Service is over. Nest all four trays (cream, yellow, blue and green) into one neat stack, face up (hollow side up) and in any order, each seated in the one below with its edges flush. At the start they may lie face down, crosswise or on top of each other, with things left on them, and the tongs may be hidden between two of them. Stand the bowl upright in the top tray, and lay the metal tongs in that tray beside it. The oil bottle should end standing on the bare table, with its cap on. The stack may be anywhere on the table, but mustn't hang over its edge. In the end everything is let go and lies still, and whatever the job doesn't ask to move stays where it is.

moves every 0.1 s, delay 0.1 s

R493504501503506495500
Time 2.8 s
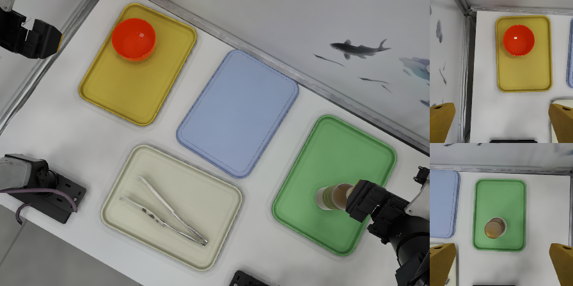C579 R577648255523587545589500454094 L417652333520590539589500454094

R486509503505512491500
R480511499507517489500
R483509495509522487500
R489511493511525487500
R493513492511526487500
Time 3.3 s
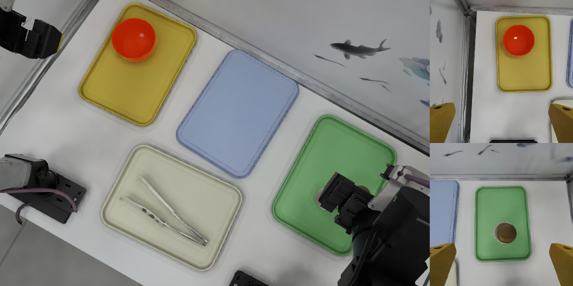C579 R568654259539578549583493444094 L417652333520590539589500454094

R496514491512526486500
R498513491514526485500
R500513490515526484500
R502512489517526483500
R503513490518525482500
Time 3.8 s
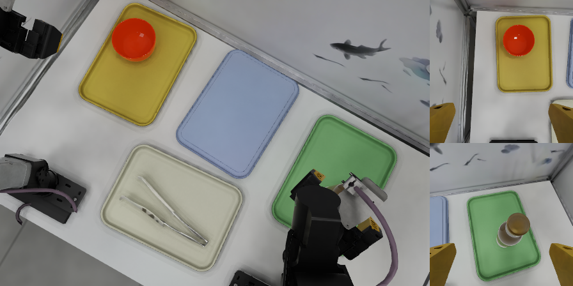C579 R562663257562563547567488427094 L417652333520590539589500454094

R503514491519524482500
R503513491521522481500
R503512492522520481500
R506512493522517482500
R508511494521513485500
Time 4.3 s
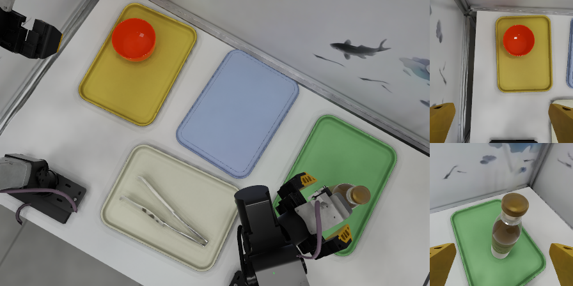C579 R560674255582541539547488413094 L417652333520590539589500454094

R508509495518510487500
R505502496512506490500
R505501499509503493500
R505501500507502496500
R506503498502501496500
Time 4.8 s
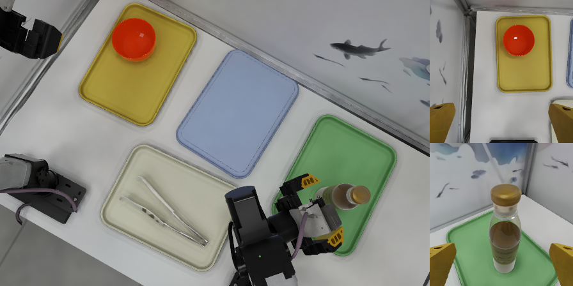C579 R562679255588528539540501408094 L417652333520590539589500454094

R506503497499501496500
R507503497499501496500
R507504497499501496500
R507504496498501496500
R507503496497502496500
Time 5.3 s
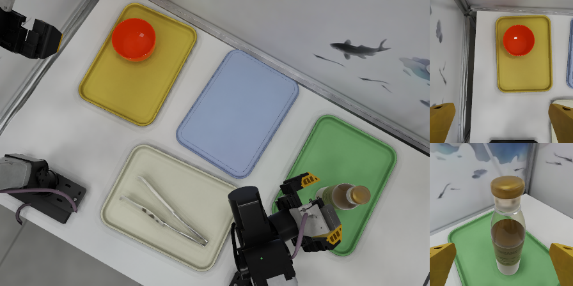C579 R563682255588527539540502409094 L417652333520590539589500454094

R505500496498502497500
R504499497499501497500
R504499497
R504499497499501497500
R504497496
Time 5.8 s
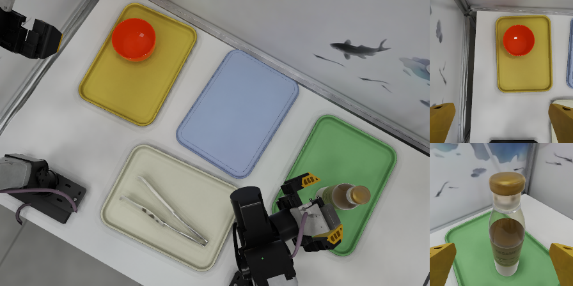C579 R563683255588526539541500409094 L417652333520590539589500454094

R503497496
R503497496
R503497496
R503497496
R503497496
R503497497
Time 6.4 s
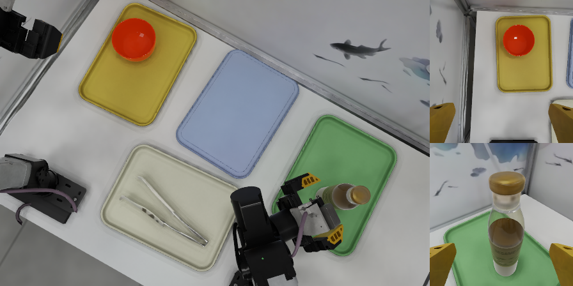C579 R563683255588526539540500409094 L417652333520590539589500454094

R503497498
R502498498
R502499499
hold
hold
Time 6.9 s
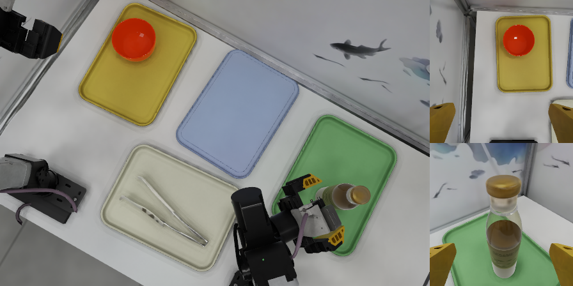C579 R564682254589525538540499408094 L417652333520590539589500454094

hold
hold
R510510504
R517519507
R515520503492499499500
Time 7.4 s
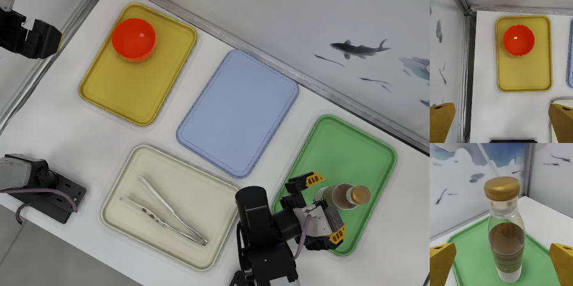C579 R567684256590522538536511407094 L417652333520590539589500454094

R511523503485496498500
R508521507489495500500
R508523507489495500500
R506521507490495500500
R503517506491495501500
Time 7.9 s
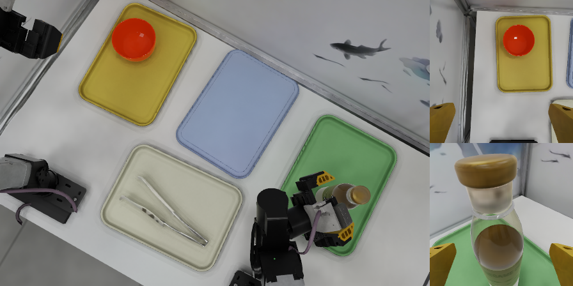C579 R573690257591522536536503407094 L417652333520590539589500454094

R502514506493496501500
R502512507496496501500
R503512507497496502500
R503513506497496502500
R503512507497496502500
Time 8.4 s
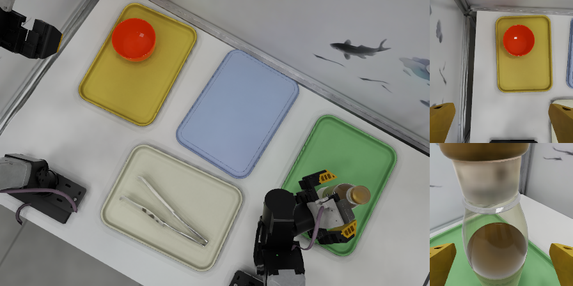C579 R575693258591523536536501407094 L417652333520590539589500454094

R502511507497496502500
R500509506497496501500
R498507505497496501500
R498507504497497502500
R498506504498497502500
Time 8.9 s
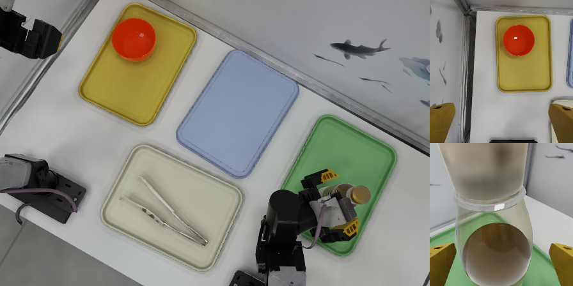C579 R576694258590523536537500407094 L417652333520590539589500454094

R498505504498497502500
R497505505499497502500
R497505505499497502500
R497505505499497502500
R498505505499497502500
R497505505499497502500
R498504504
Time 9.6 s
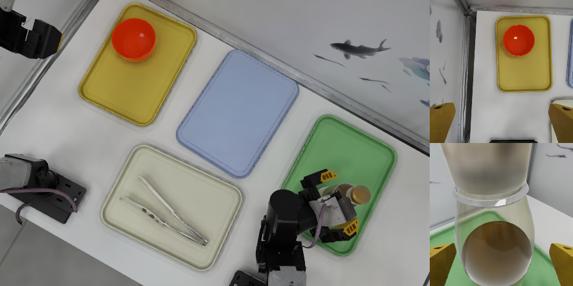C579 R576695258590524537538499407094 L417652333520590539589500454094

R498503503
R498503503
R498502503
R498502503
R498502503
R498502503
R498502503
R499502503
R499502502
R499501502
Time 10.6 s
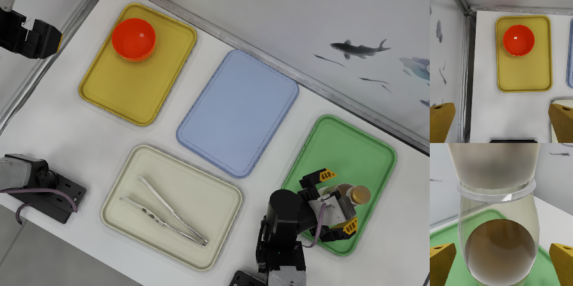C579 R576695259589525538539499408094 L417652333520590539589500454094

hold
hold
R500500501500500500494
R500500501500500500494
R500500501500500500488
R500500501500500500488
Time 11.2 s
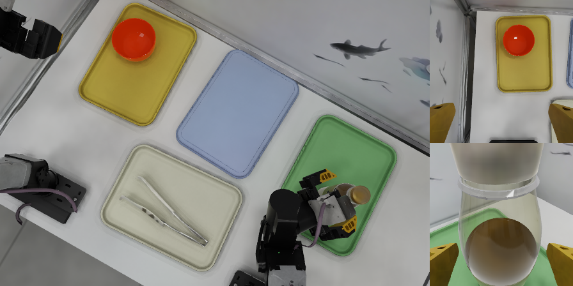C579 R576696259589525538539499408084 L417652333520590539589500454094

R500499501500500500488
R500499501501500500488
R500499501501500500488
R500499501501500500488
R500499501501500500488
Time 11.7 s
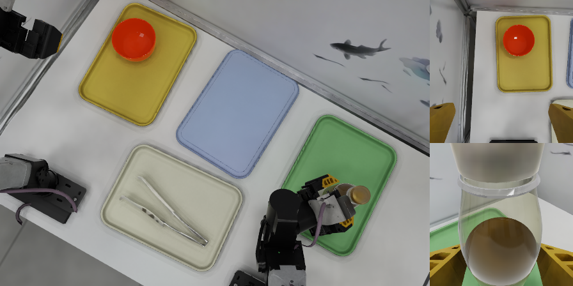C579 R576696259589525538539499408060 L417652333520590539589500454094

R500499501500500500488
R500499501500500500488
R500499501500500500494
R500499501500500500494
R500499501501500500494
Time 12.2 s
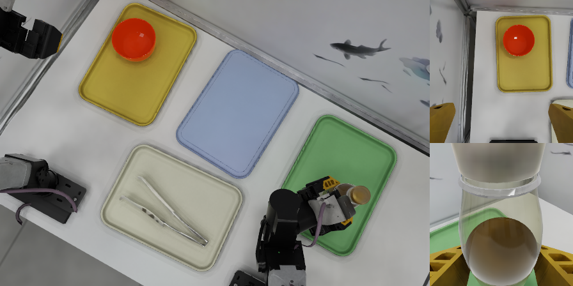C579 R576696259589525538539499408056 L417652333520590539589500454094

R500499501501500500504
hold
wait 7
R500478502502500500500
R501457503504500500500
R513454496505507499500
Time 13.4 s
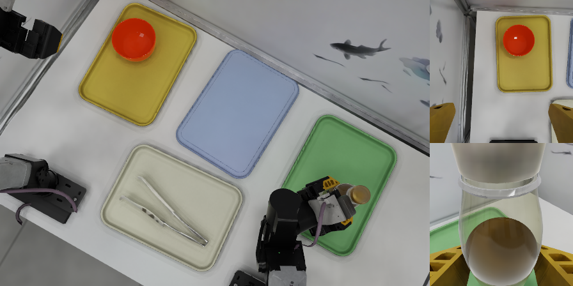C579 R575696258588529538541494409056 L417652333520590539589500454094

R527452491510514498500
R530455489511516496500
R532464482510518495500
R534469479508520495500
R533470479507520495500
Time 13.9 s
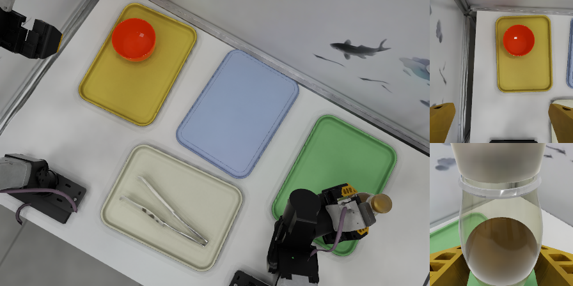C579 R585691251592530524526496404056 L417652333520590539589500454094

R533470476507520494500
R533471473507521494500
R531471473507521494500
R529472472506521494500
R529471469506521493500
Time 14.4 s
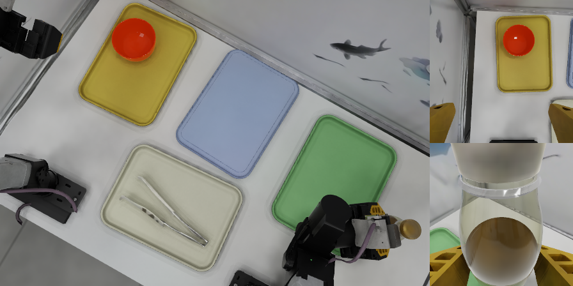C579 R596691239595531502504495400056 L417652333520590539589500454094

R528471469506521493500
R526472466506521492500
R524471465506521492500
R523470466505520492500
R521471464505521492500
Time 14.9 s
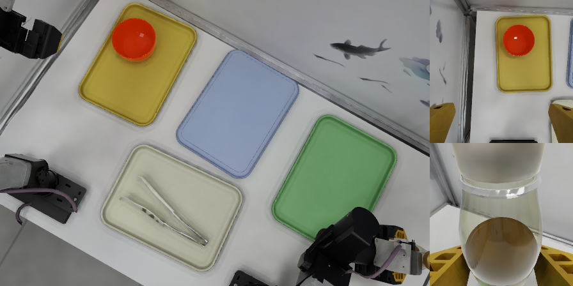C579 R605692224593531479480495402056 L417652333520590539589500454094

R520470462504521491500
R518470463504520491500
R514476462503520491500
R511481463502519492500
R508484465501518493500
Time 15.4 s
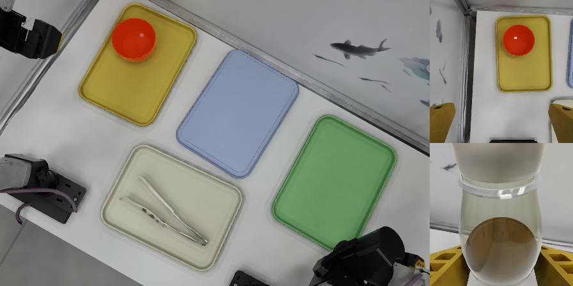C579 R610691208586530460459496409056 L417652333520590539589500454094

R505485473500514493500
R503491484500510493500
R501497490500507493500
R499503490498507496500
R498502490498507496500
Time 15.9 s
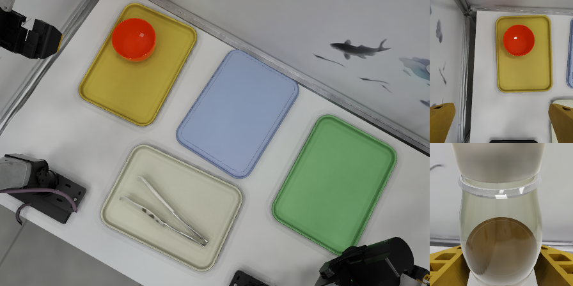C579 R612695204584529454453498412056 L417652333520590539589500454094

R499497491499507495500
R500492491499506494500
R499494491499506495500
R498497491498506496500
R498499491498506497500
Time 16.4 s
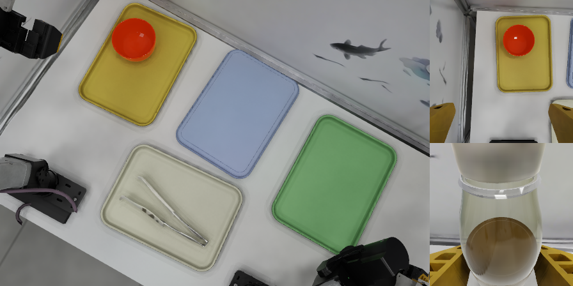C579 R612696203584528453451500413056 L417652333520590539589500454094

R498502492498505498500
R497502492498504499500
R496502493498503500500
R496502494498503501500
R496502494498503501500
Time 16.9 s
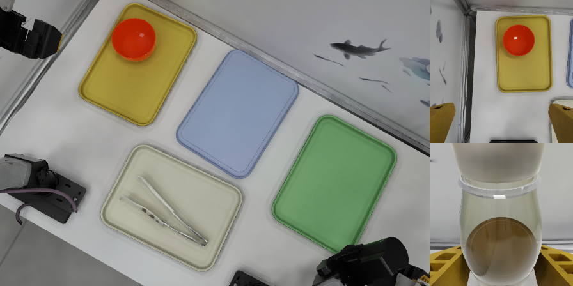C579 R612696203584526451450501414056 L417652333520590539589500454094

R496501494498503501500
R496501494498503501500
R496501494498503501500
R496501494498503501500
R497501494498503501500
R497501495
R498501497
R499501497
R499501498
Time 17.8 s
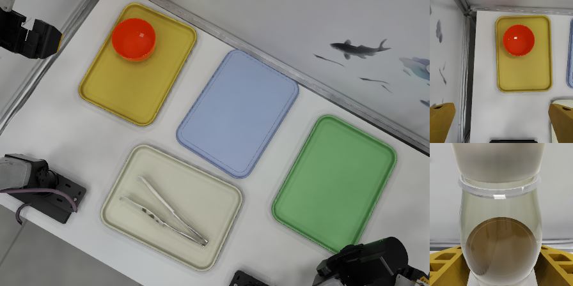C579 R612696202583525450448500415056 L417652333520590539589500454094

R499501498
R499501498
R499501498
R499501498
R499501498
R499501498
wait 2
R500501499499500500529 L512509501496501499460
R500501499499500500529 L524518502493503497460
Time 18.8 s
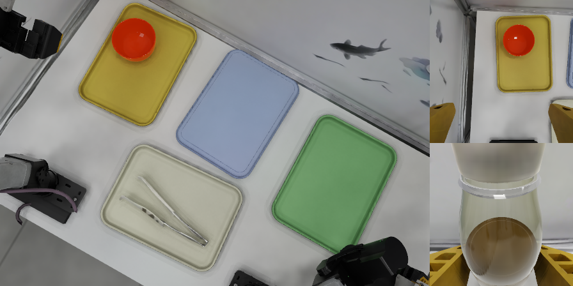C579 R612696201582525449447500415068 L418652333520590539589500453073

R500501500499500500516 L534526503489503496460
L528523503490502496460
L530522501490501495460
L533522500490501494477
L538526500488502494500
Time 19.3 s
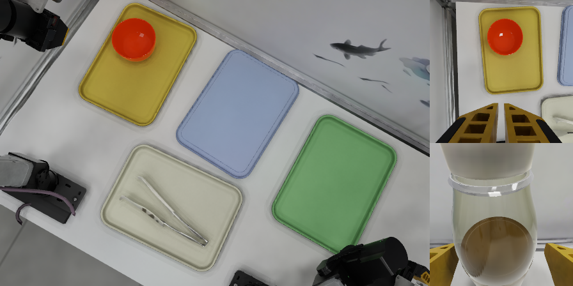C579 R611697201582525448447499415084 L429661334525593527586492449000

L530523499489501495500
L531523498490501495500
L534523497490501494500
L538527497488502494500
L530524497489501495500
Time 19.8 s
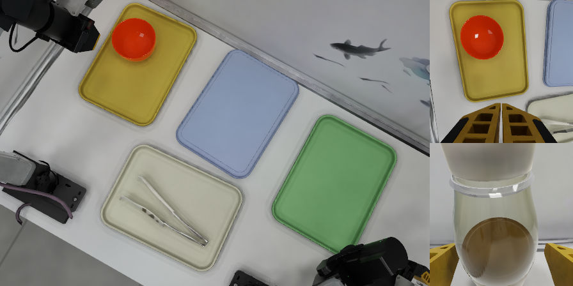C579 R612697201582525448447499415084 L442671335530594515583482447000

R496491505501499499500 L531524496489501495500
R492481509502499498500 L533523495489502495500
R491470514505500494500 L538527494487502495500
R497466515508501490500 L531523494489501496500
R497465515509501489500 L533520496490501495500
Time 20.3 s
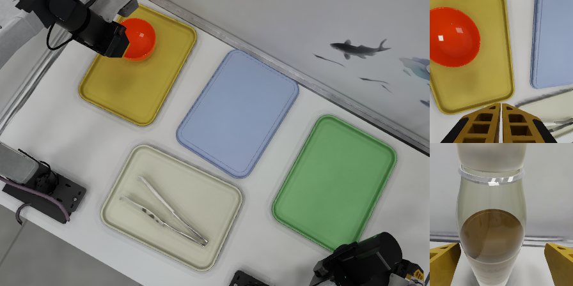C579 R608694203582526449448494415084 L454681334533594501581472448000

R493468512507501492500 L536517497491501493500
R491467513508501492500 L542520498490502493500
R496470512509502491500 L533513498493501494500
R495470513510502490500 L533511498493501493500
R492471513509501492500 L536511499493501492500
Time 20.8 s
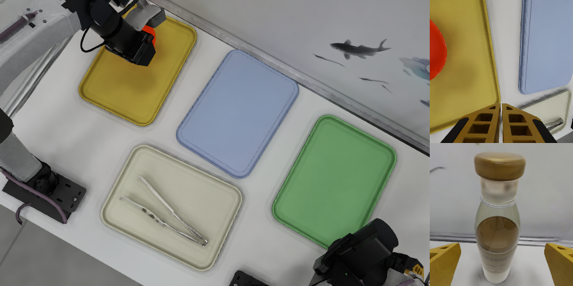C579 R603688206582526449449491414084 L466690333537592491578464449000

R490468515510501491500 L541517498491502493500
R495470513512502489500 L534514497492501494500
R498477518514499492500 L534513497492501493500
R497485522512495498500 L537513497493501492500
R496490527511491503500 L541518496491502492500
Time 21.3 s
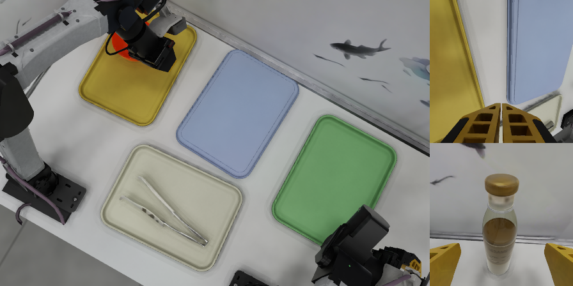C579 R599682210583527451451493413084 L478699332542589481575455451000

R498492524511492503500 L533514494492501494500
R497496525510490506500 L531516497492501494500
R495498528509488509500 L532518499494501493500
R495497529508487510500 L532521500494501493500
R493498534508485512500 L521529495494500496500
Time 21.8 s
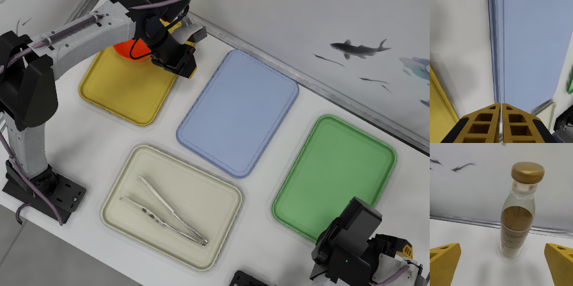C579 R597684218585538464463495407084 L488710331545585473571447454000

R491500538507483515500 L513532495495500497500
R488502542507480517500 L506522495496500498500
R486504544506479519500 L500517491495500500500
R483505544506479520500 L501509493496500500500
R481503544506478520500 L502504494497500499500
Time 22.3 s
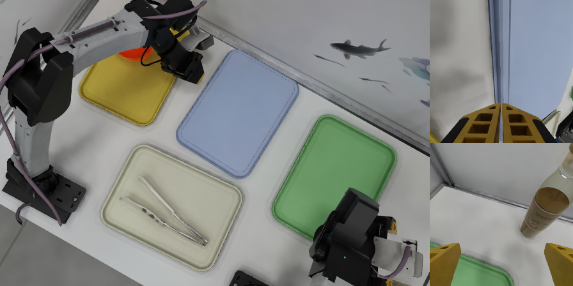C579 R593687231580557484485494401084 L491717331547584472570445454000

R479502545507478519500 L503503495497500499500
R477501545507478519500 L502504495497500499500
R476501545506478520500 L502503495497500499500
R475500545507478520500 L502503495497500499500
R473499545507478520500 L502503495497500499500
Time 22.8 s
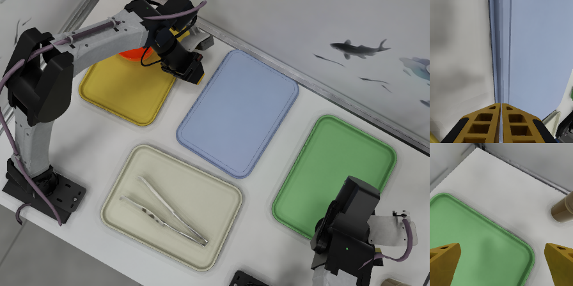C579 R586691245565575506511499401084 L491717331547584472570445454000

R471499545507477520500 L502504495497500499500
R470498545507477520500 L502504495497500499500
R469497545507477520500 L502503495
R468496545508477520500 L501503496
R467496544508477520500 L501503496
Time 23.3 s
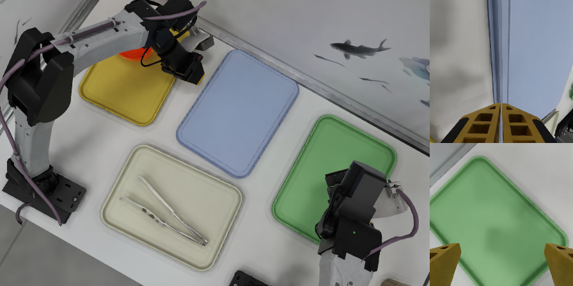C579 R578694260542588523534509406084 L491717331548583471570444455000

R466495544509477520500 L501503496
R466493546510476520500 L501503496
R466492546510476520500 L501503496
R465491546510476520500 L501503497
R464492544510476520500 L502502497
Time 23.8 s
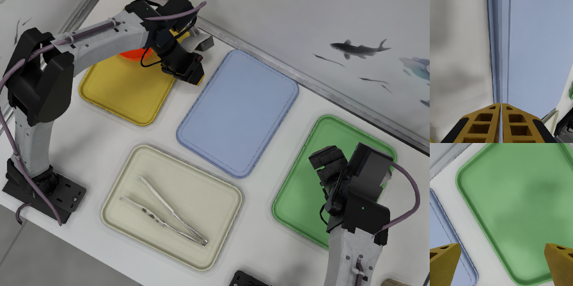C579 R568697274513593534552523418084 L491717330548583471570444455000

R464491543511477520500 L502502498
R463491543511477520500 L502502498
R462490543511476520500 L501503498
R461490541511476521500 L502503498
R461490538511477522500 L501503498
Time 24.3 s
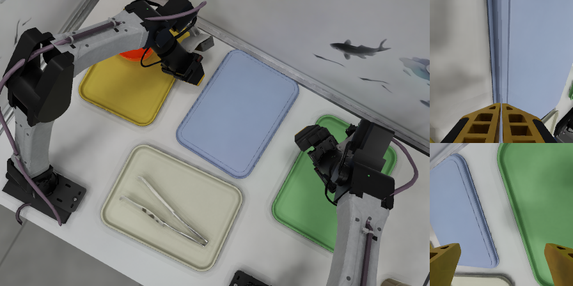C579 R557701287482590539563541434084 L491717330548583471570444455000

R461490536511477522500 L501502498
R460490535511477522500 L501503498
R463495534512479521500 L501503498
R468498532512481519500 L501503498
R475496525511485516500 L501503498
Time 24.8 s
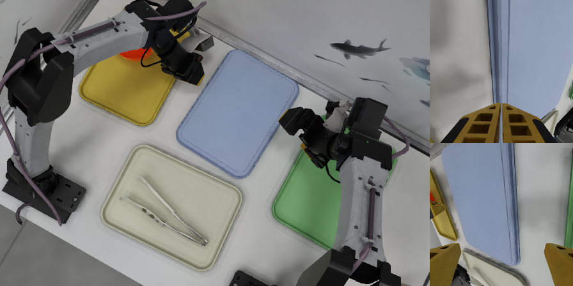C579 R546705298452580537564560451084 L491717330548583471570444455000

R482496518510490511500 L501503498
R486496512509494507500 L501503498
R488498508506495506500 L501503498
R487504502502496506500 L501503498
R487507499501496506500 L501502498
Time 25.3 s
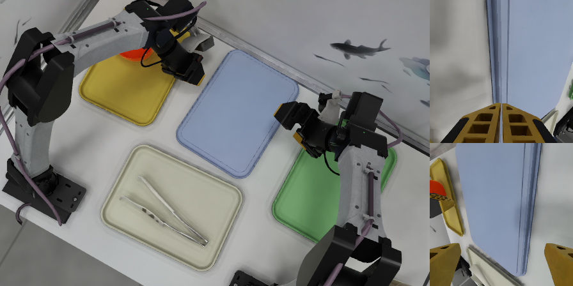C579 R544707302446575539563567460084 L491718330548582470569443456000

R487507499500497506500 L501501498
R488506499500497506500
R488506500501497505500
R488506499501497505500
R488503499501497505500
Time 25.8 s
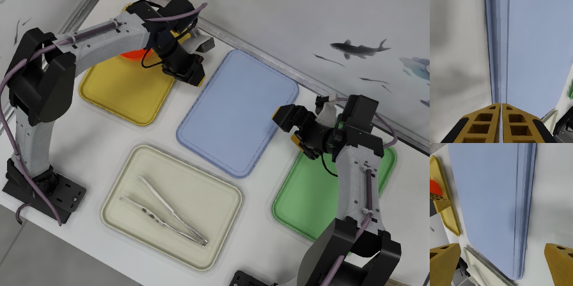C579 R544711302445574538563567460084 L491718330548582470569443456000

R489500500501497505500
R489498501501497505500
R489498501501497505500
R489497501501497505500
R489497501501497505500
R489497502501498505500
R489497502501498505500
R489497501501498505500
R489497501501498505500
R489497501501498505500
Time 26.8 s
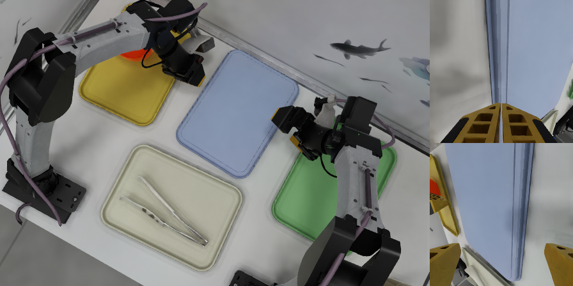C579 R544712301445574538563567460084 L491718330548582470570443456000

R489496501501498505500
R489496501501498505500
R489496501501498505500
R489496501501498505500
R489496501501498505500
R489496501501498505500
R491497501500498505500
R495498500500499503500
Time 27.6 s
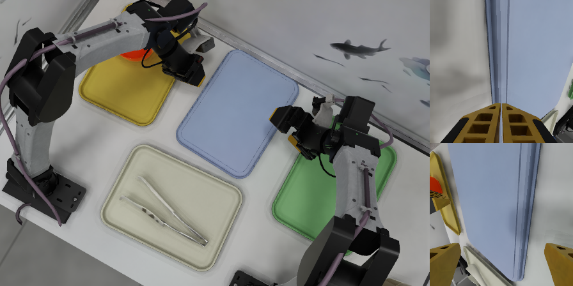C579 R542712302443572538562569462084 L491718330548582470570443456000

R498499500
hold
hold
R499499500500500501462
R499499500500500501462
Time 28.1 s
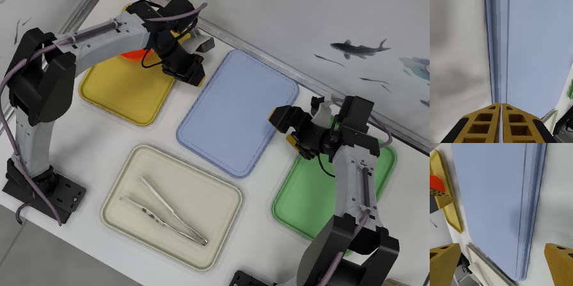C579 R541712302442572538561570462064 L491718330548582470570443456000

R499500500500500501482
hold
hold
hold
R500507500 L499507501
R500514500 L498514502
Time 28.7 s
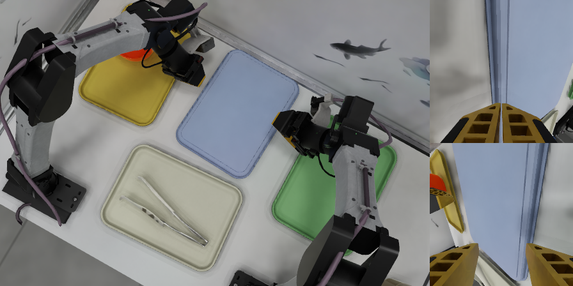C579 R541711302441571538560570462046 L492718330548582470569443456000

R500520500 L497520501
R499522499 L496523500
R499514499 L496516500
R499512499 L497513501
R500510500 L498512502
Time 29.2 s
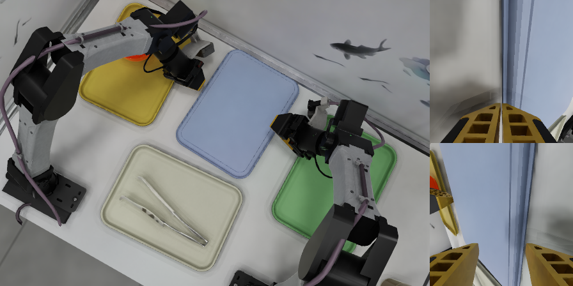C579 R541718302441571538560570462046 L491725330548582470569443456000

R500512500 L498514502
R500510499 L497511501
R500508499 L497508501
R500508500 L496508501
R500509500 L496508501
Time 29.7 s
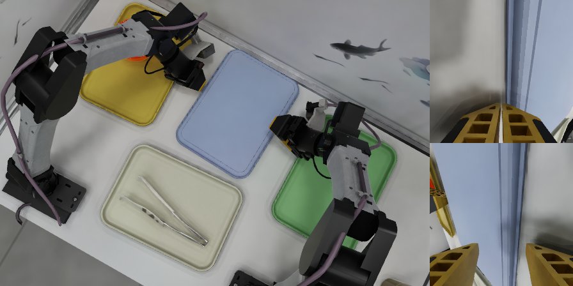C579 R541722302441571538560570462046 L492726330549582470569443455000

R500511499 L496508501
R499509499 L496508501
R500506499 L496508500
R500506498 L496507500
R500506498 L496507499
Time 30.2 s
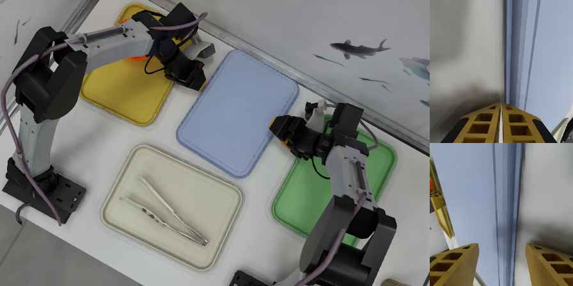C579 R541723302441570539560571463046 L492726330550581470568442456000

R500506498 L496507500
R500506498 L496507500
R500506498 L496507500
R500506498 L496507499
R500506498 L496507500
R495505501 L502505499
R489505504498500501500 L508502498501500502500
R485504507 L509502496
R483504507498500501500 L511501495
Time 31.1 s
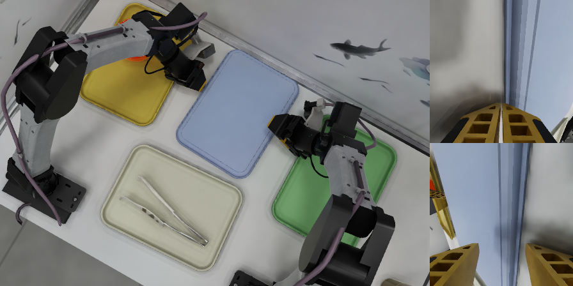C579 R538723304440570539559572464046 L492726330550581470568442456000

R483503508498501502500 L513501492
R477502510 L516501490501501502500
R477502509 L515501490
R476502506500496502500 L515501489
R476487508503495503500 L515501488
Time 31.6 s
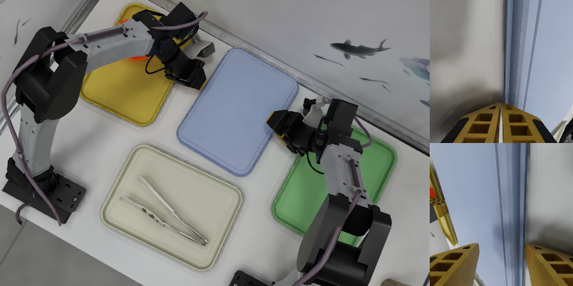C579 R539723306443571541558570459046 L492726330549582471571443458000

R475473512506494503500 L515501488
R475469514506494503500 L515501488
R472454515509494506500 L515501488
R469439516511493510500 L515501488
R469438516512493511500 L515501488
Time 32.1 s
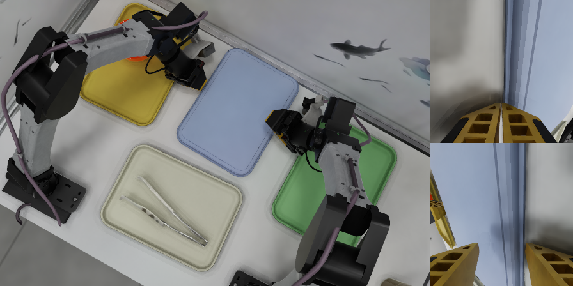C579 R539723305445574539559567455046 L492726330549582471571443458000

R468424520517493514500 L515501488501503501500
R469427522518492513500 L515501488
R468431521518492513500 L515501488
R468438520517491513500 L515501488
R464427519518490516500 L515501487500503500500
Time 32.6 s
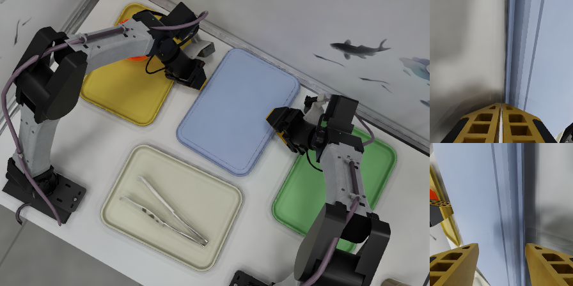C579 R539719306446573541557568454046 L492726330549583471571444458000

R464429519518490516500 L515501487500503500500
R464430519519490516500 L515501487500503500500
R464435517518489516500 L515501487500503500500
R463440516517489516500 L515501487500503500500
R463437516517489516500 L515501487500503500500
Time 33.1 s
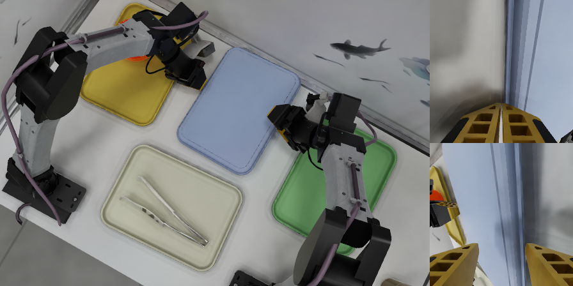C579 R539716307446573542556569454046 L492726331549583471571444458000

R463437516517489516500 L515501487500503500500
R463437516517489516500 L515501487500503500500
R463438515517488516500 L515501487500503500500
R463439515517488516500 L515501487500504500500
R462440515517488515500 L515501487500504499500
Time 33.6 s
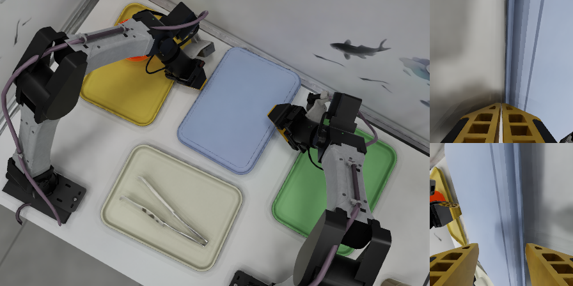C579 R539714307446572543556569454046 L492726331548583472572444458000

R456429515520489520500 L511502489500503500500
R456430515520490520500 L511502488500504500500
R455433511518489519500 L512502487499504499500
R448434504516488523500 L509503487499504499500
R450446501513488521500 L510503487499504499500
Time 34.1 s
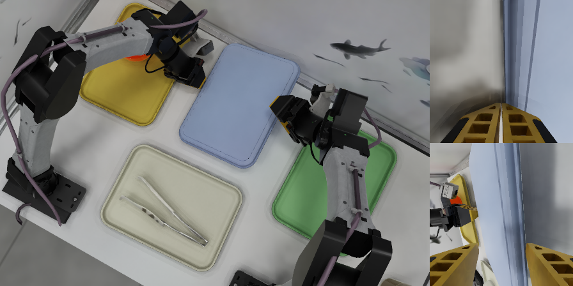C579 R539705312444563553551577462047 L491726332548584473573445459000

R444442501515489524500 L510503486498505499500
R439440501516490526500 L510502485498505499500
R442452495509489523500 L511502484498505498500
R447469487500488520500 L512502483498506498500
R449477491501491520500 L511502483498506498500
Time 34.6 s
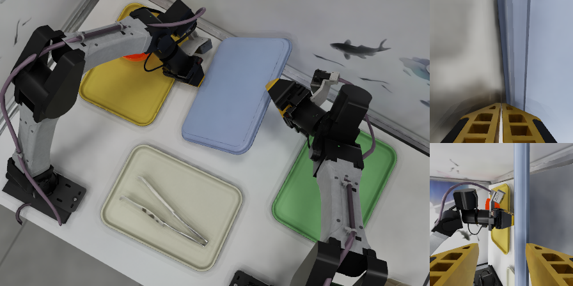C579 R531686318436539566538591483046 L491726333548584474573446459000

R448475497505496522500 L510502484498506498500
R442479502502498523500 L510502484498506498500
R445492502493499523500 L510502484498506498500
R456507502487500520500 L510502484498506498500
R467516503486501516500 L509503484498506498500
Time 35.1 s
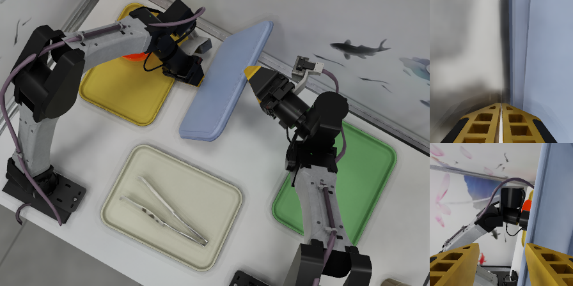C579 R516670322430509571519598506045 L490726333548584474573445459000

R476521504486501512500 L509503484498506498500
R483515505490501509500 L508503485498505499500
R494490509500503506500 L505503489499504500500
R496482509503504504500 L503503491499503500500
R496484508502503503500 L503503491499503500500
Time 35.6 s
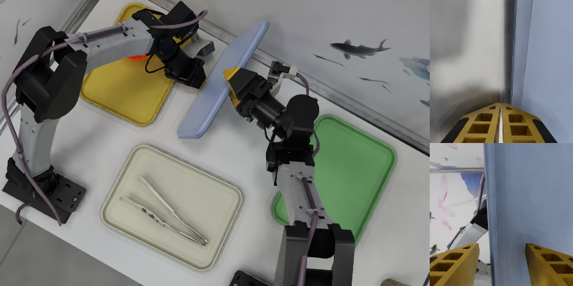C579 R507677322427509568507600494045 L492726331549583472571444458000

R496484509503503503500 L503503492499503500500
R496483510504503503500 L503503492
R497482510504503503500 L502503492
R499482509504503502500 L502503492
R502482508504503501500 L502503492
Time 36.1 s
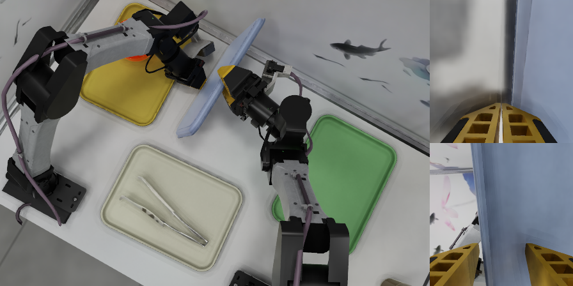C579 R504677323427507568504600493045 L492726331549582471571443458000

R502482508505503500500 L502503492
R502482508505503500500 L502503492
R503482508505503500500 L502503493
R503482507505503500500 L501503494
R503482507505503500500 L500503496
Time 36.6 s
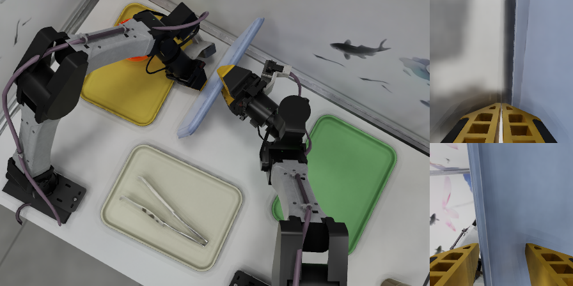C579 R504677323427507568503600493045 L493726330549582470569443457000

R503482507505503500500 L500503497
R503483507504503500500 L499503498
R503483507504503500500 L499503498
R502483507504502500500 L499503498
R502483506504502500500 L499503498
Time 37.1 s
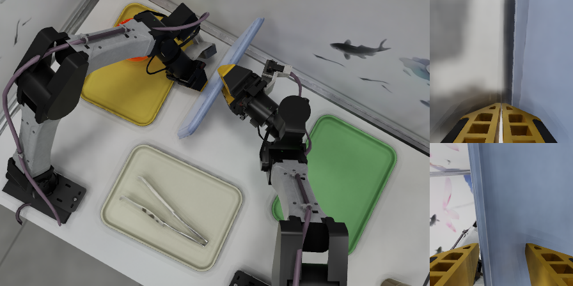C579 R505677323428507569503600493045 L493726330549582470569442456000

R502483506504501500500 L499503498
R502483506504501500500 L499503498
R502483506504501500500 L499503498
R502484505504502500500 L499503498
R502485505504502500500 L499503498
R501487504503501500500 L499503498
R501488504503501500500 L499503498
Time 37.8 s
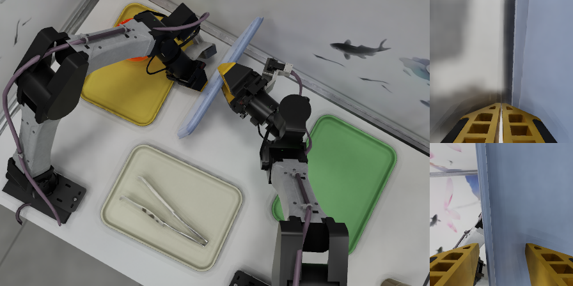C579 R505676324428506569503600494045 L493726330549582470569442456000

R501487504503501500500 L499503499
R501488503503501500500 L499503498
R501489503503501499500 L499503499
R501489503503501499500 L499503499
R501489503503501499500 L499503499
R501489503503501499500 L499503498
R501489503503501499460 L499503499
R501488503503501499460 L499503499
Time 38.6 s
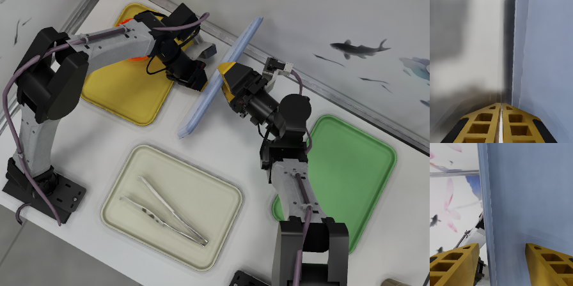C579 R505675324428506569503600495023 L493726330549582470569442456000

R501489503503501500478 L499503499
R500495501500501501487 L500503498
R500499500500501501493 L499503498
R501499500500501501493 L499502498
R501499500500501501493 L499503498
L499503498
L499503498
L500502498
L499503498
L499503498
L499502498
L499503498
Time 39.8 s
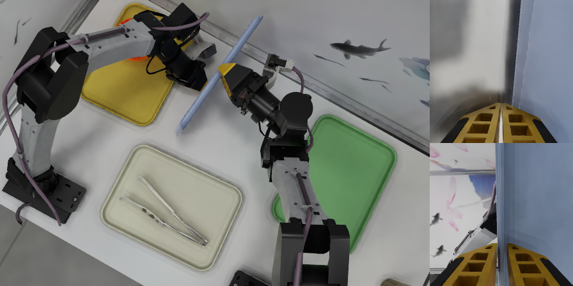C579 R505673325428504569504600497008 L493726330549582470569442456000

L499503498
L499503498
R500479499 L495483505502500500540
R500459497501501500493 L490464512503500498540
R504453490500503497493 L480460506506502500530
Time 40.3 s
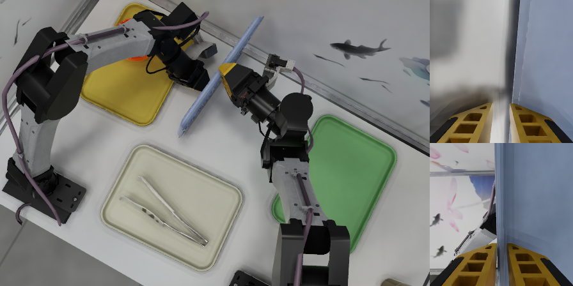C579 R505672325429507570503600494008 L493723328550580467567440457038

R508450483501504494493 L473461501509505501507
R510450481505504492493 L473459502511505500500
R508460478506504489493 L478456496513508496500
R505474475503505486493 L482455490514510494500
R504483475501506485493 L484457486513511494500
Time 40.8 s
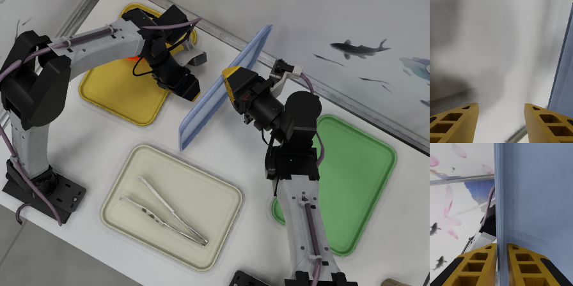C579 R508665317435521573509598480008 L482719320540584464567446448045

R505479481503507483493 L484460483514512494500
R506477486504507482493 L482463478514513494500
R507475492505507483493 L484466482513511494500
R510468496507506482493 L483467483513511494500
R513465497506506481493 L482470480513512494500
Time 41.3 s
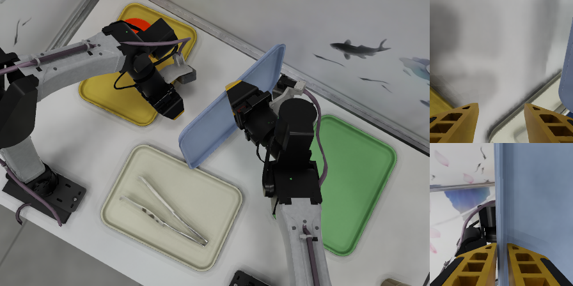C579 R510666312448539576523592468008 L474713308534587464556450434045

R513465496507505482493 L483472482512511494500
R518467495506504481493 L483472480513511494500
R523470493504504480493 L482473478513512494500
R523471493504503482493 L484475481512511495500
R524473494503502480493 L484476481512511495500
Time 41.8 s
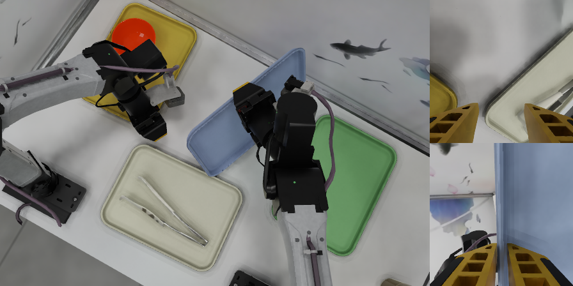C579 R516665309464555575539583459008 L465709295528589466543456421045

R524478492500501479493 L482478479513512495500
R522479495501500482493 L486479483512510495500
R523486496498498481493 L488478482512512494500
R524495495494497480493 L487480479512513495500
R528505492490496478493 L489480475513515496500
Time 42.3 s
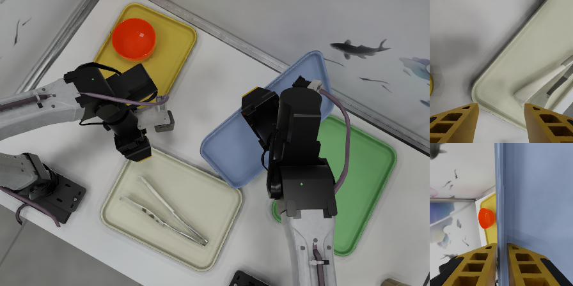C579 R523665305477569569554568450008 L458707283522592469527464411045

R530510491488494478493 L494480476513516495500
R531512488488493478493 L504480481513515495500
R531513487488492479493 L509480483512514496500
R531517485487492480493 L514480485512514496500
R532520485487491481493 L520477487511514494500
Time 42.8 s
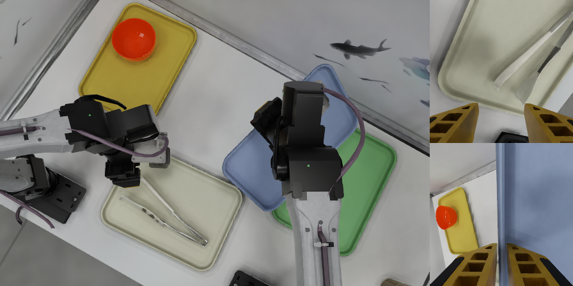C579 R532675298492587549570540441008 L456705270511596474503474404045

R526514489491492485493 L521477495509509493500
R526516488490492485493 L520479495509509493500
R526522483487492485493 L522479493509510494500
R525523483486493487493 L522479493508509494500
R526528481485493487493 L523479493508509493500
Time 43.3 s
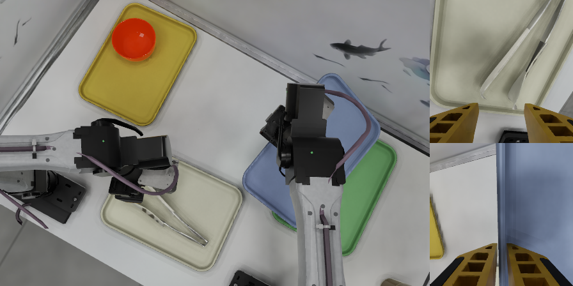C579 R540683294504593536579519442008 L460704263505598480485481403045

R528532477483493486493 L523478492508510493500
R525530476483493488493 L522478493507509493500
R526532475481493487493 L524479492507510493500
R527533474481492486493 L525479489507511493500
R525529476483492488493 L523479491506510493500
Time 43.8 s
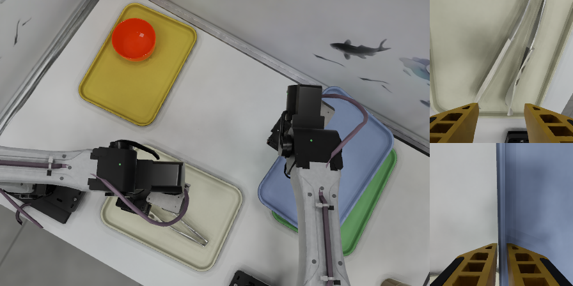C579 R546695288515597520583498445008 L464704256499599487469488406045

R527531475482492487493 L524479490507510493500
R528532477482492486493 L525479488507512493500
R524527480484493488493 L523480490506509492500
R520527488490495491493 L524482490506510492500
R516527495495497494493 L525482488507512493500
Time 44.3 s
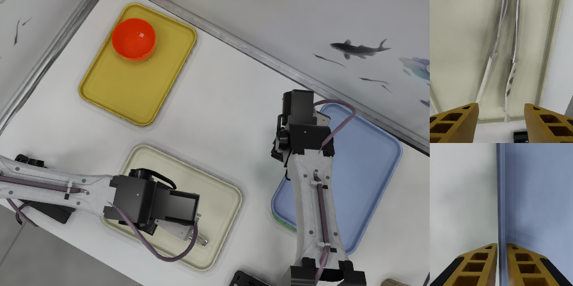C579 R552707283526596506585480452008 L469704250496600494454493412045

R513520494495497495493 L528488486506512493500
R511513488493498497493 L528492489504510492500
R510504489494498497493 L523490496503506492500
R510501491496498497493 L519490500502503491500
R509501491496498498493 L517490502500500491500
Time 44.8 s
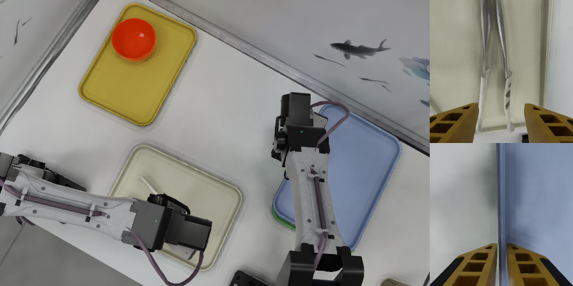C579 R553712284528596506585478453008 L473708244493600501441496419045

R509501491496498498493 L514491503500499492500
R509501491496498498493 L509494504500499494500
R509501490495499498493 L507496505501499495500
R508501490495499498493 L505498505501499496500
R508501491496499498493 L505498505501499496500
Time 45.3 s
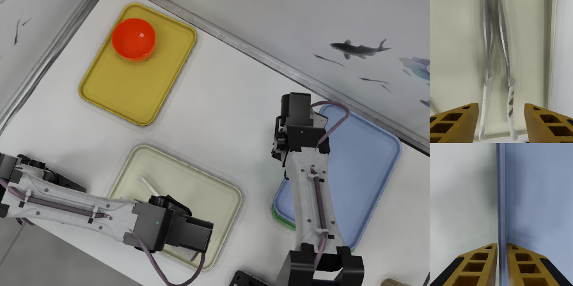C579 R554712284528596506585478453008 L474710244495600501440498420045

R508501490495499498493 L505497505500499496500
R508501490495499498493 L506493504500498495500
R509501490496499498493 L507491504500498495500
R508501491496499498493 L508489504500498495500
R508501490495499498493 L508489504500498494500
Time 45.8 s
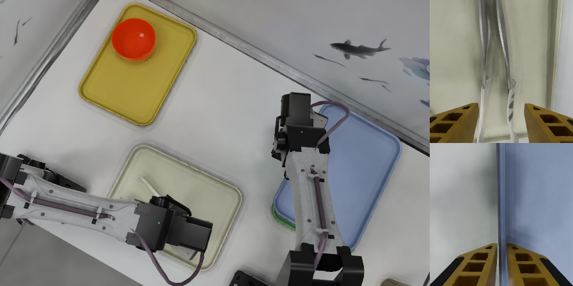C579 R554712284528596506585478453008 L473712244495600501440498420045

R508501491495499498493 L509489504500498494500
R508500491496499498493 L508488504500498494500
R509500491496499498493 L508488504500498495500
R509500491496499498493 L508488504500498495500
R508501491496499498493 L509487504500498494500
R508501491496499498493 L508488504500498494500
R509501491495499498493 L508488504500498495500
R508500490495499498493 L508487504500498495500
R508500491496499498493 L509487504500498494500
R509500491496499498493 L509487504500498494500
R508501491496499498493 L508487504500498495500
R508500491496499498493 L509487503500498495500
R508500491495499498493 L509487504500498494500
R508501491496499498493 L509487504500498494500
R508501491496499498493 L509487504500498494500
R508501491496499498493 L509487504500498494500
R508500491496499498493 L509487504500498494500
R508500491496499498493 L508487503500498495500
R507500491496498498493 L507487502499498495500
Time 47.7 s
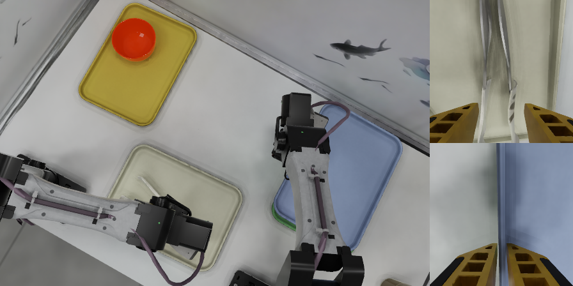C579 R554712284529596506585477453008 L473713245495600502440498420045

R506501491496498498493 L507487501499499495500
R506501492496499499493 L507487500499499495500
R506500492496499499493 L507487500499499495500
R506500493496499499493 L507487500499499495500
R505500493496499499493 L507487500499499495500
R505500493497499499493 L507487500499499495500
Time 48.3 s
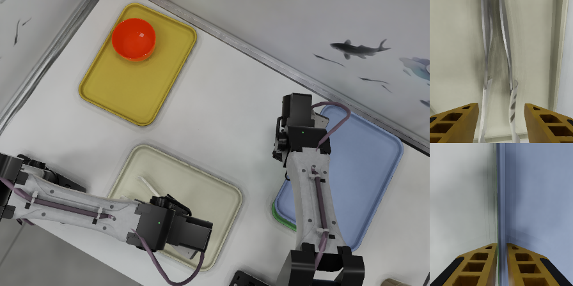C579 R554712284529596505585477453008 L473712245495600502440499420045

R505500493497499499493 L506489500499499496500
R505500493496499499493 L506492500499499497500
R505500493496499499493 L504496500
R505500493496499499493 L503497500
R505500493497499499493 L503497500
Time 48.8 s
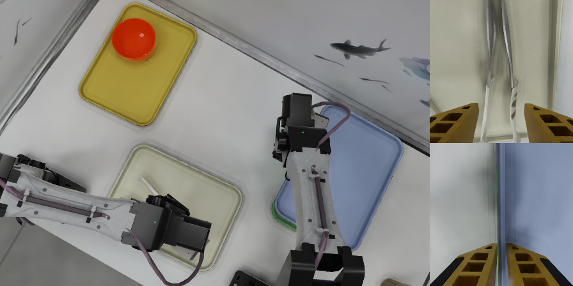C579 R554712284529596505585477453008 L474710245498600502440500420045

R506503493499499499493 L503509500499499499521
R505507493501500499493 L504520500499499499521
R504505492 L499521502500499501509
R504505493 L490528504501499505500
R504504496 L490531504501499506500
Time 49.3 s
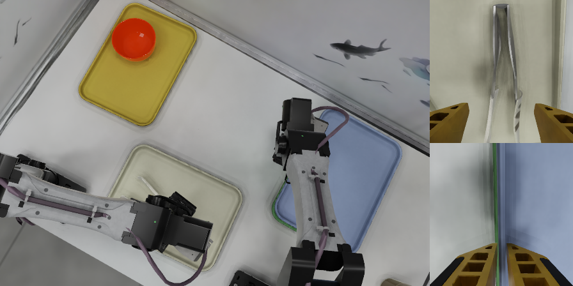C579 R555716282529596504585476453008 L478712244505600500440503420065

R504504496 L490532504501499506500
R503505495 L488532504501499507500
R503505496 L488531504501499507500
R503506495 L488528504501499507500
R503506496 L488527504502499507500
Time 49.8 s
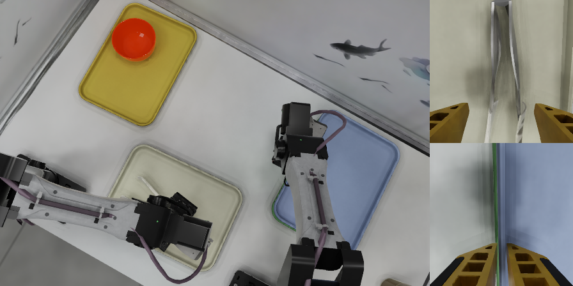C579 R555719281529596506585477453008 L478718244506600500440503420065

R503505496 L488524505502499507500
R503506496 L488522504501499507500
R503508496 L488519504501499507500
R502510496 L489518504501499507500
R500509496 L489518504501499507500
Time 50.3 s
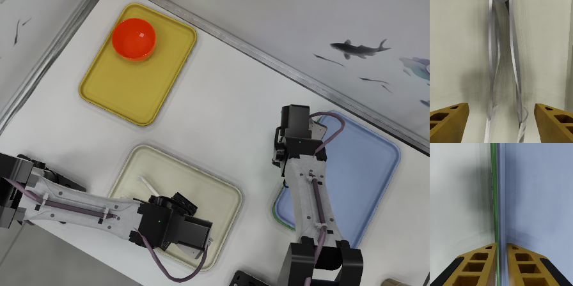C579 R556720281531595506584475452008 L478720244505600500440503420065

R500508496497500501493 L489517504501499507500
R499507497497500502493 L489517504501499507500
R499506497 L489516504501499506500
R498503498 L489516504501499506500
R498503498 L489516504501499506500
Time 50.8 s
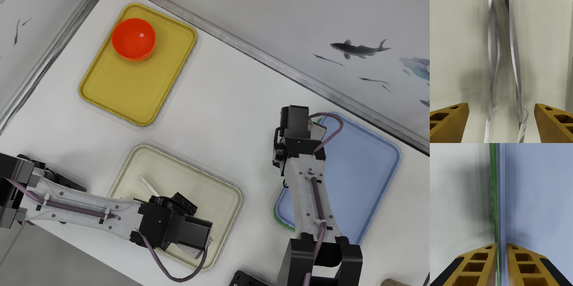C579 R556722281532595505584474453008 L478720244505600500440503420065

R498503498 L489516504501499506500
R498503498 L489516504501499507500
R498503498 L491514504501499506500
R498503498 L494509503501499504500
R498503498 L495505503
R498503498 L496505502
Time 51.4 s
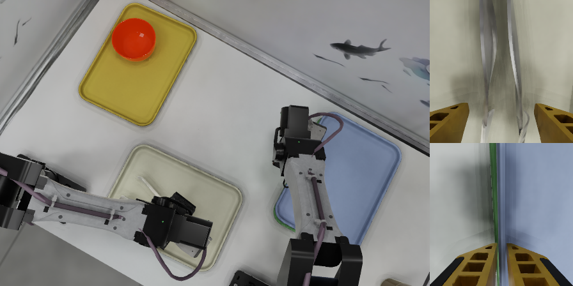C579 R557722281532595505584474453008 L476723244501600501440502420065

R498503498 L496505502
R498503499 L496505502
R499502499 L496505502
L496505502
L496504502
L497502502
L497501501
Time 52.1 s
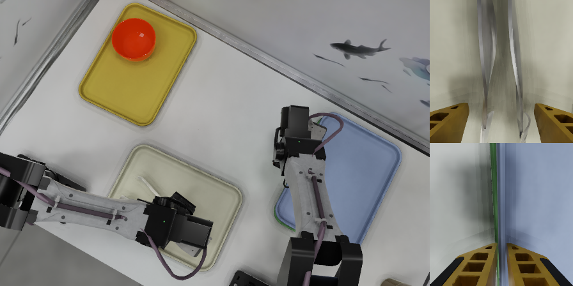C579 R557722281532595504584474453008 L476724245500600501441501420065

L497501501
L498501501
R498500501 L498501501
R498500501 L498501501
R498500501 L498501501
L498501501
R498502500501500502493 L498501501
R498503500501500503493
R497503498
R497503498
R497503498
R497503498
R497503498
R497503498
R497503498
R497503498
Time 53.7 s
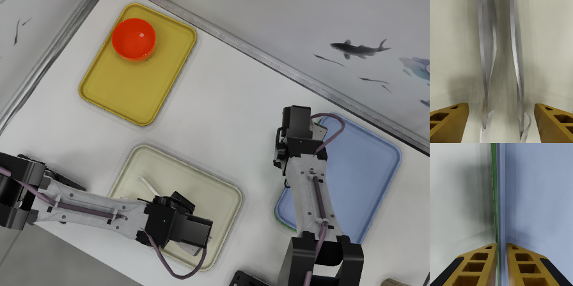C579 R557722280531595504585475453008 L476724245500600501441501419065

R498502498
R498501498
R498500499
R498500499
R498500499
R498500499
R498500499
R498500499
R498500499
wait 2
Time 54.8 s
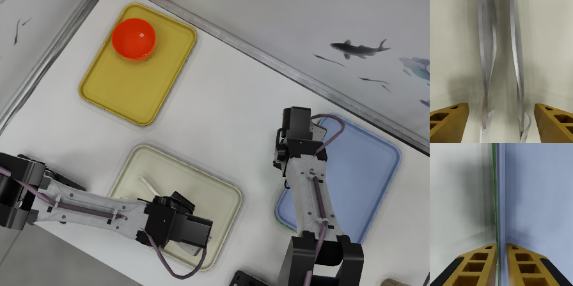C579 R557723280530595504585475454008 L476724245500600501441501419065

hold
hold
R499499500501500500527 L500500499500500500495
R499499500501500500527 L500500499500500500495
R502497502501500498518 L500500500500500500490
R508493504501500494500 L500500499500500499490
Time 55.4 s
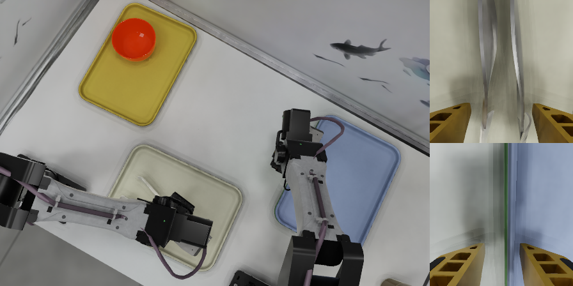C579 R554725279524597503586480454034 L476724245500600501441501419057

R509493504501500493500 L500500499500500500490
R509493504501500493500 L500500500500500500490
R509493505501500493500 L501499499499500499490
R509493504501500493500 L501499499499500499490
R509493504501500493500 L501499499500500500490
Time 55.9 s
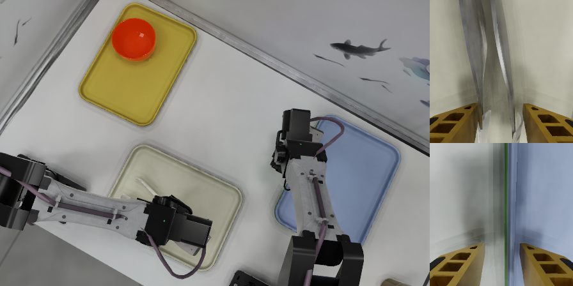C579 R554725279524597503586480454034 L475725245499600501441500419039

R509493504501500493500 L501499500500500499490
R509493504501500493500 L502498500500500499490
R509493505501500493500 L502498500500500499490
R509493504501500493500 L502498499500500499490
R509493504501500494500 L502498499500501499490
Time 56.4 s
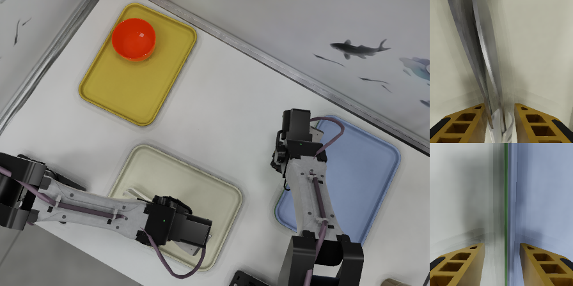C579 R554725279524597503586480454034 L475725245499600501441500419023

R509493504501500494500 L502498499500500499490
R509493504501500494500 L502498500500500499495
R509493504501500494500 L502498499500501499495
R509493504501500494500 L502498499500501499495
R508493505502500494500 L502498500500500499505
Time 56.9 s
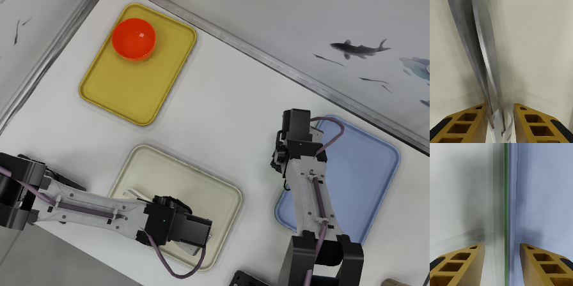C579 R554725279524597503586480454034 L475725245499600501441500419023

R508494505502500494500 L502498499
R507494504501500495500 L502498499
R503480509504499495500 L502498499
R500466513506499496500 L502498499
R501465515507499496500 L502498499
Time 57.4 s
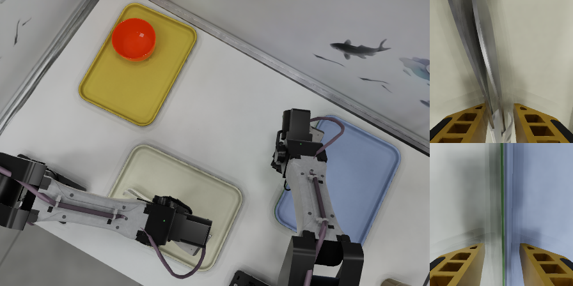C579 R554723278525597501586479454034 L475725245499600501441500419023

R502457515508499495500 L502498499
R501453508505499494500 L502498499
R501460507505499494500 L502498499
R500469497506495493500 L502498500
R498477481503492493500 L502499500
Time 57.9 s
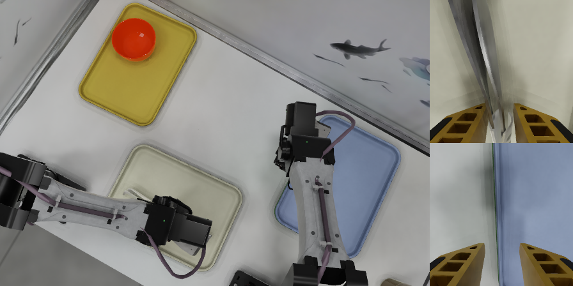C579 R554710279527596506586479453034 L475725245499600501441500419023

R496482465500489493500 L502499500
R498489473499491494500 L502498500
R498491471499489493500 L505484499499501498500
R497491468499488493500 L507469498499501496500
R496488463499487492500 L513458497498501494500
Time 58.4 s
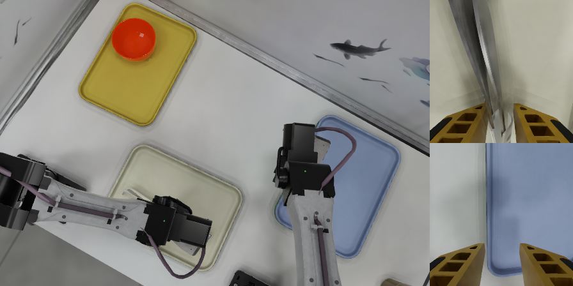C579 R552705266529595509589477460034 L473724246495600502441499419023

R495486464500486492500 L525460506498505492500
R493487462500486492500 L532466516498508492500
R493489464500486492500 L530476523499511495500
R491488465501487492500 L530484527500516497500
R490489465501488492500 L532491528500520498500
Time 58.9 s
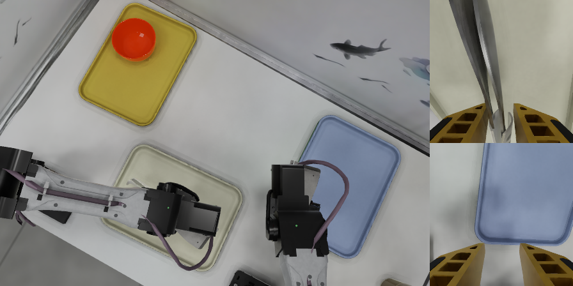C579 R548699250532594516593473474034 L481713252499600501438500422023

R490490467501489492500 L530496528500521499500
R489490468501490493500 L530495529500522499500
R488491468501491493500 L531494530500523498500
R489492472501493494500 L530494528500522497500
R495495485502497495500 L529495531500523498500
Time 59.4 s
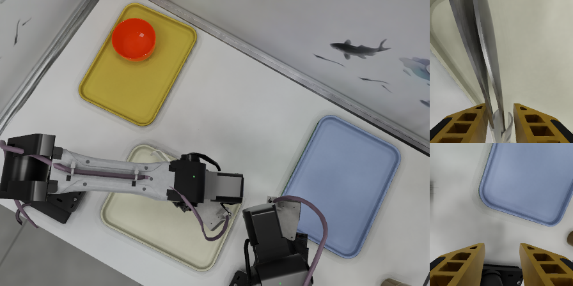C579 R540694235533593520595469491034 L491713265498600501423499436023

R501498496503501496500 L529496532500524498500
R504500501502502496500 L528496529500522498500
R505500501502500496500 L526497531500523498500
R504500501501499496500 L527496532500524498500
R504500501501499496500 L524497529500522497500
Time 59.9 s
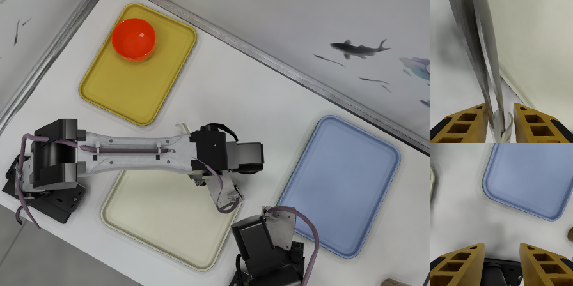C579 R539694234533592521594469489034 L500713278497600502410498456023

R504500501501499495500 L524498531500523497500
R504500501501499495500 L524498533500524498500
R505500501500499496500 L522499528500521498500
R505500500500499496500 L521500531500522498500
R504500500500499496500 L521500534500524498500
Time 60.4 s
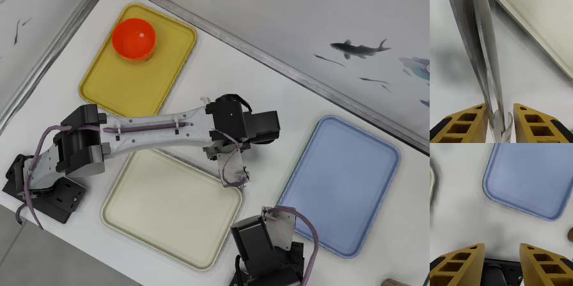C579 R539694234533592521594469489034 L507713290497600501403498476023

R504500500500499496500 L519500528500521497500
R505500501500499496500 L517505525500521496500
R505500501500499496500 L517508520501523496500
R504500501500499496500 L515506514500519496500
R504500501500499496500 L509511508500513498500
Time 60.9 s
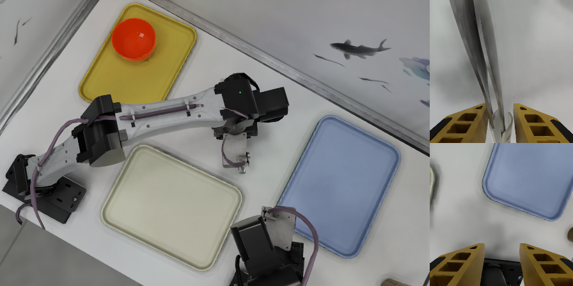C579 R539694234533592521594469489034 L513716300499600502400499499023

R504500501500499496500 L505513504500508499500
R504500501500499496500 L505515501500505499500
R504500501500499496500 L500519500499504501500
R504500501501499496500 L497520499499503502500
R505500501501499496500 L497517499499503502500
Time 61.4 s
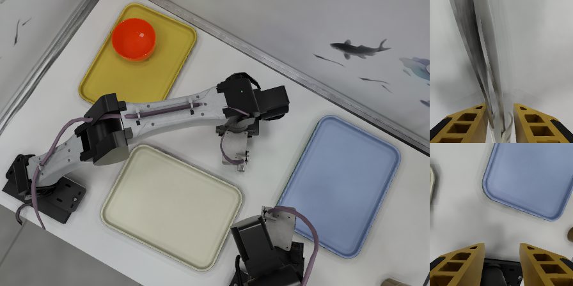C579 R539694234533592521594469489034 L514720301501600502400501504023

R505500501500499496500 L498515499499502502500
R505500501500499496500 L499514500
R504500501500499496500 L499516500
R504500501500499496500 L498517499
R504500501500499496500 L499513499
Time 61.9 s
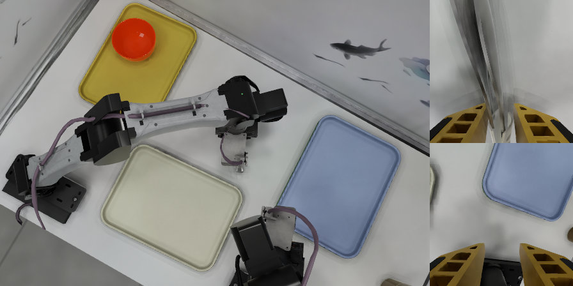C579 R539694234533592521594469489034 L514723301501600502400501504023

R504500501500499496500 L499510499
R504500501501499496500 L499508499
R504500501501499496500 L499508499
R505500501500499496500 L499508499
R505500501500499496500 L500507500
R504500501500499496500 L500507500
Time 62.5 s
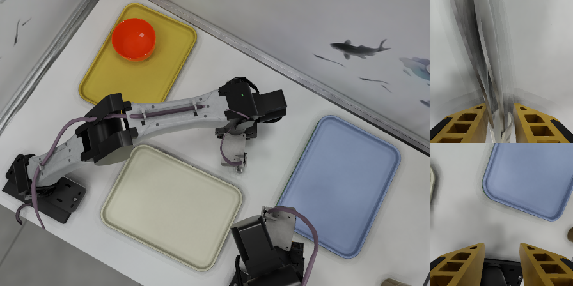C579 R539694234533592521594469489034 L513724301500600502400500504023

R504500501500498496500 L500506500
R504500501500499496500 L500506500
R504500501500499496500 L500506500
R504500501500499496500 L500506500
R505500501500499496500 L500506500
R505500501500499496500 L500506499
R504500501500499496500 L500504499
R503500500500499496500 L499503499
R504500500501499497500 L499502499
R503500500501499497500 L499502499
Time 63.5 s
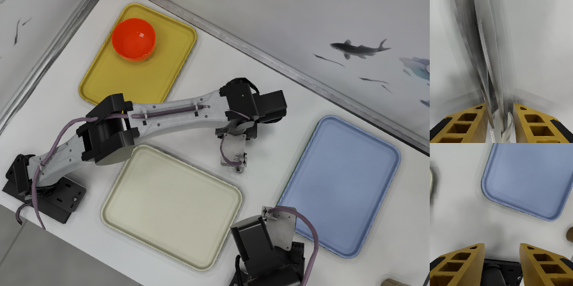C579 R540694234534592521594468489034 L514725301500600502400500505023

R503501500500499497500 L499502499
R503501501500499497500 L499502499
R503501500500499497500 L499502499
R503501500500499497500 L499502499
R503501500500499497500 L499502499
R503501500500499497500 L499502499
R503501500500499497500 L499502499
R502501501 L499502499
L499502499
L499502499
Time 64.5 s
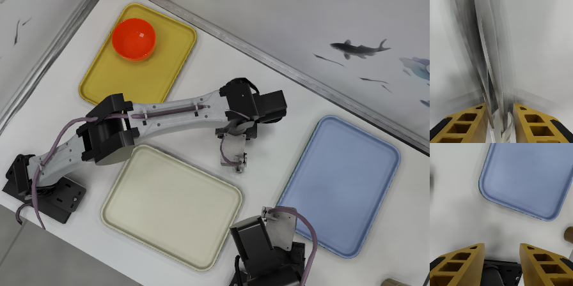C579 R541694234536591521593466489034 L514725301500600502400500505023

L499502499
L499502499
R486499507500493499490 L499502499499501500535
R472498513499487498490 L499502499499501500535
R470497514500488499495 L498501499499500501518
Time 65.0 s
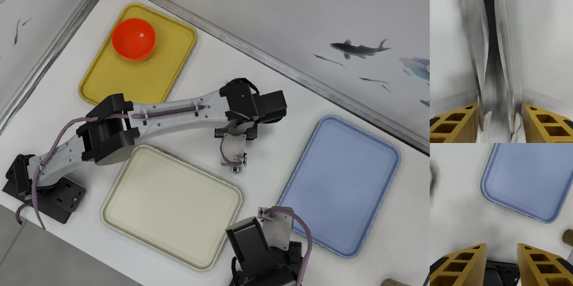C579 R537695234536591523593463499024 L513726301499600502400499506057

R466495514501489499500 L501498500
R461494513502487500500 L502497500
R467494511503490501500 L502497500
R466496508502490500500 L503496500
R461496507502488500500 L503497500
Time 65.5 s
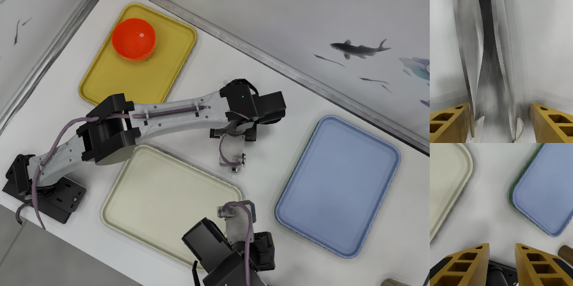C579 R524697237536590526589459519024 L513727301499600502400499506057

R463496507502489500500 L503496500
R462497505502489500500 L503496500
R458497504502488500500 L503496500
R460497504502489500500 L503496500
R462498502502490500500 L504482501500499497500
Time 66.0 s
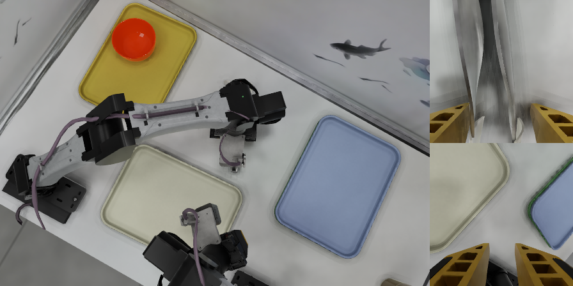C579 R509699236535588531580455539024 L513727301499600502400499506057

R461498501502489500500 L506467501500499496500
R457499500502488500500 L509453502501499494500
R455500498501487499500 L511443506500497490500
R453500496501485499500 L508441509499495489500
R456500496501486499500 L504443510498493489500
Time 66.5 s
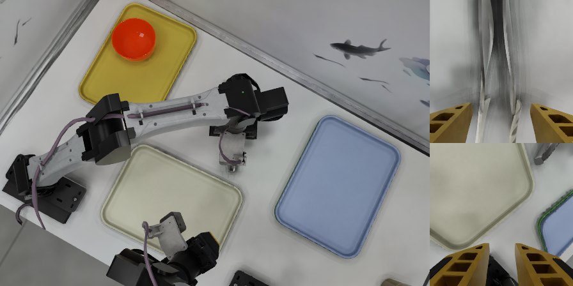C579 R494701234533587537569451553024 L512719301497600500400497505057

R456501495501486499500 L499445518497489487500
R454502495501485499500 L492449523495486487500
R455502494501485499500 L486455524494484489500
R455503493501484498500 L481461525493483490500
R454503492501484498500 L480466522493483489500
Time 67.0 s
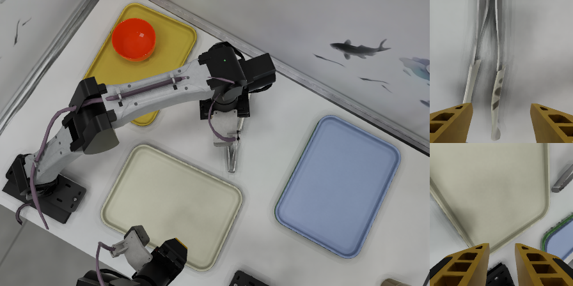C579 R478704230529585544555448566024 L505710312504600494401503490057

R456504492501485498500 L482466519493483489500
R458508493501485498500 L480463520493482488500
R459512495501485498500 L478463521493481487500
R465511496500487498500 L480465518494484488500
R482516501500492498500 L478466518495483488500
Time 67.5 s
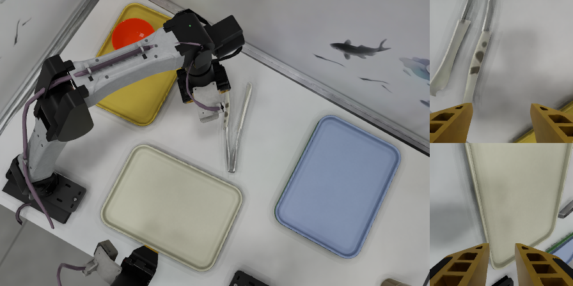C579 R464710226524584549538445574024 L494706322514598486406509468057

R495521506500496499500 L477467517495483487500
R503521507 L479469514495484488500
R508516506500499496500 L477468516495483487500
R505509505500499497500 L476469516495482487500
R502504505 L478470513495484488500
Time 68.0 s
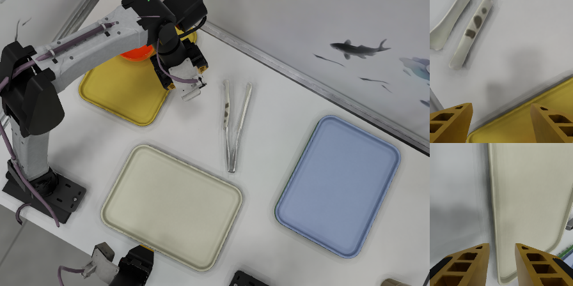C579 R462715226521584550536445576024 L482703330527595484416515448057

R502503505 L477470514496484487500
R501502505 L475471513496483486500
R501502504 L478472510496485488500
R501502504 L475472511497483487500
R501502504 L474473512497482486500
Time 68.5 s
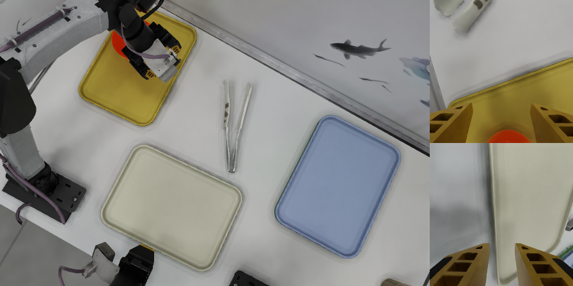C579 R462716226522583551535445576024 L470700337540591485430519431057

R501502504 L477473509497485488500
R501502505 L476473510497484488500
R501502504 L474474510498483486500
R501502503 L477475507498485488500
R500502502 L475474508498484487500
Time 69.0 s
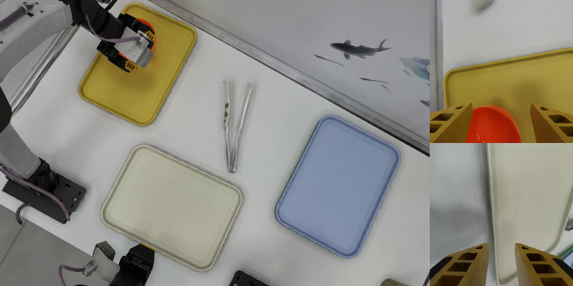C579 R463716227522583551535445576024 L456698343552585491450521416057

R500502502 L474475508498483486500
R500502502 L478477507499485488500
R500502502 L478481507499485488500
R500502502 L479485506499485489500
R500502502 L479487505499486490500
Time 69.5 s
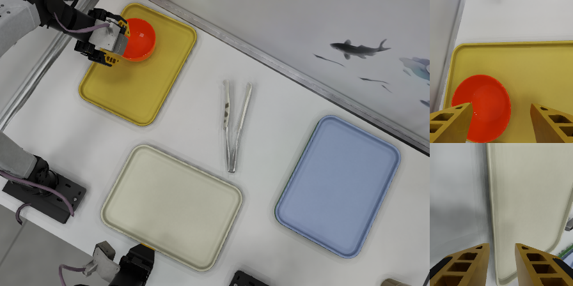C579 R463716227522583551535445576024 L444698346561579500470523407057

L490492503500490492500
L501495501501495494500
L505497499500498495500
L505497500500498496500
L505498500500498497500
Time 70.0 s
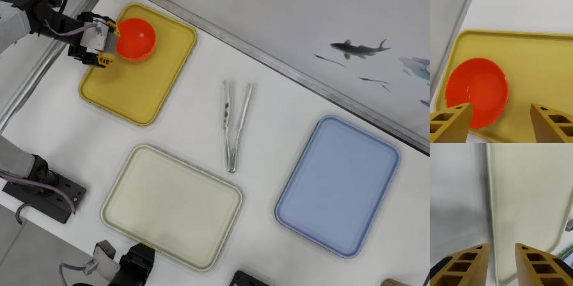C579 R463716227522583551535445576024 L441702347564576504478524405057

L504499500499498497500
L505500500498499497500
L505501500498499497500
L505502500498499498500
L505500499
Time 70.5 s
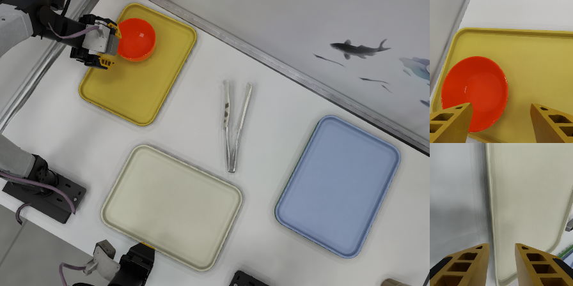C579 R463716228523583550535445576024 L441705347564576504478523405057

L505497500
L505495500
L505494500
L505494500
L505494500
L505494500
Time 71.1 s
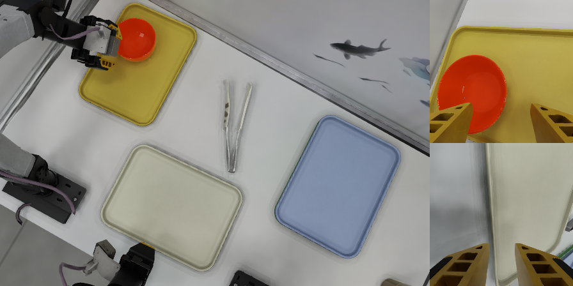C579 R463716228523583550535445576024 L441705347564576504479523405057

L504494501
L503495501
L502495501
L502495501
L502495501
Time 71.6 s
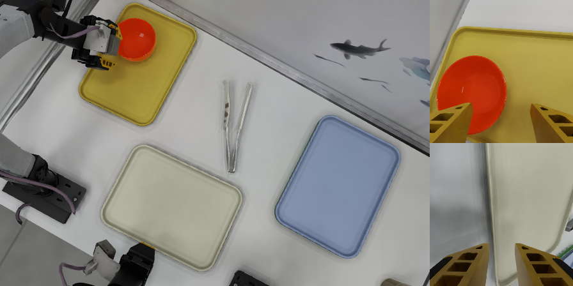C579 R463716228523583551535445576024 L441705347565576504480522404057

L502495501
L502496501
L502496501
L502496501
L502496502
L502496502
L501496501
L501496501
L501496502
L501496502
L501496502
L501496502
L501496502
L501496502
R501508502 L507507501502501499478
R501515504 L512516501502501500478
R505516504 L512520496499500501490
R507514503499499497500 L508527490494499502500
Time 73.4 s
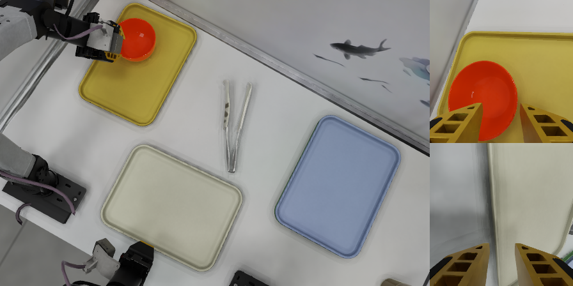C579 R462720229521584551536445575024 L445706349567574507479528406036

R505512503 L504528492494499502500
R504511503 L503527493495499502500
R505509501 L502523493496499502500
R505507501 L501521493496499502500
R504507501 L500519494496499502500
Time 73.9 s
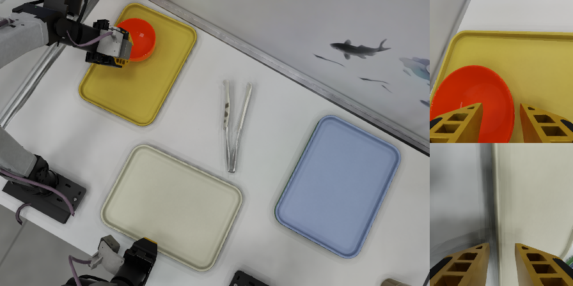C579 R463723230522584550535445576024 L447711349567574507479527406036

R503507501 L500520494496499502500
R504507501 L500520493496499502500
R504507501 L500520493496499502500
R504506501 L499518493496499502500
R504504501 L498516493496499503500
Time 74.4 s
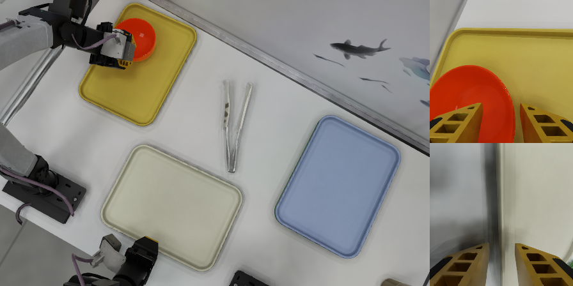C579 R463725230521584550535445576024 L448715349568573507480527406036

R504504500 L498513493496499503500
R504504500 L498512494497499503500
R504504500 L497512494497499503500
R504504499 L497512494497499503500
R504504499 L496512494497499503500
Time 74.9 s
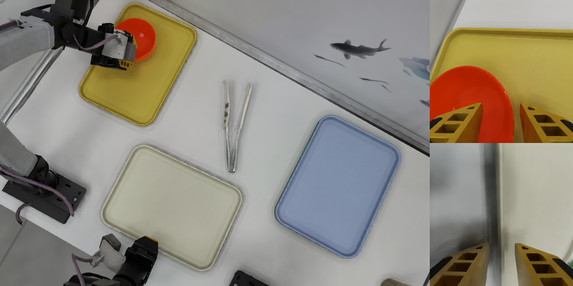C579 R463725230521584551535445576024 L449715349568573506480526406036

R504504499 L496512494497499503500
R504504499 L496512494497499503500
R504504499 L496512494497499503500
R504504499 L496512494497499503500
R504504499 L497510496498499502500
R504504499 L498507498
R504503499 L499503499
R504503499
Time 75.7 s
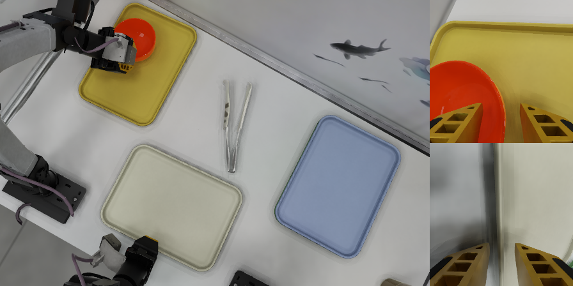C579 R463725231521583551535445576024 L448718348566575505481524405036

R504503499
R504503498499501498476 L500501499500500501464
R504504498499501498476 L500501499500500501464
R501501499499500500492 L500501499500500500488
R500501498499500500492 L500500500500500500494
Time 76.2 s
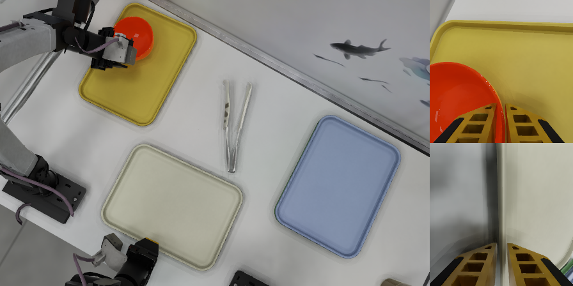C579 R464726231522583551534444576009 L448718348566575505481524405007

R501501498499500500492 L500501499499500500494
L500501499499500500494
hold
R501501498
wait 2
R497480499499501502492 L501479503502500500494
R493460499499500504492 L502458506504500499494
R494444508501503505492 L496444506505497498494
R490433518504506509492 L491433511510494497494
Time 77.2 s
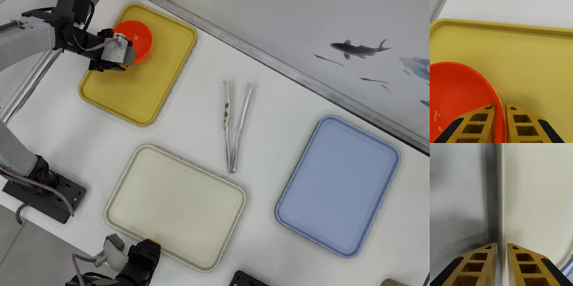C579 R467722230528583548531444577009 L447715344564577500481516403007

R492437531508510511492 L488437507510492497494
R499448537510513510492 L485448502508491498494
R506457540510514508492 L483459496505490499494
R502464530510510507492 L487470498505492499494
R505468530509511508492 L485471494504492499494
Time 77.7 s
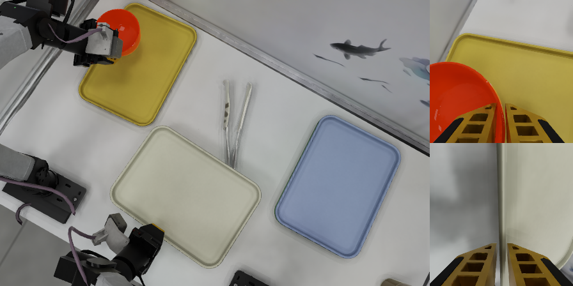C579 R471710242535582546544443569009 L443698342565575510490521403007

R510470532507514508492 L482469490503490500494
R513471534507515508492 L482467490503490500494
R516472534507517508492 L482463491505489499494
R517473533507517508492 L481464489504489499494
R516474531507516508492 L482467489504489500494
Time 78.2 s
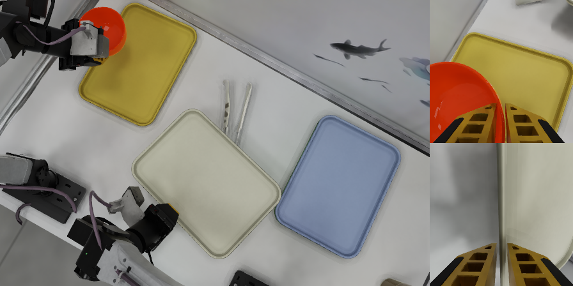C579 R481709252544581538558442558009 L437689337563576516500520402007

R518477531506516507492 L484468488504489500494
R520480530506516505492 L485470488504489500494
R520482529505516504492 L485472489503490500494
R522482529505516504492 L489479494504492500494
R524483530505517504492 L492485500504495500494
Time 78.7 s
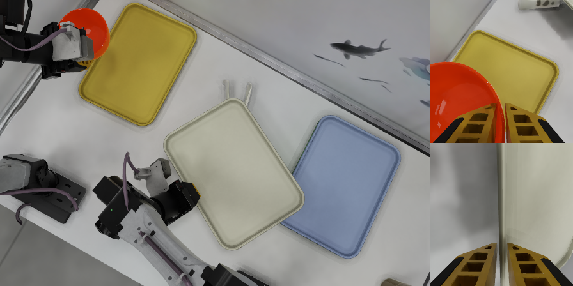C579 R493708263550582527571443542009 L433681331561576522511520403007

R523483527505516503492 L494488502504497500494
R525483527505517502492 L495488503504498500494
R526483527505517502492 L496488503505498499494
R523484526506516502492 L496488504505498499494
R526485525506516502492 L496488503505498499494
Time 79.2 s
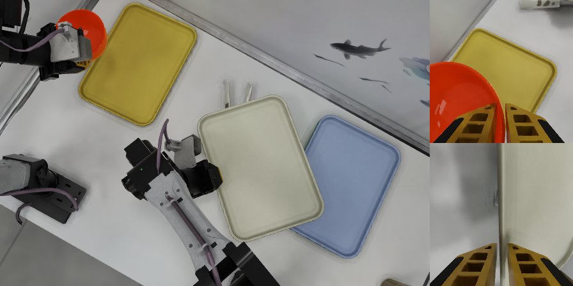C579 R506707272555583513579444524009 L433681331560577522512519403007

R528485524505517502492 L496488503505498499494
R525485522505516501492 L496488503505498500494
R528484520505516501492 L496488503506499500494
R530484519506517501492 L496488503506499500494
R529484517506516501492 L496488503506499499494
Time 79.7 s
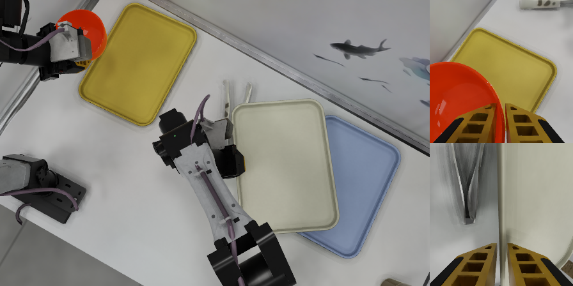C579 R520707277556583499583445506009 L433681331560577522512519403007

R532483515506516500492 L496488503506499499494
R534483513506516499492 L496488503506499499494
R534482512506516499492 L497488503506499499494
R537482512506516499492 L497488503506499499494
R538482511506515499492 L498489502505499500494
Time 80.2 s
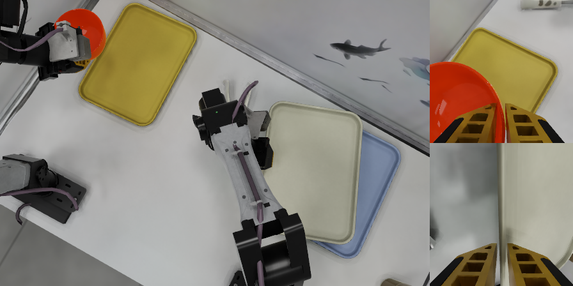C579 R536705280554583487582444486009 L432680331560576524513520403007

R538482510506515499492 L498491502504499500494
R540482509506515499492 L498491503504499500494
R538483509507514498492 L498491503504500500494
R534484509507513498492 L498491502504500500494
R528485508506510498492 L498491502504500500494
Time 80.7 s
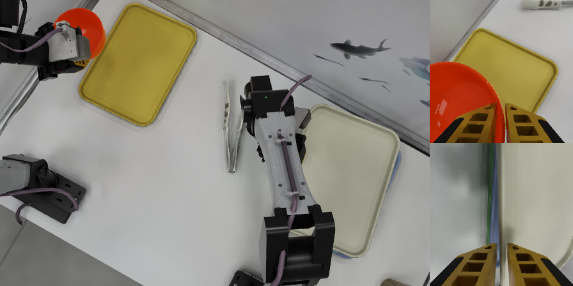C579 R553704280550584477577445468009 L432680331560576524513520403007

R518491507505507498492 L498491503504499500494
R510497506504504498492 L498491503504500500494
R504500506504502498492 L498491502504500500494
R503500505504501498492 L498491502504500500494
R504500502503501497492 L498491503504500500494
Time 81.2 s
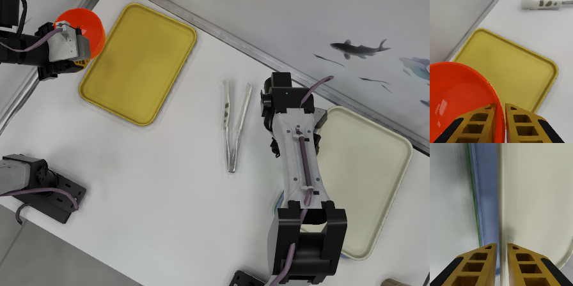C579 R557706281548584476575446462009 L432680331560576524513520403007

R504500500502501497492 L498491503504500500494
R504500500502501497492 L498491502504499500494
R505500500501501497492 L498491503504499500494
R505499501502501497492 L498491503504500500494
R504497502502501497492 L498491502504500499494
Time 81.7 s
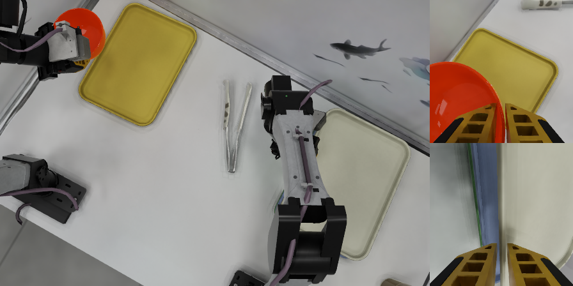C579 R558710281548584475575446462009 L432680331560576524513520403007

R503494502502501497492 L498491502504500499494
R503492502502501497492 L498491502504500500494
R503491502502501497492 L499491502504500500494
R503491502502501497492 L499491502504500499494
R503491503502500497492 L499491502504500499494
R503491503503500497492 L499491502504500500494
R503490503503500497492 L499491502504500500494
R503490502502500497492 L499491502504500500494
R503490502502500497492 L499491502504500499494
R503490502503500497492 L499491502504500499494
R503490502503500497492 L499491502504500500494
R503490502502500497492 L499492502504500500494
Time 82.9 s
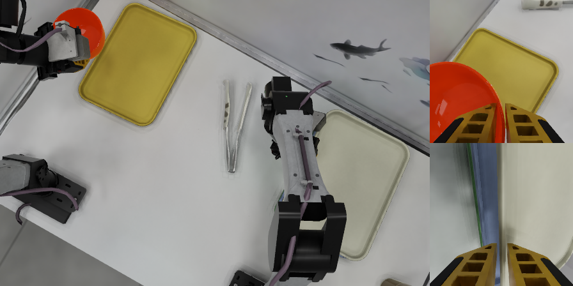C579 R558711280548584474575446462009 L432680331560576524513520403007

R503489503503500497492 L499492502504500500494
R503489503503500497492 L499492502504500500494
R503489503503500497492 L499492502504500500494
R503489503503500497492 L499492502503500500494
R503489503503500497492 L499493502
R503490503503500498492 L499494503
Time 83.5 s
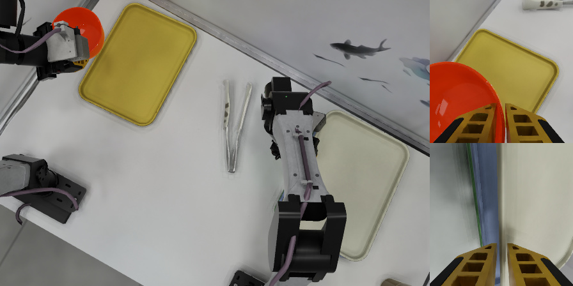C579 R558711280548584474575446462009 L432679331560576525513521403007

R503490503503500498492 L499494503
R502490503503500498492 L499495503
R502490503503500498492 L499495503
R502491503503500498492 L499494503
R501491503 L499494503
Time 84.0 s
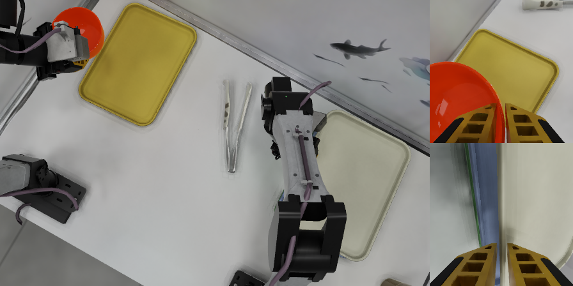C579 R558711280549583474574445462009 L432679331560576525513521403007

R501491503 L499495503
R501497502502500500492 L499495503
R500504501502500502492 L499494503
R500509500502500503492 L499494503
R500511498500500503492 L499495503
R499508497 L499494503
R498508499 L499495503
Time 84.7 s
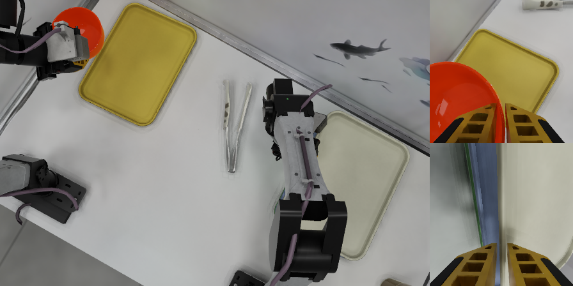C579 R559714280548584475574446459009 L432679331560576525513521403007

R498509498 L499494503
R498510498 L499494503
R498511498 L499494503
R498511499 L499495503
R499512498 L499494503
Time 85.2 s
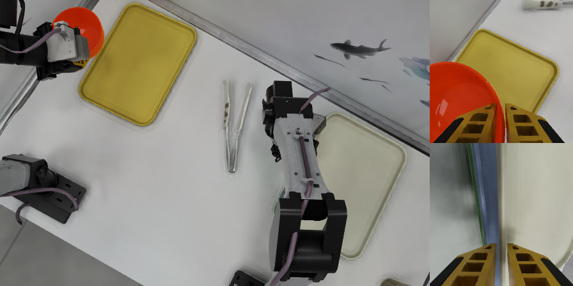C579 R559716280548585476574447459009 L432679331560576525513522403007

R499510498498499502492 L499495502
R499507497498499502492 L499495502
R499505498 L500496502
R498505498 L499496502
R498504499 L499496502
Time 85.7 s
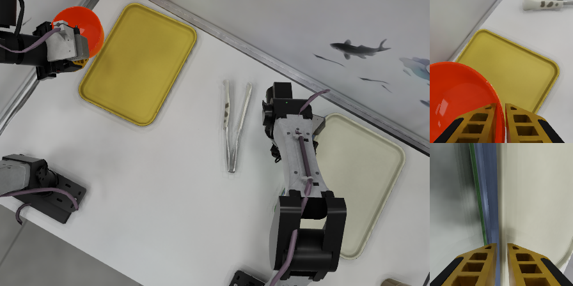C579 R559717280547585476574447459009 L432679331560576526514522403007

R498504499 L500496502
R499504499 L500496502
R499504499 L499496502
R499504499 L499496502
R498504499 L500496502
R499504499 L500496502
R499504499 L500496502
R499504499 L500496502
R499504499 L500496502
R499504499 L500496502
R499503499 L499498501
R499502499
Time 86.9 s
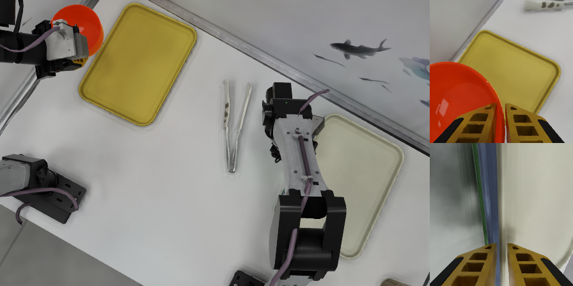C579 R558718280547585476575447460009 L432678332560575526514523404007

R499502499
hold
R499502499
R499502499
R499502499
R499502499
R499502499
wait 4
R499501499500500501526
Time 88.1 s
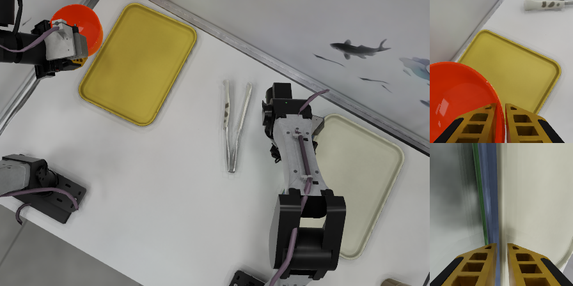C579 R559718280547585476575447460009 L432678332560576526513523404007

R499501499500500501526
R499500500500500501518
R500498502
R500498502
R500498502
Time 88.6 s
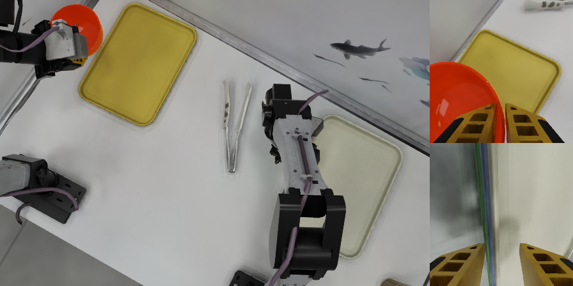C579 R558719279547585475576447462034 L432678332560576526513523404007

R500498503
R500498502
R500498502
R500498502
R496482507504501500500
R492465512507501500500
R487449517509500501500
R483439523512501502500
R472454530515501506500
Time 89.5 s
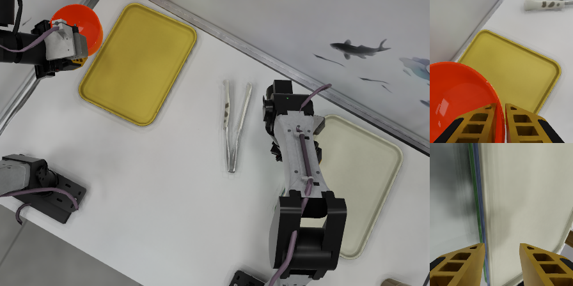C579 R557710280546584472576446464034 L432678332560576526513523404007

R464473536517501510500
R459489534515501513500
R465494527511501511500
R464499527509501512500
R461501530509501513500
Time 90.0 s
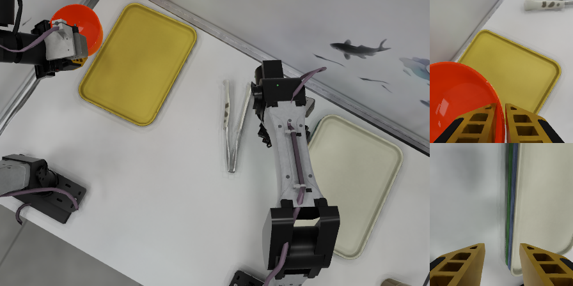C579 R546706290535592483582461459034 L432678332560576526513523404007

R456500534511501515500
R463498528509501512500
R462496527509502513500
R460495529510502514500
R455495533511501516500
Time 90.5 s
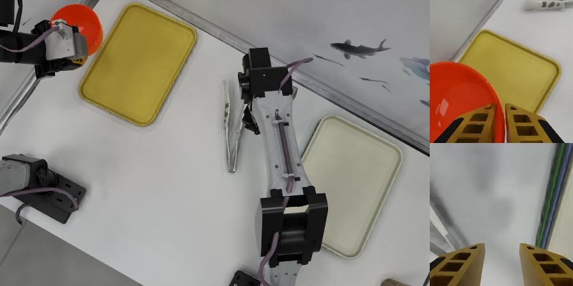C579 R534709300521597491587477456034 L432678332560576526513523404007

R462494526509501513500
R461494526508501513500
R459493528509501514500
R454493532510501516500
R461492524508500514500
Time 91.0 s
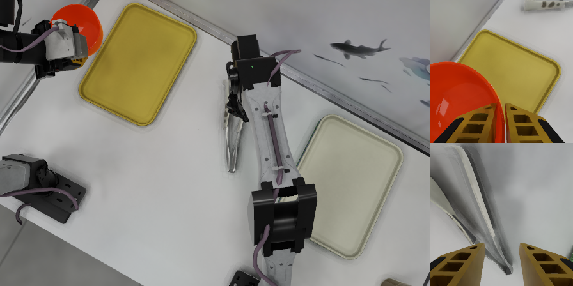C579 R522710310506600499589495455034 L432678332560576526513523404007

R461491525508500514500
R458490528508500515500
R452490532509500517500
R460491523507500514500
R458490520507500515500
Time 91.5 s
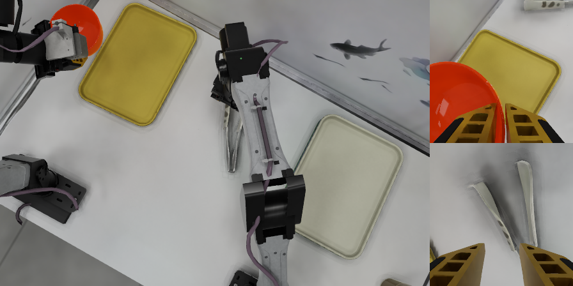C579 R510710319491599507589511456034 L432678332560576526513523404007

R455488523508500516500
R450487526509500518500
R447488524509499519500
R446488522508499520500
R448486520508498520500
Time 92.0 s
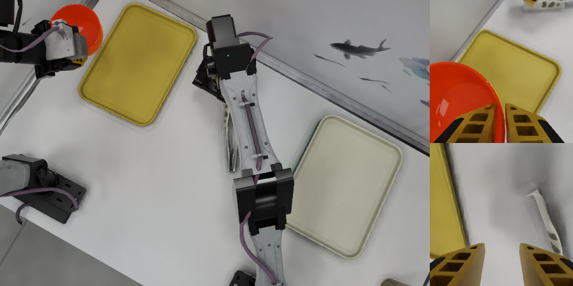C579 R496710328473595516585531459034 L432678332560576526513523404007

R449488520508498520500
R452490518507498519500
R456491515506499517500
R466490509503499512500
R476495503501499508500
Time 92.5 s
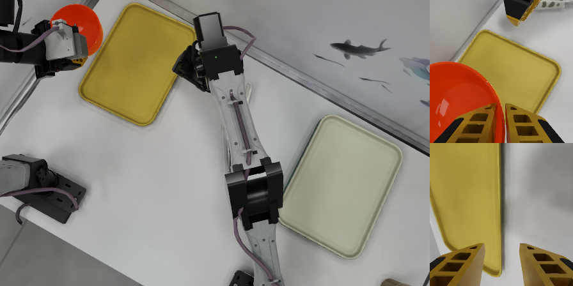C579 R482711336456586525578550463034 L432678332560576526513523404007

R482501501500499505500
R485504501500499504500
R486508498499499504500
R486509497499499503500
R487508495498499503500
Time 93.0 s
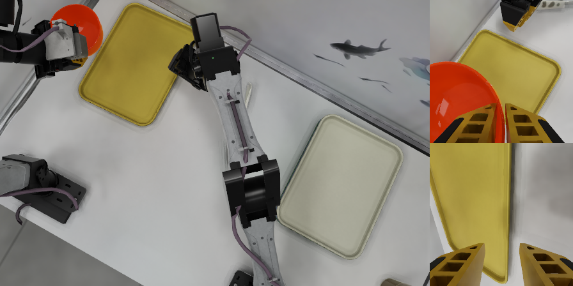C579 R481714338454585525577552464034 L432678332560576526513523404007

R487505496498499503500
R487506497499499503500
R487507497
R487505496498499502500
R487501496498499502500
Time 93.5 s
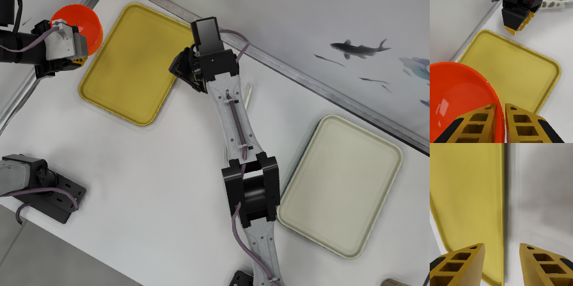C579 R481718338454585525577552463034 L432678332560576526513523404007

R487498497
R487493498
R487490499501499503500
R487490499501499503500
R487490499501499503500
R487490499501499503500
R487490499501499503500
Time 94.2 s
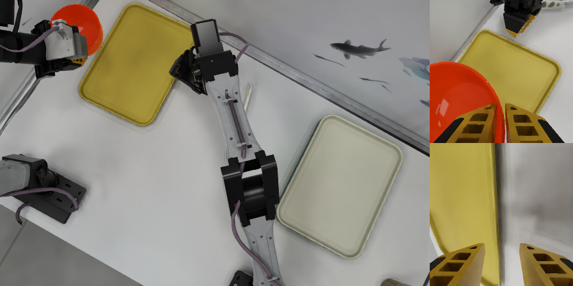C579 R480720337454586523577551462034 L432678332560576526513523404007

R489490500501499503500
R492490501
R497492502
R499493503
R499493503
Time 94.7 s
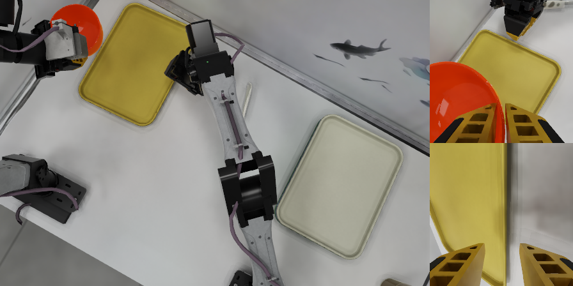C579 R477719336452585522577553463034 L432678332560576526513523404007

R499493503
R500494502
R500495502
R500495502
R500495502
R500495502
R500496501
R500496501
R500497501
R500496501
R500497501
R497505503501501500489
R494511504501501500489
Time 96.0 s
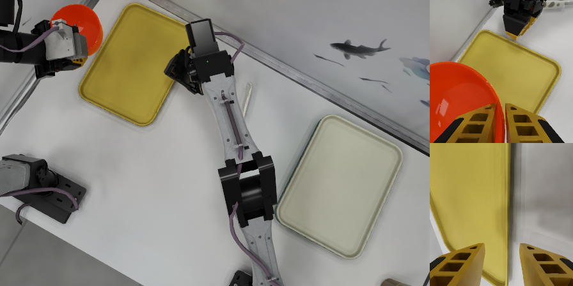C579 R477718337452585523576553463028 L432678332560576526513523404007

R494514504500501500494
R494520501
R496521502
R496516503
R497510504
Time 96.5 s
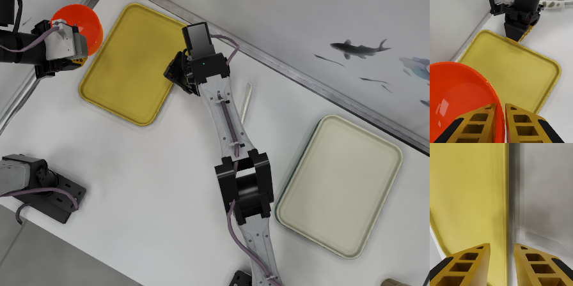C579 R475723337452584523576553462023 L432678332560576526513523404007

R498509503
R498511503
R498513502
R498513502
R499510502
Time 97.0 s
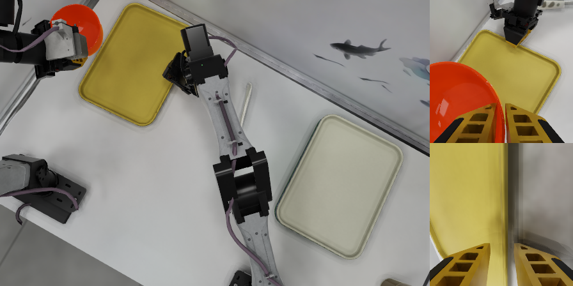C579 R474725338451584524575554463023 L432678332560576526513523404007

R500508501
R500508501
R500507501
R501506501
R501505501
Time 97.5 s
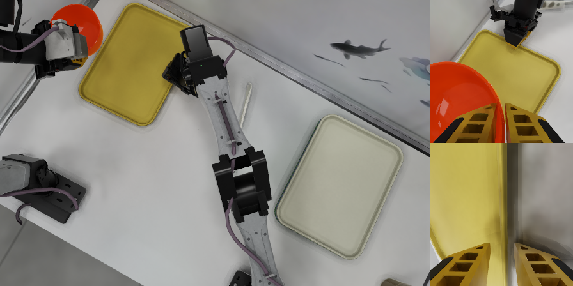C579 R473726338451584524575554463023 L432678332560576526513523404007

R501505501
R501505501
R501505501
R501505501
R500505501
R501505501
R501505501
R501505501
R501505501
R501505501
R501505501
R501505501
R501505501
R501505501
R501505500
R501505500
R501505499
R501505499
R501505499
R501505499
R501505499
R501505499499500499478
R501505499499500499478
R500502499500500500492
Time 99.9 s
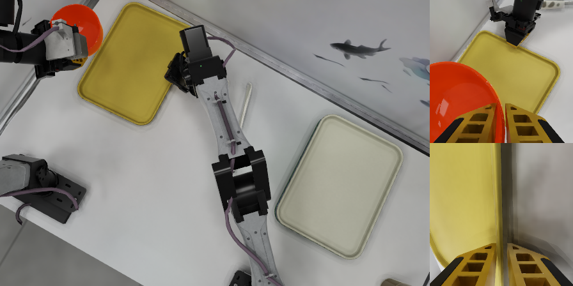C579 R473727339452584524576554463009 L432678332560576526513523404007

R501502499499500500492
R501502498499500500492
R501502498
R501502498
R501502498
R501502498
R501479500500500500492
R500457501502500501492
R507436496502498502492
R513423494504496503492
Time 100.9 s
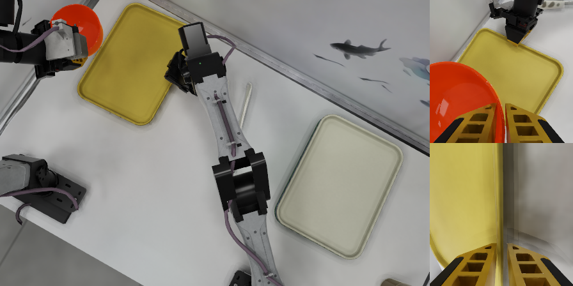C579 R475721337455587521577550461009 L432678332560576526513523404007

R521433487502494502492
R527446485502493502492
R534457480500493500492
R527457486502494502492
R527451487505494501492
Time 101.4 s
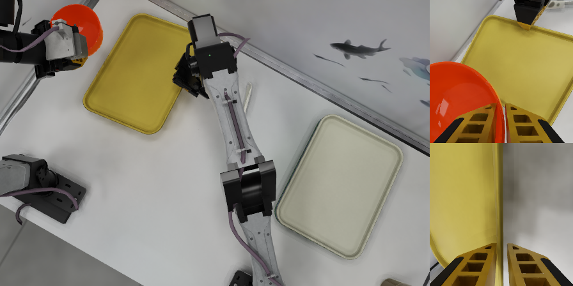C579 R484713328458591509582542460009 L432678332560576526513523404007

R529450485505495500492
R535449479504495498492
R529454487506497499492
R532456487506497499492
R534459482505497499492
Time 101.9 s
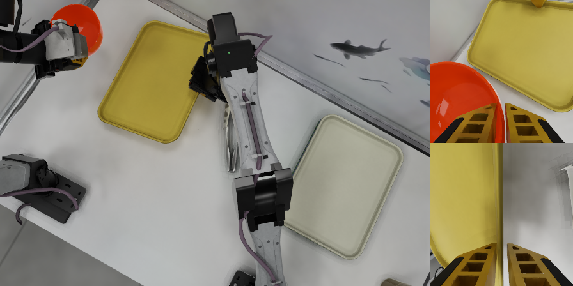C579 R494706323463592507585537463009 L432678332560576526513523404007

R539459477504497498492
R530461484505497499492
R531461484506498500492
R532465480505497500492
R538465475504498500492
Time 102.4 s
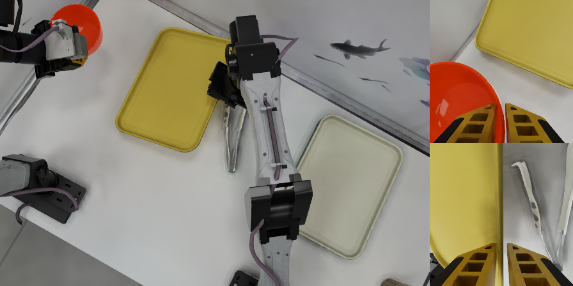C579 R506701316467594504587532464009 L432678332560576526513523404007

R530466483506498501492
R530467481506498502492
R530470476505498504492
R534471473504498505492
R538470474505499506492
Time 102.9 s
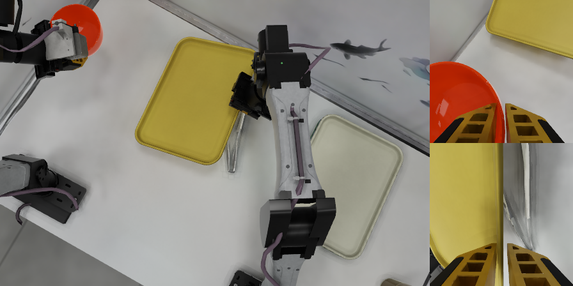C579 R520698308469595503588530463009 L432678332560576526513523404007

R537471473506499507492
R535473471506499507492
R520475478506498506492
R520476478506498506492
R522478475505498507492
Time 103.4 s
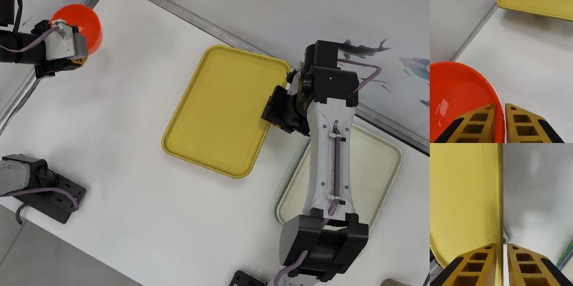C579 R534695301467594505587532461009 L432678332560576526513523404007

R529479471506498508492
R522479479506499506492
R520479478507498506492
R521480475507498506492
R526481469507499507492
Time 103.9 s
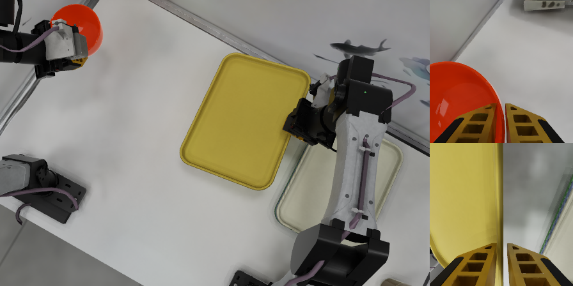C579 R546695294464593505585535461009 L432678332560576526513523404007

R520480477507499506492
R519481478507499506492
R520483477508498506492
R525485472508499507492
R518484478508499505492
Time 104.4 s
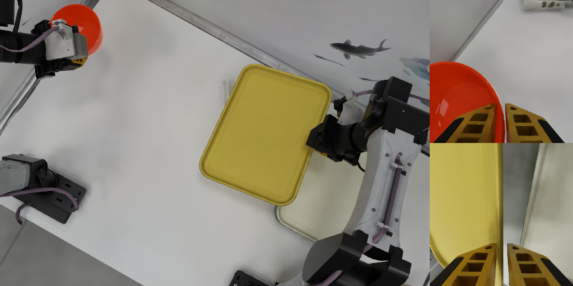C579 R560695285461592507583538459009 L432678332560576526513523404007

R517487479508499505492
R518490478507499506492
R524493474507500507492
R519492479506500506492
R518492481507500506492
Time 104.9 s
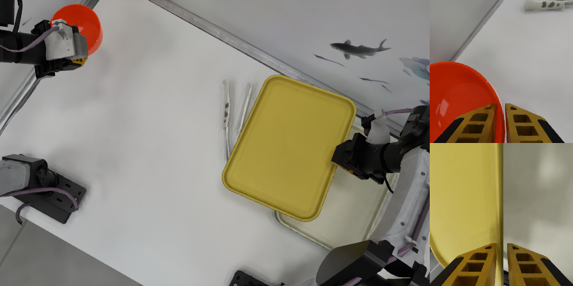C579 R572696277459591510581541458009 L432678332560576526513523404007

R521492482508500505492
R529493480509500505492
R523493485508500504492
R522495486509500504492
R524494485510500504492
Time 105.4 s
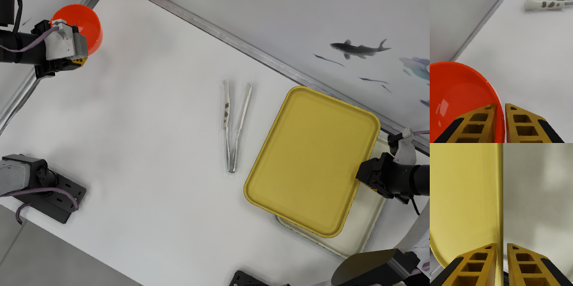C579 R583697270458590514580544458009 L432678332560576526513523404007

R530495481510501504492
R523494486509501503492
R521496486509500503492
R520496485509500504492
R522498484509501504492
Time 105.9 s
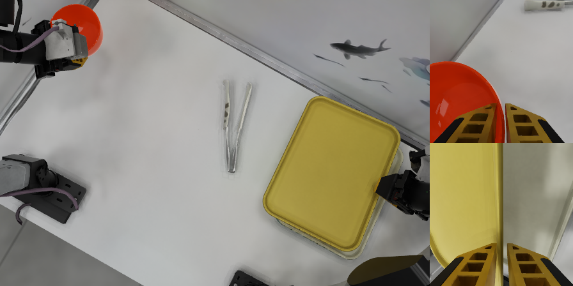C579 R594699262456588518578547459009 L432678332560576526513523404007

R521498485509502503492
R512494492508501503492
R505496497507500503492
R503499500507500503492
R503501499507501503492
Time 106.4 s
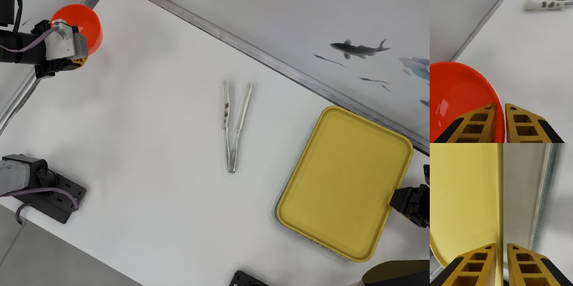C579 R600702257455587520577549459009 L432678332560576526513523404007

R503501499507502503492
R502501499506502503492
R500501499506502503492
R499502499506502504492
R498503498505502504492
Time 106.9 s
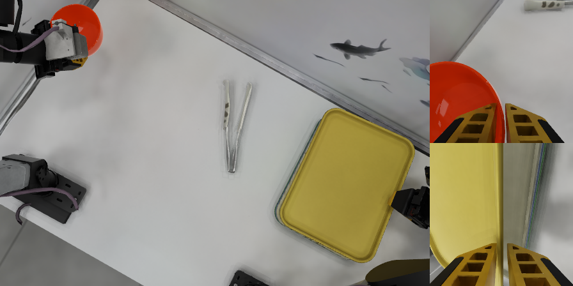C579 R603705257456587521578549460009 L432678332560576526513523404007

R496501498505502505492
R495499499505502505492
R494497499505502505492
R494497499505502505492
R494497499505502505492
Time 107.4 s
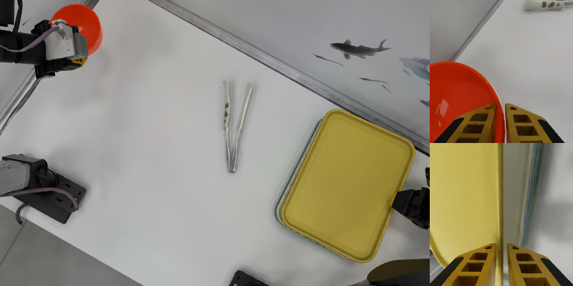C579 R603707257455587522577550461009 L432678332560576526513523404007

R494496499504502505492
R494496499504503505492
R494496499504503505492
R494496499505503505492
R494496499505503505492
R494496499504503505492
R494496499504502505492
R494495499504502504492
R494495499504502504492
R494495499505502504492
R494495499505502504492
R494495499504502504492
R494495499505502504492
R495495500505502504492
R494495500505502504492
R495495499505502504492
R494495499504502504492
R495495500504503504492
R495495500504503504492
R495495499504502504492
R495500499504503502492
R496505500503503499492
R495509499502503500492
R493506498502503500492
R493500498503503501492
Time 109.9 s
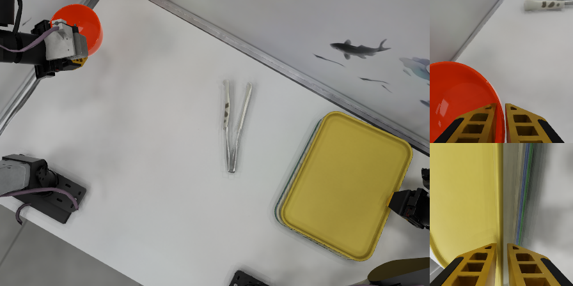C579 R605713257458588522579547461009 L432678332560576526513523404007

R492498497502503502492
R493497499503502502492
R494498499503502502492
R494499498502502502492
R494500498502502502492
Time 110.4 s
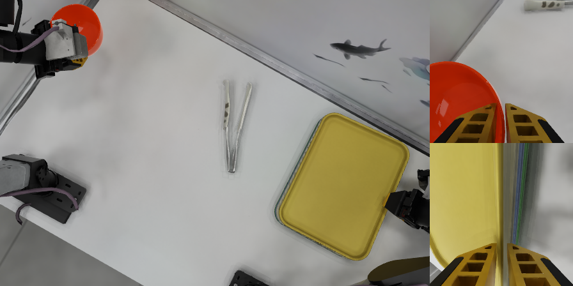C579 R604715257458588522578548460009 L432678332560576526513523404007

R494503497502502502492
R493504497502502502492
R493501497501502503492
R494498497501502503492
R494497497501502502492
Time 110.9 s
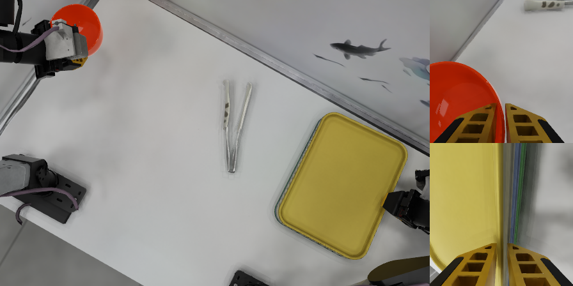C579 R604717257458588523578548460009 L432678332560576526513523404007

R495498497501502502492
R494497497501502503492
R494497497501502503492
R495497497501502502492
R495498498501502502492
R495497497501502502492
R494497497501502503492
R494497497501502503492
R495497497501502502492
R495498497501502502492
R495497497501502502492
R494497497501502503492
R494497497501502503492
R494497497501502502492
R495498497501502502492
R494497497501502502492
R494497497501502503492
R494497497501502503492
R494497497501502502492
R495497497501502502492
R494497497501502503492
R494497497501502503492
R495497497501502502526
R495497498501502502526
R495497497501502502518
R494497497501502502500
R494497497501501502500
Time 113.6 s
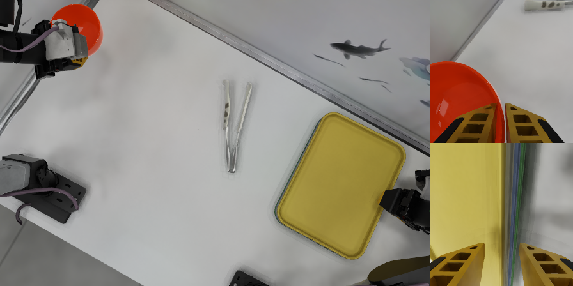C579 R604717257458588523578548460034 L432678332560575526513523404007

R494497497501501502500
R494497497501501502500
R494497497501502502500
R494497497501502502500
R494497497501501503500
R499480496503501500500
R506464496504502497500
R504448500504501496500
R503436504505500495500
R489448512503498493500
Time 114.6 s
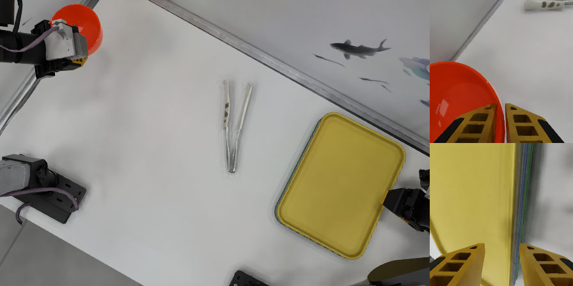C579 R603708256456587522577549459034 L432678332560576526513523404007

R478465519502496492500
R465478524499495494500
R470486516498497497500
R470489512497498497500
R469488513498498495500
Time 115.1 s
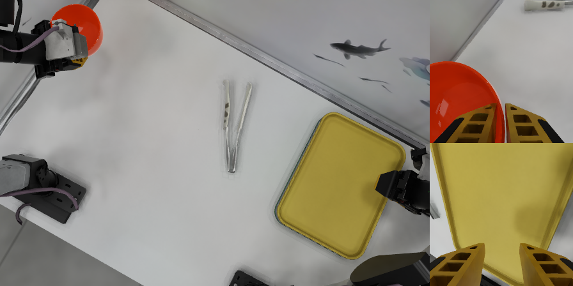C579 R595702265461590517583543465034 L432678332560575526513523404007

R463485516498497494500
R470484512499499496500
R471485510499500496500
R469488511498499495500
R462488514497498494500
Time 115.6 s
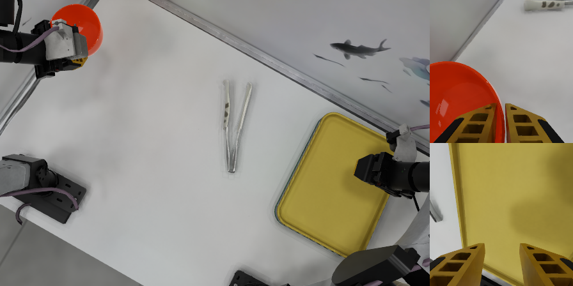C579 R583700273466593512588536469034 L432678332560575526513523404007

R470488509499499495500
R471488507499500495500
R470489507499499495500
R463489511499498494500
R471489507499499496500
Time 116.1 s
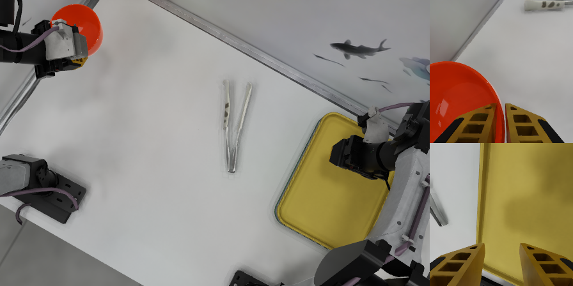C579 R569699282472596506592529475034 L432678332560575526513523404007

R473487507500500495500
R472485510501500494500
R467483515503498492500
R474482512504499494500
R476484512503500494500
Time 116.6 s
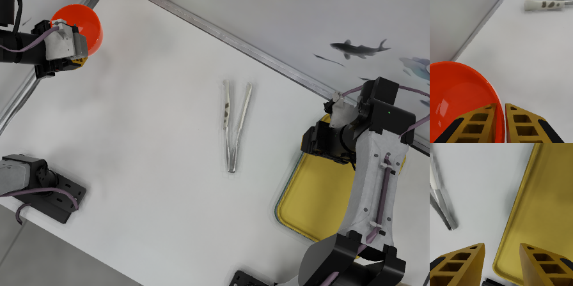C579 R555700287477597501595523480034 L432678332560575526513523404007

R474487513503500493500
R467491516502499493500
R474493511501499495500
R475494511501500495500
R473498511500500494500
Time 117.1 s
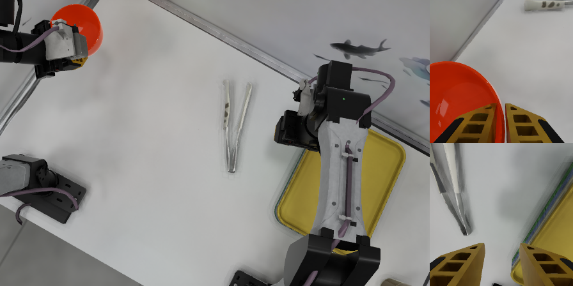C579 R543698292484599502597517485034 L432678332560575526513523404007

R465499513500499493500
R474498510501500495500
R475498509501500494500
R473498508501500493500
R466500509500499493500
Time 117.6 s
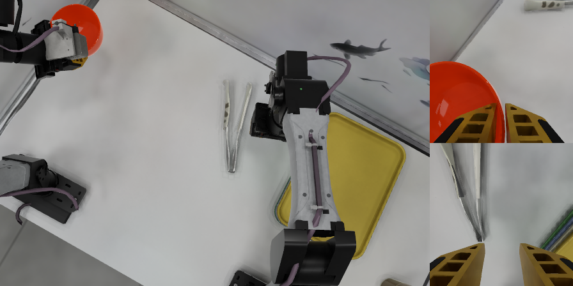C579 R530699297492600501599508489034 L432678332560575526513523404007

R475499506500500495500
R478503506501501495500
R479505507502501494500
R478507508502500494500
R482504506502500496500
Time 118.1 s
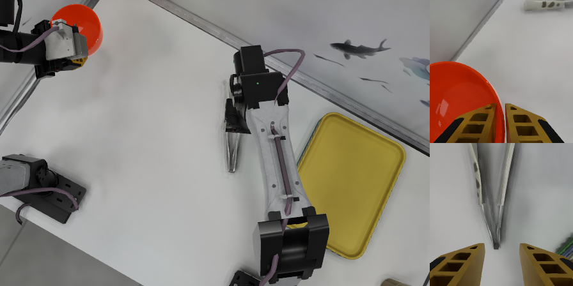C579 R516703300498600501600502494034 L432678332560575526513523404007

R494507503502501497500
R502508501501502498500
R505512497
R505515491497502498500
R505515490496501499500
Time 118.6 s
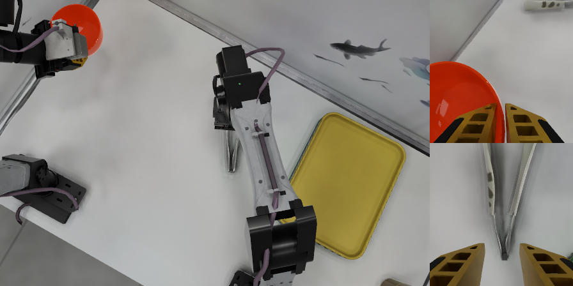C579 R514706302500600504600501494034 L432678332560575526513523404007

R504514491497501499500
R504513492497501499500
R504513491496501499500
R504512491497501499500
R504510491497501499500
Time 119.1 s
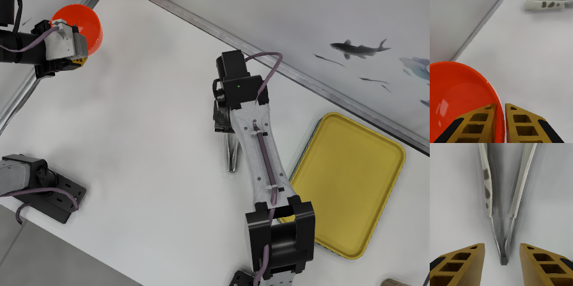C579 R514710302500600503600500494034 L432678332560575526513523404007

R504507491497501499500
R503504493
R503504493
R504504493
R504504493
R504504493
R503504493
R503504493
R503503494
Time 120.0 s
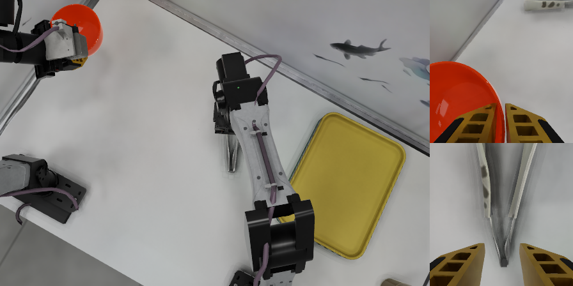C579 R514711301500600502600500493034 L432678332560575526513523404007

R503503494
R503502495
R503501496
R503501496
R503501496
R503501496
R503501496
R503501496
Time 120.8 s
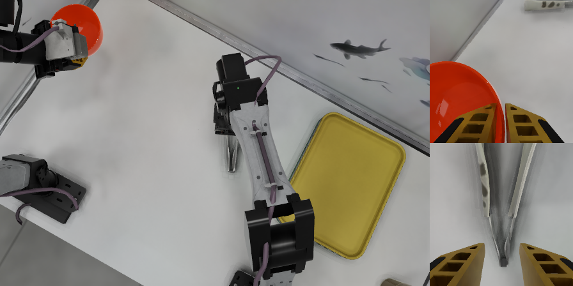C579 R514711300500600501600500493034 L432678332560575526513523404007

R502500497
R502499499
R502498499
R502498499
R501498500
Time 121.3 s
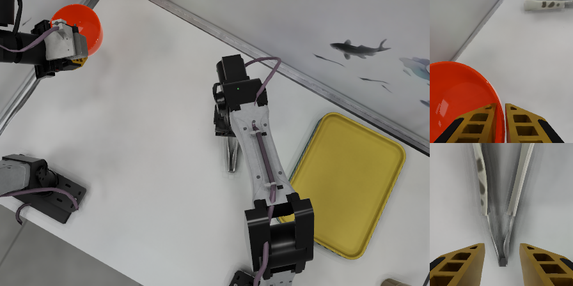C579 R515712299501600499600499493034 L432678332560575526513523404007

R501497500
R501497500
R501497501501500500532
R501497501501500500532
R501497501501500500515
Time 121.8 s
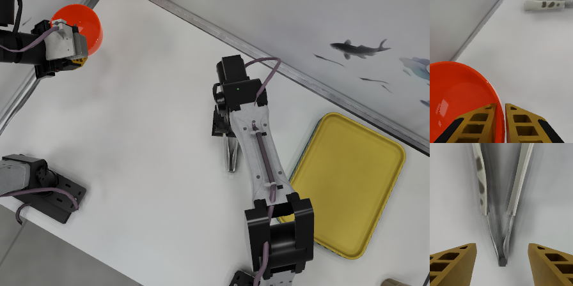C579 R515712299501600499600499493065 L432678332560575526513523404007

R501497500
R501497500
R501497500
R500508502
R499518504501498500500
R499518502
R499521499
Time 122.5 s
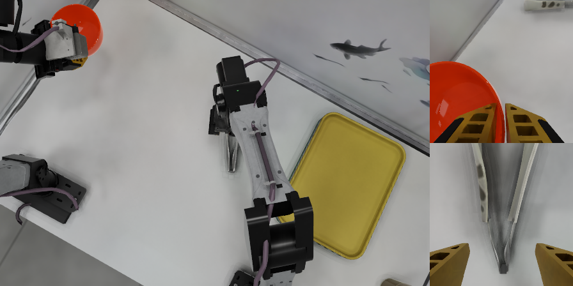C579 R514715301500600502600500493066 L432678332560575526513523404007

R499522499497498499500
R499522499497498499500
R499518498498498500500
R499516498
R499514498
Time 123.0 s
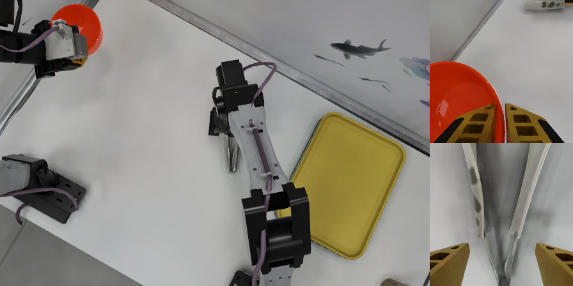C579 R514721301501600502600499493066 L432678332560575526513523404007

R499514498
R499515497497498500500
R499515497497498500500
R499513497498498500500
R499509497
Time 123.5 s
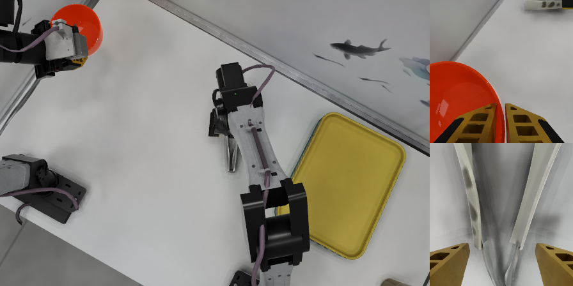C579 R514725302501600502600499493066 L432678332560575526513523404007

R499507497
R499505498
R499505498
R499505498
R499505498
R499505498
R499505498
R499504498
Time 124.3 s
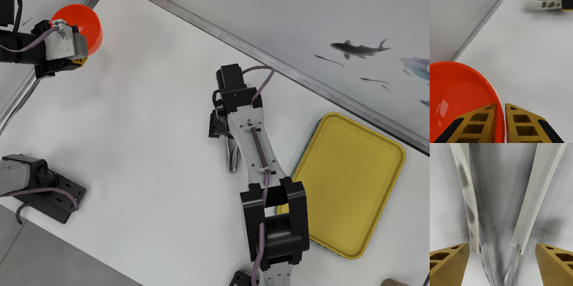C579 R514726301501600501600499494066 L432678332560575526513523404007

R499502499
hold
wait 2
R499500500500500500495
R499500500500500500495
R498500500500500500490
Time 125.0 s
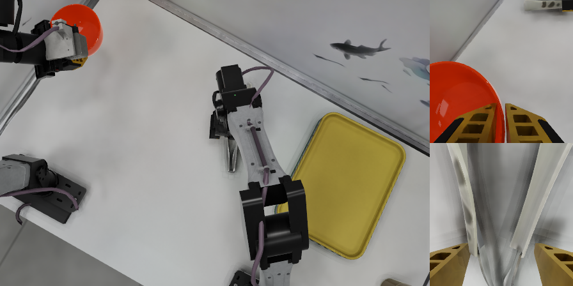C579 R515726301501600500600499495061 L432678332560575526513523404007

R498500500500500500490
R499500500500500500490
R499499500500500500490
R499499500500500500490
R499499500500500500490
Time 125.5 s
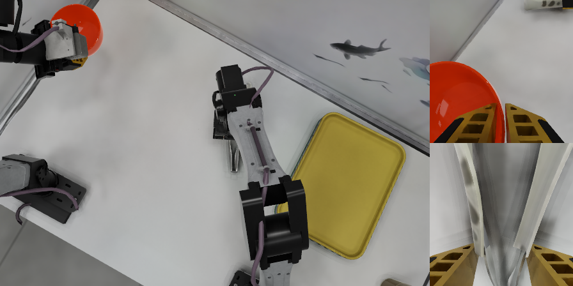C579 R514727301501600500600499495042 L432678332560575526513523404007

R499499500500500500490
R499499500500500500490
R499499500500500500490
R499499500500500500490
R499499501500500500490
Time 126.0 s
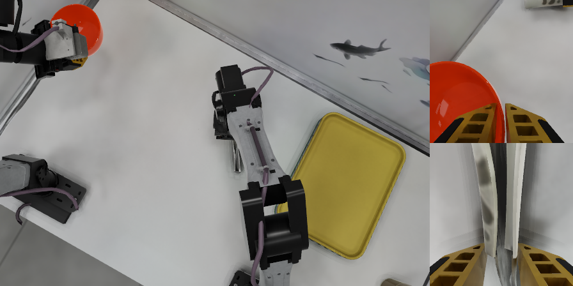C579 R514727301501600500600499495025 L432678332560575526513523404007

R500499501500500500490
R500499501500500500490
R500499501500500500495
R500499501500500500495
R500499501500500500495
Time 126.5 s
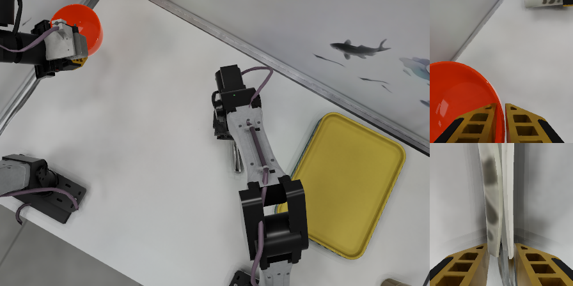C579 R514727301501600500600499495023 L432678332560575526513523404007

R500499502500500500505
R500499502
R500499502
R500499502
R500499502
R500499502
R500499502
R500499502
R500499502
R502477505503501501500
R504455508505502501500
R516452505506503501500
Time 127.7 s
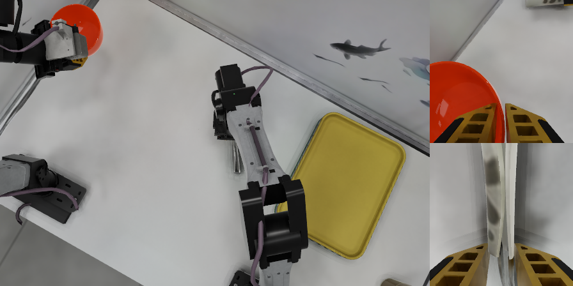C579 R514724299502600496600498495022 L432678332560575526513523404007

R527454503507504501500
R539458496506505501500
R545463495506506501500
R545468491505505501500
R544474485503505500500
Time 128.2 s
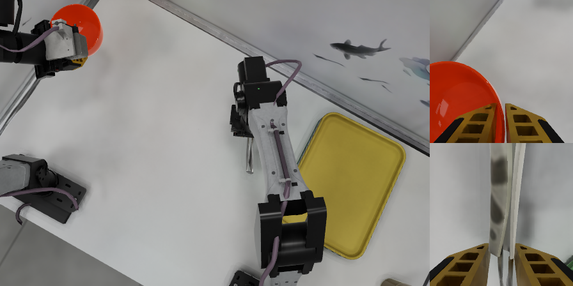C579 R527713299501600499599499488022 L432678332560575526513523404007

R531480487502503500500
R531480487503503500500
R535480485503503500500
R542477482503504500500
R533479486504503500500
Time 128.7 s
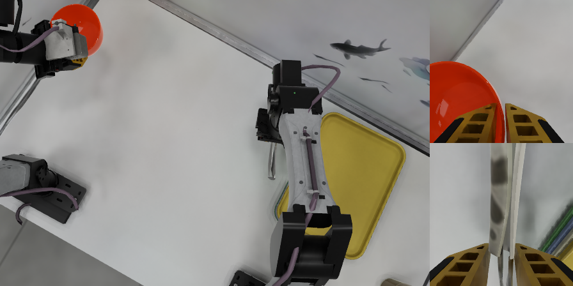C579 R542710294501600498598499482022 L432678332560575526513523404007

R532481485504503500500
R534484482503503500500
R541484479503505499500
R531484483503504499500
R529485481504503499500
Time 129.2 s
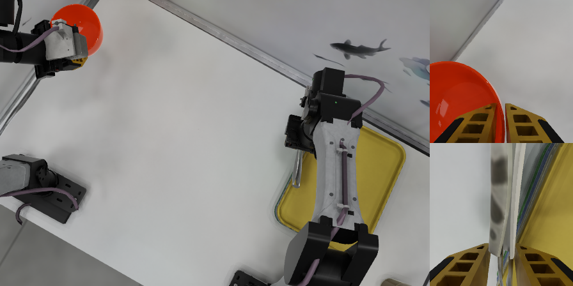C579 R556708290501600498597499475022 L432678332560575526513523404007

R532487479504503499500
R539488474504505499500
R530488481504504499500
R526489479505503498500
R526489475505503498500
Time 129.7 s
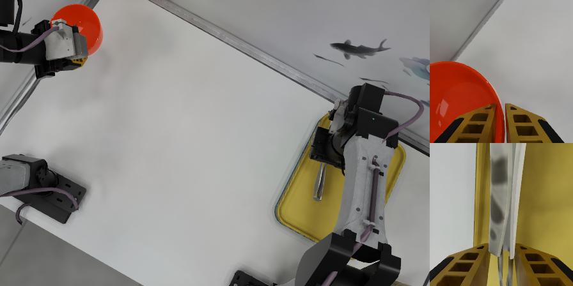C579 R568708282500600498595499470022 L432678332560575526513523404007

R532489469504505498500
R526488476504504498500
R524489475504504498500
R524490471504504498500
R529490465504505498500
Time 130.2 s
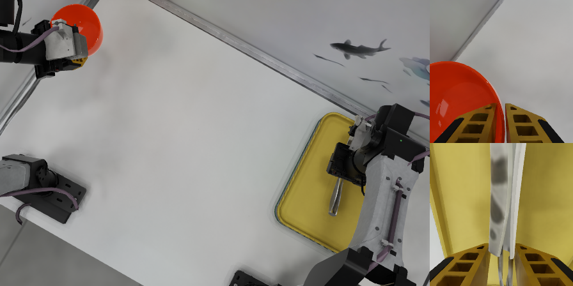C579 R578707272500600498593499463022 L432678332560575526513523404007

R522489473504504497500
R519492473504503497500
R519494470504503497500
R520495468504503497500
R514503478503502498500
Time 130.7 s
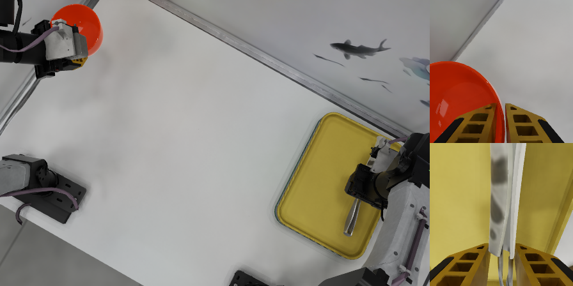C579 R588707260501600498590499456022 L432678332560575526513523404007

R505509489502500498500
R500513493
R499513493
R499511494500500500500
R499510494
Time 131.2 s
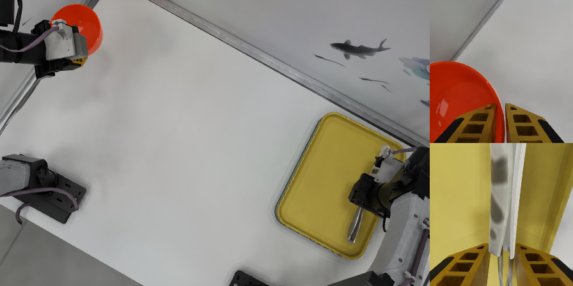C579 R589712258502600500590498457022 L432678332560575526513523404007

R499510494
R499512493
R499512494
R499512494
R499509494
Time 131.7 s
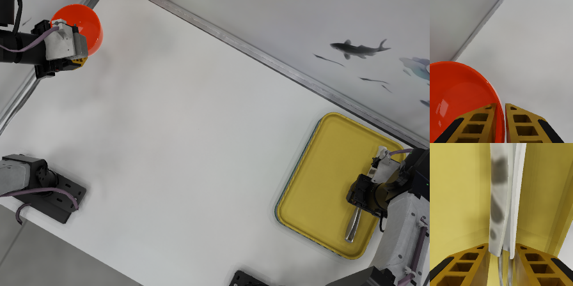C579 R590715259502600500590498457022 L432678332560575526513523404007

R499505493
R499503494
R500503494
R500503494
R500502494
R499502494
R499502494
R500502494
R500502494
R499502494
R499502494
R500502494
R499503494
R499502494
R499502494
R500502494
R500502494
R500502494
R500502495
R500502495
R500501495
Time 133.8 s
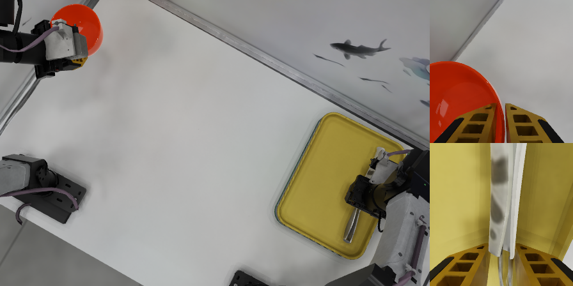C579 R589717258502600500590498457022 L432678332560575526513523404007

R500501495
R500501495
R500501495
R500501495
R499500495
R499500496
R499500497
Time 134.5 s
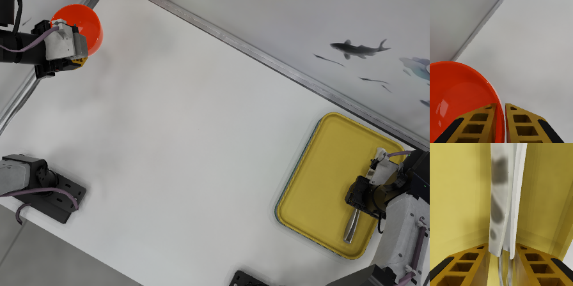C579 R590717258502600500590499457022 L432678332560575526513523404007

R499500497
R499500497
R499500497500501501537 L514500494499503501494
R499500497500501501537 L528500488499507502494
R499499499500500500518 L538501485498509503494
R498498501 L530500490498506503494
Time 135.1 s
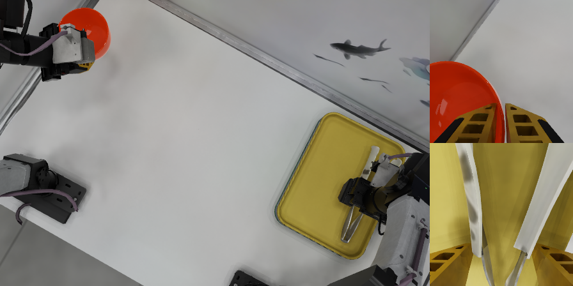C579 R590717256502600499590498456058 L439678328561576520505522403007

R498498501 L529500492498505503494
R499498501 L532498492499505503494
R499497502 L539497488499507503494
R499497502 L530497492499504503494
R499497502 L530497492500503503494
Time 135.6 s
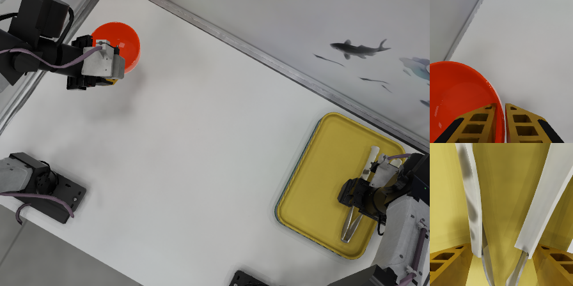C579 R590718256501600499590498456058 L453680321560579509491518402007

R500497502 L533497490500504503494
R500497502 L539498487500506502494
R500497503 L530498492500503502494
R500497503 L529499491500503502494
R500497503 L533498488501504502494
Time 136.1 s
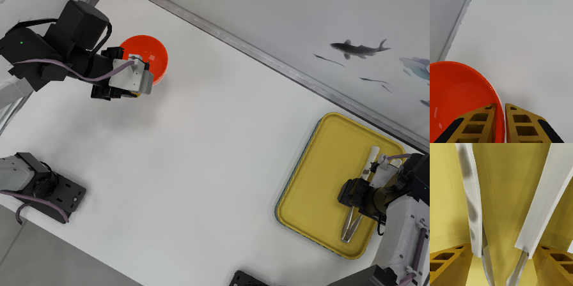C579 R589718256501600499590498456058 L465681314558581502481515403007

R500497503 L539498484501505502494
R500497502 L530498489501503501494
R501486504502500499500 L529498489501502501494
R502474505503499498500 L533499487501503501494
R505463508504500496500 L539499483501505501494
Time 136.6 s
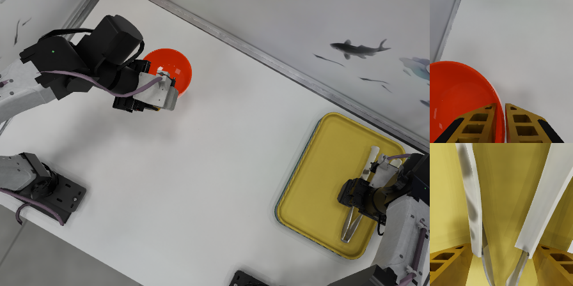C579 R588717255499600497590499456058 L478681306557582495471514405007

R509463513507500494500 L530500488501503501494
R509464512507500494500 L530500487501503501494
R505466507504501497500 L534499485502503500494
R504464505504502497500 L540500480502505500494
R506468507505502496500 L530501486501503500494
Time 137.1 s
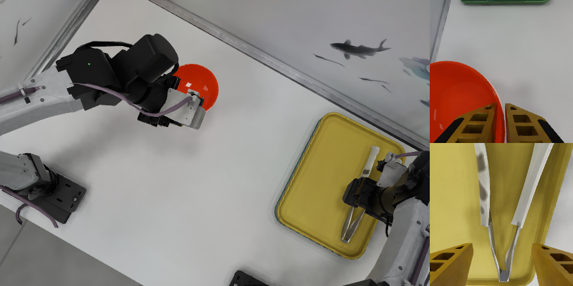C579 R589707256501600499590498456058 L490683298555583489462513408007

R507464501507504494500 L530501486502502500494
R508459494508507493500 L533501484502503500494
R510453489509510492500 L539501478502505500494
R510460494508509493500 L530502484501503500494
R508461493508509493500 L530503484502502500494
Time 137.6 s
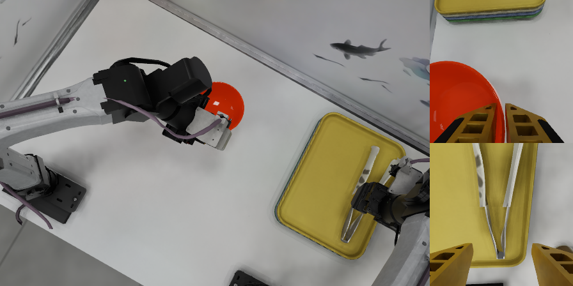C579 R591695252507600505587496450058 L502685289552584484454512412007

R506462488508510493500 L533502482502503499494
R506456484509511492500 L539503477502504499494
R506461489508509492500 L530504482501503499494
R504462489508509492500 L529504482502503499494
R502463486508510493500 L532504480502503499494
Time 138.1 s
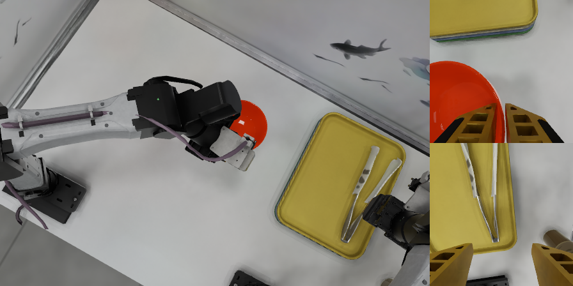C579 R592684246514598510581494442058 L513687281551584481448512415007

R501458481509512492500 L537505474502504498494
R502463487508509492500 L529506480502503499494
R500467487507509492500 L528507480501503499494
R499470484506509494500 L531506479502503499494
R498468480507511493500 L534508473502504499494
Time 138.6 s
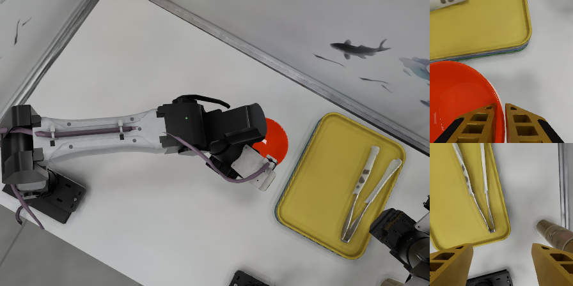C579 R591674238522597514574493433058 L525689272551583478443514419007

R500472486507508493500 L525509477501503500494
R501479494505505495500 L523511478501503500494
R501487499503503497500 L527510477501503499494
R502490501502503498500 L532510472502504498494
R502491501502502498500 L524510475502503499494
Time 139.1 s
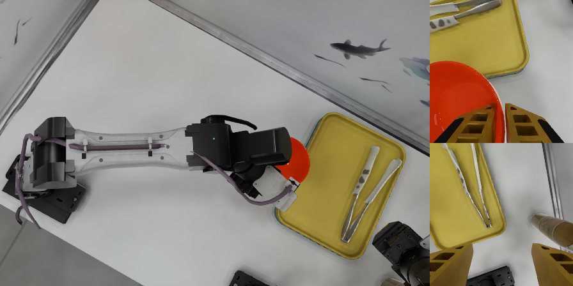C579 R590669235527595516569493428058 L536693262551582474437515424007

R502491501502502498500 L523512475501503499494
R502491501502502499500 L526512475501503498494
R502490501502502498500 L530513471501503497494
R502490501502502498500 L522513475501503498494
R502490501502502498500 L524512477501502496494
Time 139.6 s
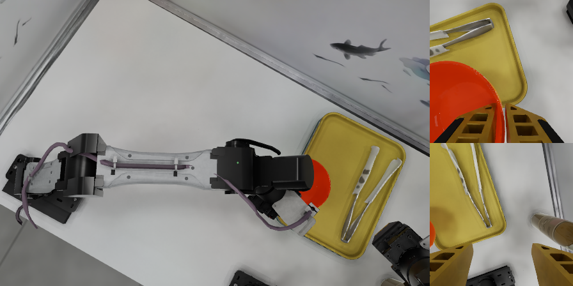C579 R590669235527595516569493428058 L545697251552580470432517429007

R502490501502502498500 L528508481501501493494
R502490501502502498500 L525505486501501493494
R502490502503502498500 L513513491
R502490502503502498500 L505519495502499500494
R502490502502502498500 L501523497
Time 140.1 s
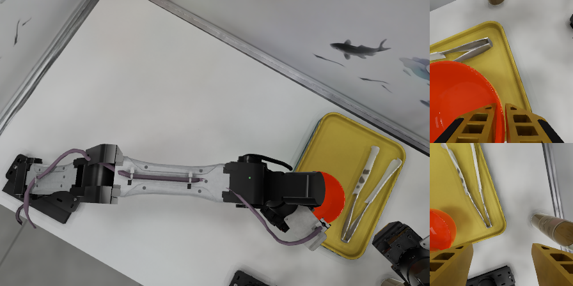C579 R590669235527595516569493428058 L553698247558575468432523430007

R502490501502502498500 L496530497502499504494
R502490501502502498500 L496529497502499504494
R502490502502501498500 L497525497502499504494
R502490502502501498500 L498521497502499503494
R502490502502501498500 L498522497501499503494
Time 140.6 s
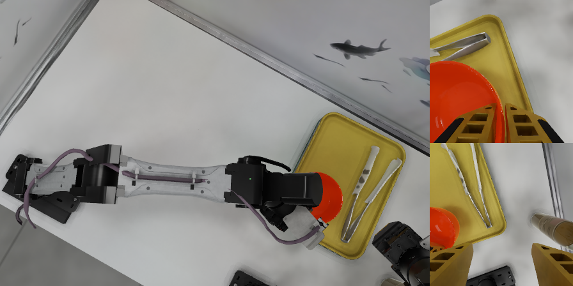C579 R590669235527595516569493428058 L552703247557576469432522430007

R502490502502501498500 L498525497501499503494
R502490502502501498500 L498525497502499503494
R501493501 L498522497502499503494
R500497501 L497520497501499503494
L497519497501499503494
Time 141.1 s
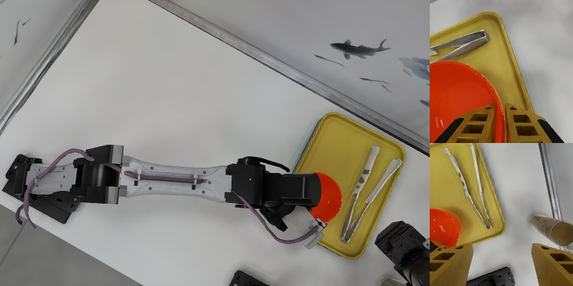C579 R591667235529594517569493428058 L552706247557576469432522430007

L497518497502499504494
L498514497501499503494
L498514497501499503494
L498514497501499503494
L498514497501499503494
L498514497501499503494
L498514497501499503494
L499513497501499503494
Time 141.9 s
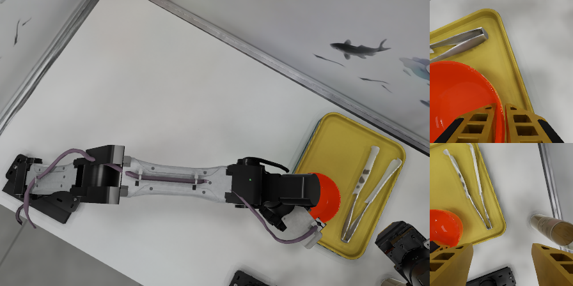C579 R591667235529594517568493427058 L552707246556577469432522430007

L499511498
L499506499
L500502500
L500503500
L500502500
L500502500
L500502500
L500502500
L500502500
L500502500
L500502500
L500502500
L500502500
L500502500
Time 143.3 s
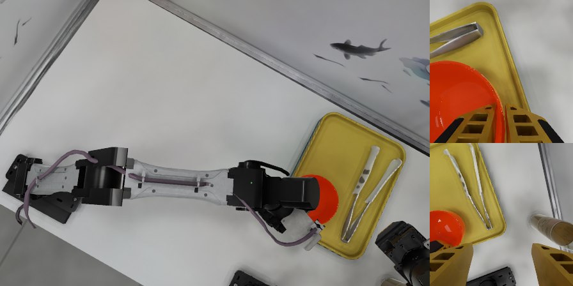C579 R591667235529594517568493427058 L551709246555578470432521430007

L500502500500500500522
L500502500500500500522
L500502500500500500515
L500502500
L500502500
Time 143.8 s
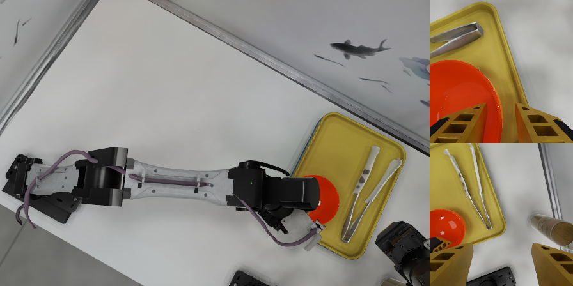C579 R591667235529594517568493427058 L552709246555578470432521430027

L500502500
L500502500
L499502500
L499502500
L499502500
L497478505500500498500
L495454509500500496500
L484447514500498497500
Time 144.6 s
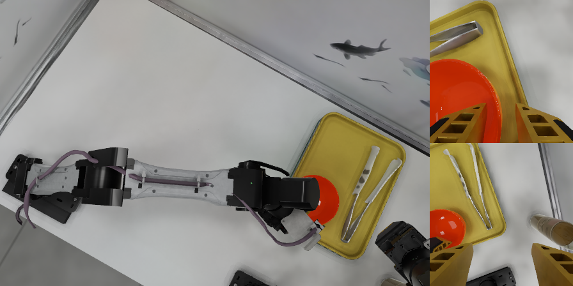C579 R591667235529594517568493427058 L550711246552580470431519430027

L478436516500496496500
L476433519500495495500
L471441522500494496500
L465455523501493499500
L460464522501492502500
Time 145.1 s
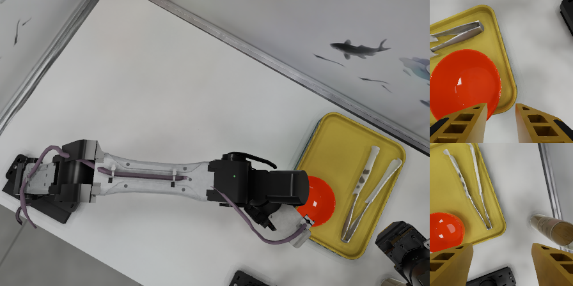C579 R591667235529594517568493427058 L539697250552581472433518428027

L460465521500492501500
L460462521500492500500
L459462521500492500500
L459463521500492499500
L458466520500492499500
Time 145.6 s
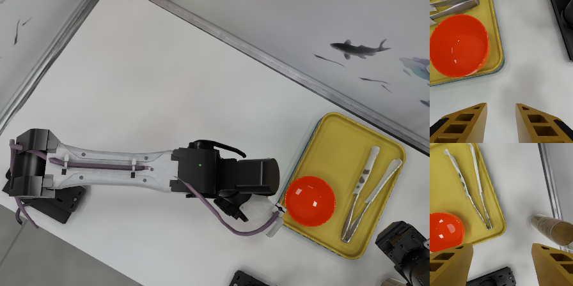C579 R591667235529594517568493427058 L523690255548585477438513422027

L457469519501492499500
L456471519501492499500
L456472518501491499500
L456473519500491499500
L456475518500491499500
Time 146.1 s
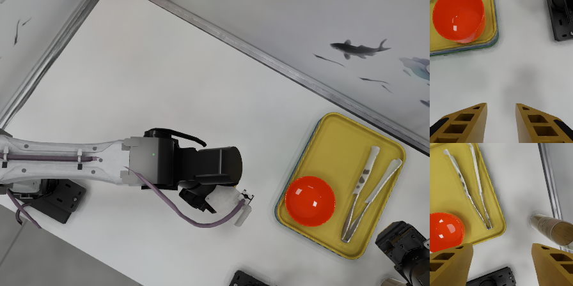C579 R591667235529594517568493427058 L505684259546587481445511418027

L455477518500491499500
L456479517501492498500
L455480516501492498500
L455482516501492498500
L454483515501491498500
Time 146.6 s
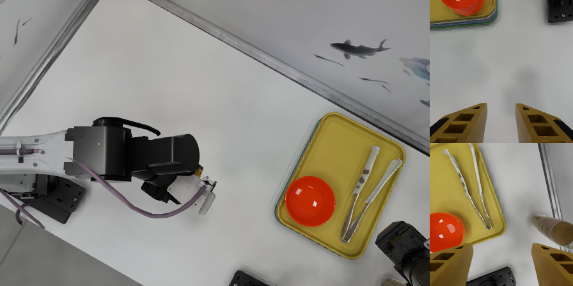C579 R591667235529594517568493427058 L487679264545588486452511413027

L455484515501491498500
L455486514501491498500
L459488513500492498500
L468490511500494498500
L474493509501495498500
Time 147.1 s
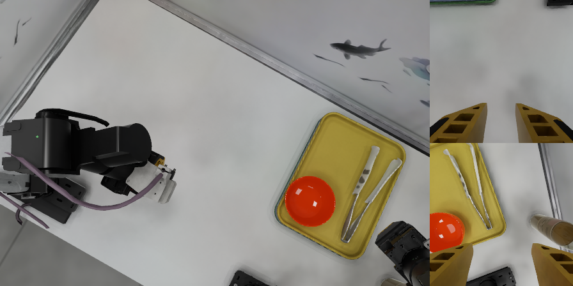C579 R591667235529594517568493427058 L471675267546588490460511409027

L476496507501496499500
L476497506501496499500
L480496506501496499500
L483496506500496499500
L484497506500496499500
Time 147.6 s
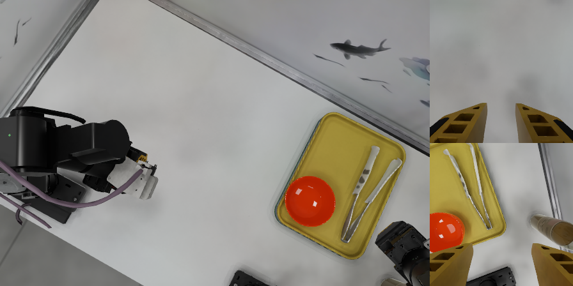C579 R591667235529594517568493427058 L465674268545589492462511408027

L485497505500496499500
L485497504501497498500
L485497505501497498500
L487497505501497499500
L490497505
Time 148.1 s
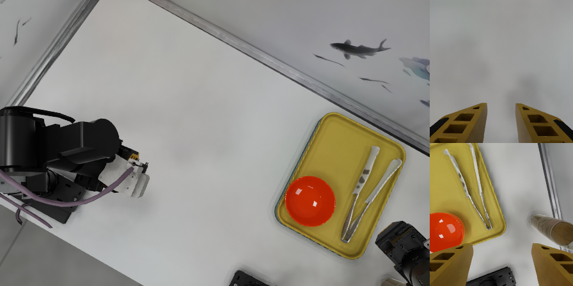C579 R591667235529594517568493427058 L461674269545589493464511407027

L493497504
L494497504
L494497504
L494497504
L494497504
L494497504
L495498502
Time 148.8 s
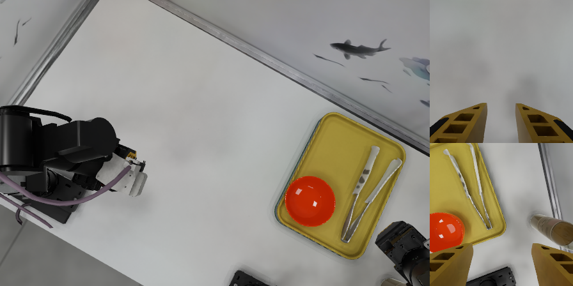C579 R591667235529594517568493427058 L460674269546589494465511407027

L497499501
L498500501
hold
hold
hold
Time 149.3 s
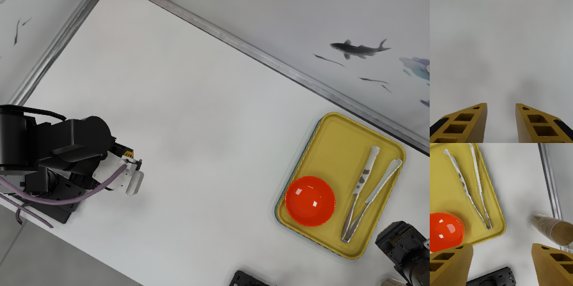C579 R591667235529594517568493427058 L459674270546588494466512407027

hold
hold
hold
hold
hold
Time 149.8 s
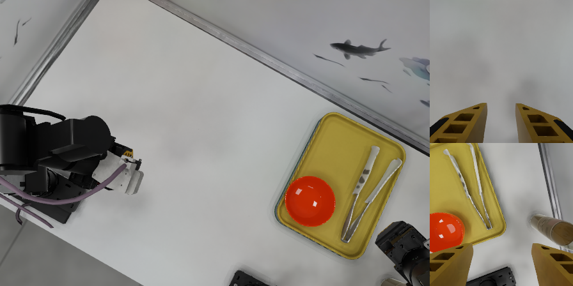C579 R591667235529594517568493427058 L459674270546588494466512407027

hold
hold
hold
hold
hold
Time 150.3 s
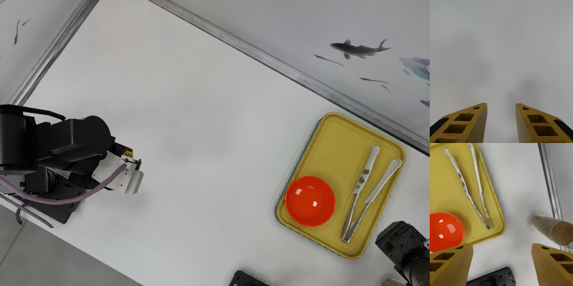C579 R591666235529594517568493427058 L459674270546588494466512407027

done
